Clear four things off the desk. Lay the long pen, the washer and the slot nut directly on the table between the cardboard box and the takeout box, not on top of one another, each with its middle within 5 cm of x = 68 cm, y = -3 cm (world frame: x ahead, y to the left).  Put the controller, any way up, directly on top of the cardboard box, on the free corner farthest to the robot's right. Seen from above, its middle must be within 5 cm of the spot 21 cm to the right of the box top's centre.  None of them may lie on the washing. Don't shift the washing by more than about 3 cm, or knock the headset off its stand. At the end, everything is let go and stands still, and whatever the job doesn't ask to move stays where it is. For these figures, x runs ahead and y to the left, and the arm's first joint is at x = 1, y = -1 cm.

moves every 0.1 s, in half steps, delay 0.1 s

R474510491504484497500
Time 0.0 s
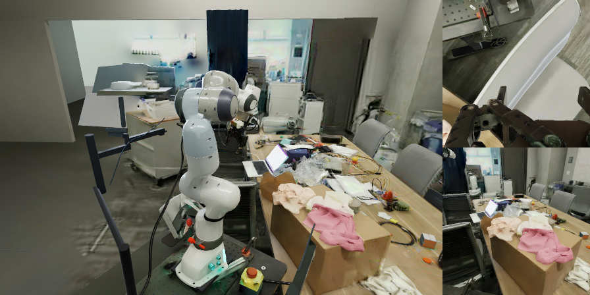C522 R512636565469595496442484580082e486550462

R450522483505470495500
R426532475509456492500
R416536467510450490500
R417534461512446488500
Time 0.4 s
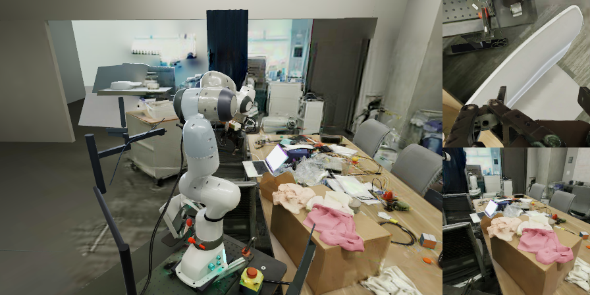C522 R505639565470595493431483571082e485550461

R422532456514446487500
R424532455516446487500
R428534454516446487500
R428534454516446487500
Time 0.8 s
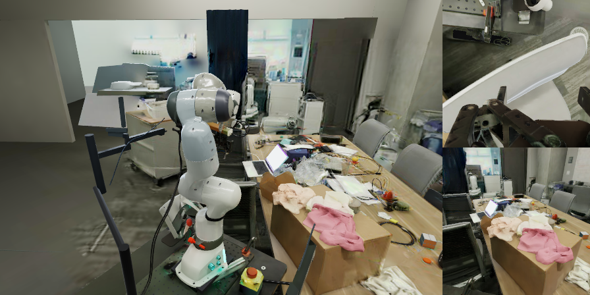C522 R491644561475596490415483549082e482550455

R429534456515446485500
R431534458515446485500
R431534460516444487500
R431534460514444487500
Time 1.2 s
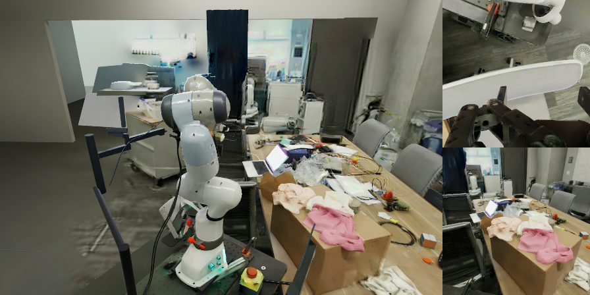C522 R477650556482598490404485524082e479551449

R432534462514444487500
R432534464516446487500
R433534466516446487500
R434536466514446487500
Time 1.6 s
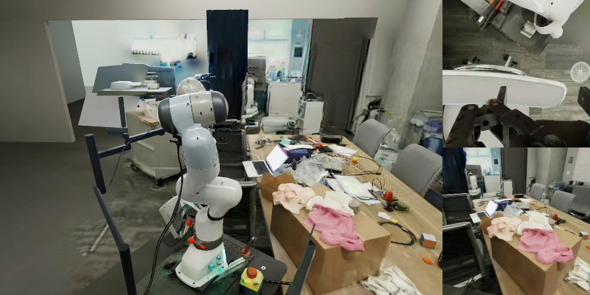C522 R463656551489599491401489493082e477552444

R436538465514444487500
R461528475510460490500
R463532474510460490500
R461538475508458490500
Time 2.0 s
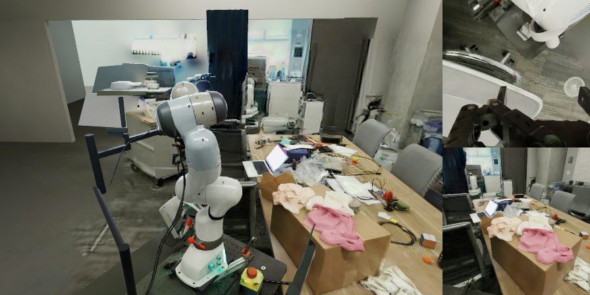C522 R453661547494600493404493473082e477552442

R468532480509464492500
R461544477504464491500
R459554477502462491500
R459558477502464491500
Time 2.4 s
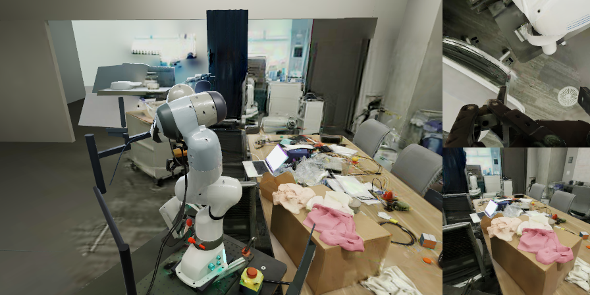C522 R446666543499600495410497457082e477552442

R463570476498466490500
R467578476494468491500
R471582477492472491500
R477566484493478493500
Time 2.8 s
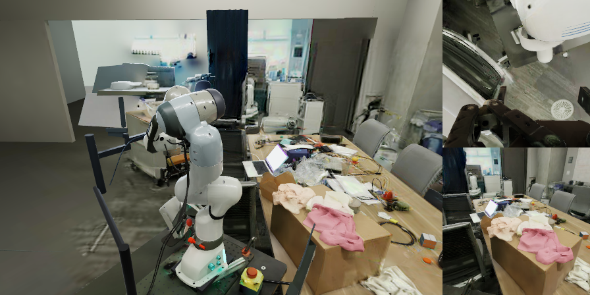C522 R440677538505600493419500442082e476551448

R481560487493482495500
R484552491495486495500
R486546492497488494500
R487540494497490494500
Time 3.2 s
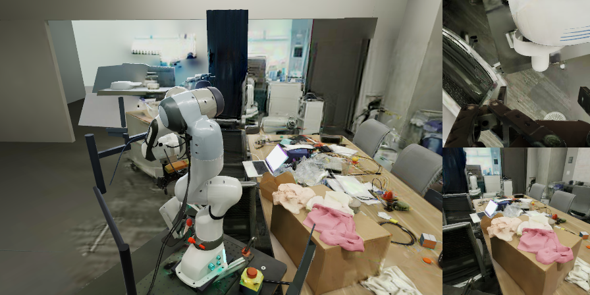C522 R437686535508599489424499435082e476551456

R489534498497494496500
R490528502499496496500
R493522503
R493520505499496496500
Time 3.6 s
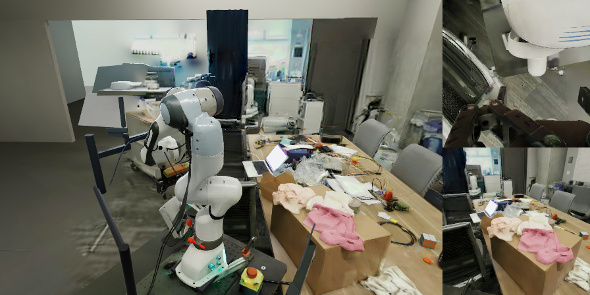C522 R436690533510599488426499433082e475551461

R493518505
R493518505
R493512507
R494506511
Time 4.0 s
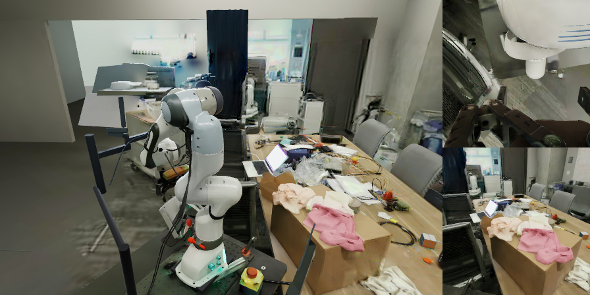C522 R435693532511598487427499431082e475551464

R496502513
R496500513
R498498513
R498498513
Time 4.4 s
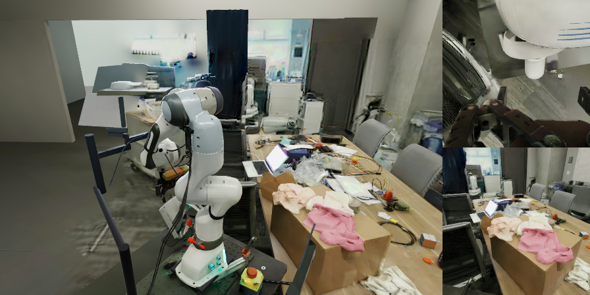C522 R435694532511598487427499431082e475551465

R498498511
R499500506
hold
hold
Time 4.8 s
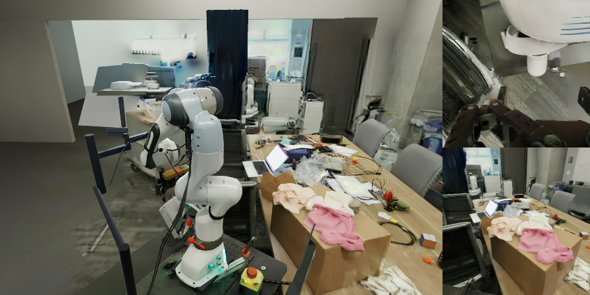C522 R435693533512599488427500432082e475551466

hold
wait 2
R501524494495498495500
R502550489488498490500
R501572484483500487500
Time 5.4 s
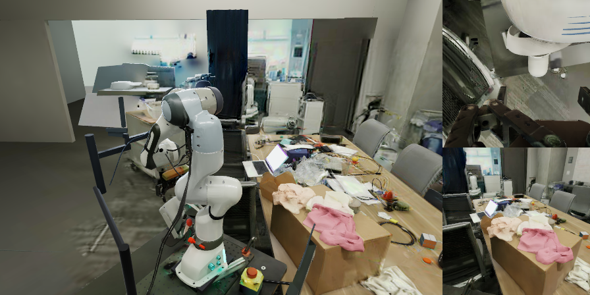C522 R435694533514598488428502431082e476551469

R496584480479502486500
R493566485480502492500
R497560482480502492500
R505550485480502490500
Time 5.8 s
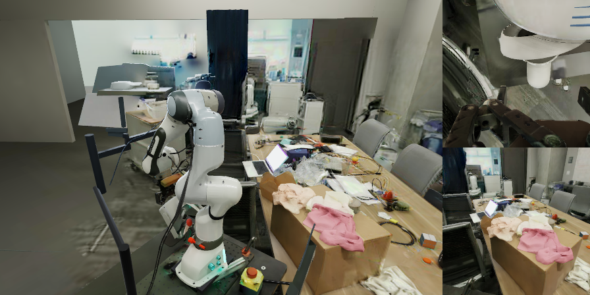C522 R435706530520596481428501430082e477555485

R512538488484502489500
R514534485485502486500
R515528485487502486500
R514522485488500488500
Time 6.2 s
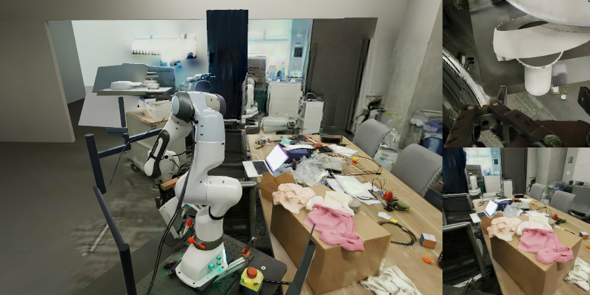C522 R436711529523594475428500431082e478559494

R514518485490500490500
R514516487490500490500
R516514487492498487500
R516514489492498487500
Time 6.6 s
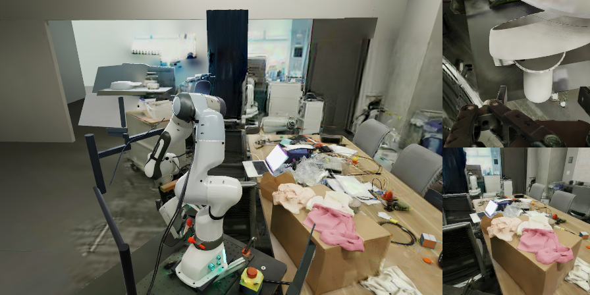C522 R437714527526592471427499431082e478561499

R514512489494498491500
R515512491495500493500
R515508491497500493460
R513504493497500493460
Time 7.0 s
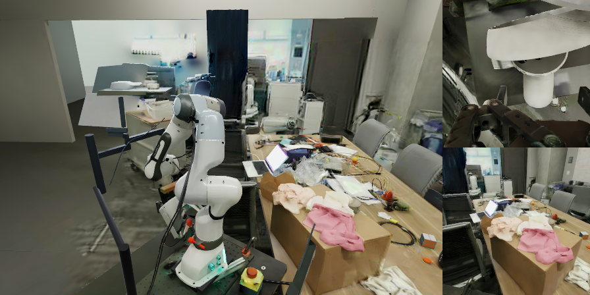C522 R438716526527591469427499431081e478563502

R511500496499498494460
R509498496499498494460
R509498496499498494460
R511498496499498494460
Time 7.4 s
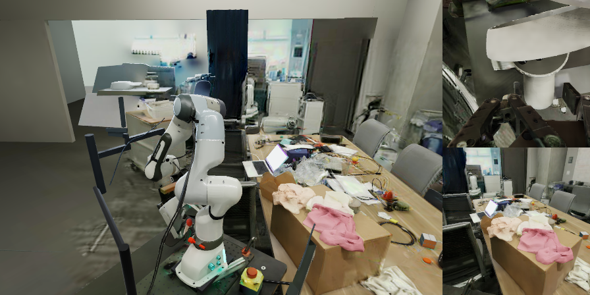C522 R438716526528591469427499431041e478563502

R509498496499498494460
R509498496499500496463
R507498497500500498463
R507498497500500498463
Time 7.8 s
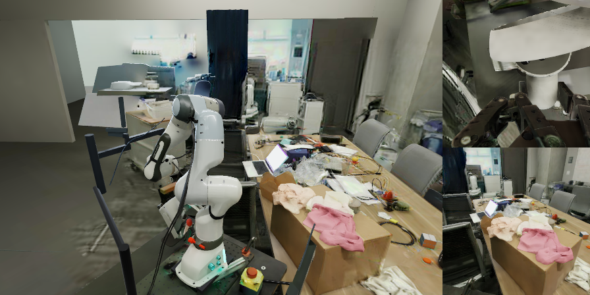C522 R438716526529590469428500431038e477563502

R507498497
R507498497
R507498497
R507498497
R507498497
R507498497
R507498497
R506498497
R506498497
R506498497
R506498497
R506498497
R490492520507498507490
R472486546515496515490
R458468567525494526490
R445450584533492533490
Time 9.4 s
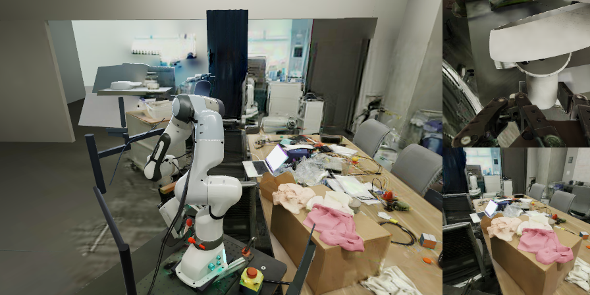C522 R437716529527592472427500431038e477562500

R448414579538490538490
R454386568540490541490
R469356553538490540490
R486336545539490533490
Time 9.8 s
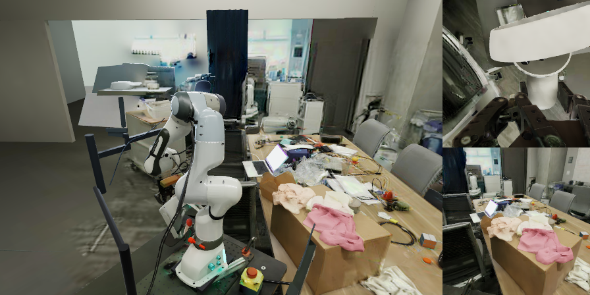C522 R428704540508599486429496430038e477556486

R505326540535490524490
R515324536534492516490
R538330527524492510490
R551336523518494507490
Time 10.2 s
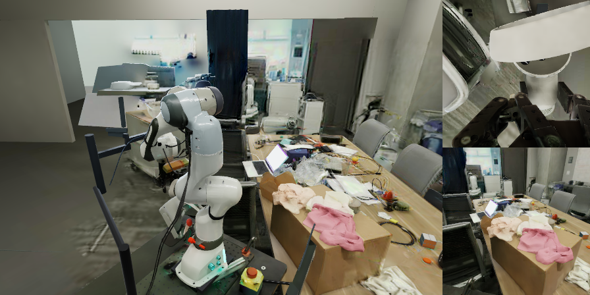C522 R429680545498600499430498429038e475551459

R569376520513494504490
R576412516509494504490
R580444513505494503490
R559470509503494504490
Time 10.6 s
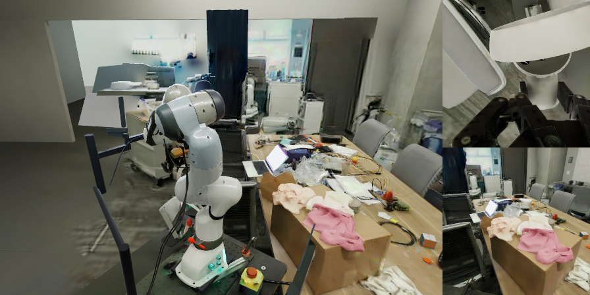C522 R440664547498600502430501428037e476552442

R563484511501494504490
R571490511502494502490
R586490514502496500490
R576490514
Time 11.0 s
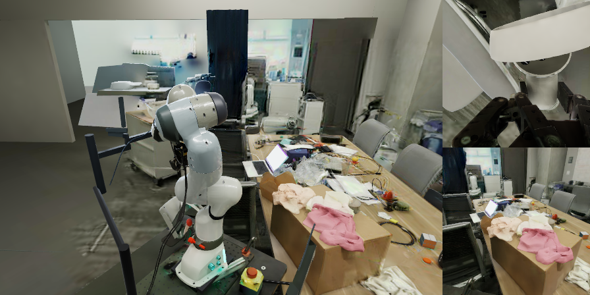C522 R451662547497600501430498428037e477553438

R580488515504494497490
R587488516503494495490
R597486516503494495490
R581488517503494495490
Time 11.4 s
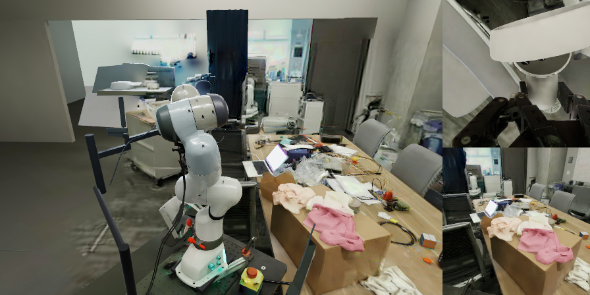C522 R462661547497600500430498428037e478553437

R583488517503494495490
R587488516501494496490
R597488516501494494490
R583488517503494495490
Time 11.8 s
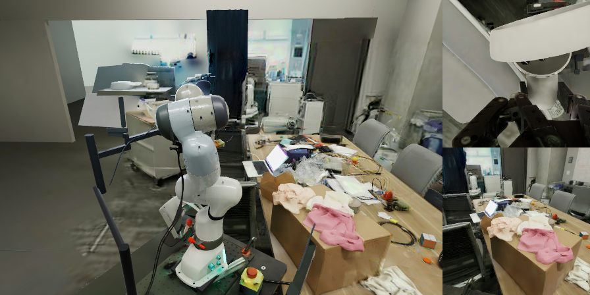C522 R474661548499600499430498428037e478553436

R585488517503494495490
R587488516501494496490
R597488516501494494490
R581488517501494496490
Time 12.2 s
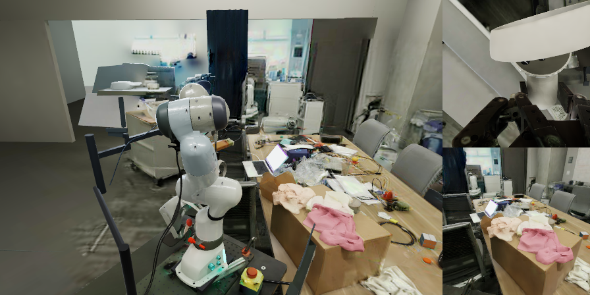C522 R486660548500600498430498428037e478553437

R585488519501494496490
R589488520501494496490
R599488520501494496490
R583488521501494496490
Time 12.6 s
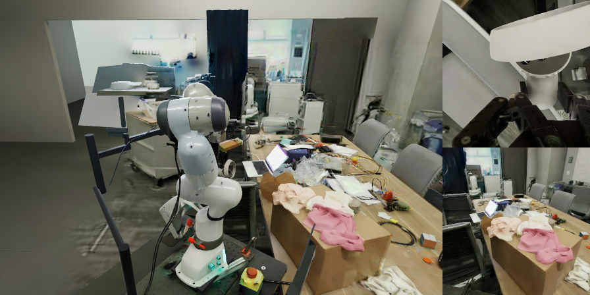C522 R500660547501600497430499428037e478553438

R586490523499494496490
R590490522499494496490
R602490522499494496490
R588490522499494496490
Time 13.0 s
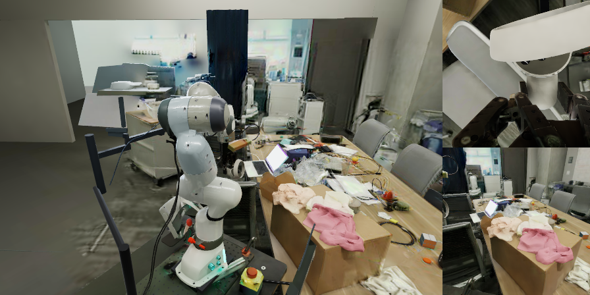C522 R510659546503600496430499428037e478553439

R589490520499494496490
R593492517499494496490
R604492513499494496490
R590492516499494496490
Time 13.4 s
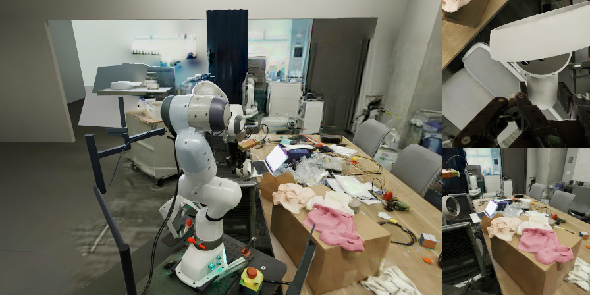C522 R521659545503600495430499428037e480552442

R594492513499494496490
R596492512499494494490
R605494509499494494490
R592494511501494496490
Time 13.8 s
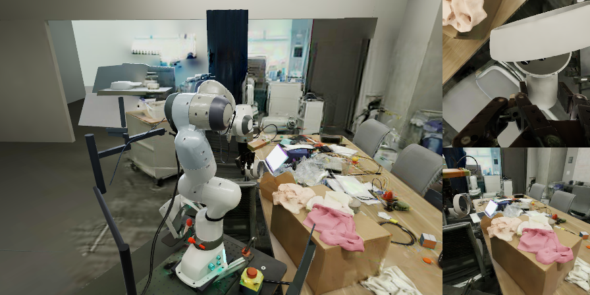C522 R534658542504600493430498429037e482551445

R595494509501494496490
R599496506501494494490
R610496502501494494490
R595496507501494494490
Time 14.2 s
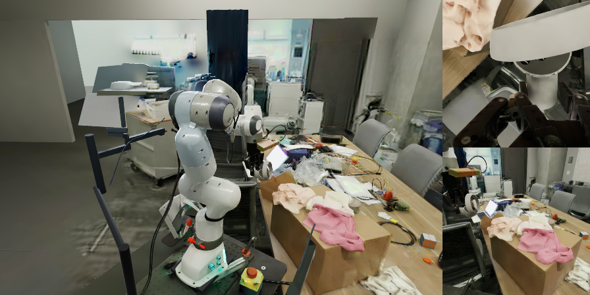C522 R544658539505600492430498429037e483551447

R598496504503494493490
R602498503503492493490
R611498497503492493490
R596498500503492493490
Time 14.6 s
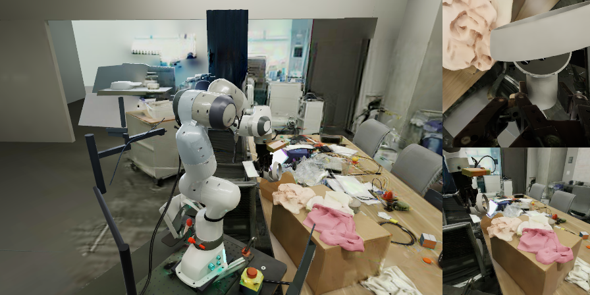C522 R555658535505600492430498429037e485550449

R600498500501494494490
R603498497501494494490
R613498495500494492490
R602498499501492494490
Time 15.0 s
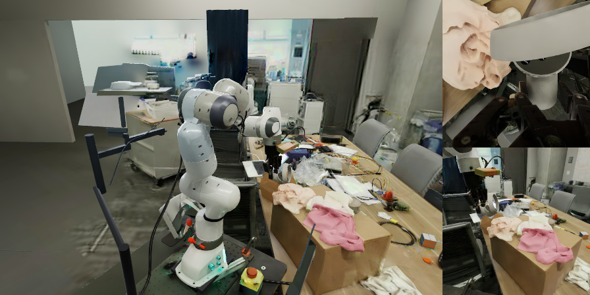C522 R566659531506599491430497429037e488550452

R603500497501492494490
R607500496500492492490
R616500490500494492490
R603498495500494492490
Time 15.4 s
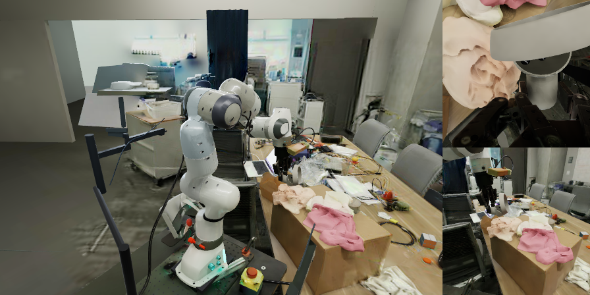C522 R579659526506599490430497429037e492550455

R605500495500494492490
R611500493500492492490
R618500490500492492490
R605500495500492492490
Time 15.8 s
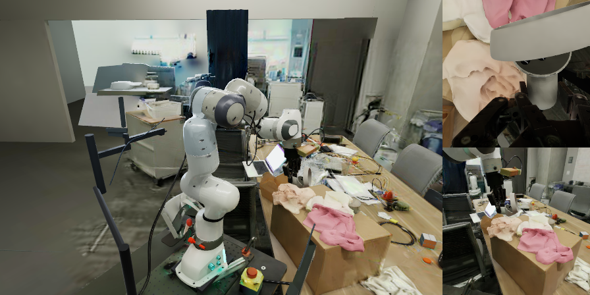C522 R588659522507599490430498429037e495550458

R607500494500492492490
R611502493500492492490
R618502490500494490490
R605502495502494491490
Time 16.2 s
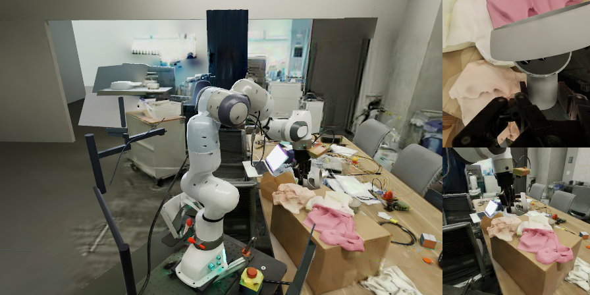C522 R600659518508599489430498429037e500551462

R607504496502494491490
R611504495504492491490
R619506494504492489490
R604506499504494491490
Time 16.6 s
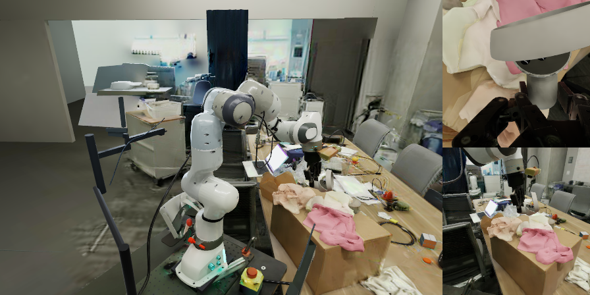C522 R611659513511599489430500428037e505552466

R606508498506494491490
R612508499508494488490
R621508495508494486490
R606508498506494489490
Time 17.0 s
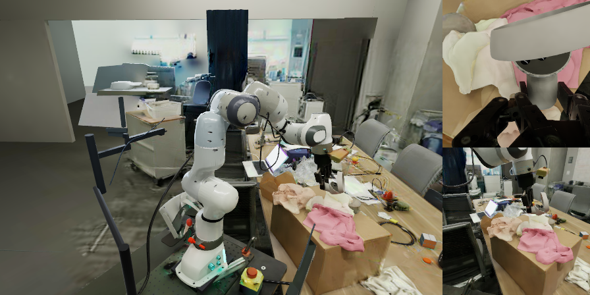C522 R623660509514598490430503428037e510554470

R608510498508494486490
R614512499509492484490
R622514497511492482490
R608512498509492484490
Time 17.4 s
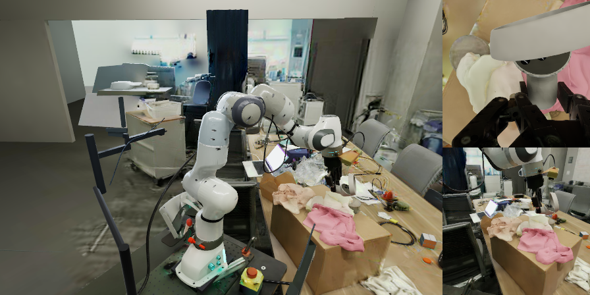C522 R634661506519598493431508428037e515556473

R609514498508492480490
R616516499510492478490
R622518497514492475490
R606516498510494480490
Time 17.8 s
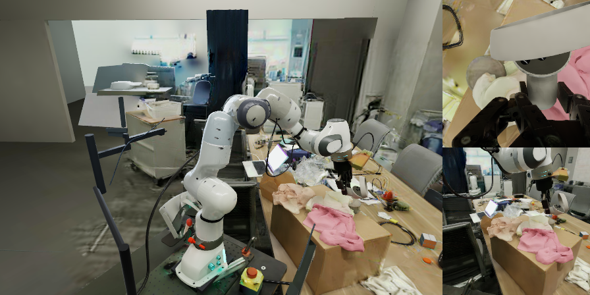C522 R646663503526596497433516428037e521559475

R606524498512494477490
R610530502512494477490
R616536501514492475490
R600532502510492480490
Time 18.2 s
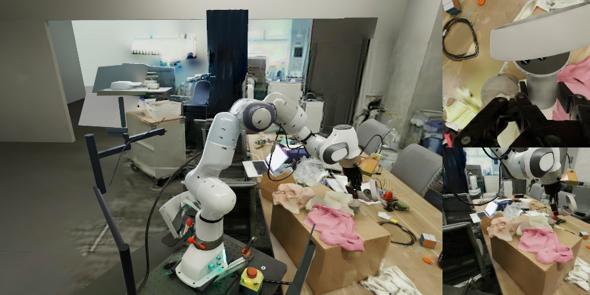C522 R658666500535594502435526429037e527563477

R586550502509494482490
R576568504509494484490
R569580507507494484490
R560570507506496487490
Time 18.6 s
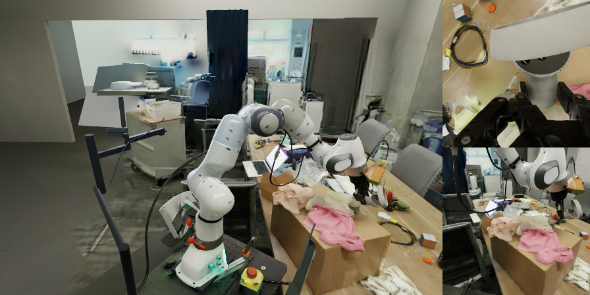C522 R666673498540591506437532429037e534567478

R550566507504496489490
R540556509504496489490
R534548510504496491490
R532542510504496491490
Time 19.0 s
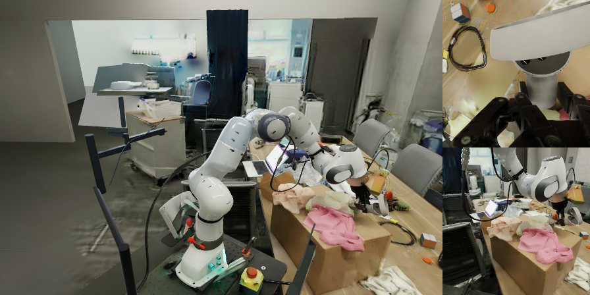C522 R669683498542591507438534429037e540572479

R530536509504496491490
R530530509504496491490
R530526507505496493490
R528524507505498493490
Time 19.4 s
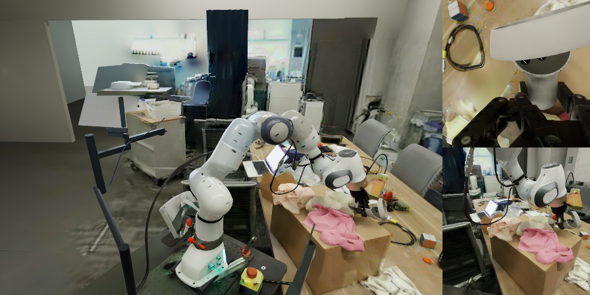C522 R669688498542590507439534429037e542575479

R528524507505498493490
R528524507502498491490
R528520509502496491490
R528516509502496491490
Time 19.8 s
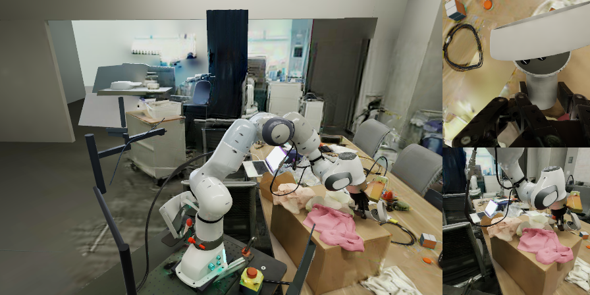C522 R670691498542591507438534429037e544576479

R528510509504496491490
R526506509505498493490
R526504507505498493490
R526504507505498493490
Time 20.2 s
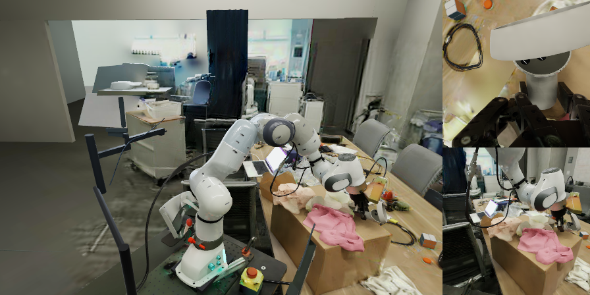C522 R670692498543590507439535429037e545577479

R523506506503498493490
R517506503
R509506502
hold
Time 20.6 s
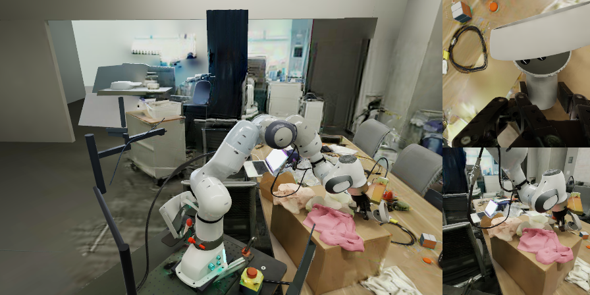C522 R673693499545589509440537429037e546579479

hold
R498496500
R496496499
R496496499
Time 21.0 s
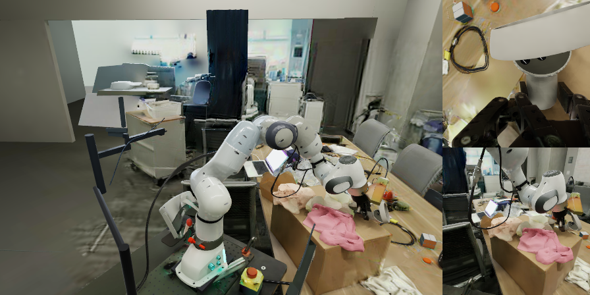C522 R674693499545589509441538429037e547579479

R496498499
R496498499
R496498499
R496498499
R496498499
R496498499
R496498499
R496498499
R496498499
R496498499
R496498499
R496498499
R496498499
R493500497
R493500497
R496502499
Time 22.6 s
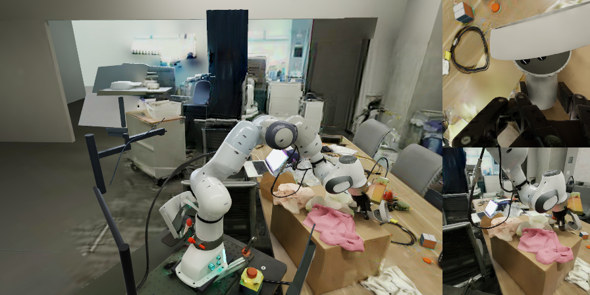C522 R673692499545589509441538429037e546579479

hold
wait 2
R500506500
R500512500
R500516500
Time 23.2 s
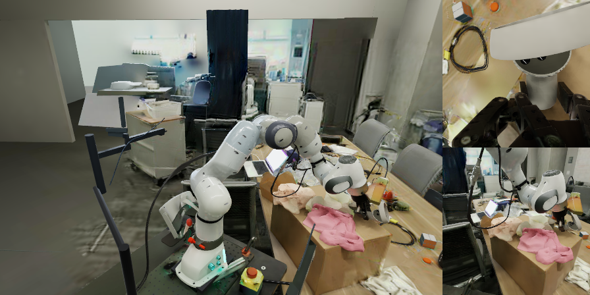C522 R673693499545589509440538429037e546579479

R502520500
R504522499
R506524501
R509522502
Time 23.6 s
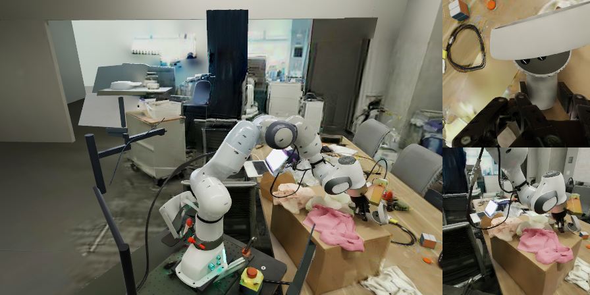C522 R672694498544589509440537429037e546579479

R511522502
R513522504
R515522503
R515522505
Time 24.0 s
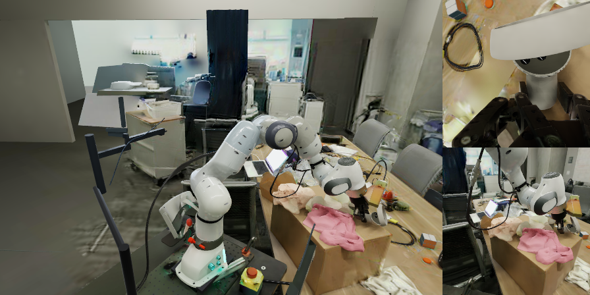C522 R671695498543590509440536429037e546579479

R517524505
R517524505
R517524505
R517522505
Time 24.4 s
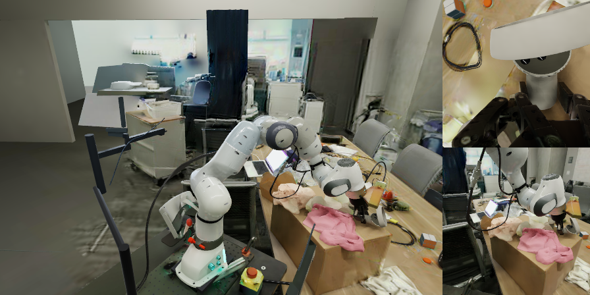C522 R671697498543590508440536429037e547580479

R519522505
R519524505
R517524505
R519526505
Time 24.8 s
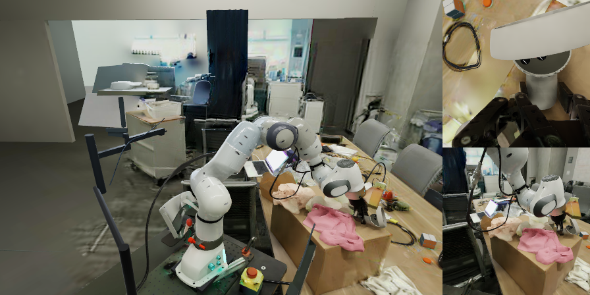C522 R671698498544590508440536429037e547580479

R517528505
R517528505501500496540
R500500500500500500540
R500500500500500500540
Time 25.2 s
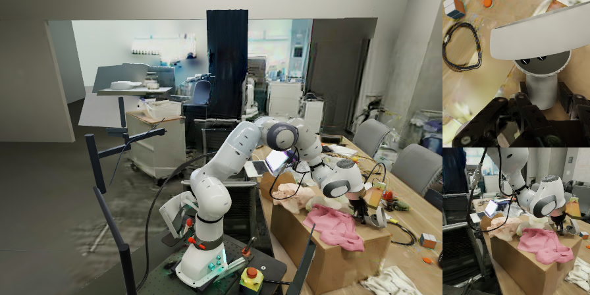C522 R671698498544589508440536429041e547580479

R498502500500500500536
R498506498500500502527
R498506498500500502518
R498508498500500502509
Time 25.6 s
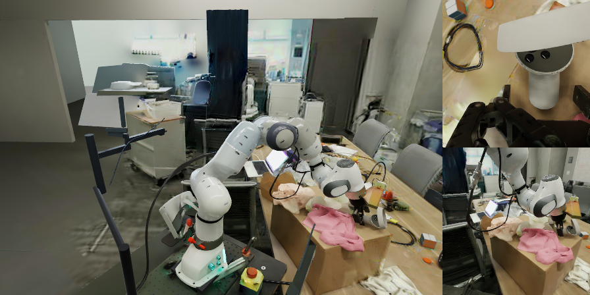C522 R671697498544589508440537429077e547580479

R498508498
R498508498
R498506500
R500504500
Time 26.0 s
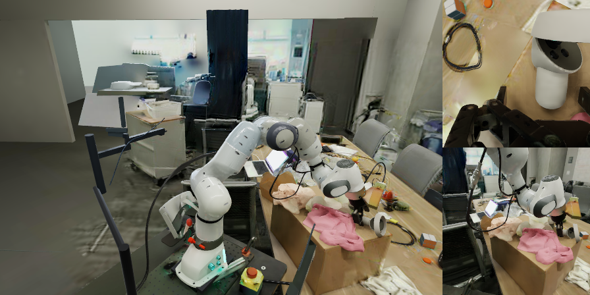C522 R671698498544589508440536429082e547580479

hold
hold
hold
hold
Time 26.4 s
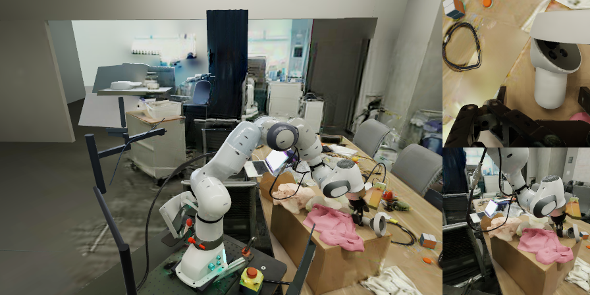C522 R671698498544590509440536429082e547580478

hold
hold
R481456497
R460414493
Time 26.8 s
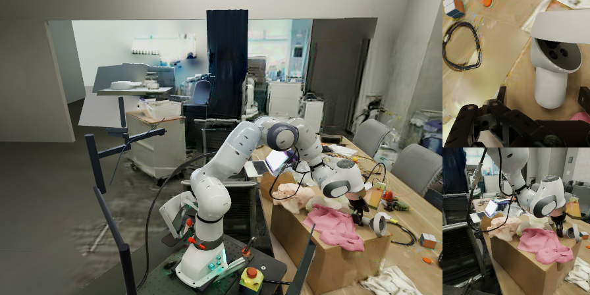C522 R671698498544590509440536429082e547579478

R433376488500504500500
R407354481499510504500
R390374478497520507500
R382404479498530511500
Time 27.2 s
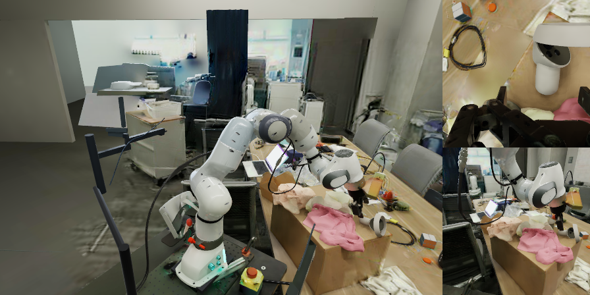C522 R666683496544589507440535429082e538571477

R385436483500534510500
R387462483498540513500
R388474480498546513500
R416482485500538508500
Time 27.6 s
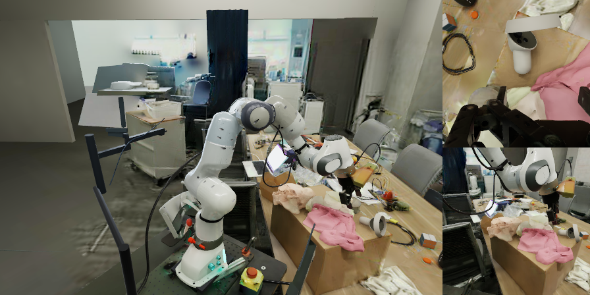C522 R650672493539592497427529438082e524560475

R418482485500540508500
R413482484500544510500
R433482488499534506500
R427480491501538506500
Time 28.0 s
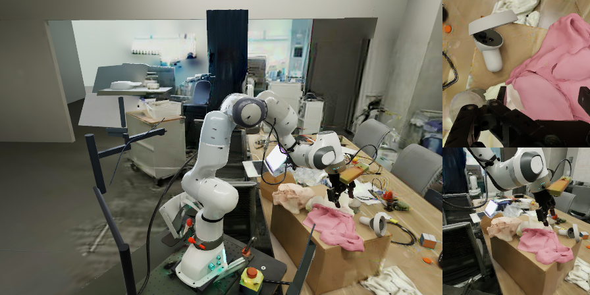C522 R638671490532594487414523454082e516556472

R421480489500542508500
R437482491501534506500
R431480491501536506460
R422480488500542508460
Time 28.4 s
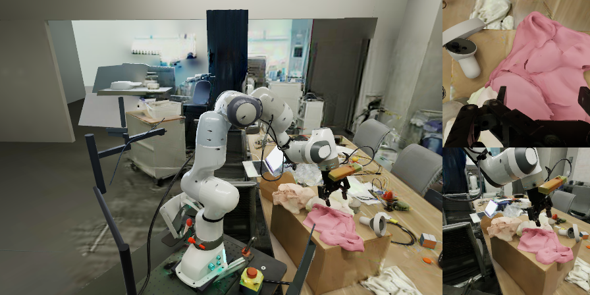C522 R627670488523595479406517471080e511554468

R437484491499534506460
R431486493501538506460
R425488490499542506469
R414494486498550509479
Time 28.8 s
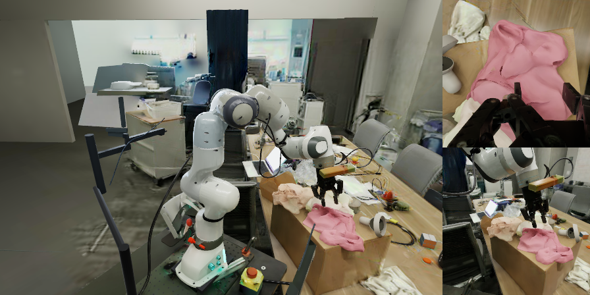C522 R618668485515595474401512488045e508553465

R408496485498552509488
R409500483500554508500
R409504481500554508500
R411512480501556508500
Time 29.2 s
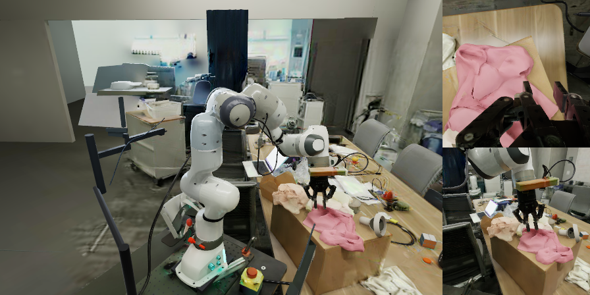C522 R605669480502595467401506513028e505552461

R411518480503556507500
R414526477503558507500
R418530473503558507500
R423536470503560507500
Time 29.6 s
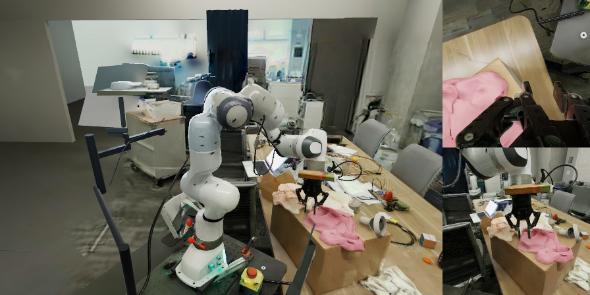C522 R592672474488593466408503539028e503551458

R427542467503560507500
R430548464503560506500
R434552462503560506500
R455538476505544503500
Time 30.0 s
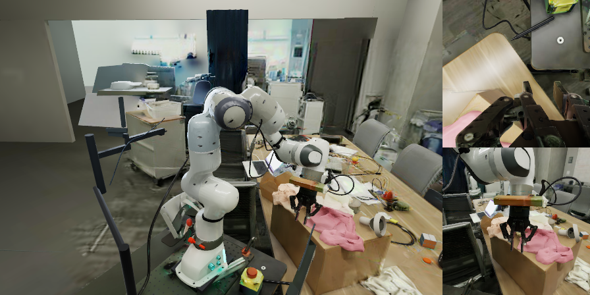C522 R581678467475592469422500563028e502551457

R463542474504544501500
R467550474504546499500
R474548479504540497500
R474556472504542497500
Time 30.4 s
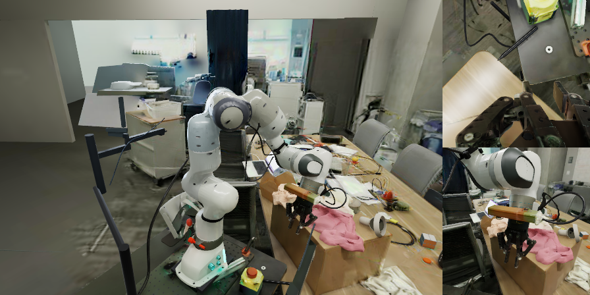C522 R573684461467591475437498577028e502551456

R474564468502546498500
R481558473502542498500
R479562465500544498500
R478566461500546498500
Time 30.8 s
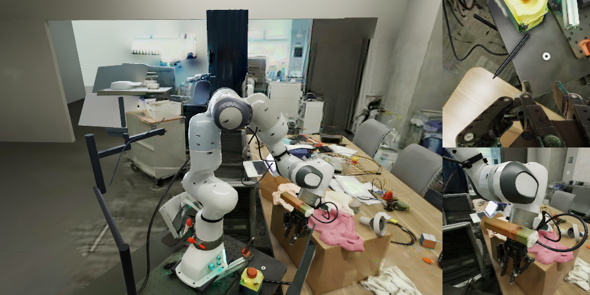C522 R567691455461590481452498588028e504552456

R484558466500542498500
R482562461498544498500
R480566459498548498500
R487558464498542498500
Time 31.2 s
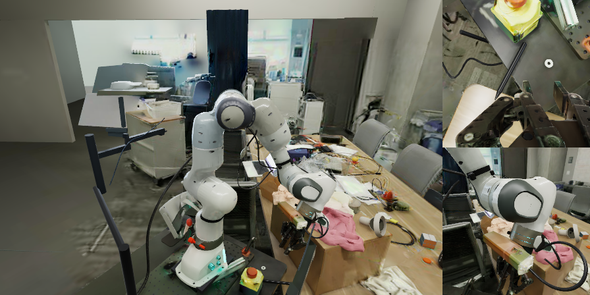C522 R560700449456589490473497596028e509553458

R484562456496542499500
R486560456495540497500
R488558456495540497500
R498544466495528497500
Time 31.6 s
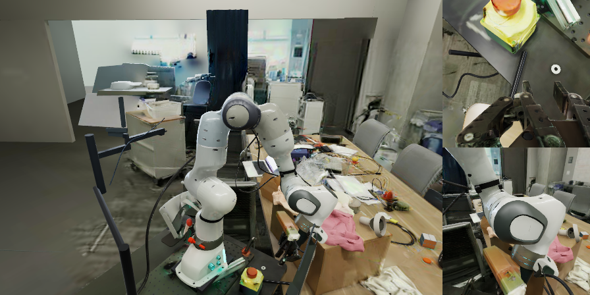C522 R556707444454589497489498599028e514555461

R502538467495524497500
R505532473497522496500
R505532473499520494500
R507528472499518494500
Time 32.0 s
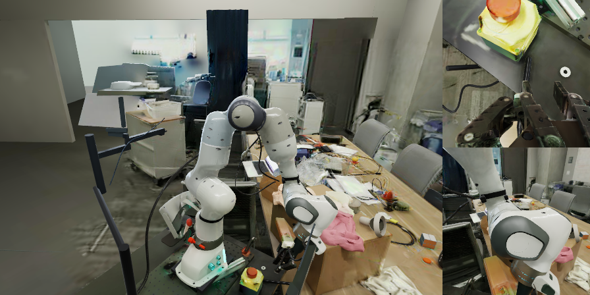C522 R553712441452588501501500600028e519557463

R507526474499514494500
R510524476499514494500
R510524478499512494500
R510524478499512494500
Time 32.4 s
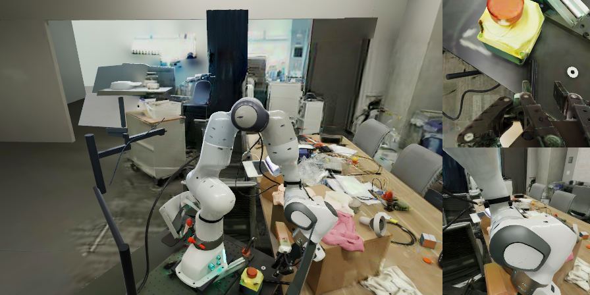C522 R551714438452588504508500600028e522558464

R510522480497510494500
R513518483499508494500
R516514489499506494500
R519512490499504494500
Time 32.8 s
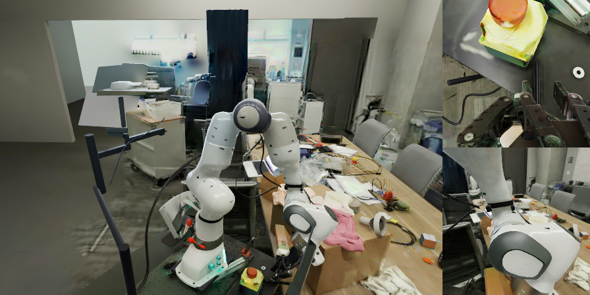C522 R549716437452587506512500599028e524559465

R521510492499502494500
R523510492499502494500
R519508490
R515504491
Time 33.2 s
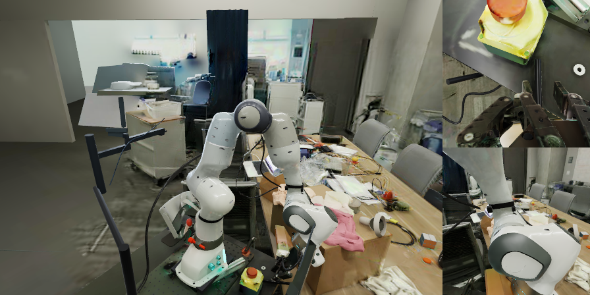C522 R550717437453588506513500599028e525560465

R511502494
R506500497
hold
hold
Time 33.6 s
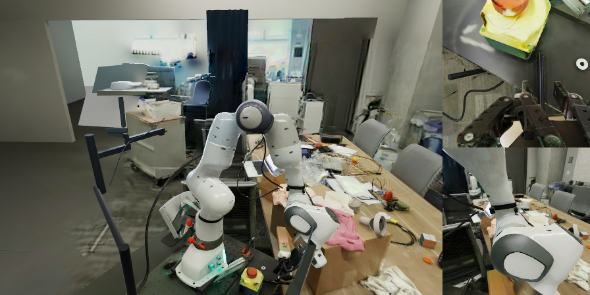C522 R552717435454589506513501599028e527560466

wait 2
R496504503
R493508505
R491514506
R491514506
R489516504
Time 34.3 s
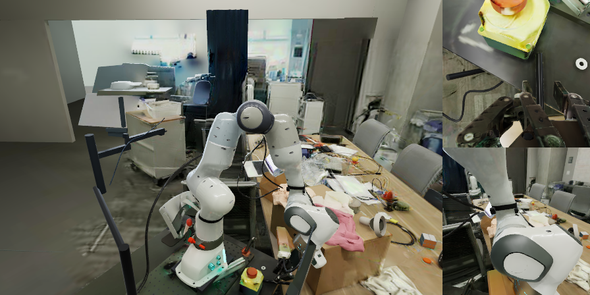C522 R552718436454589506514500599028e527561466

R487518505
R485518505
R485516505
R483516505
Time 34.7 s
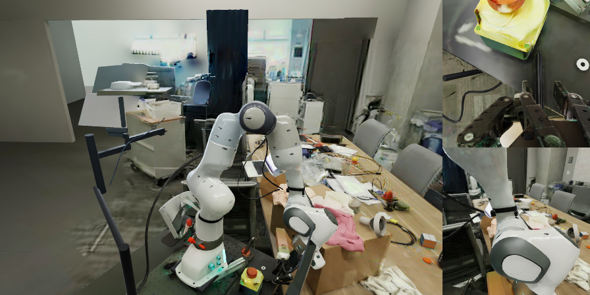C522 R551720437454588506513501599028e529562468

R483518505
R483518505
R485516505
R488514502
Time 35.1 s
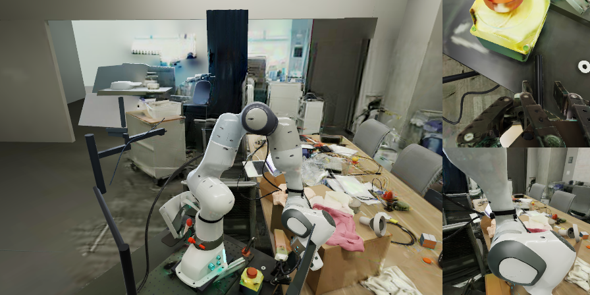C522 R550722437454588506513501599028e530563468

R490512502
R492512501
R492510501
R492508501
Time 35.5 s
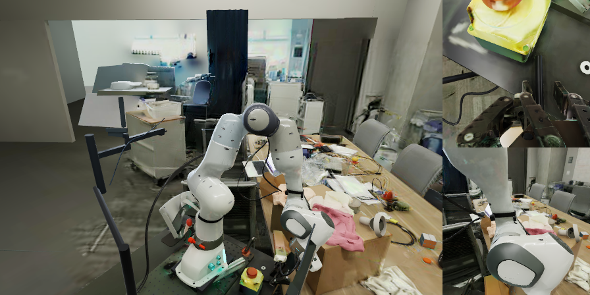C522 R549724437454588506513501599028e532564469

R494508501
R494506501
R494506501
R496506501
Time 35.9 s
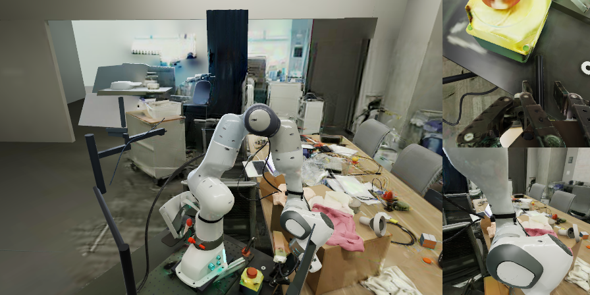C522 R549724437454588506513501599028e532564469

R496506501
R496506501
R496506501
R496506501
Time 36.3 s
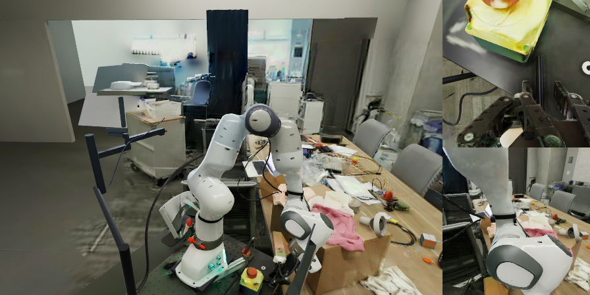C522 R549725437454588506513501599028e533565469

R496506501
R496506501
R498506500
R498508500
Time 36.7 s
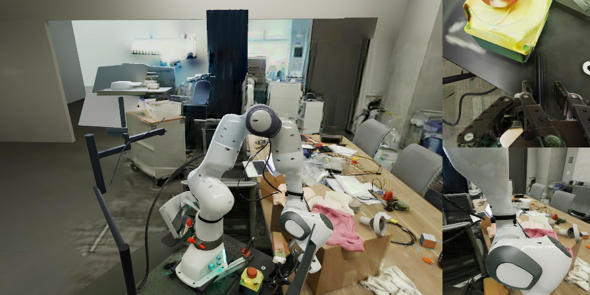C522 R549726438454588506513501599028e533565469

R498508500
R498510500
R500500500
hold
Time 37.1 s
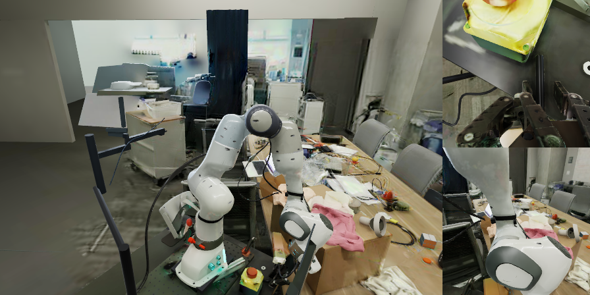C522 R549726438454589506513500599028e534565469

R500498500
R500496500
R500494500
R500492500
R498490500
R498488500
R498488500
R498488500
R498488500
R498488500500500500472
R498488500500500500472
R498488500500500500474
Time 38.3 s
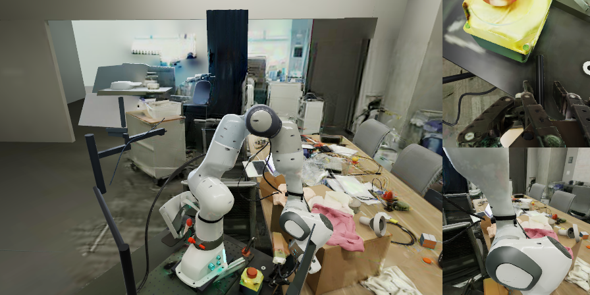C522 R549726438454589506513500599021e533565469

R496490501500500500484
R494492503500502500490
R493494505500502502490
R493496505500502502490
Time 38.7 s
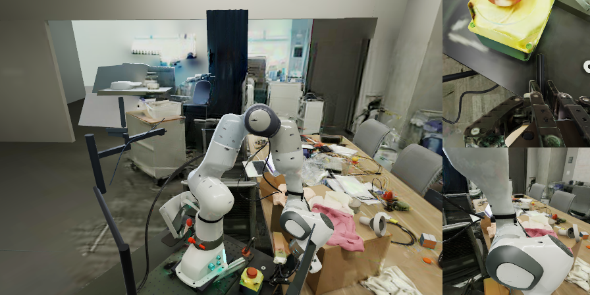C522 R549725437454589506513500599010e532564469

R495498505
hold
hold
hold
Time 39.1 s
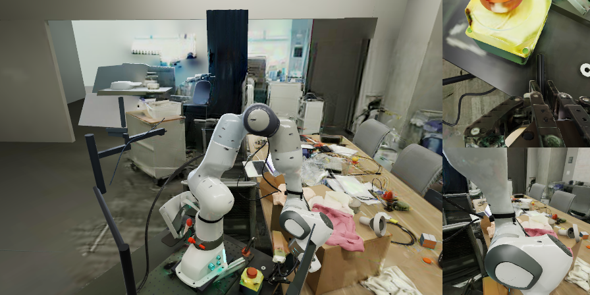C522 R548724438454588507514500599010e532564468

R504486497
R507472497
R514448497
R519430503
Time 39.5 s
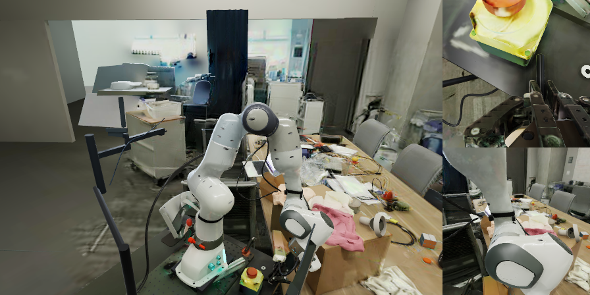C522 R548722437453588505513501599010e530563468

R517442505
R516462509
R509482506
R503494504
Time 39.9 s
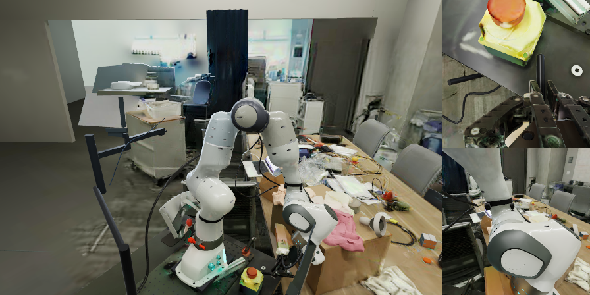C522 R551714437454588507514500599010e523558464

hold
hold
hold
R504502497
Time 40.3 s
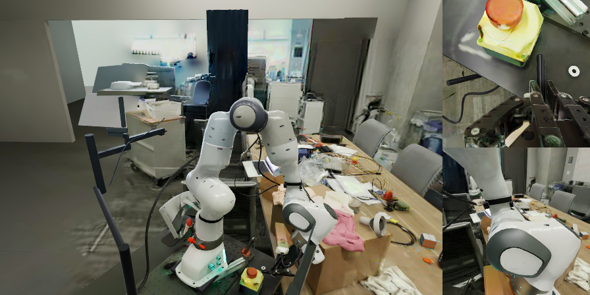C522 R550714438454588507514500599010e522558463

R504502497
R504502497
R504502497
R504502497
R504502497
R504502497
R504502497
R504502497
R504502497
R504502497
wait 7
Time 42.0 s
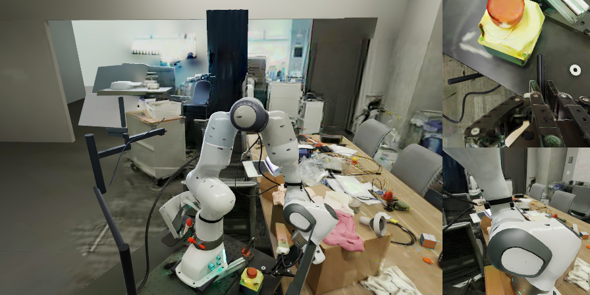C522 R551714437454588506514500599010e522558463

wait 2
R505460528500494500490
R508420553500488498490
R508400586502474498490
R505392611507464495490
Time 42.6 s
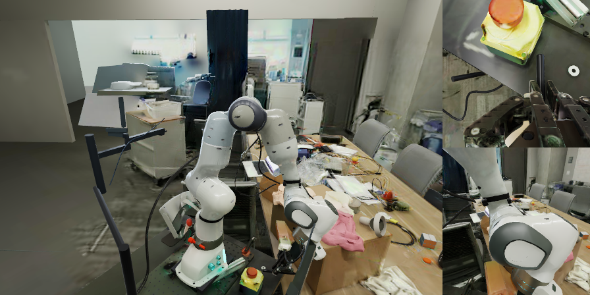C522 R552711439453588501508503600010e518556462

R498404616509458494490
R486420610509454494490
R479444581507464497490
R475452574504464497490
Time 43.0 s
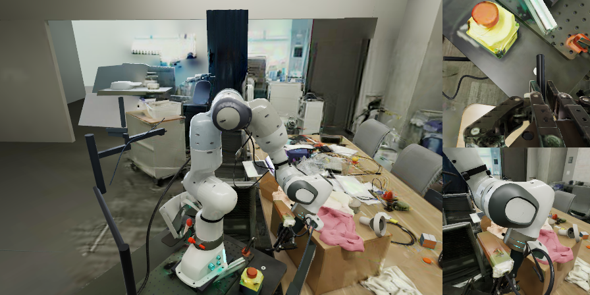C522 R555698455455589494487500599010e504552454

R477454572504462497490
R479460559502466498490
R480456565502462498490
R480452567502460498490
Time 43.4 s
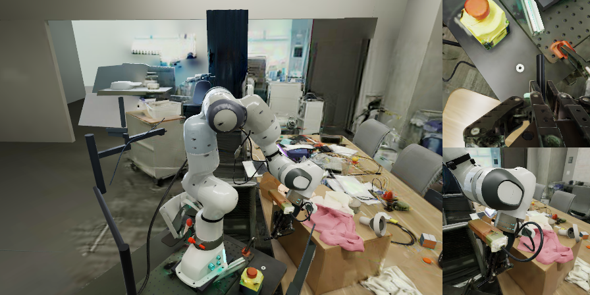C522 R555692466459590487467499594010e498551451

R482458554502466500490
R485454560502462500490
R488450563500458500490
R492454552500462500490
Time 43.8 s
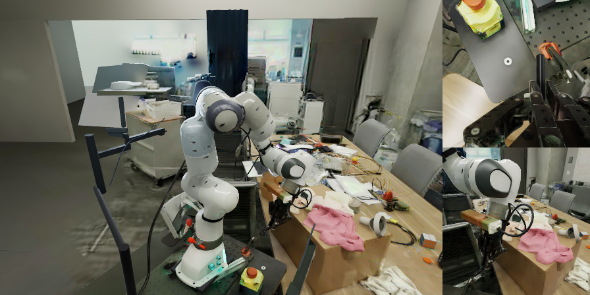C522 R553688476463591482453499588010e495551450

R495452558500458498490
R497452562502454500490
R497456551500460500490
R499456559500458500490
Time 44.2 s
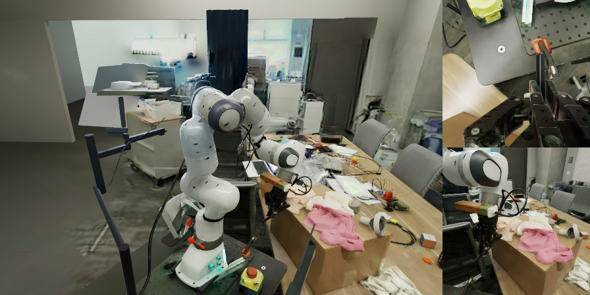C522 R553682486468592476437499578010e494551450

R500454565500456500490
R501460557500460500490
R504460564498460500490
R507464568498458500490
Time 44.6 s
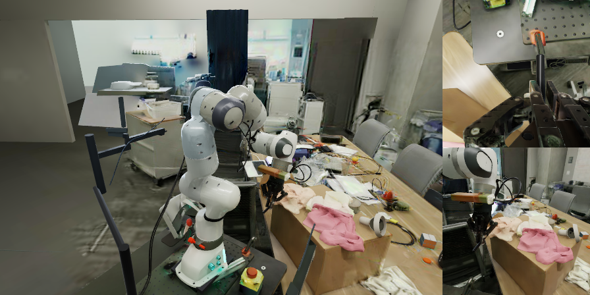C522 R554677497475593472424499565010e494550452

R508468564498460502490
R511472571496458503490
R512474575496458503490
R514476577494460503490
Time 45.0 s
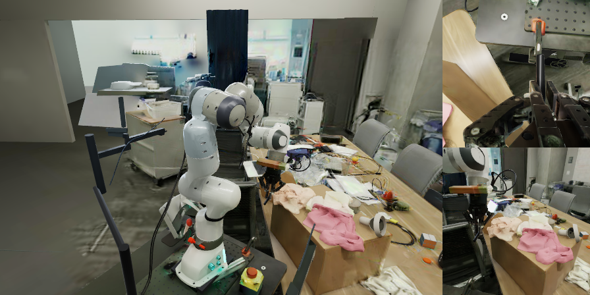C522 R555673508482593469413500549010e495550456

R516478583494460503490
R518482586494460503490
R521484588494460503490
R516488562494470503490
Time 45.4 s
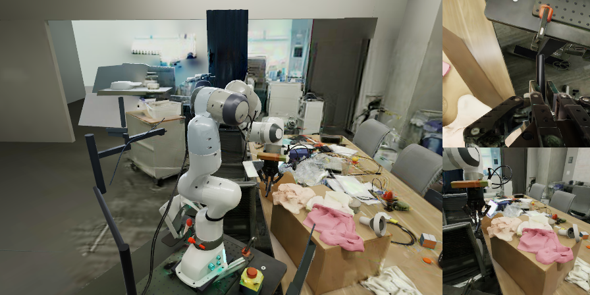C522 R557670523490594467404500529010e497551464

R516490564494472503490
R519490570494472503490
R521488581496468503490
R517490568496474503490
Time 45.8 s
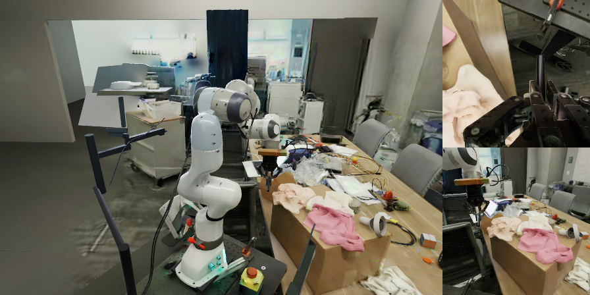C522 R560669533494594466402501518010e499552471

R518494572494474503490
R520498576494472503490
R524498585494470503490
R520498572494476503490
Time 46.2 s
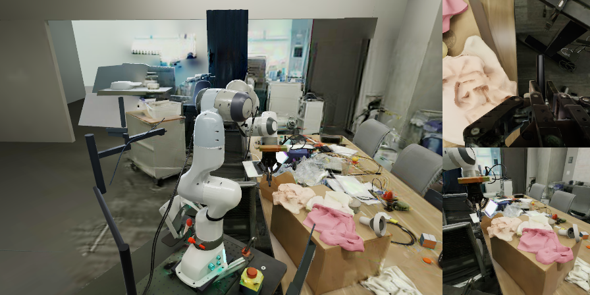C522 R563669546500594466400501504010e502554480

R520498574494476503490
R523498577494474503490
R525498587496470503490
R520496572496476503490
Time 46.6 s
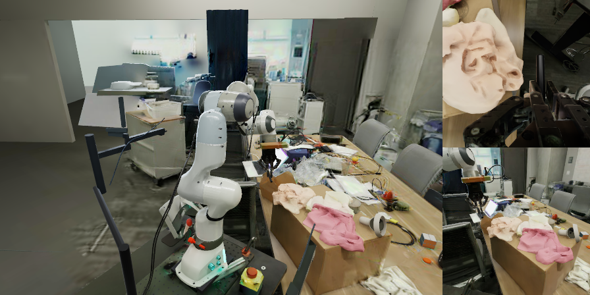C522 R565670556503594466400501493010e503557487

R522504573494476503490
R522510575494474501490
R526516585494472501490
R523514569494478501490
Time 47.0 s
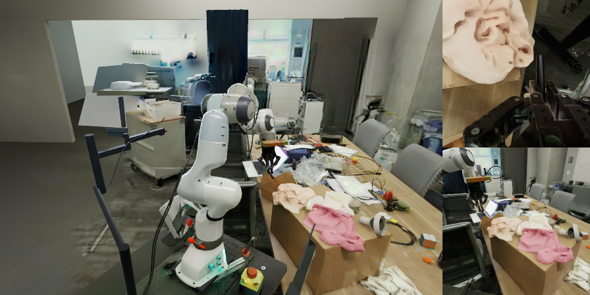C522 R568671567507594467402501482010e506561495

R524528565494478499490
R528540562494478499490
R531552565493476497490
R528542554493480497490
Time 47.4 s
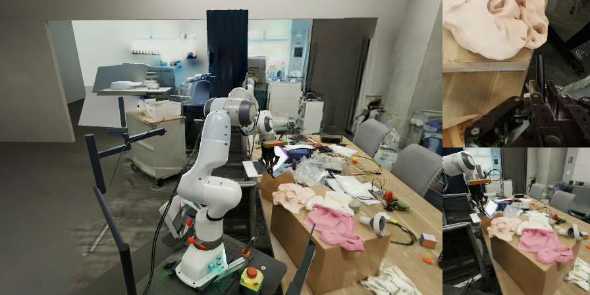C522 R571677577509594467404500473010e508567504

R529556543493482497490
R529566535495484495490
R531576533495486495490
R525562524495488495490
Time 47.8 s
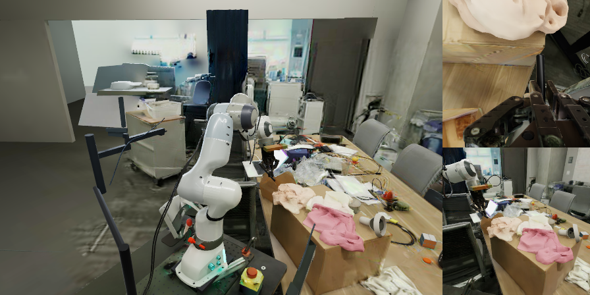C522 R573686582512593466406500467010e511573511

R523566516495490495490
R523570512495492495490
R524578508495494495490
R522562506495494495490
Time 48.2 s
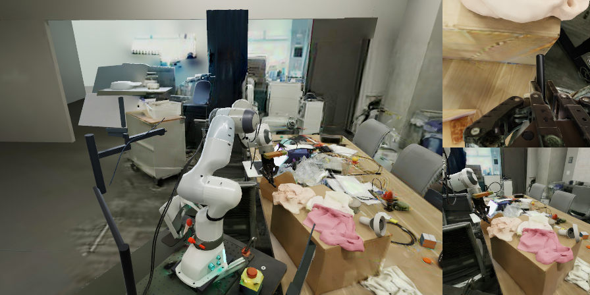C522 R575698584514592464407500464010e512580516

R523568504497496494490
R523572504497498494490
R523580502497498493490
R521564502497498493490
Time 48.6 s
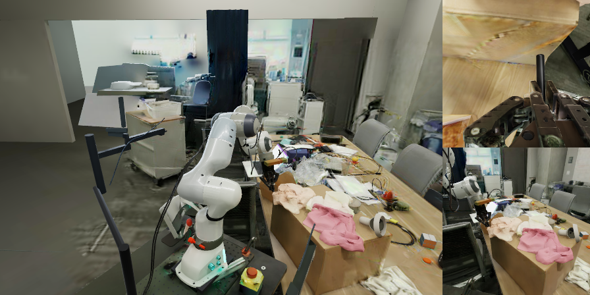C522 R577710584515592463407500462010e514586521

R521568504497500493490
R521572504497500493490
R523580506496500491490
R523566504497498493490
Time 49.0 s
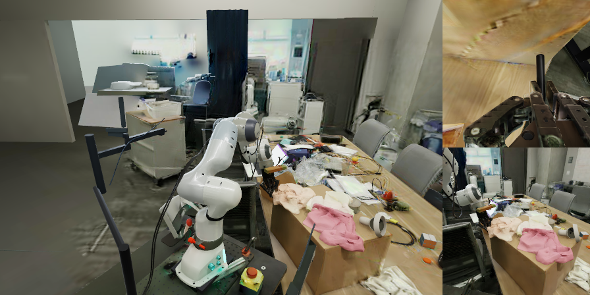C522 R578723583516591461407500463010e517594525

R523570504497498493490
R525574505497500493490
R525580505496500491490
R523566506496500491490
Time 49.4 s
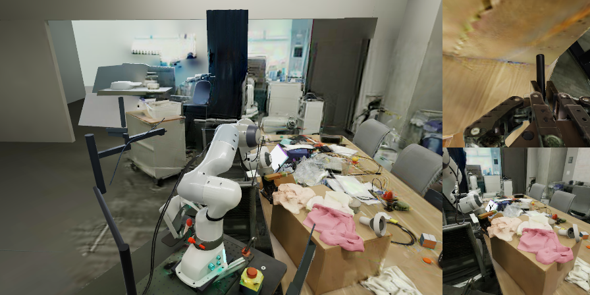C522 R579734582517590460407500463010e518601528

R528570507499498492490
R530574509499498492490
R532572510499498494490
R536572509499498494490
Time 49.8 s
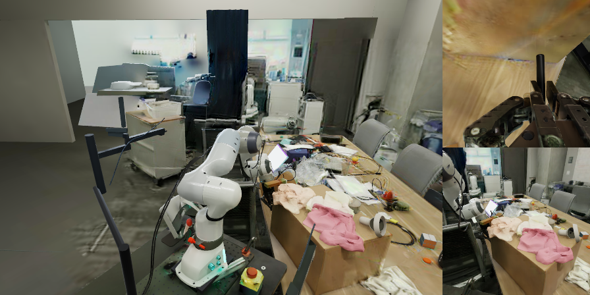C522 R581747581517589458407501463010e520612530

R534566510501498494490
R533558512501498494490
R527536511501498494490
R525526512
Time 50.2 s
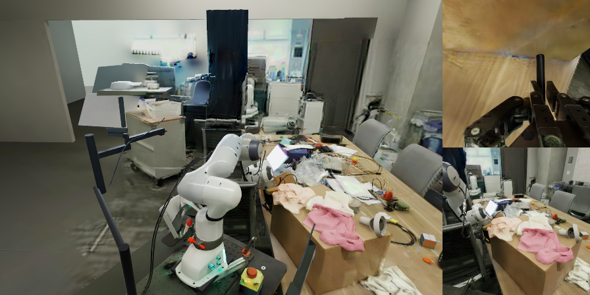C522 R583756581518589458407501463010e522620531

R525520512
R525518512
R522516510
R522514508
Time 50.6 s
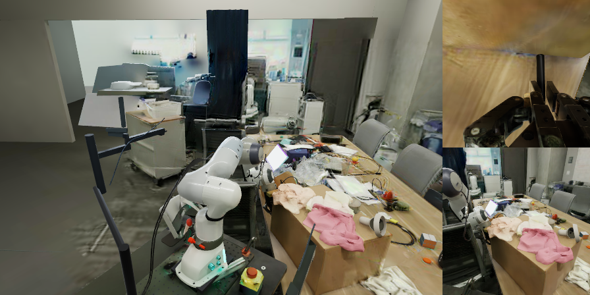C522 R585760581518589459407502463010e523624531

R520514506
R520510506
R518508507
R514506508
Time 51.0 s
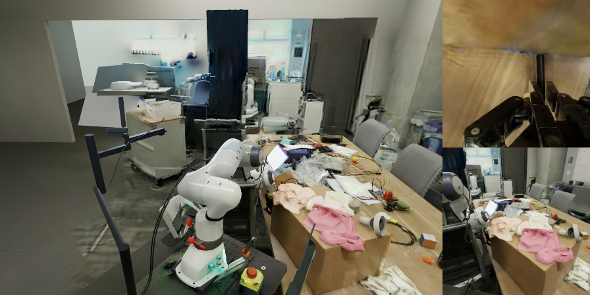C522 R587763581518589459407502463010e524628531

R511502506
R511500506
R509498504
R509496504
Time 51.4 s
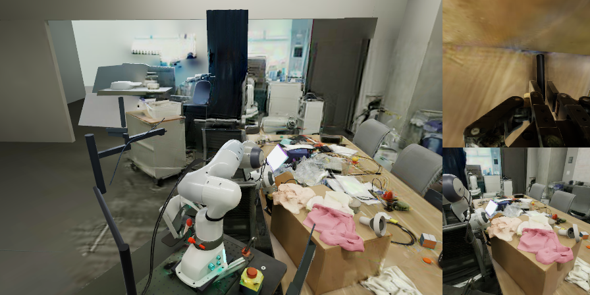C522 R587764582519589459407502463010e524629531

R509494504497498496514
R509494504497498496510
R509492504497498496510
R508494500
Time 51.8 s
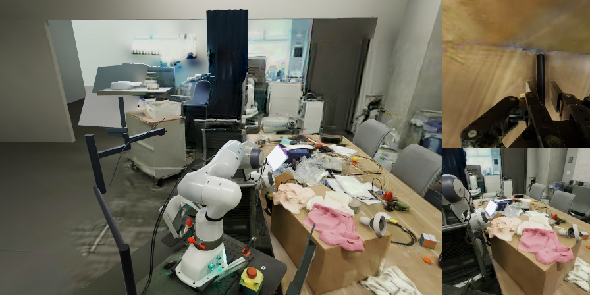C522 R587764582519589459407503463019e524630531

R506494499
R504496497
hold
hold
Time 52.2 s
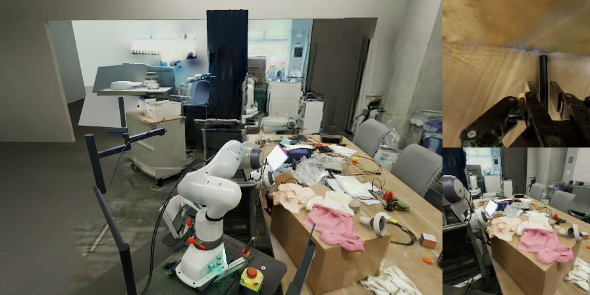C522 R588764582520589459408503462020e524630531

hold
hold
hold
hold
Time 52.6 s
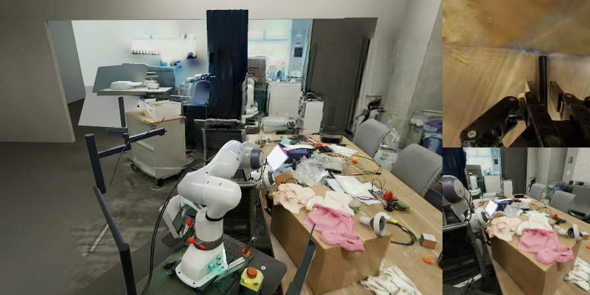C522 R588764582520589458408503462020e524629531

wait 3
R494452501
R490406502
R482360503
R473328497500500502500
R469362487
R463362478501500506500
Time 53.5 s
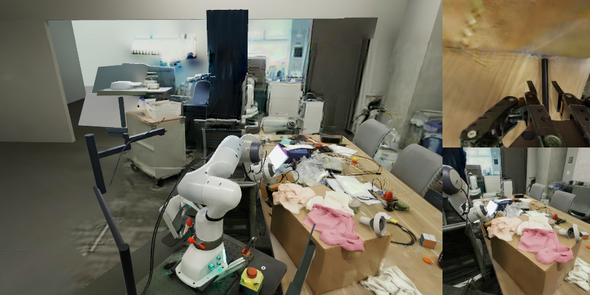C522 R589745586522589460407506463020e523618531

R458364473501498508500
R456352472502498510500
R452338474504496511500
R449330477504496511500
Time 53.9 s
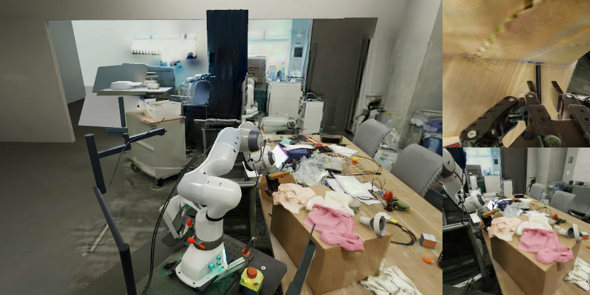C522 R588729586521589460407506464020e520604528

R443330478507494513500
R441332477507494513500
R441336477507494515500
R435342467507498515500
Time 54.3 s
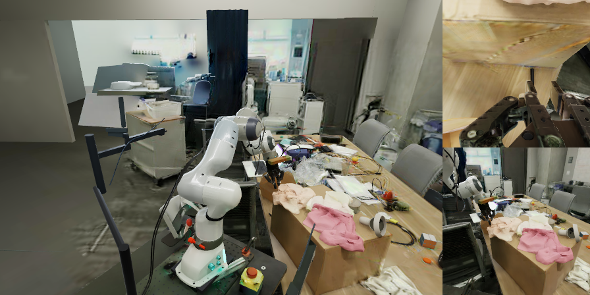C522 R585704587520591463407506464020e517588521

R430346462507502515500
R416362441507512515500
R404374422507520515500
R400408411507524513500
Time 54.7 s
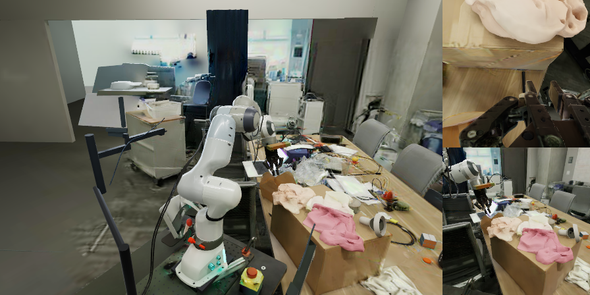C522 R579679582515592464405503470020e512574510

R401436407506528511500
R403456406504530509500
R421476425503522507500
R421486425503524507500
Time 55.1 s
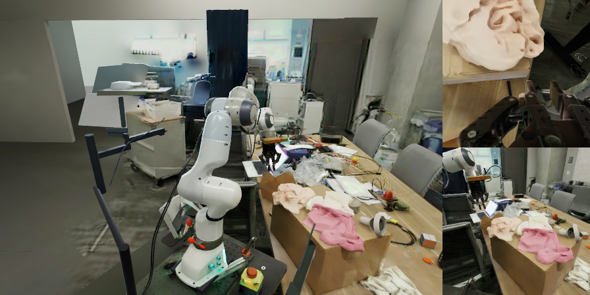C522 R570670572509592463402502482020e508565501

R420492421503526506500
R414494412503530506500
R425492427503524506500
R425492425505524505500
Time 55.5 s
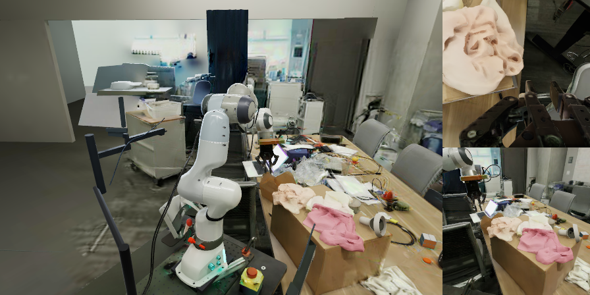C522 R562669561503592461400502497020e505560493

R422492421505528505500
R416494412505532505500
R427494426505524505500
R427496424505524505500
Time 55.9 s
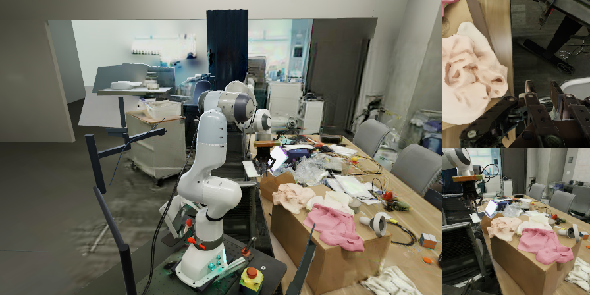C522 R556668553498592460400502509020e502556487

R424498421503528506500
R417502414503530506500
R430502430505524505500
R427504428505524505500
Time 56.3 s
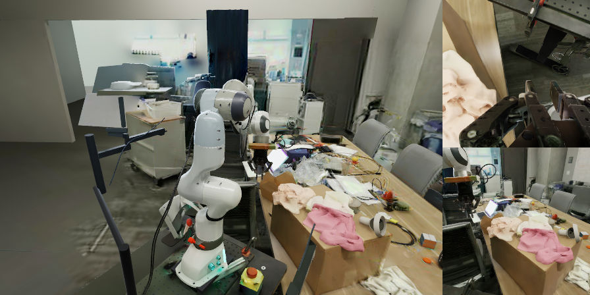C522 R548669543493591459402502521020e500553479

R423508427505526505500
R418512420503528506500
R431510434505522505500
R429514434505522505500
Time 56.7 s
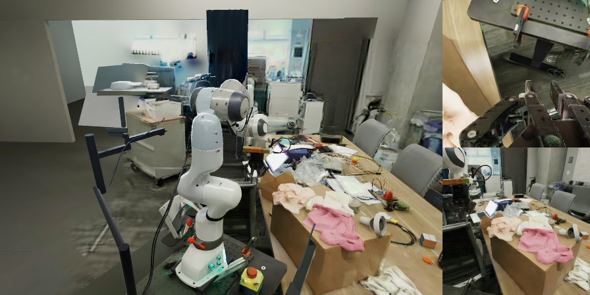C522 R539670532487590458406503534020e496551471

R423520435505524505500
R416526430505526505500
R431524446505520505500
R430530450505518505500
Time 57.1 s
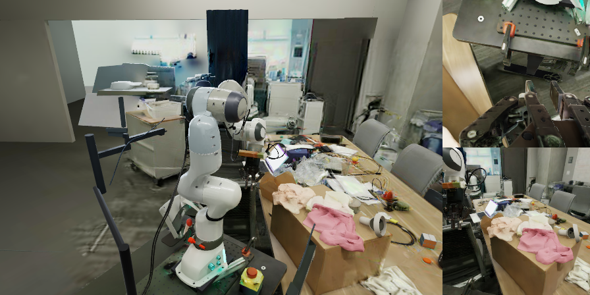C522 R532672524482589457410503543020e494550465

R426538453505516505500
R417546448505518505500
R429540458505514503500
R428544463505512503509
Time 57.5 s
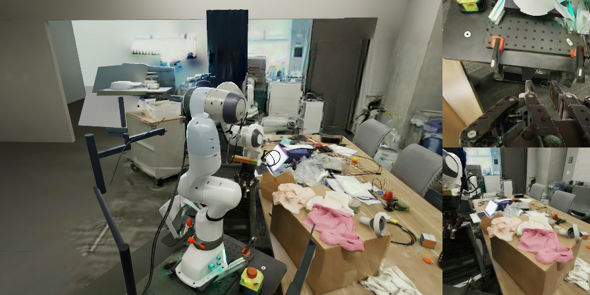C522 R524677517477587456413502549020e493550462

R424548465503510504509
R418556465503510506507
R429546471503508506500
R429550471501508506500
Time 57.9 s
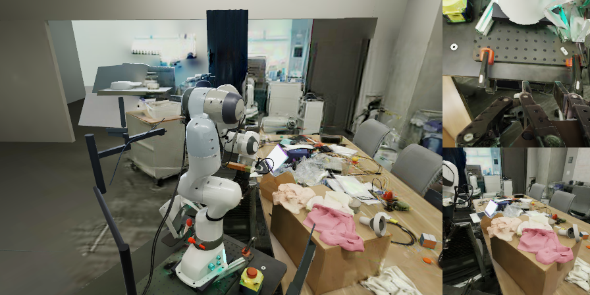C522 R516684512474586455415502553029e492550461

R427554471501510504500
R421564470499510506500
R434556476499508504500
R434562476497506505500
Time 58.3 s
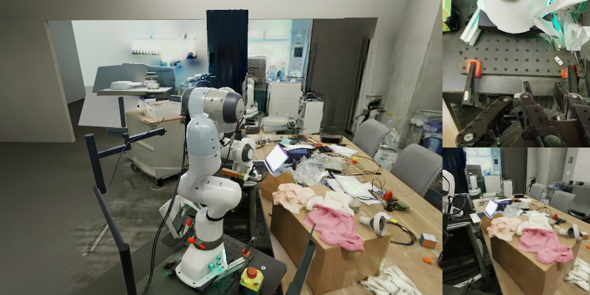C522 R507691507471584454417501556029e492550462

R432566476495506507500
R430572475495506507500
R441562479495504507500
R448558481495504507500
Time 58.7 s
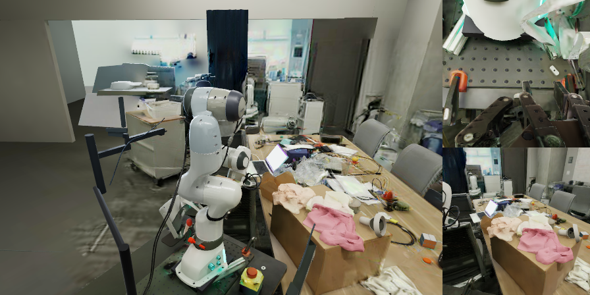C522 R498700503467581452418501557029e493551470

R452552485495504505500
R457548488497502505500
R461542489497502505500
R464536491
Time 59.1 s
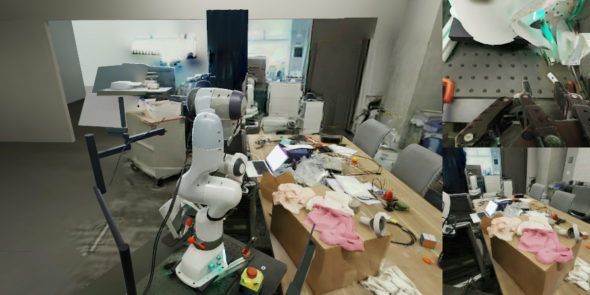C522 R494706501465578448418502558029e495553478

R468530494
R473526495501502504500
R475524495
R475522497
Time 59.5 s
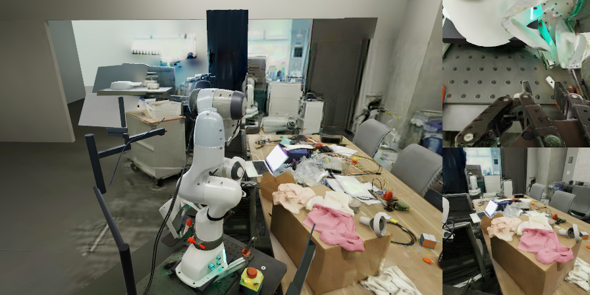C522 R492709500465577447418502558029e496554482

R475522497503502506500
R477518498
R482514499
R484510501
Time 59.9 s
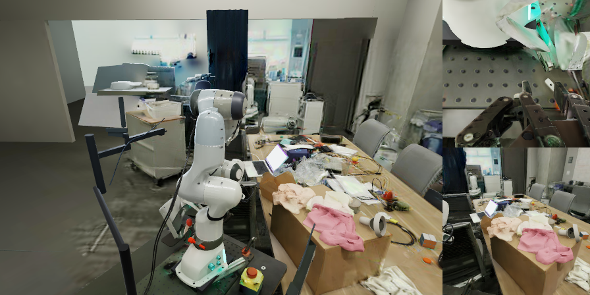C522 R490712499464576446419503558029e496555485

R486508503505500503500
R487506505505500503500
R488504502
R492504500
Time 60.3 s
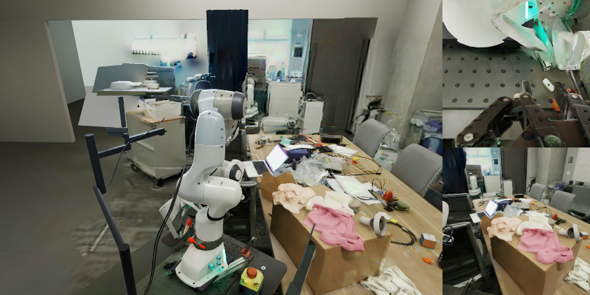C522 R489712500463577447419501559029e497555486

R495502497
R499502494
R499500494
hold
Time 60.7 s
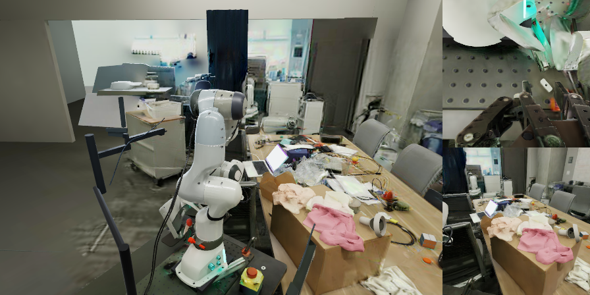C522 R488713500463577448419500558029e496555486

hold
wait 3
R498502500500498500500
R494506499500494502500
R489510496500490502500
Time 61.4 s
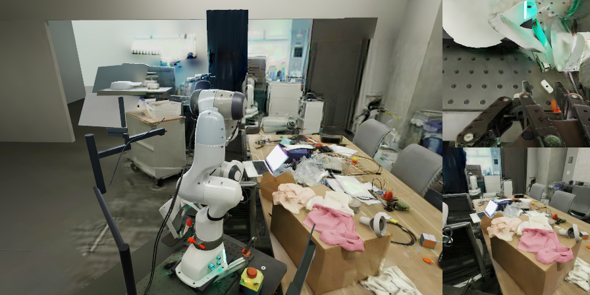C522 R488713499463577448419500558029e496555486

R487512496498490502500
R485516495498490500500
R485518495496490501500
R485518495496490501500
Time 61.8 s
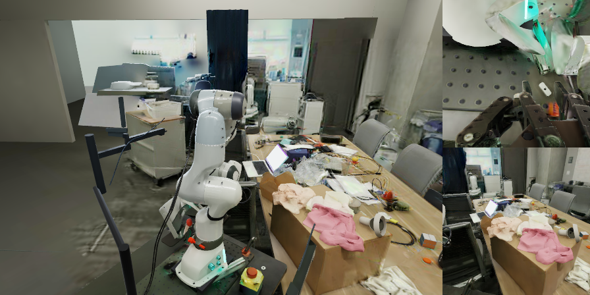C522 R486714499465577446416500554029e496556487

R487518496496490501500
R487518498496490503500
R487518498496488503500
R488518500496488503500
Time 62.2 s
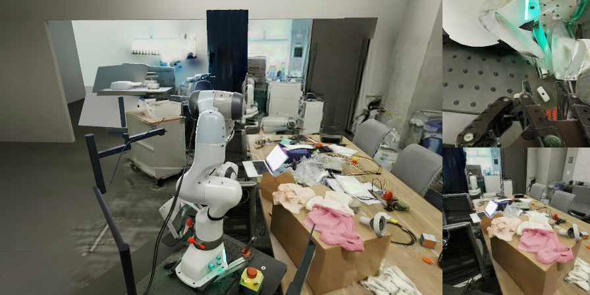C522 R484716498467576444413500550029e495557490

R488518502496488501500
R493518503498492500500
R494518503
R499516504
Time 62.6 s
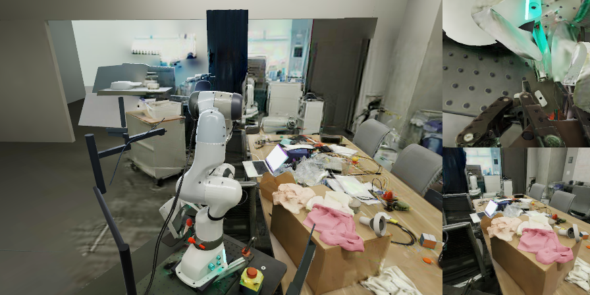C522 R482718497470576442411500546029e495558493

R501514504
R501512504
R499510506
R499510506
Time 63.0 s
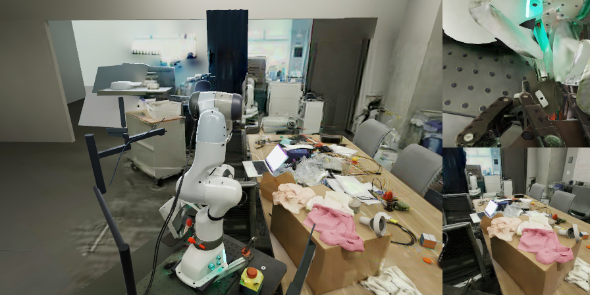C522 R482719496470576442411500546029e495558494

R500510508
R500510508
R500510508
R500508508
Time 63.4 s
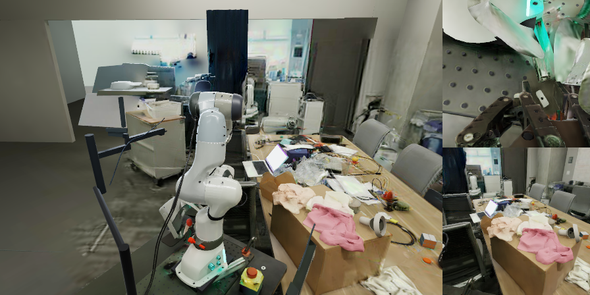C522 R482720496470576442411500546029e495559495

R500508508
R500510508
R500510508
R499512506
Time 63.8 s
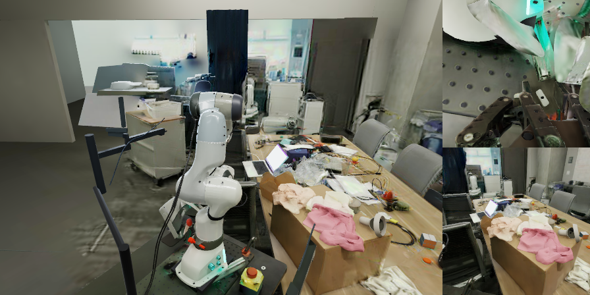C522 R482720497470576442411500545029e495559496

R499512506
R499512504
R499512504
R499512504
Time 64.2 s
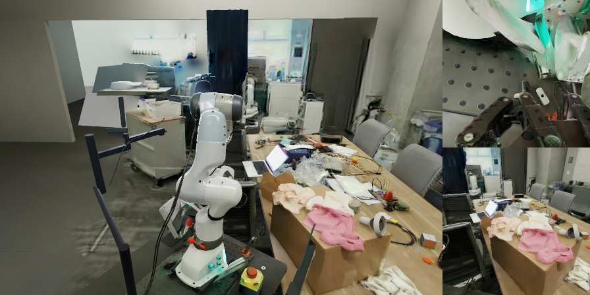C522 R482721497470576442411500545029e495560497

R499512504
R500500500
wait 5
R500500500500500500471
R500500500500500500471
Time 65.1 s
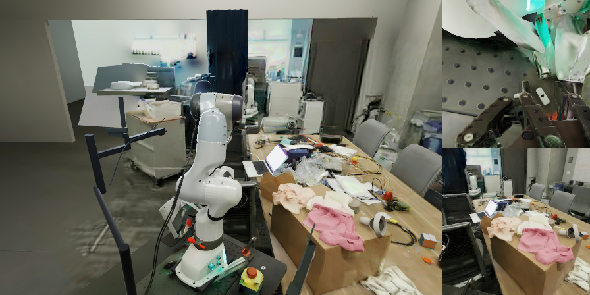C522 R482721497470576442411500545028e495560497

R500500500500500500474
R502500498500500500484
R502500498500500500493
R502500498500500500494
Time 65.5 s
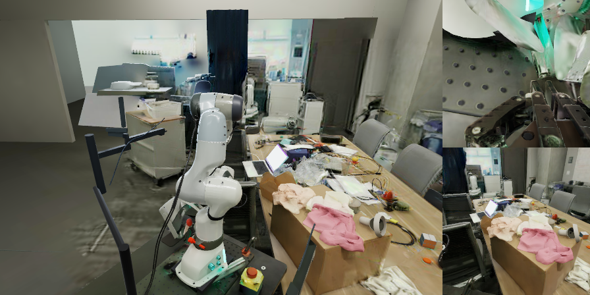C522 R482721497470575442411500545007e495560497

R502500498500500500494
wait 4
R511488504502506498494
R520474510504512497494
R539452521506522497494
R553430531507530495494
R541434525507524495494
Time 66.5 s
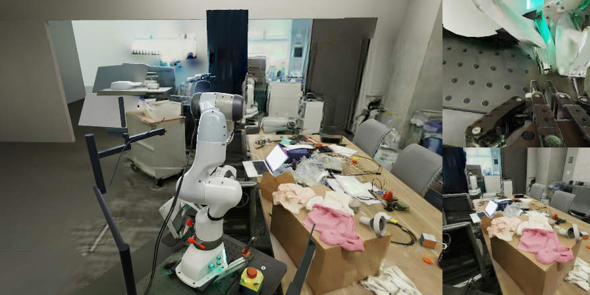C522 R484720498468576444413500550007e496559495

R528446517505516495494
R511464506503508495494
R501476496
R500482492
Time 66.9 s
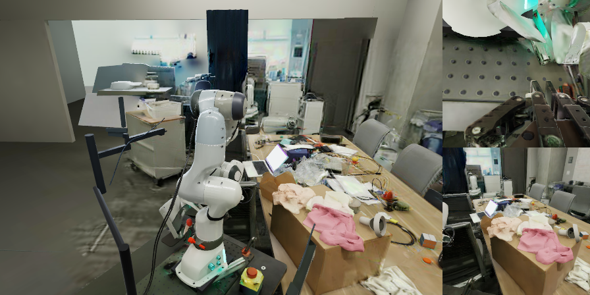C522 R489714502464578450417498556007e497556487

R501484494
R502486498
R504490499
R504494499
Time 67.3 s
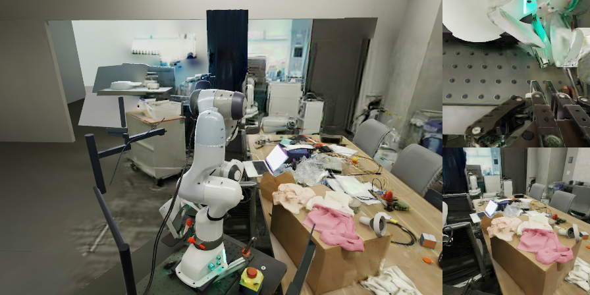C522 R488713501464578449418499558007e496555485

R502496498
R502500498
hold
hold
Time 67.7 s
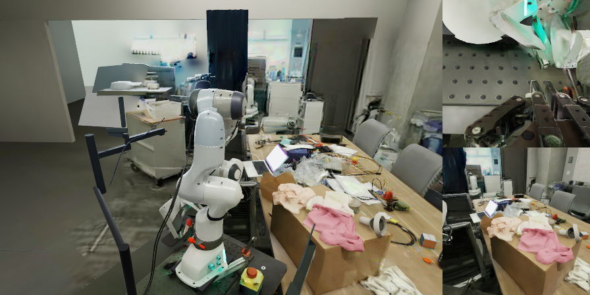C522 R489712501464579450418500558007e496554483

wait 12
R525464514507500497494
R552424527515500491494
R575388541520500488494
R589364550524500485494
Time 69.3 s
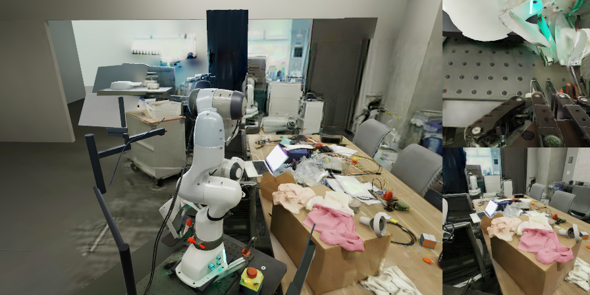C522 R494707503467581451417500556007e494553477

R599360553524496485493
R603366552524492487494
R608378553521486490494
R610388555517482493494
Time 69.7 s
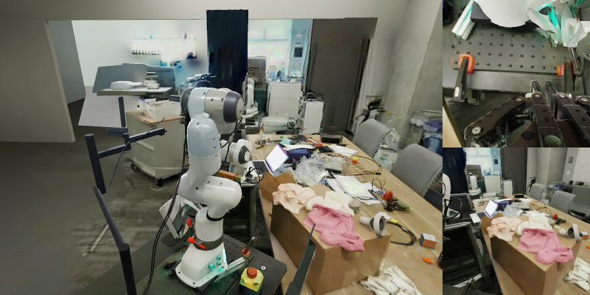C522 R507691511474587458416501554007e491550461

R602410554513480495494
R589428552510478498494
R581442552508478499493
R560460538504482501494
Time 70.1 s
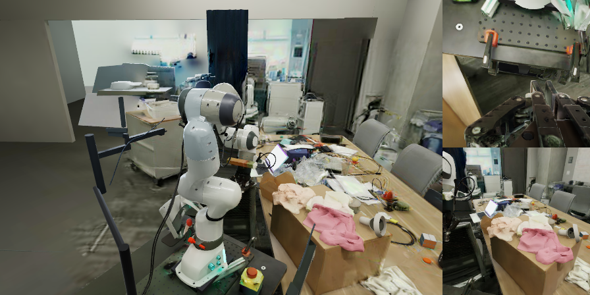C522 R522678519482591463411500546007e490550456

R559468544502480502493
R564474549500476502494
R572474560500472502494
R560480550501478504494
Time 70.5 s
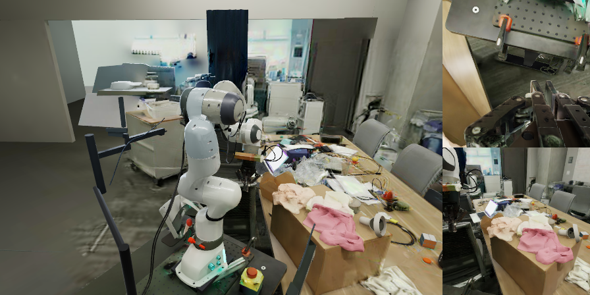C522 R530673525487592464407501537007e491550459

R561482556501476504494
R566484561501474504494
R572484568500470502494
R558488558498476502494
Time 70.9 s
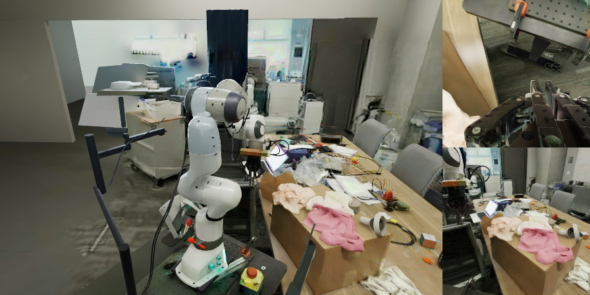C522 R540670534492593465403501525007e494551466

R558492560499474504494
R561494566499470504494
R569494575499466504494
R557494563499474504494
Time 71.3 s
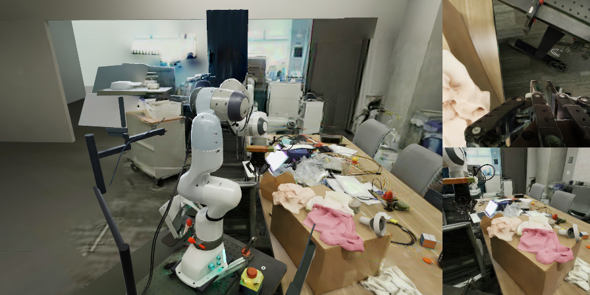C522 R547669542496593464401501514007e497552473

R557498567499472504494
R560500570499470504494
R565500577499466504494
R553500567499472504494
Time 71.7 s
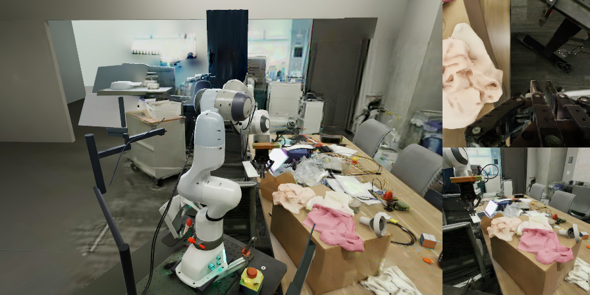C522 R556669552501593464400501499007e501555482

R554502569501472504494
R557504575501470504494
R564504582501466504494
R552504572501472504494
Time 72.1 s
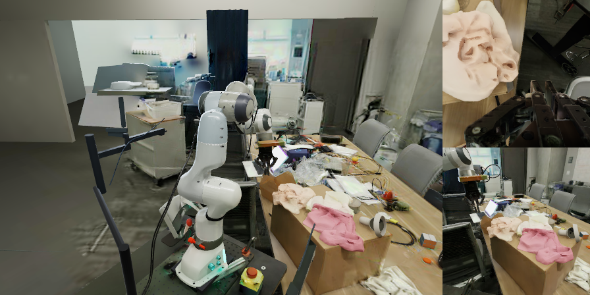C522 R563669559505593465401501487007e504558489

R554514573501472504494
R557522575501470504494
R562528582501466504494
R552526572501472504494
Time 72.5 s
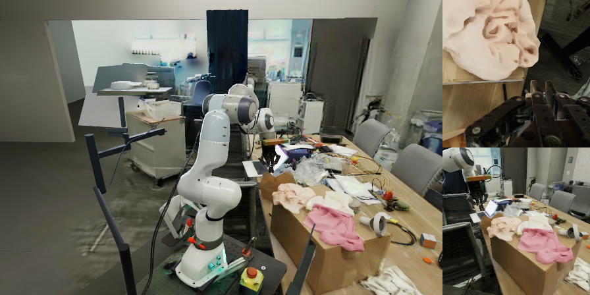C522 R571670568510593465403501474007e507562496

R549540568500474502494
R549552566500474502494
R551564568498474502494
R541554557501478504494
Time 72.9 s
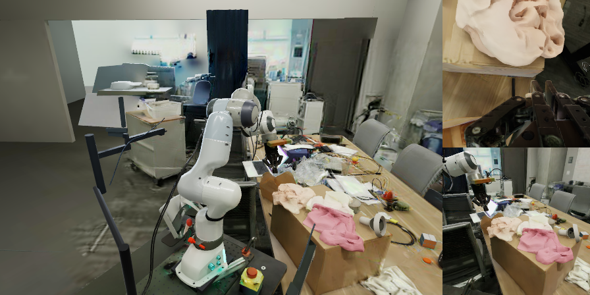C522 R578676575515592465407501463007e511568504

R538566548498482502494
R534574542498484502494
R532586539498486502494
R525572534500488502494
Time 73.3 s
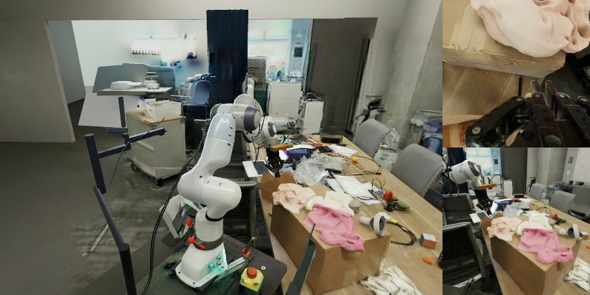C522 R583687580518591463410500456007e514575511

R521576527500490502494
R518580521500492502494
R517588517498494502494
R513574516
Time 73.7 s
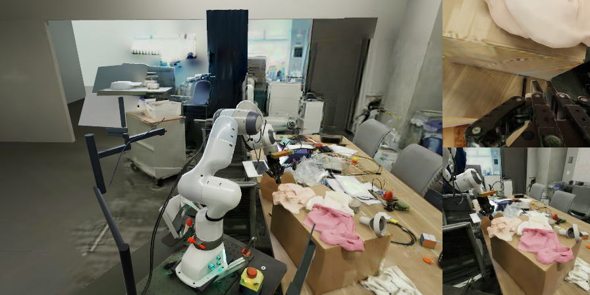C522 R585697580520590461411500454007e517581515

R515580515500498500494
R515584515500498500494
R517592515500500498494
R515576515
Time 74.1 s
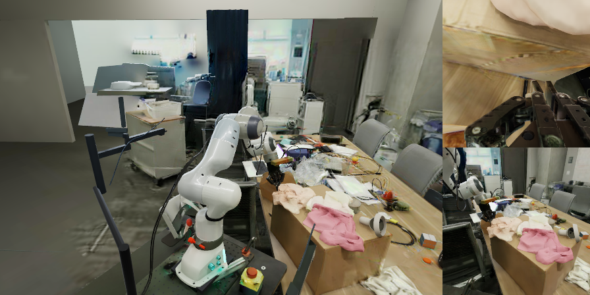C522 R587709580521589459412499452007e519587520

R515582514500500498494
R517584513500500498494
R517594513499502496494
R515578515
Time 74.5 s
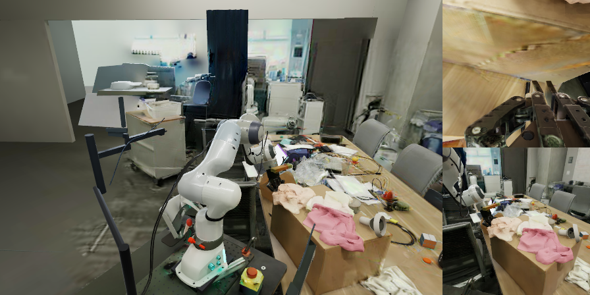C522 R588722579522587456412498452007e521596524

R517584515502502498494
R517586515500500498494
R519594513499500496494
R515580514
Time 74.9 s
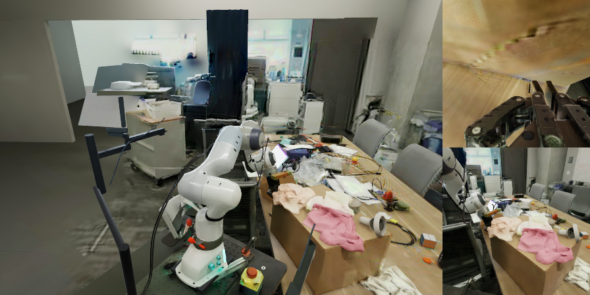C522 R590732578523586454412498452007e522604527

R517586517
R520590519
R520588521
R522588520
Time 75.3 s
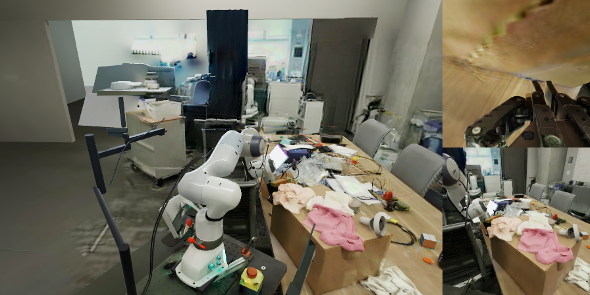C522 R591743578525584453413499452007e524614529

R522582520506502501494
R522574520506502501494
R518552519507504503494
R518544519507504503494
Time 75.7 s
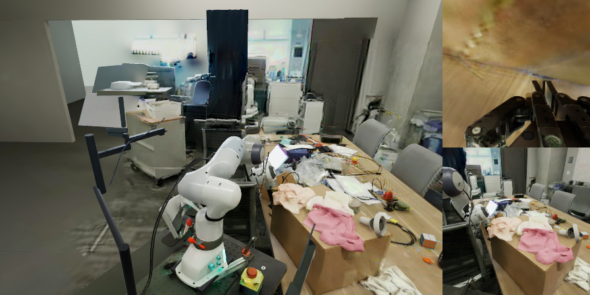C522 R593754578526584452413499451007e525624530

R515538517507504503494
R513534516505502503494
R510532512505502503494
R508530511505502505494
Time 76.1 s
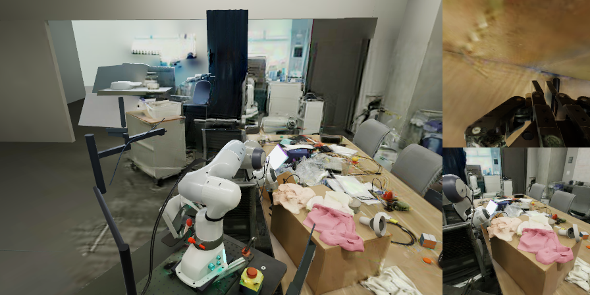C522 R596758579526584453413500451007e526630530

R508528509503502506494
R508524509503502506494
R505522507503502506494
R503520506503502506494
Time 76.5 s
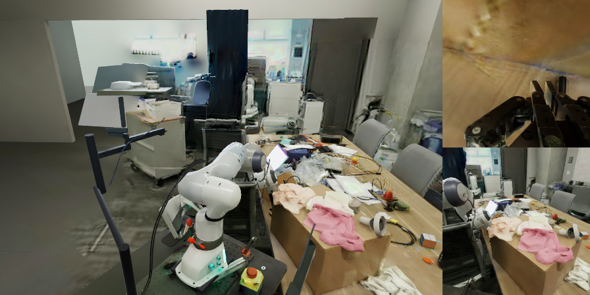C522 R597761580527585454413501451007e527633530

R501518504503502506494
R501514504501502506494
R499512504501502508494
R499508504503502507494
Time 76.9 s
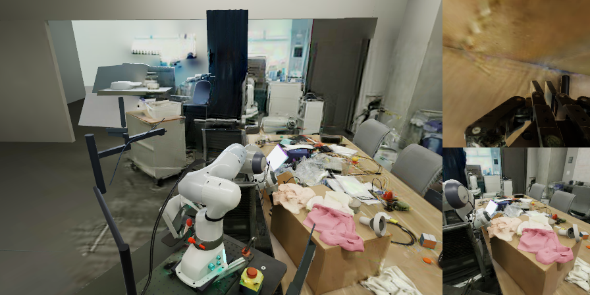C522 R597763580527584454413501451007e527635530

R498508502503502507514
R498508502503502507513
R496508503503502507513
R496508503503502507500
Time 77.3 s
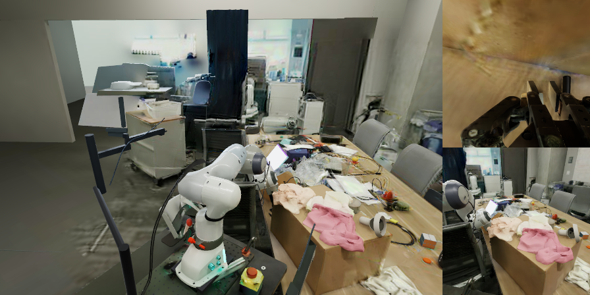C522 R598763580527584454413502452018e527636530

R493508503503502507500
R493506503501502506500
R493504503
R494502503
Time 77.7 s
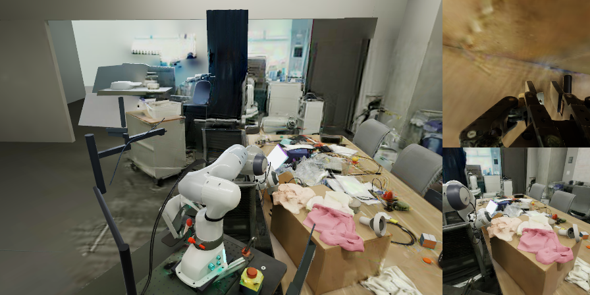C522 R598764580524586455412499452020e528637529

hold
hold
hold
hold
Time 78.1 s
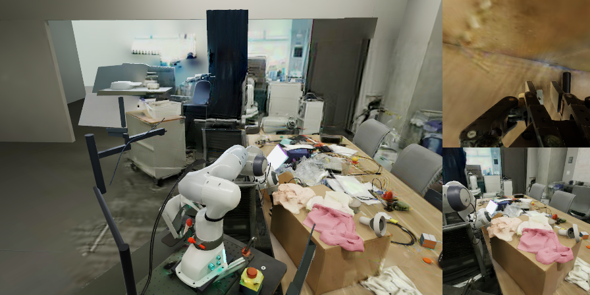C522 R597764581524586454412499452020e528637529

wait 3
R496450501
R490402502
R484356501
R475324497500502500500
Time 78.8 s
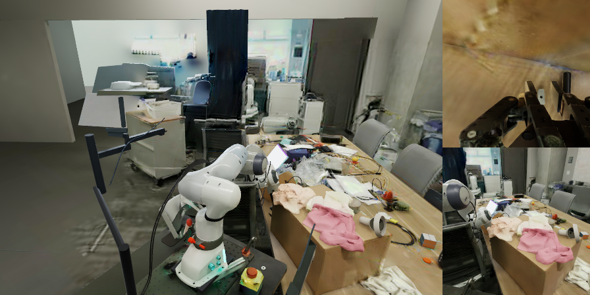C522 R598759582524586455412500452020e528634529

R471360487
R463360478501502504500
R458362471503502506500
R454350470505504505500
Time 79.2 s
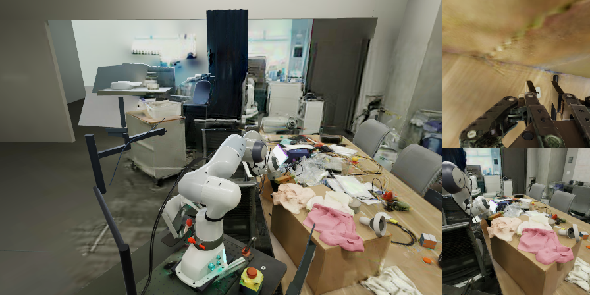C522 R597738586524587456412501453020e526617529

R452336470507506507500
R448326471510506508500
R448324471510506508500
R447328469510508508500
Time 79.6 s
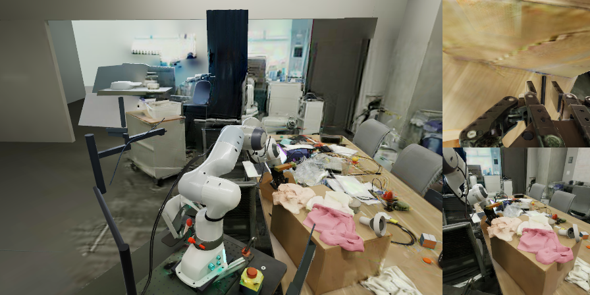C522 R594713586521589460410501456020e523598523

R447332467510508508500
R445340457511512506500
R441346446511514506500
R432362419509524506500
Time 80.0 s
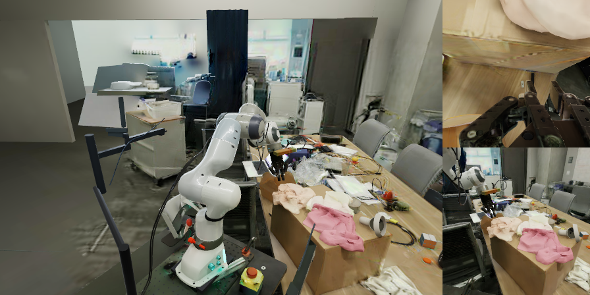C522 R589691586517591463408501460020e519584516

R422374399507530505500
R422410387505534503500
R425440384504536499500
R427464383502536498500
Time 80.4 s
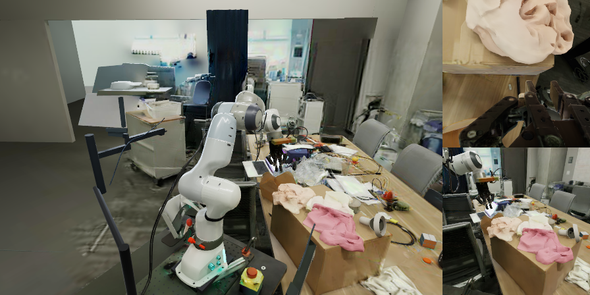C522 R581671575508593464404498474020e514569504

R441482405502528498500
R443490405502528498500
R445494401502530498500
R443494393501534496500
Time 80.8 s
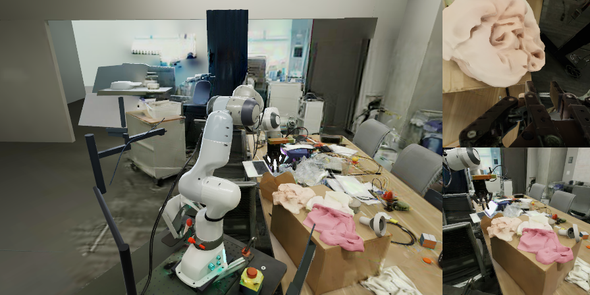C522 R574669563503593463401498486020e510562496

R452494407501528496500
R452494405501530496509
R449496404501532496509
R444498395501534496507
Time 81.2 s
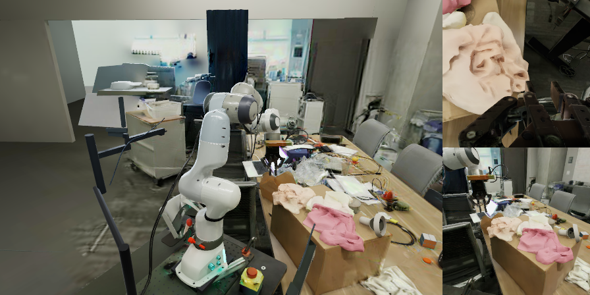C522 R568668552498592461400498499030e507558488

R452498409501528496500
R452500405501528496500
R451502403501530494500
R447506394501532494500
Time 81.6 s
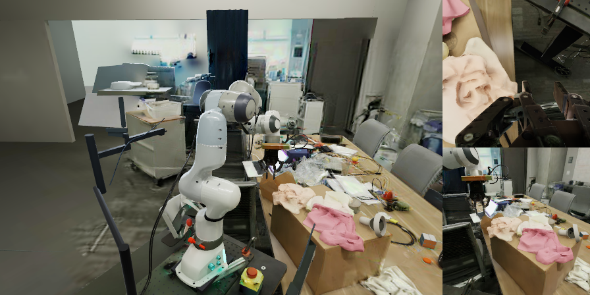C522 R563668543494592460401497510029e504555482

R455506411503526495500
R456512409503526495500
R458516406503528493500
R457524400503530493500
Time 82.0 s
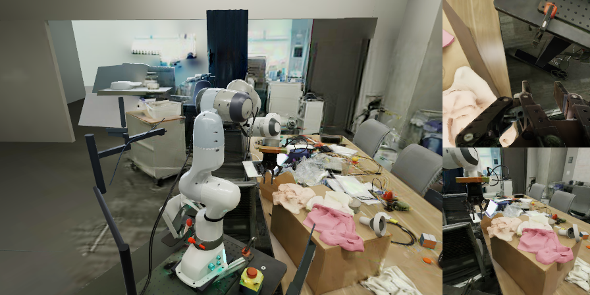C522 R558669531489591459402498521029e501553474

R462522418505524493500
R462528416505524493500
R463532413505524493500
R462538405505526493500
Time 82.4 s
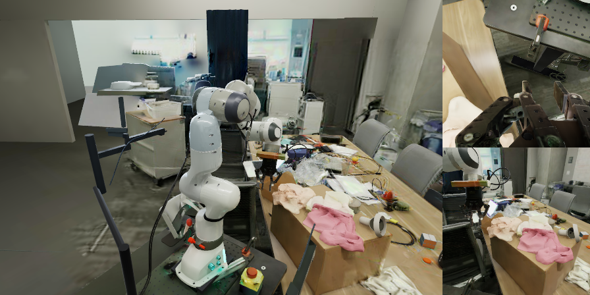C522 R553672518484590460405498533029e497551467

R469534420505520493500
R471538420505520493500
R472544418504518491500
R473550409504520491500
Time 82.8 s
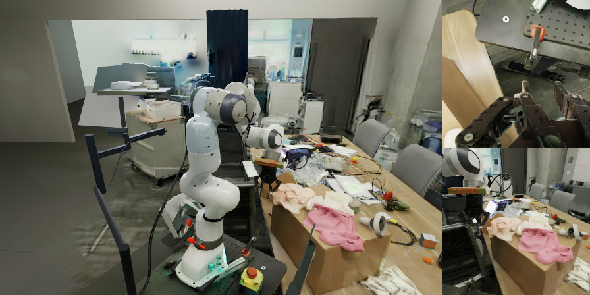C522 R550676509480590461408497540029e495550463

R477544421502516491500
R481548420502514491500
R485552419502512489500
R486560413502512489500
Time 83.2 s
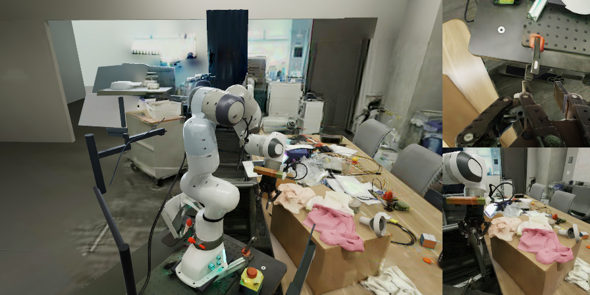C522 R548683498477590463412497547029e494550459

R486550427502510489500
R484554428502510491500
R486558427502510491500
R487566421500510492500
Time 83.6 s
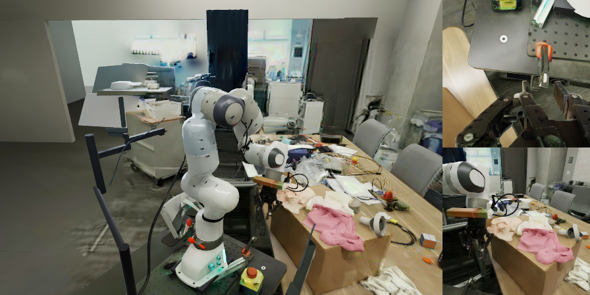C522 R547690489476590464414497551029e494550458

R489556433500508492500
R489562433499508492500
R489566433499508492500
R488574425499508494500
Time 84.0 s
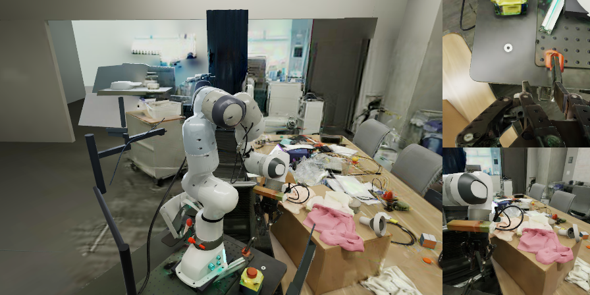C522 R546697480476590465416498554029e496550458

R488564437499506494500
R488566435499508496500
R487568433499508496500
R487572429499508496500
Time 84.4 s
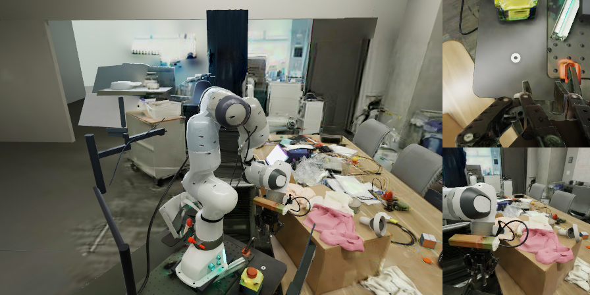C522 R546707470475590465418499557029e502551461

R486562437499506496500
R483558444499506496500
R485550454501504496500
R484544460501504496500
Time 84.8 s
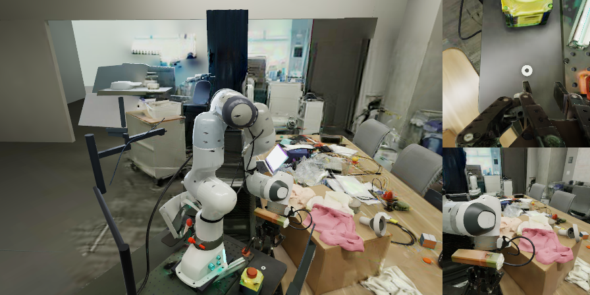C522 R546714463474590466419499559029e509553465

R483540465
R482534471
R483528477
R484524481501504496500
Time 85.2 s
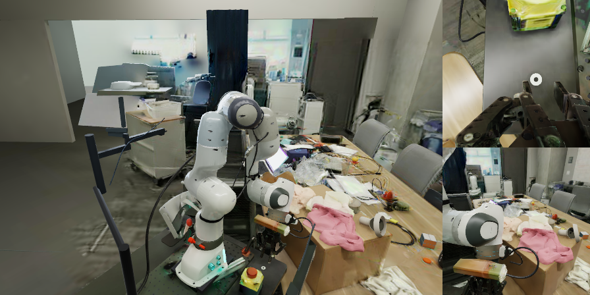C522 R546719458473590465420499560029e514555467

R485522483501504496500
R485520485501504496500
R487520484501504496500
R487516486501504496500
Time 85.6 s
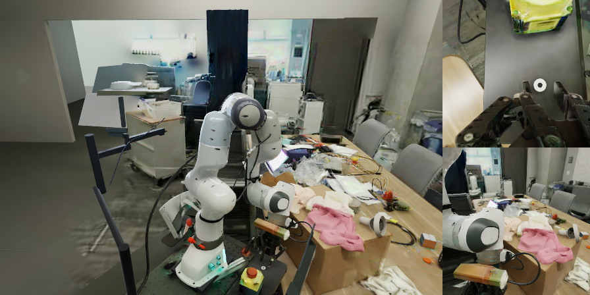C522 R545722455473590466420499560029e517556469

R488512490
R491508494
R491506498
R491504498501502494500
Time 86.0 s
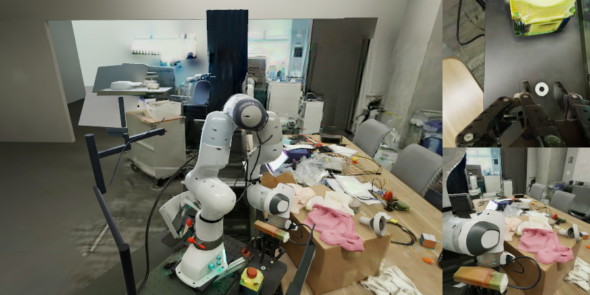C522 R545723454473590466421499561029e519557469

R489504498
R488502500
R488500502
R494498501
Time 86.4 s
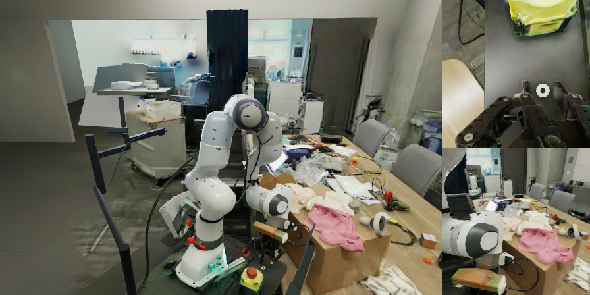C522 R544723454474590466421501561029e519557469

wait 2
R500496502
R500496502
R500496502
R500496502
hold
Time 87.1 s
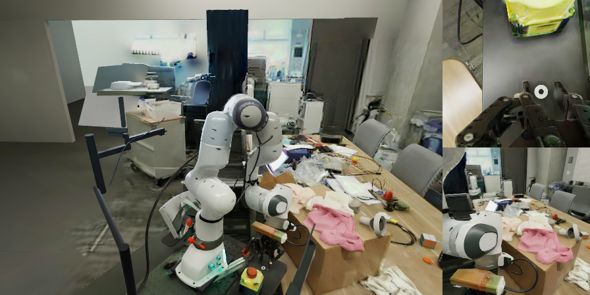C522 R544723454475591466421501562029e519557469

hold
hold
hold
hold
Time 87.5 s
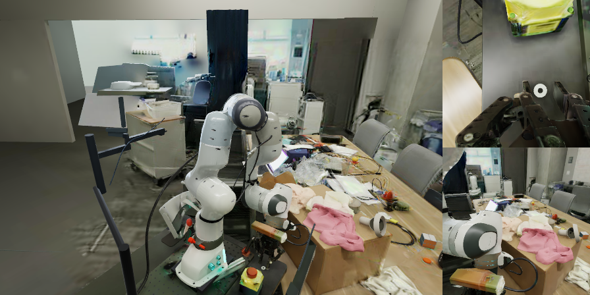C522 R544723454475591467421501562029e518557469

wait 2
R502504498
R504508497
R504510497
R504512499
R504512499
R504514499
R504514499
R504516499
R504516499
R504518499
R506518499
R506520501
R506520501
R506522501
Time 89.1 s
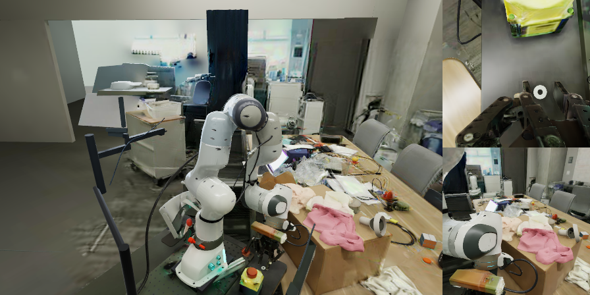C522 R543724454475591467421501562029e519557469

R506522501
R508524500
R508524500
R508526500
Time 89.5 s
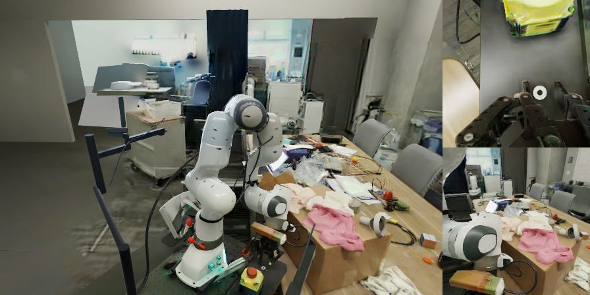C522 R543725454475591467421500562029e520557470

R510526500
R510528500
R511530502
R513530502
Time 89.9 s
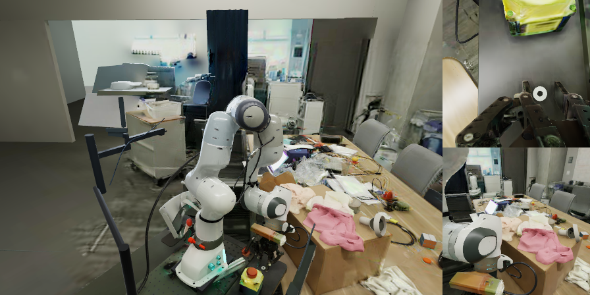C522 R543726454475591467421500562029e521558471

R500500500500500500500
hold
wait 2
R500500500500500500471
R500500500500500500471
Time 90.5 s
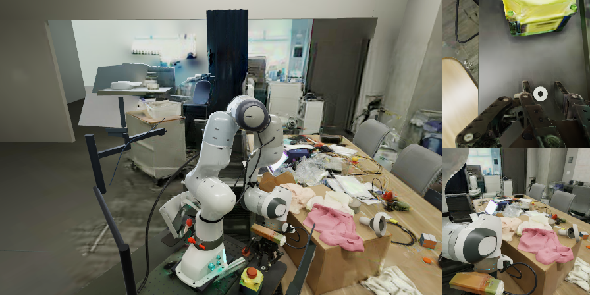C522 R543726453475591467421500562027e521558471

R500498502500500500473
R498496500500500500483e496498499
R498498500498500500484
R498498500500500500484
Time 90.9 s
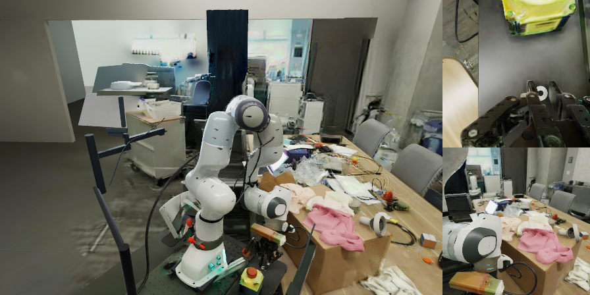C522 R543726454475591468422500562017e521558470

hold
hold
R501498504
hold
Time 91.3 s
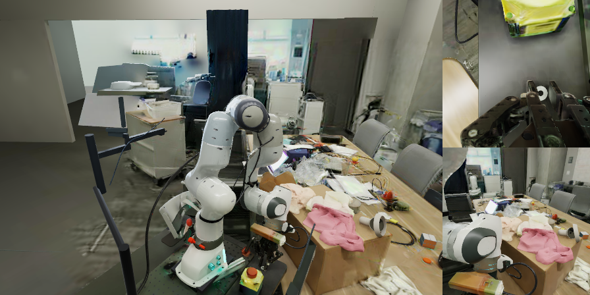C522 R543725454475591468422500562017e520558470

R503484504
R503472504
R506448509
R508428513
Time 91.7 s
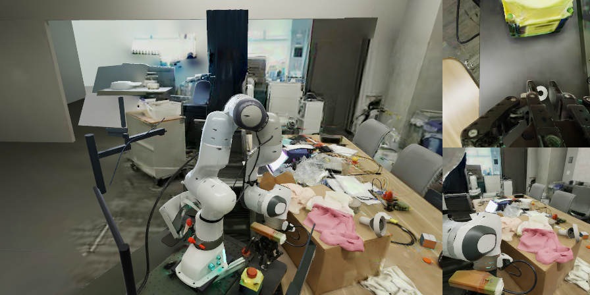C522 R543723454475591467421501562017e518557469

R507440513
R502458512
R497480507
R494492501
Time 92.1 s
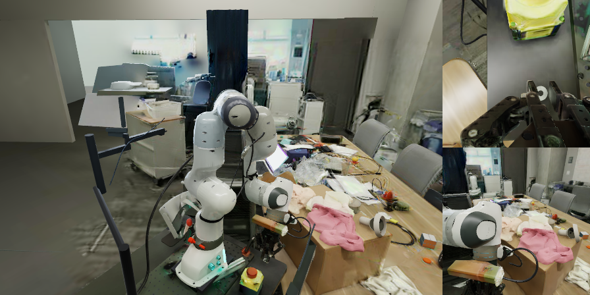C522 R545716455476591467422502562017e509553462

hold
hold
hold
hold
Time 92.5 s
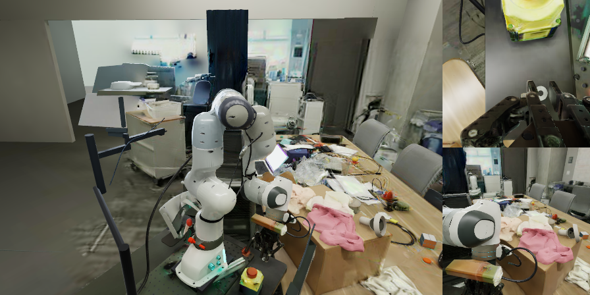C522 R544715455475591467421501562017e507552461

hold
hold
hold
R512458520500500500490
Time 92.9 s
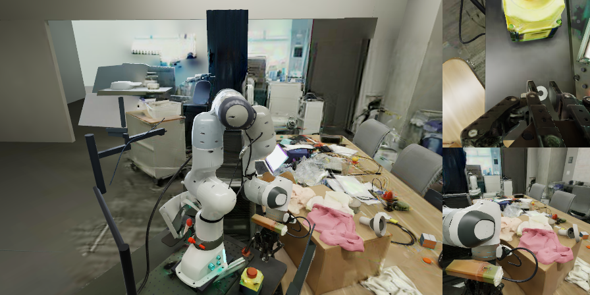C522 R544715455475591467421500561017e506552460

R520414539500498500490
R529386578502492500490
R531374610503486495490
R524378630505482495490
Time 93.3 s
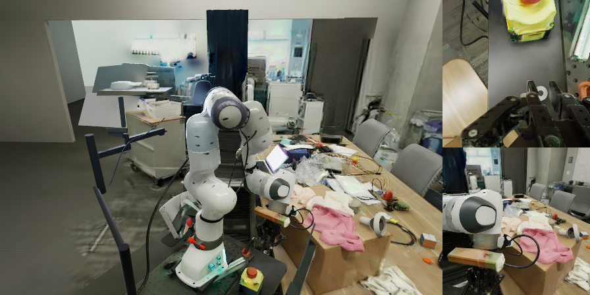C522 R546705460474590466421499561017e499551456

R519388635505480495490
R519396633504478497490
R520400630502478498490
R522418618500480498490
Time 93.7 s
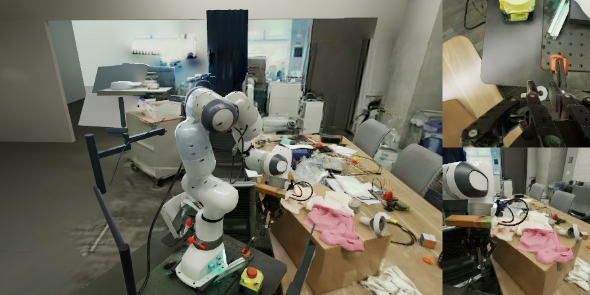C522 R549688480478592467415499553017e489550449

R522434606500482498490
R522448596498484498490
R520464574498488498490
R522472575496486499490
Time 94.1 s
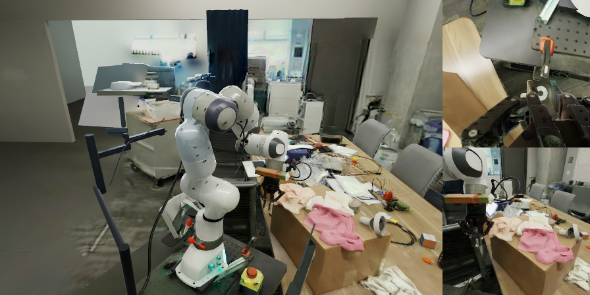C522 R551677495482593468410499544017e488550449

R524478583496484501490
R526478595496482501490
R524484583494486501490
R526488587494484499490
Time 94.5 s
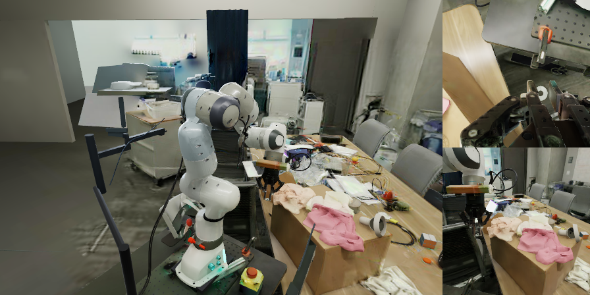C522 R553672505485594468407498537017e490550452

R527492591494484499490
R529490600494482499490
R525496587494484501490
R526500593494484501490
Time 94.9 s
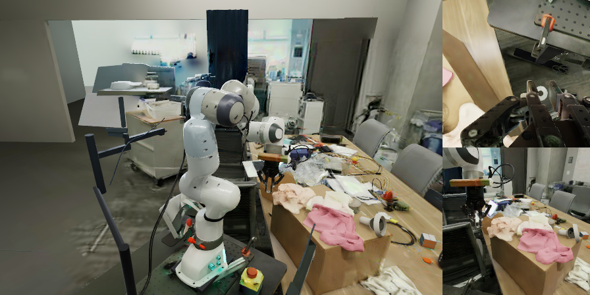C522 R556668516489594467405499530017e493550459

R528504596496482501490
R530504606496480501490
R525506591496482499490
R526510595494482499490
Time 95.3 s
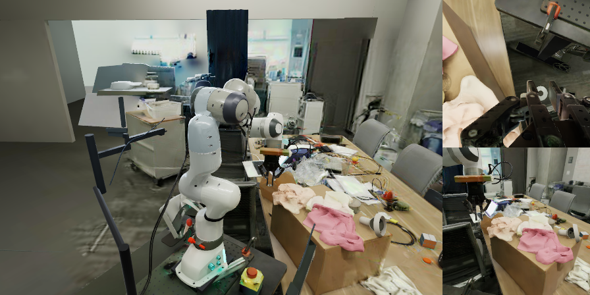C522 R560666527492594467402499521017e497551466

R527514599494480501490
R531514608496478501490
R526518595496482501490
R524520597496482501490
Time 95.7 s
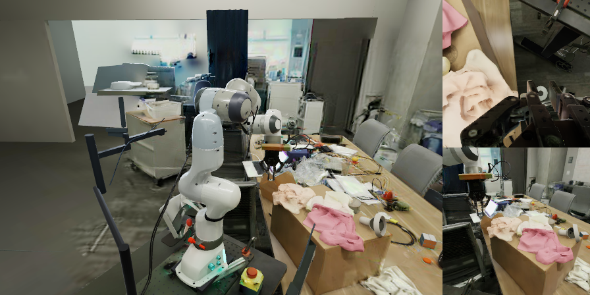C522 R564665538495594466401499511017e500553474

R525522601496480501490
R529522611496478501490
R522522596496482499490
R525524599496482499490
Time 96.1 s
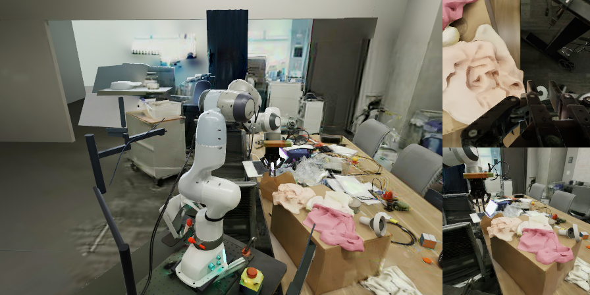C522 R568665551499594467400499500017e504556484

R526524603496480499490
R529524611496476499490
R524524595496480499490
R526532597496480499490
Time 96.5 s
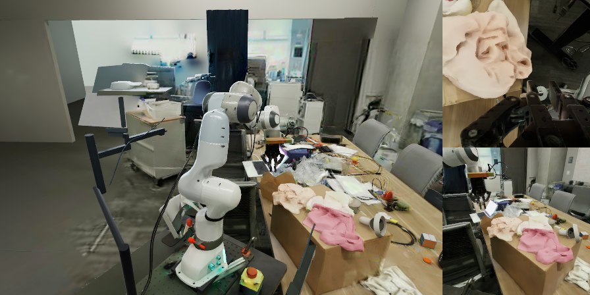C522 R571665562502594467400499491017e507559491

R529540600495478497490
R534544607495476497490
R527544591495480497490
R528558586495482497490
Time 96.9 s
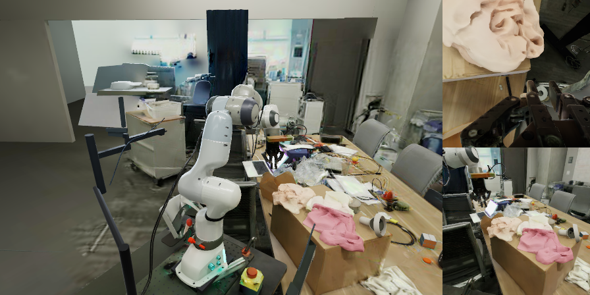C522 R575667575505595469402498480017e511565500

R530572584495482495490
R535582587497480494490
R529576576497484494490
R527590566499486494490
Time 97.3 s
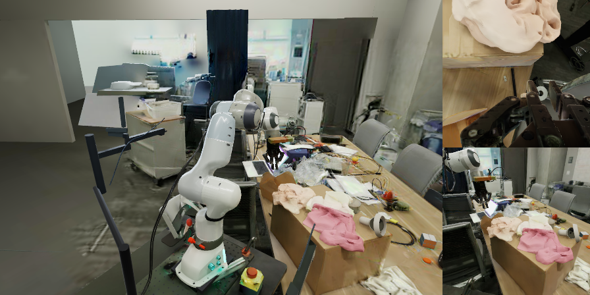C522 R578674583507595468404498473017e514572507

R525602558501488494490
R524614554503488493490
R521600545501490494490
R519604535501492494490
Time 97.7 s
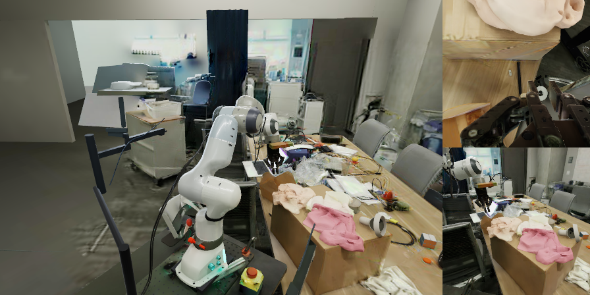C522 R581684587509595469405499470017e516577512

R517608527503494493490
R519616523503496495490
R514602520503498495490
R513606516503498495490
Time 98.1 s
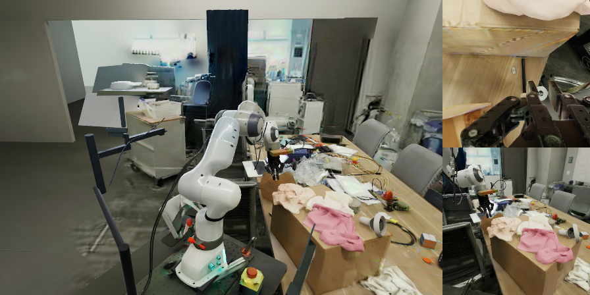C522 R583695589510595470405499468017e519583516

R511612514503498493490
R511620514503498493490
R507606513503498493490
R506610511503500493490
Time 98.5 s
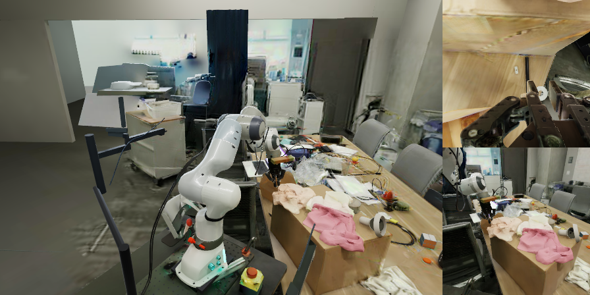C522 R585707588510595471406500467017e521588518

R506612511505500493490
R508620511505502493490
R506606509503502493490
R506610509503502493490
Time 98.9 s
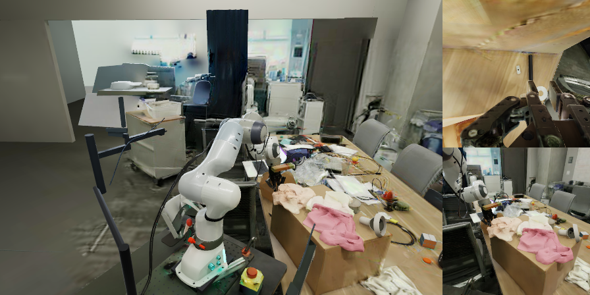C522 R586721588511595472406500466017e524594521

R508614511505502493490
R508622513505502493490
R507608513505502493490
R509612515503502493490
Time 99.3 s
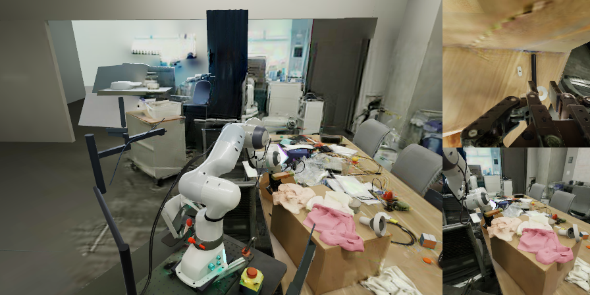C522 R587731587511596473406501466017e526600523

R512616518503502493490
R514614520503502493490
R516616519503502493490
R516610519503502493490
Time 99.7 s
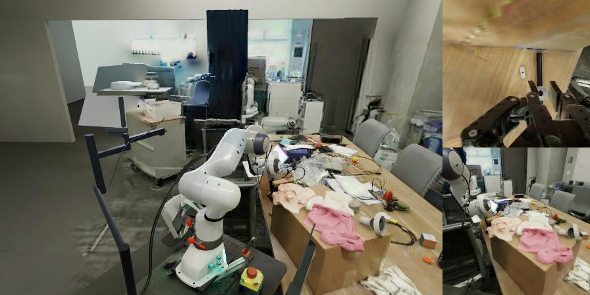C522 R589742587511596473406501466017e528608525

R514600520503502493490
R508580519503500493490
R508570519503500493490
R507564517503500493490
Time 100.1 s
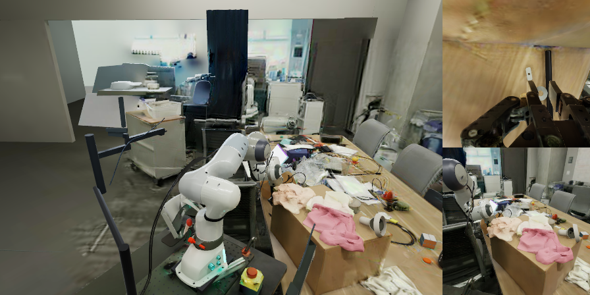C522 R592752587511596473406502466017e530617527

R507560517503502493490
R505558513
R502558512
R502558510
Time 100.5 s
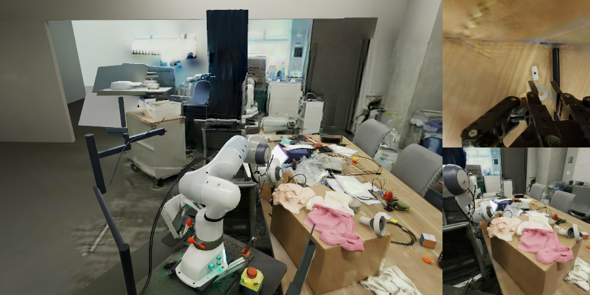C522 R594755588512596474406503466017e530621527

R500556510
R498552509
R495550507
R493546507
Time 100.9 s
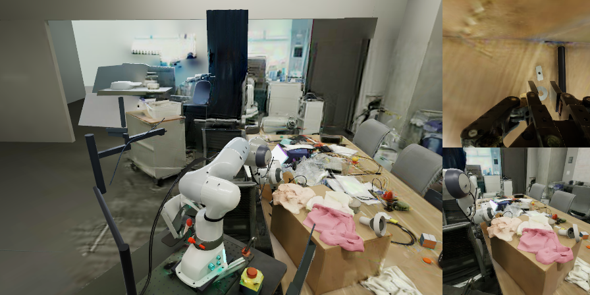C522 R595757588513596474406503467017e531624527

R491544506
R491540506
R491538506
R491538504500500498514
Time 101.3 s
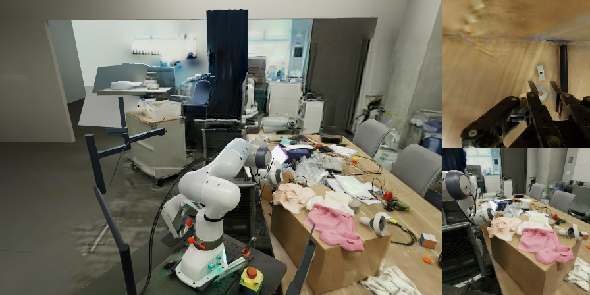C522 R595758589513596474406504467017e531625527

R491538504500500498507
R489534504500502498507
R489526506
R493512507
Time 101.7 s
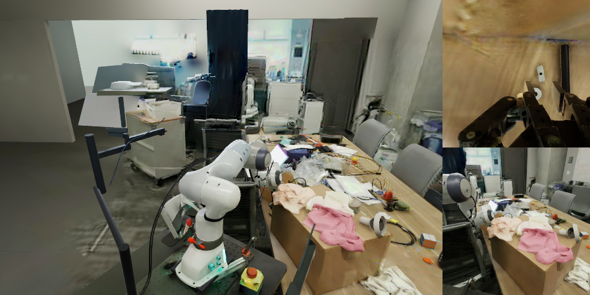C522 R594762588513595473406504467023e531628527

R497502507
R501494506
R500494502
R500496498
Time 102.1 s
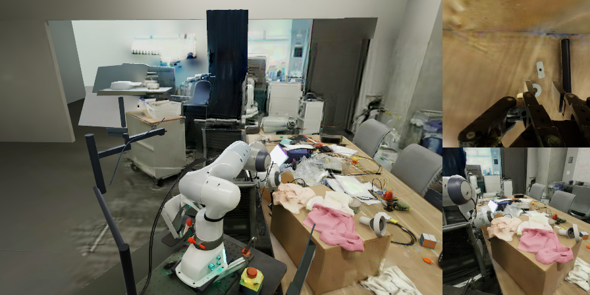C522 R594763590514596474406505467023e531630527

R497498496
R497498496
R497498496
R497498496
R497498496
R497498496
R497498496
R497498496
R497498496
R497498496
R497498496
R500496498
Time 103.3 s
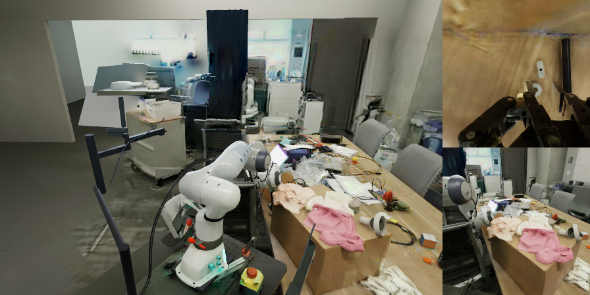C522 R594764589514596474406505467023e531630527

R500496498
R500496500
hold
hold
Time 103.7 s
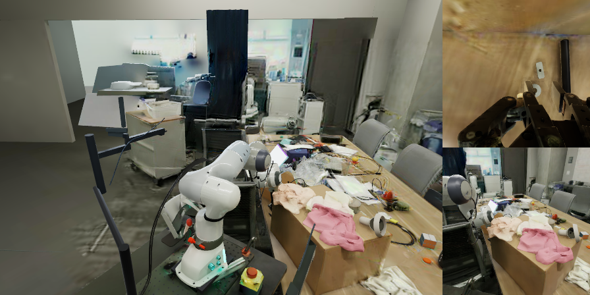C522 R594763589514596474406504467023e531629527

hold
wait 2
R496454501
R492408501
R486366501
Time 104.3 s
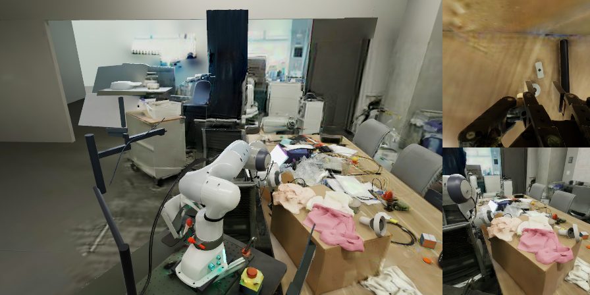C522 R594760590514596474406505467023e531624527

R479338496
R471330487
R464332480
R459338477494498501540
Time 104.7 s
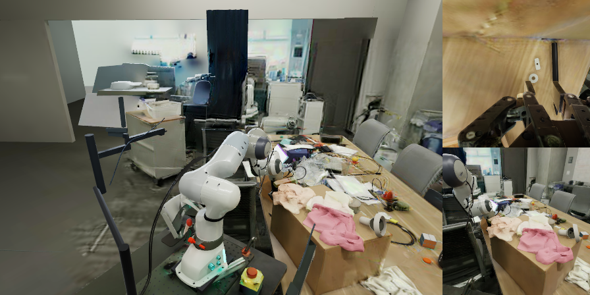C522 R593740592514596477406506468023e529610525

R457342478494498501540
R457344478494498501540
R459346477494498501540
R470392479494498501538
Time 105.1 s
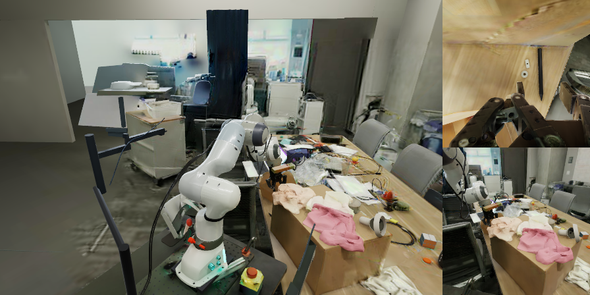C522 R588716592514596476406506468049e525593520

R481438483494498501528
R491478485494498501519
R498502488494498501510
R500508492
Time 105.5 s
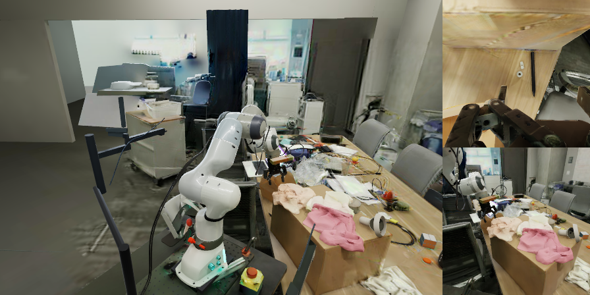C522 R585705590514596476406505468081e521584516

R504504497
R504500501
R507498503
R507498505
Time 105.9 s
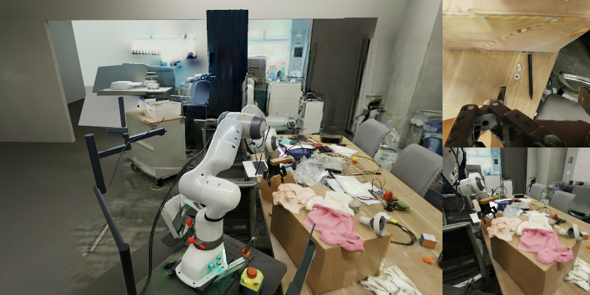C522 R584706589513596474406504467082e521584516

R507498507
R507500507
R505502507
R503504506
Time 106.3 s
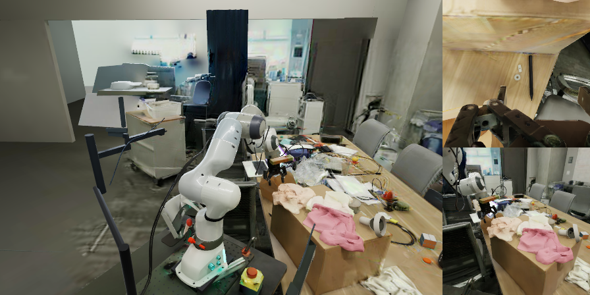C522 R585705589514595474406505467082e521585516

R503506504
R500504502
hold
hold
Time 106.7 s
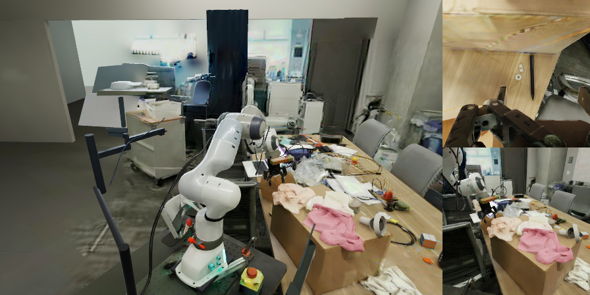C522 R585706589514595474406505467082e521585517

hold
hold
hold
hold
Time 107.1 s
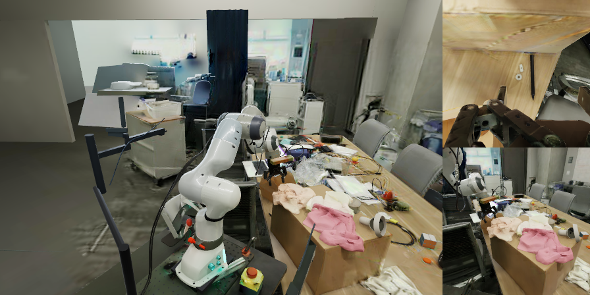C522 R585706590514595474406505467082e521586517

hold
hold
hold
hold
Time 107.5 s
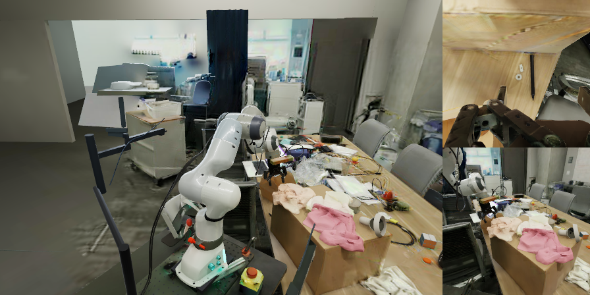C522 R585706590514595474406505467082e521586517

hold
hold
hold
hold
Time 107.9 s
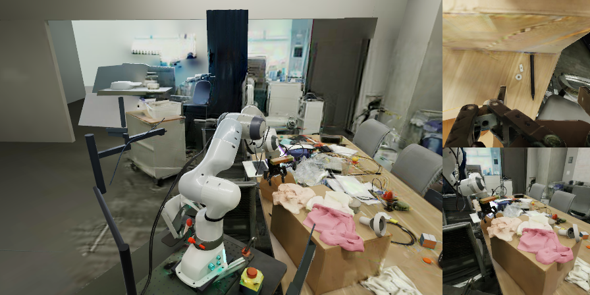C522 R585706590514595474406505467082e521586517

done
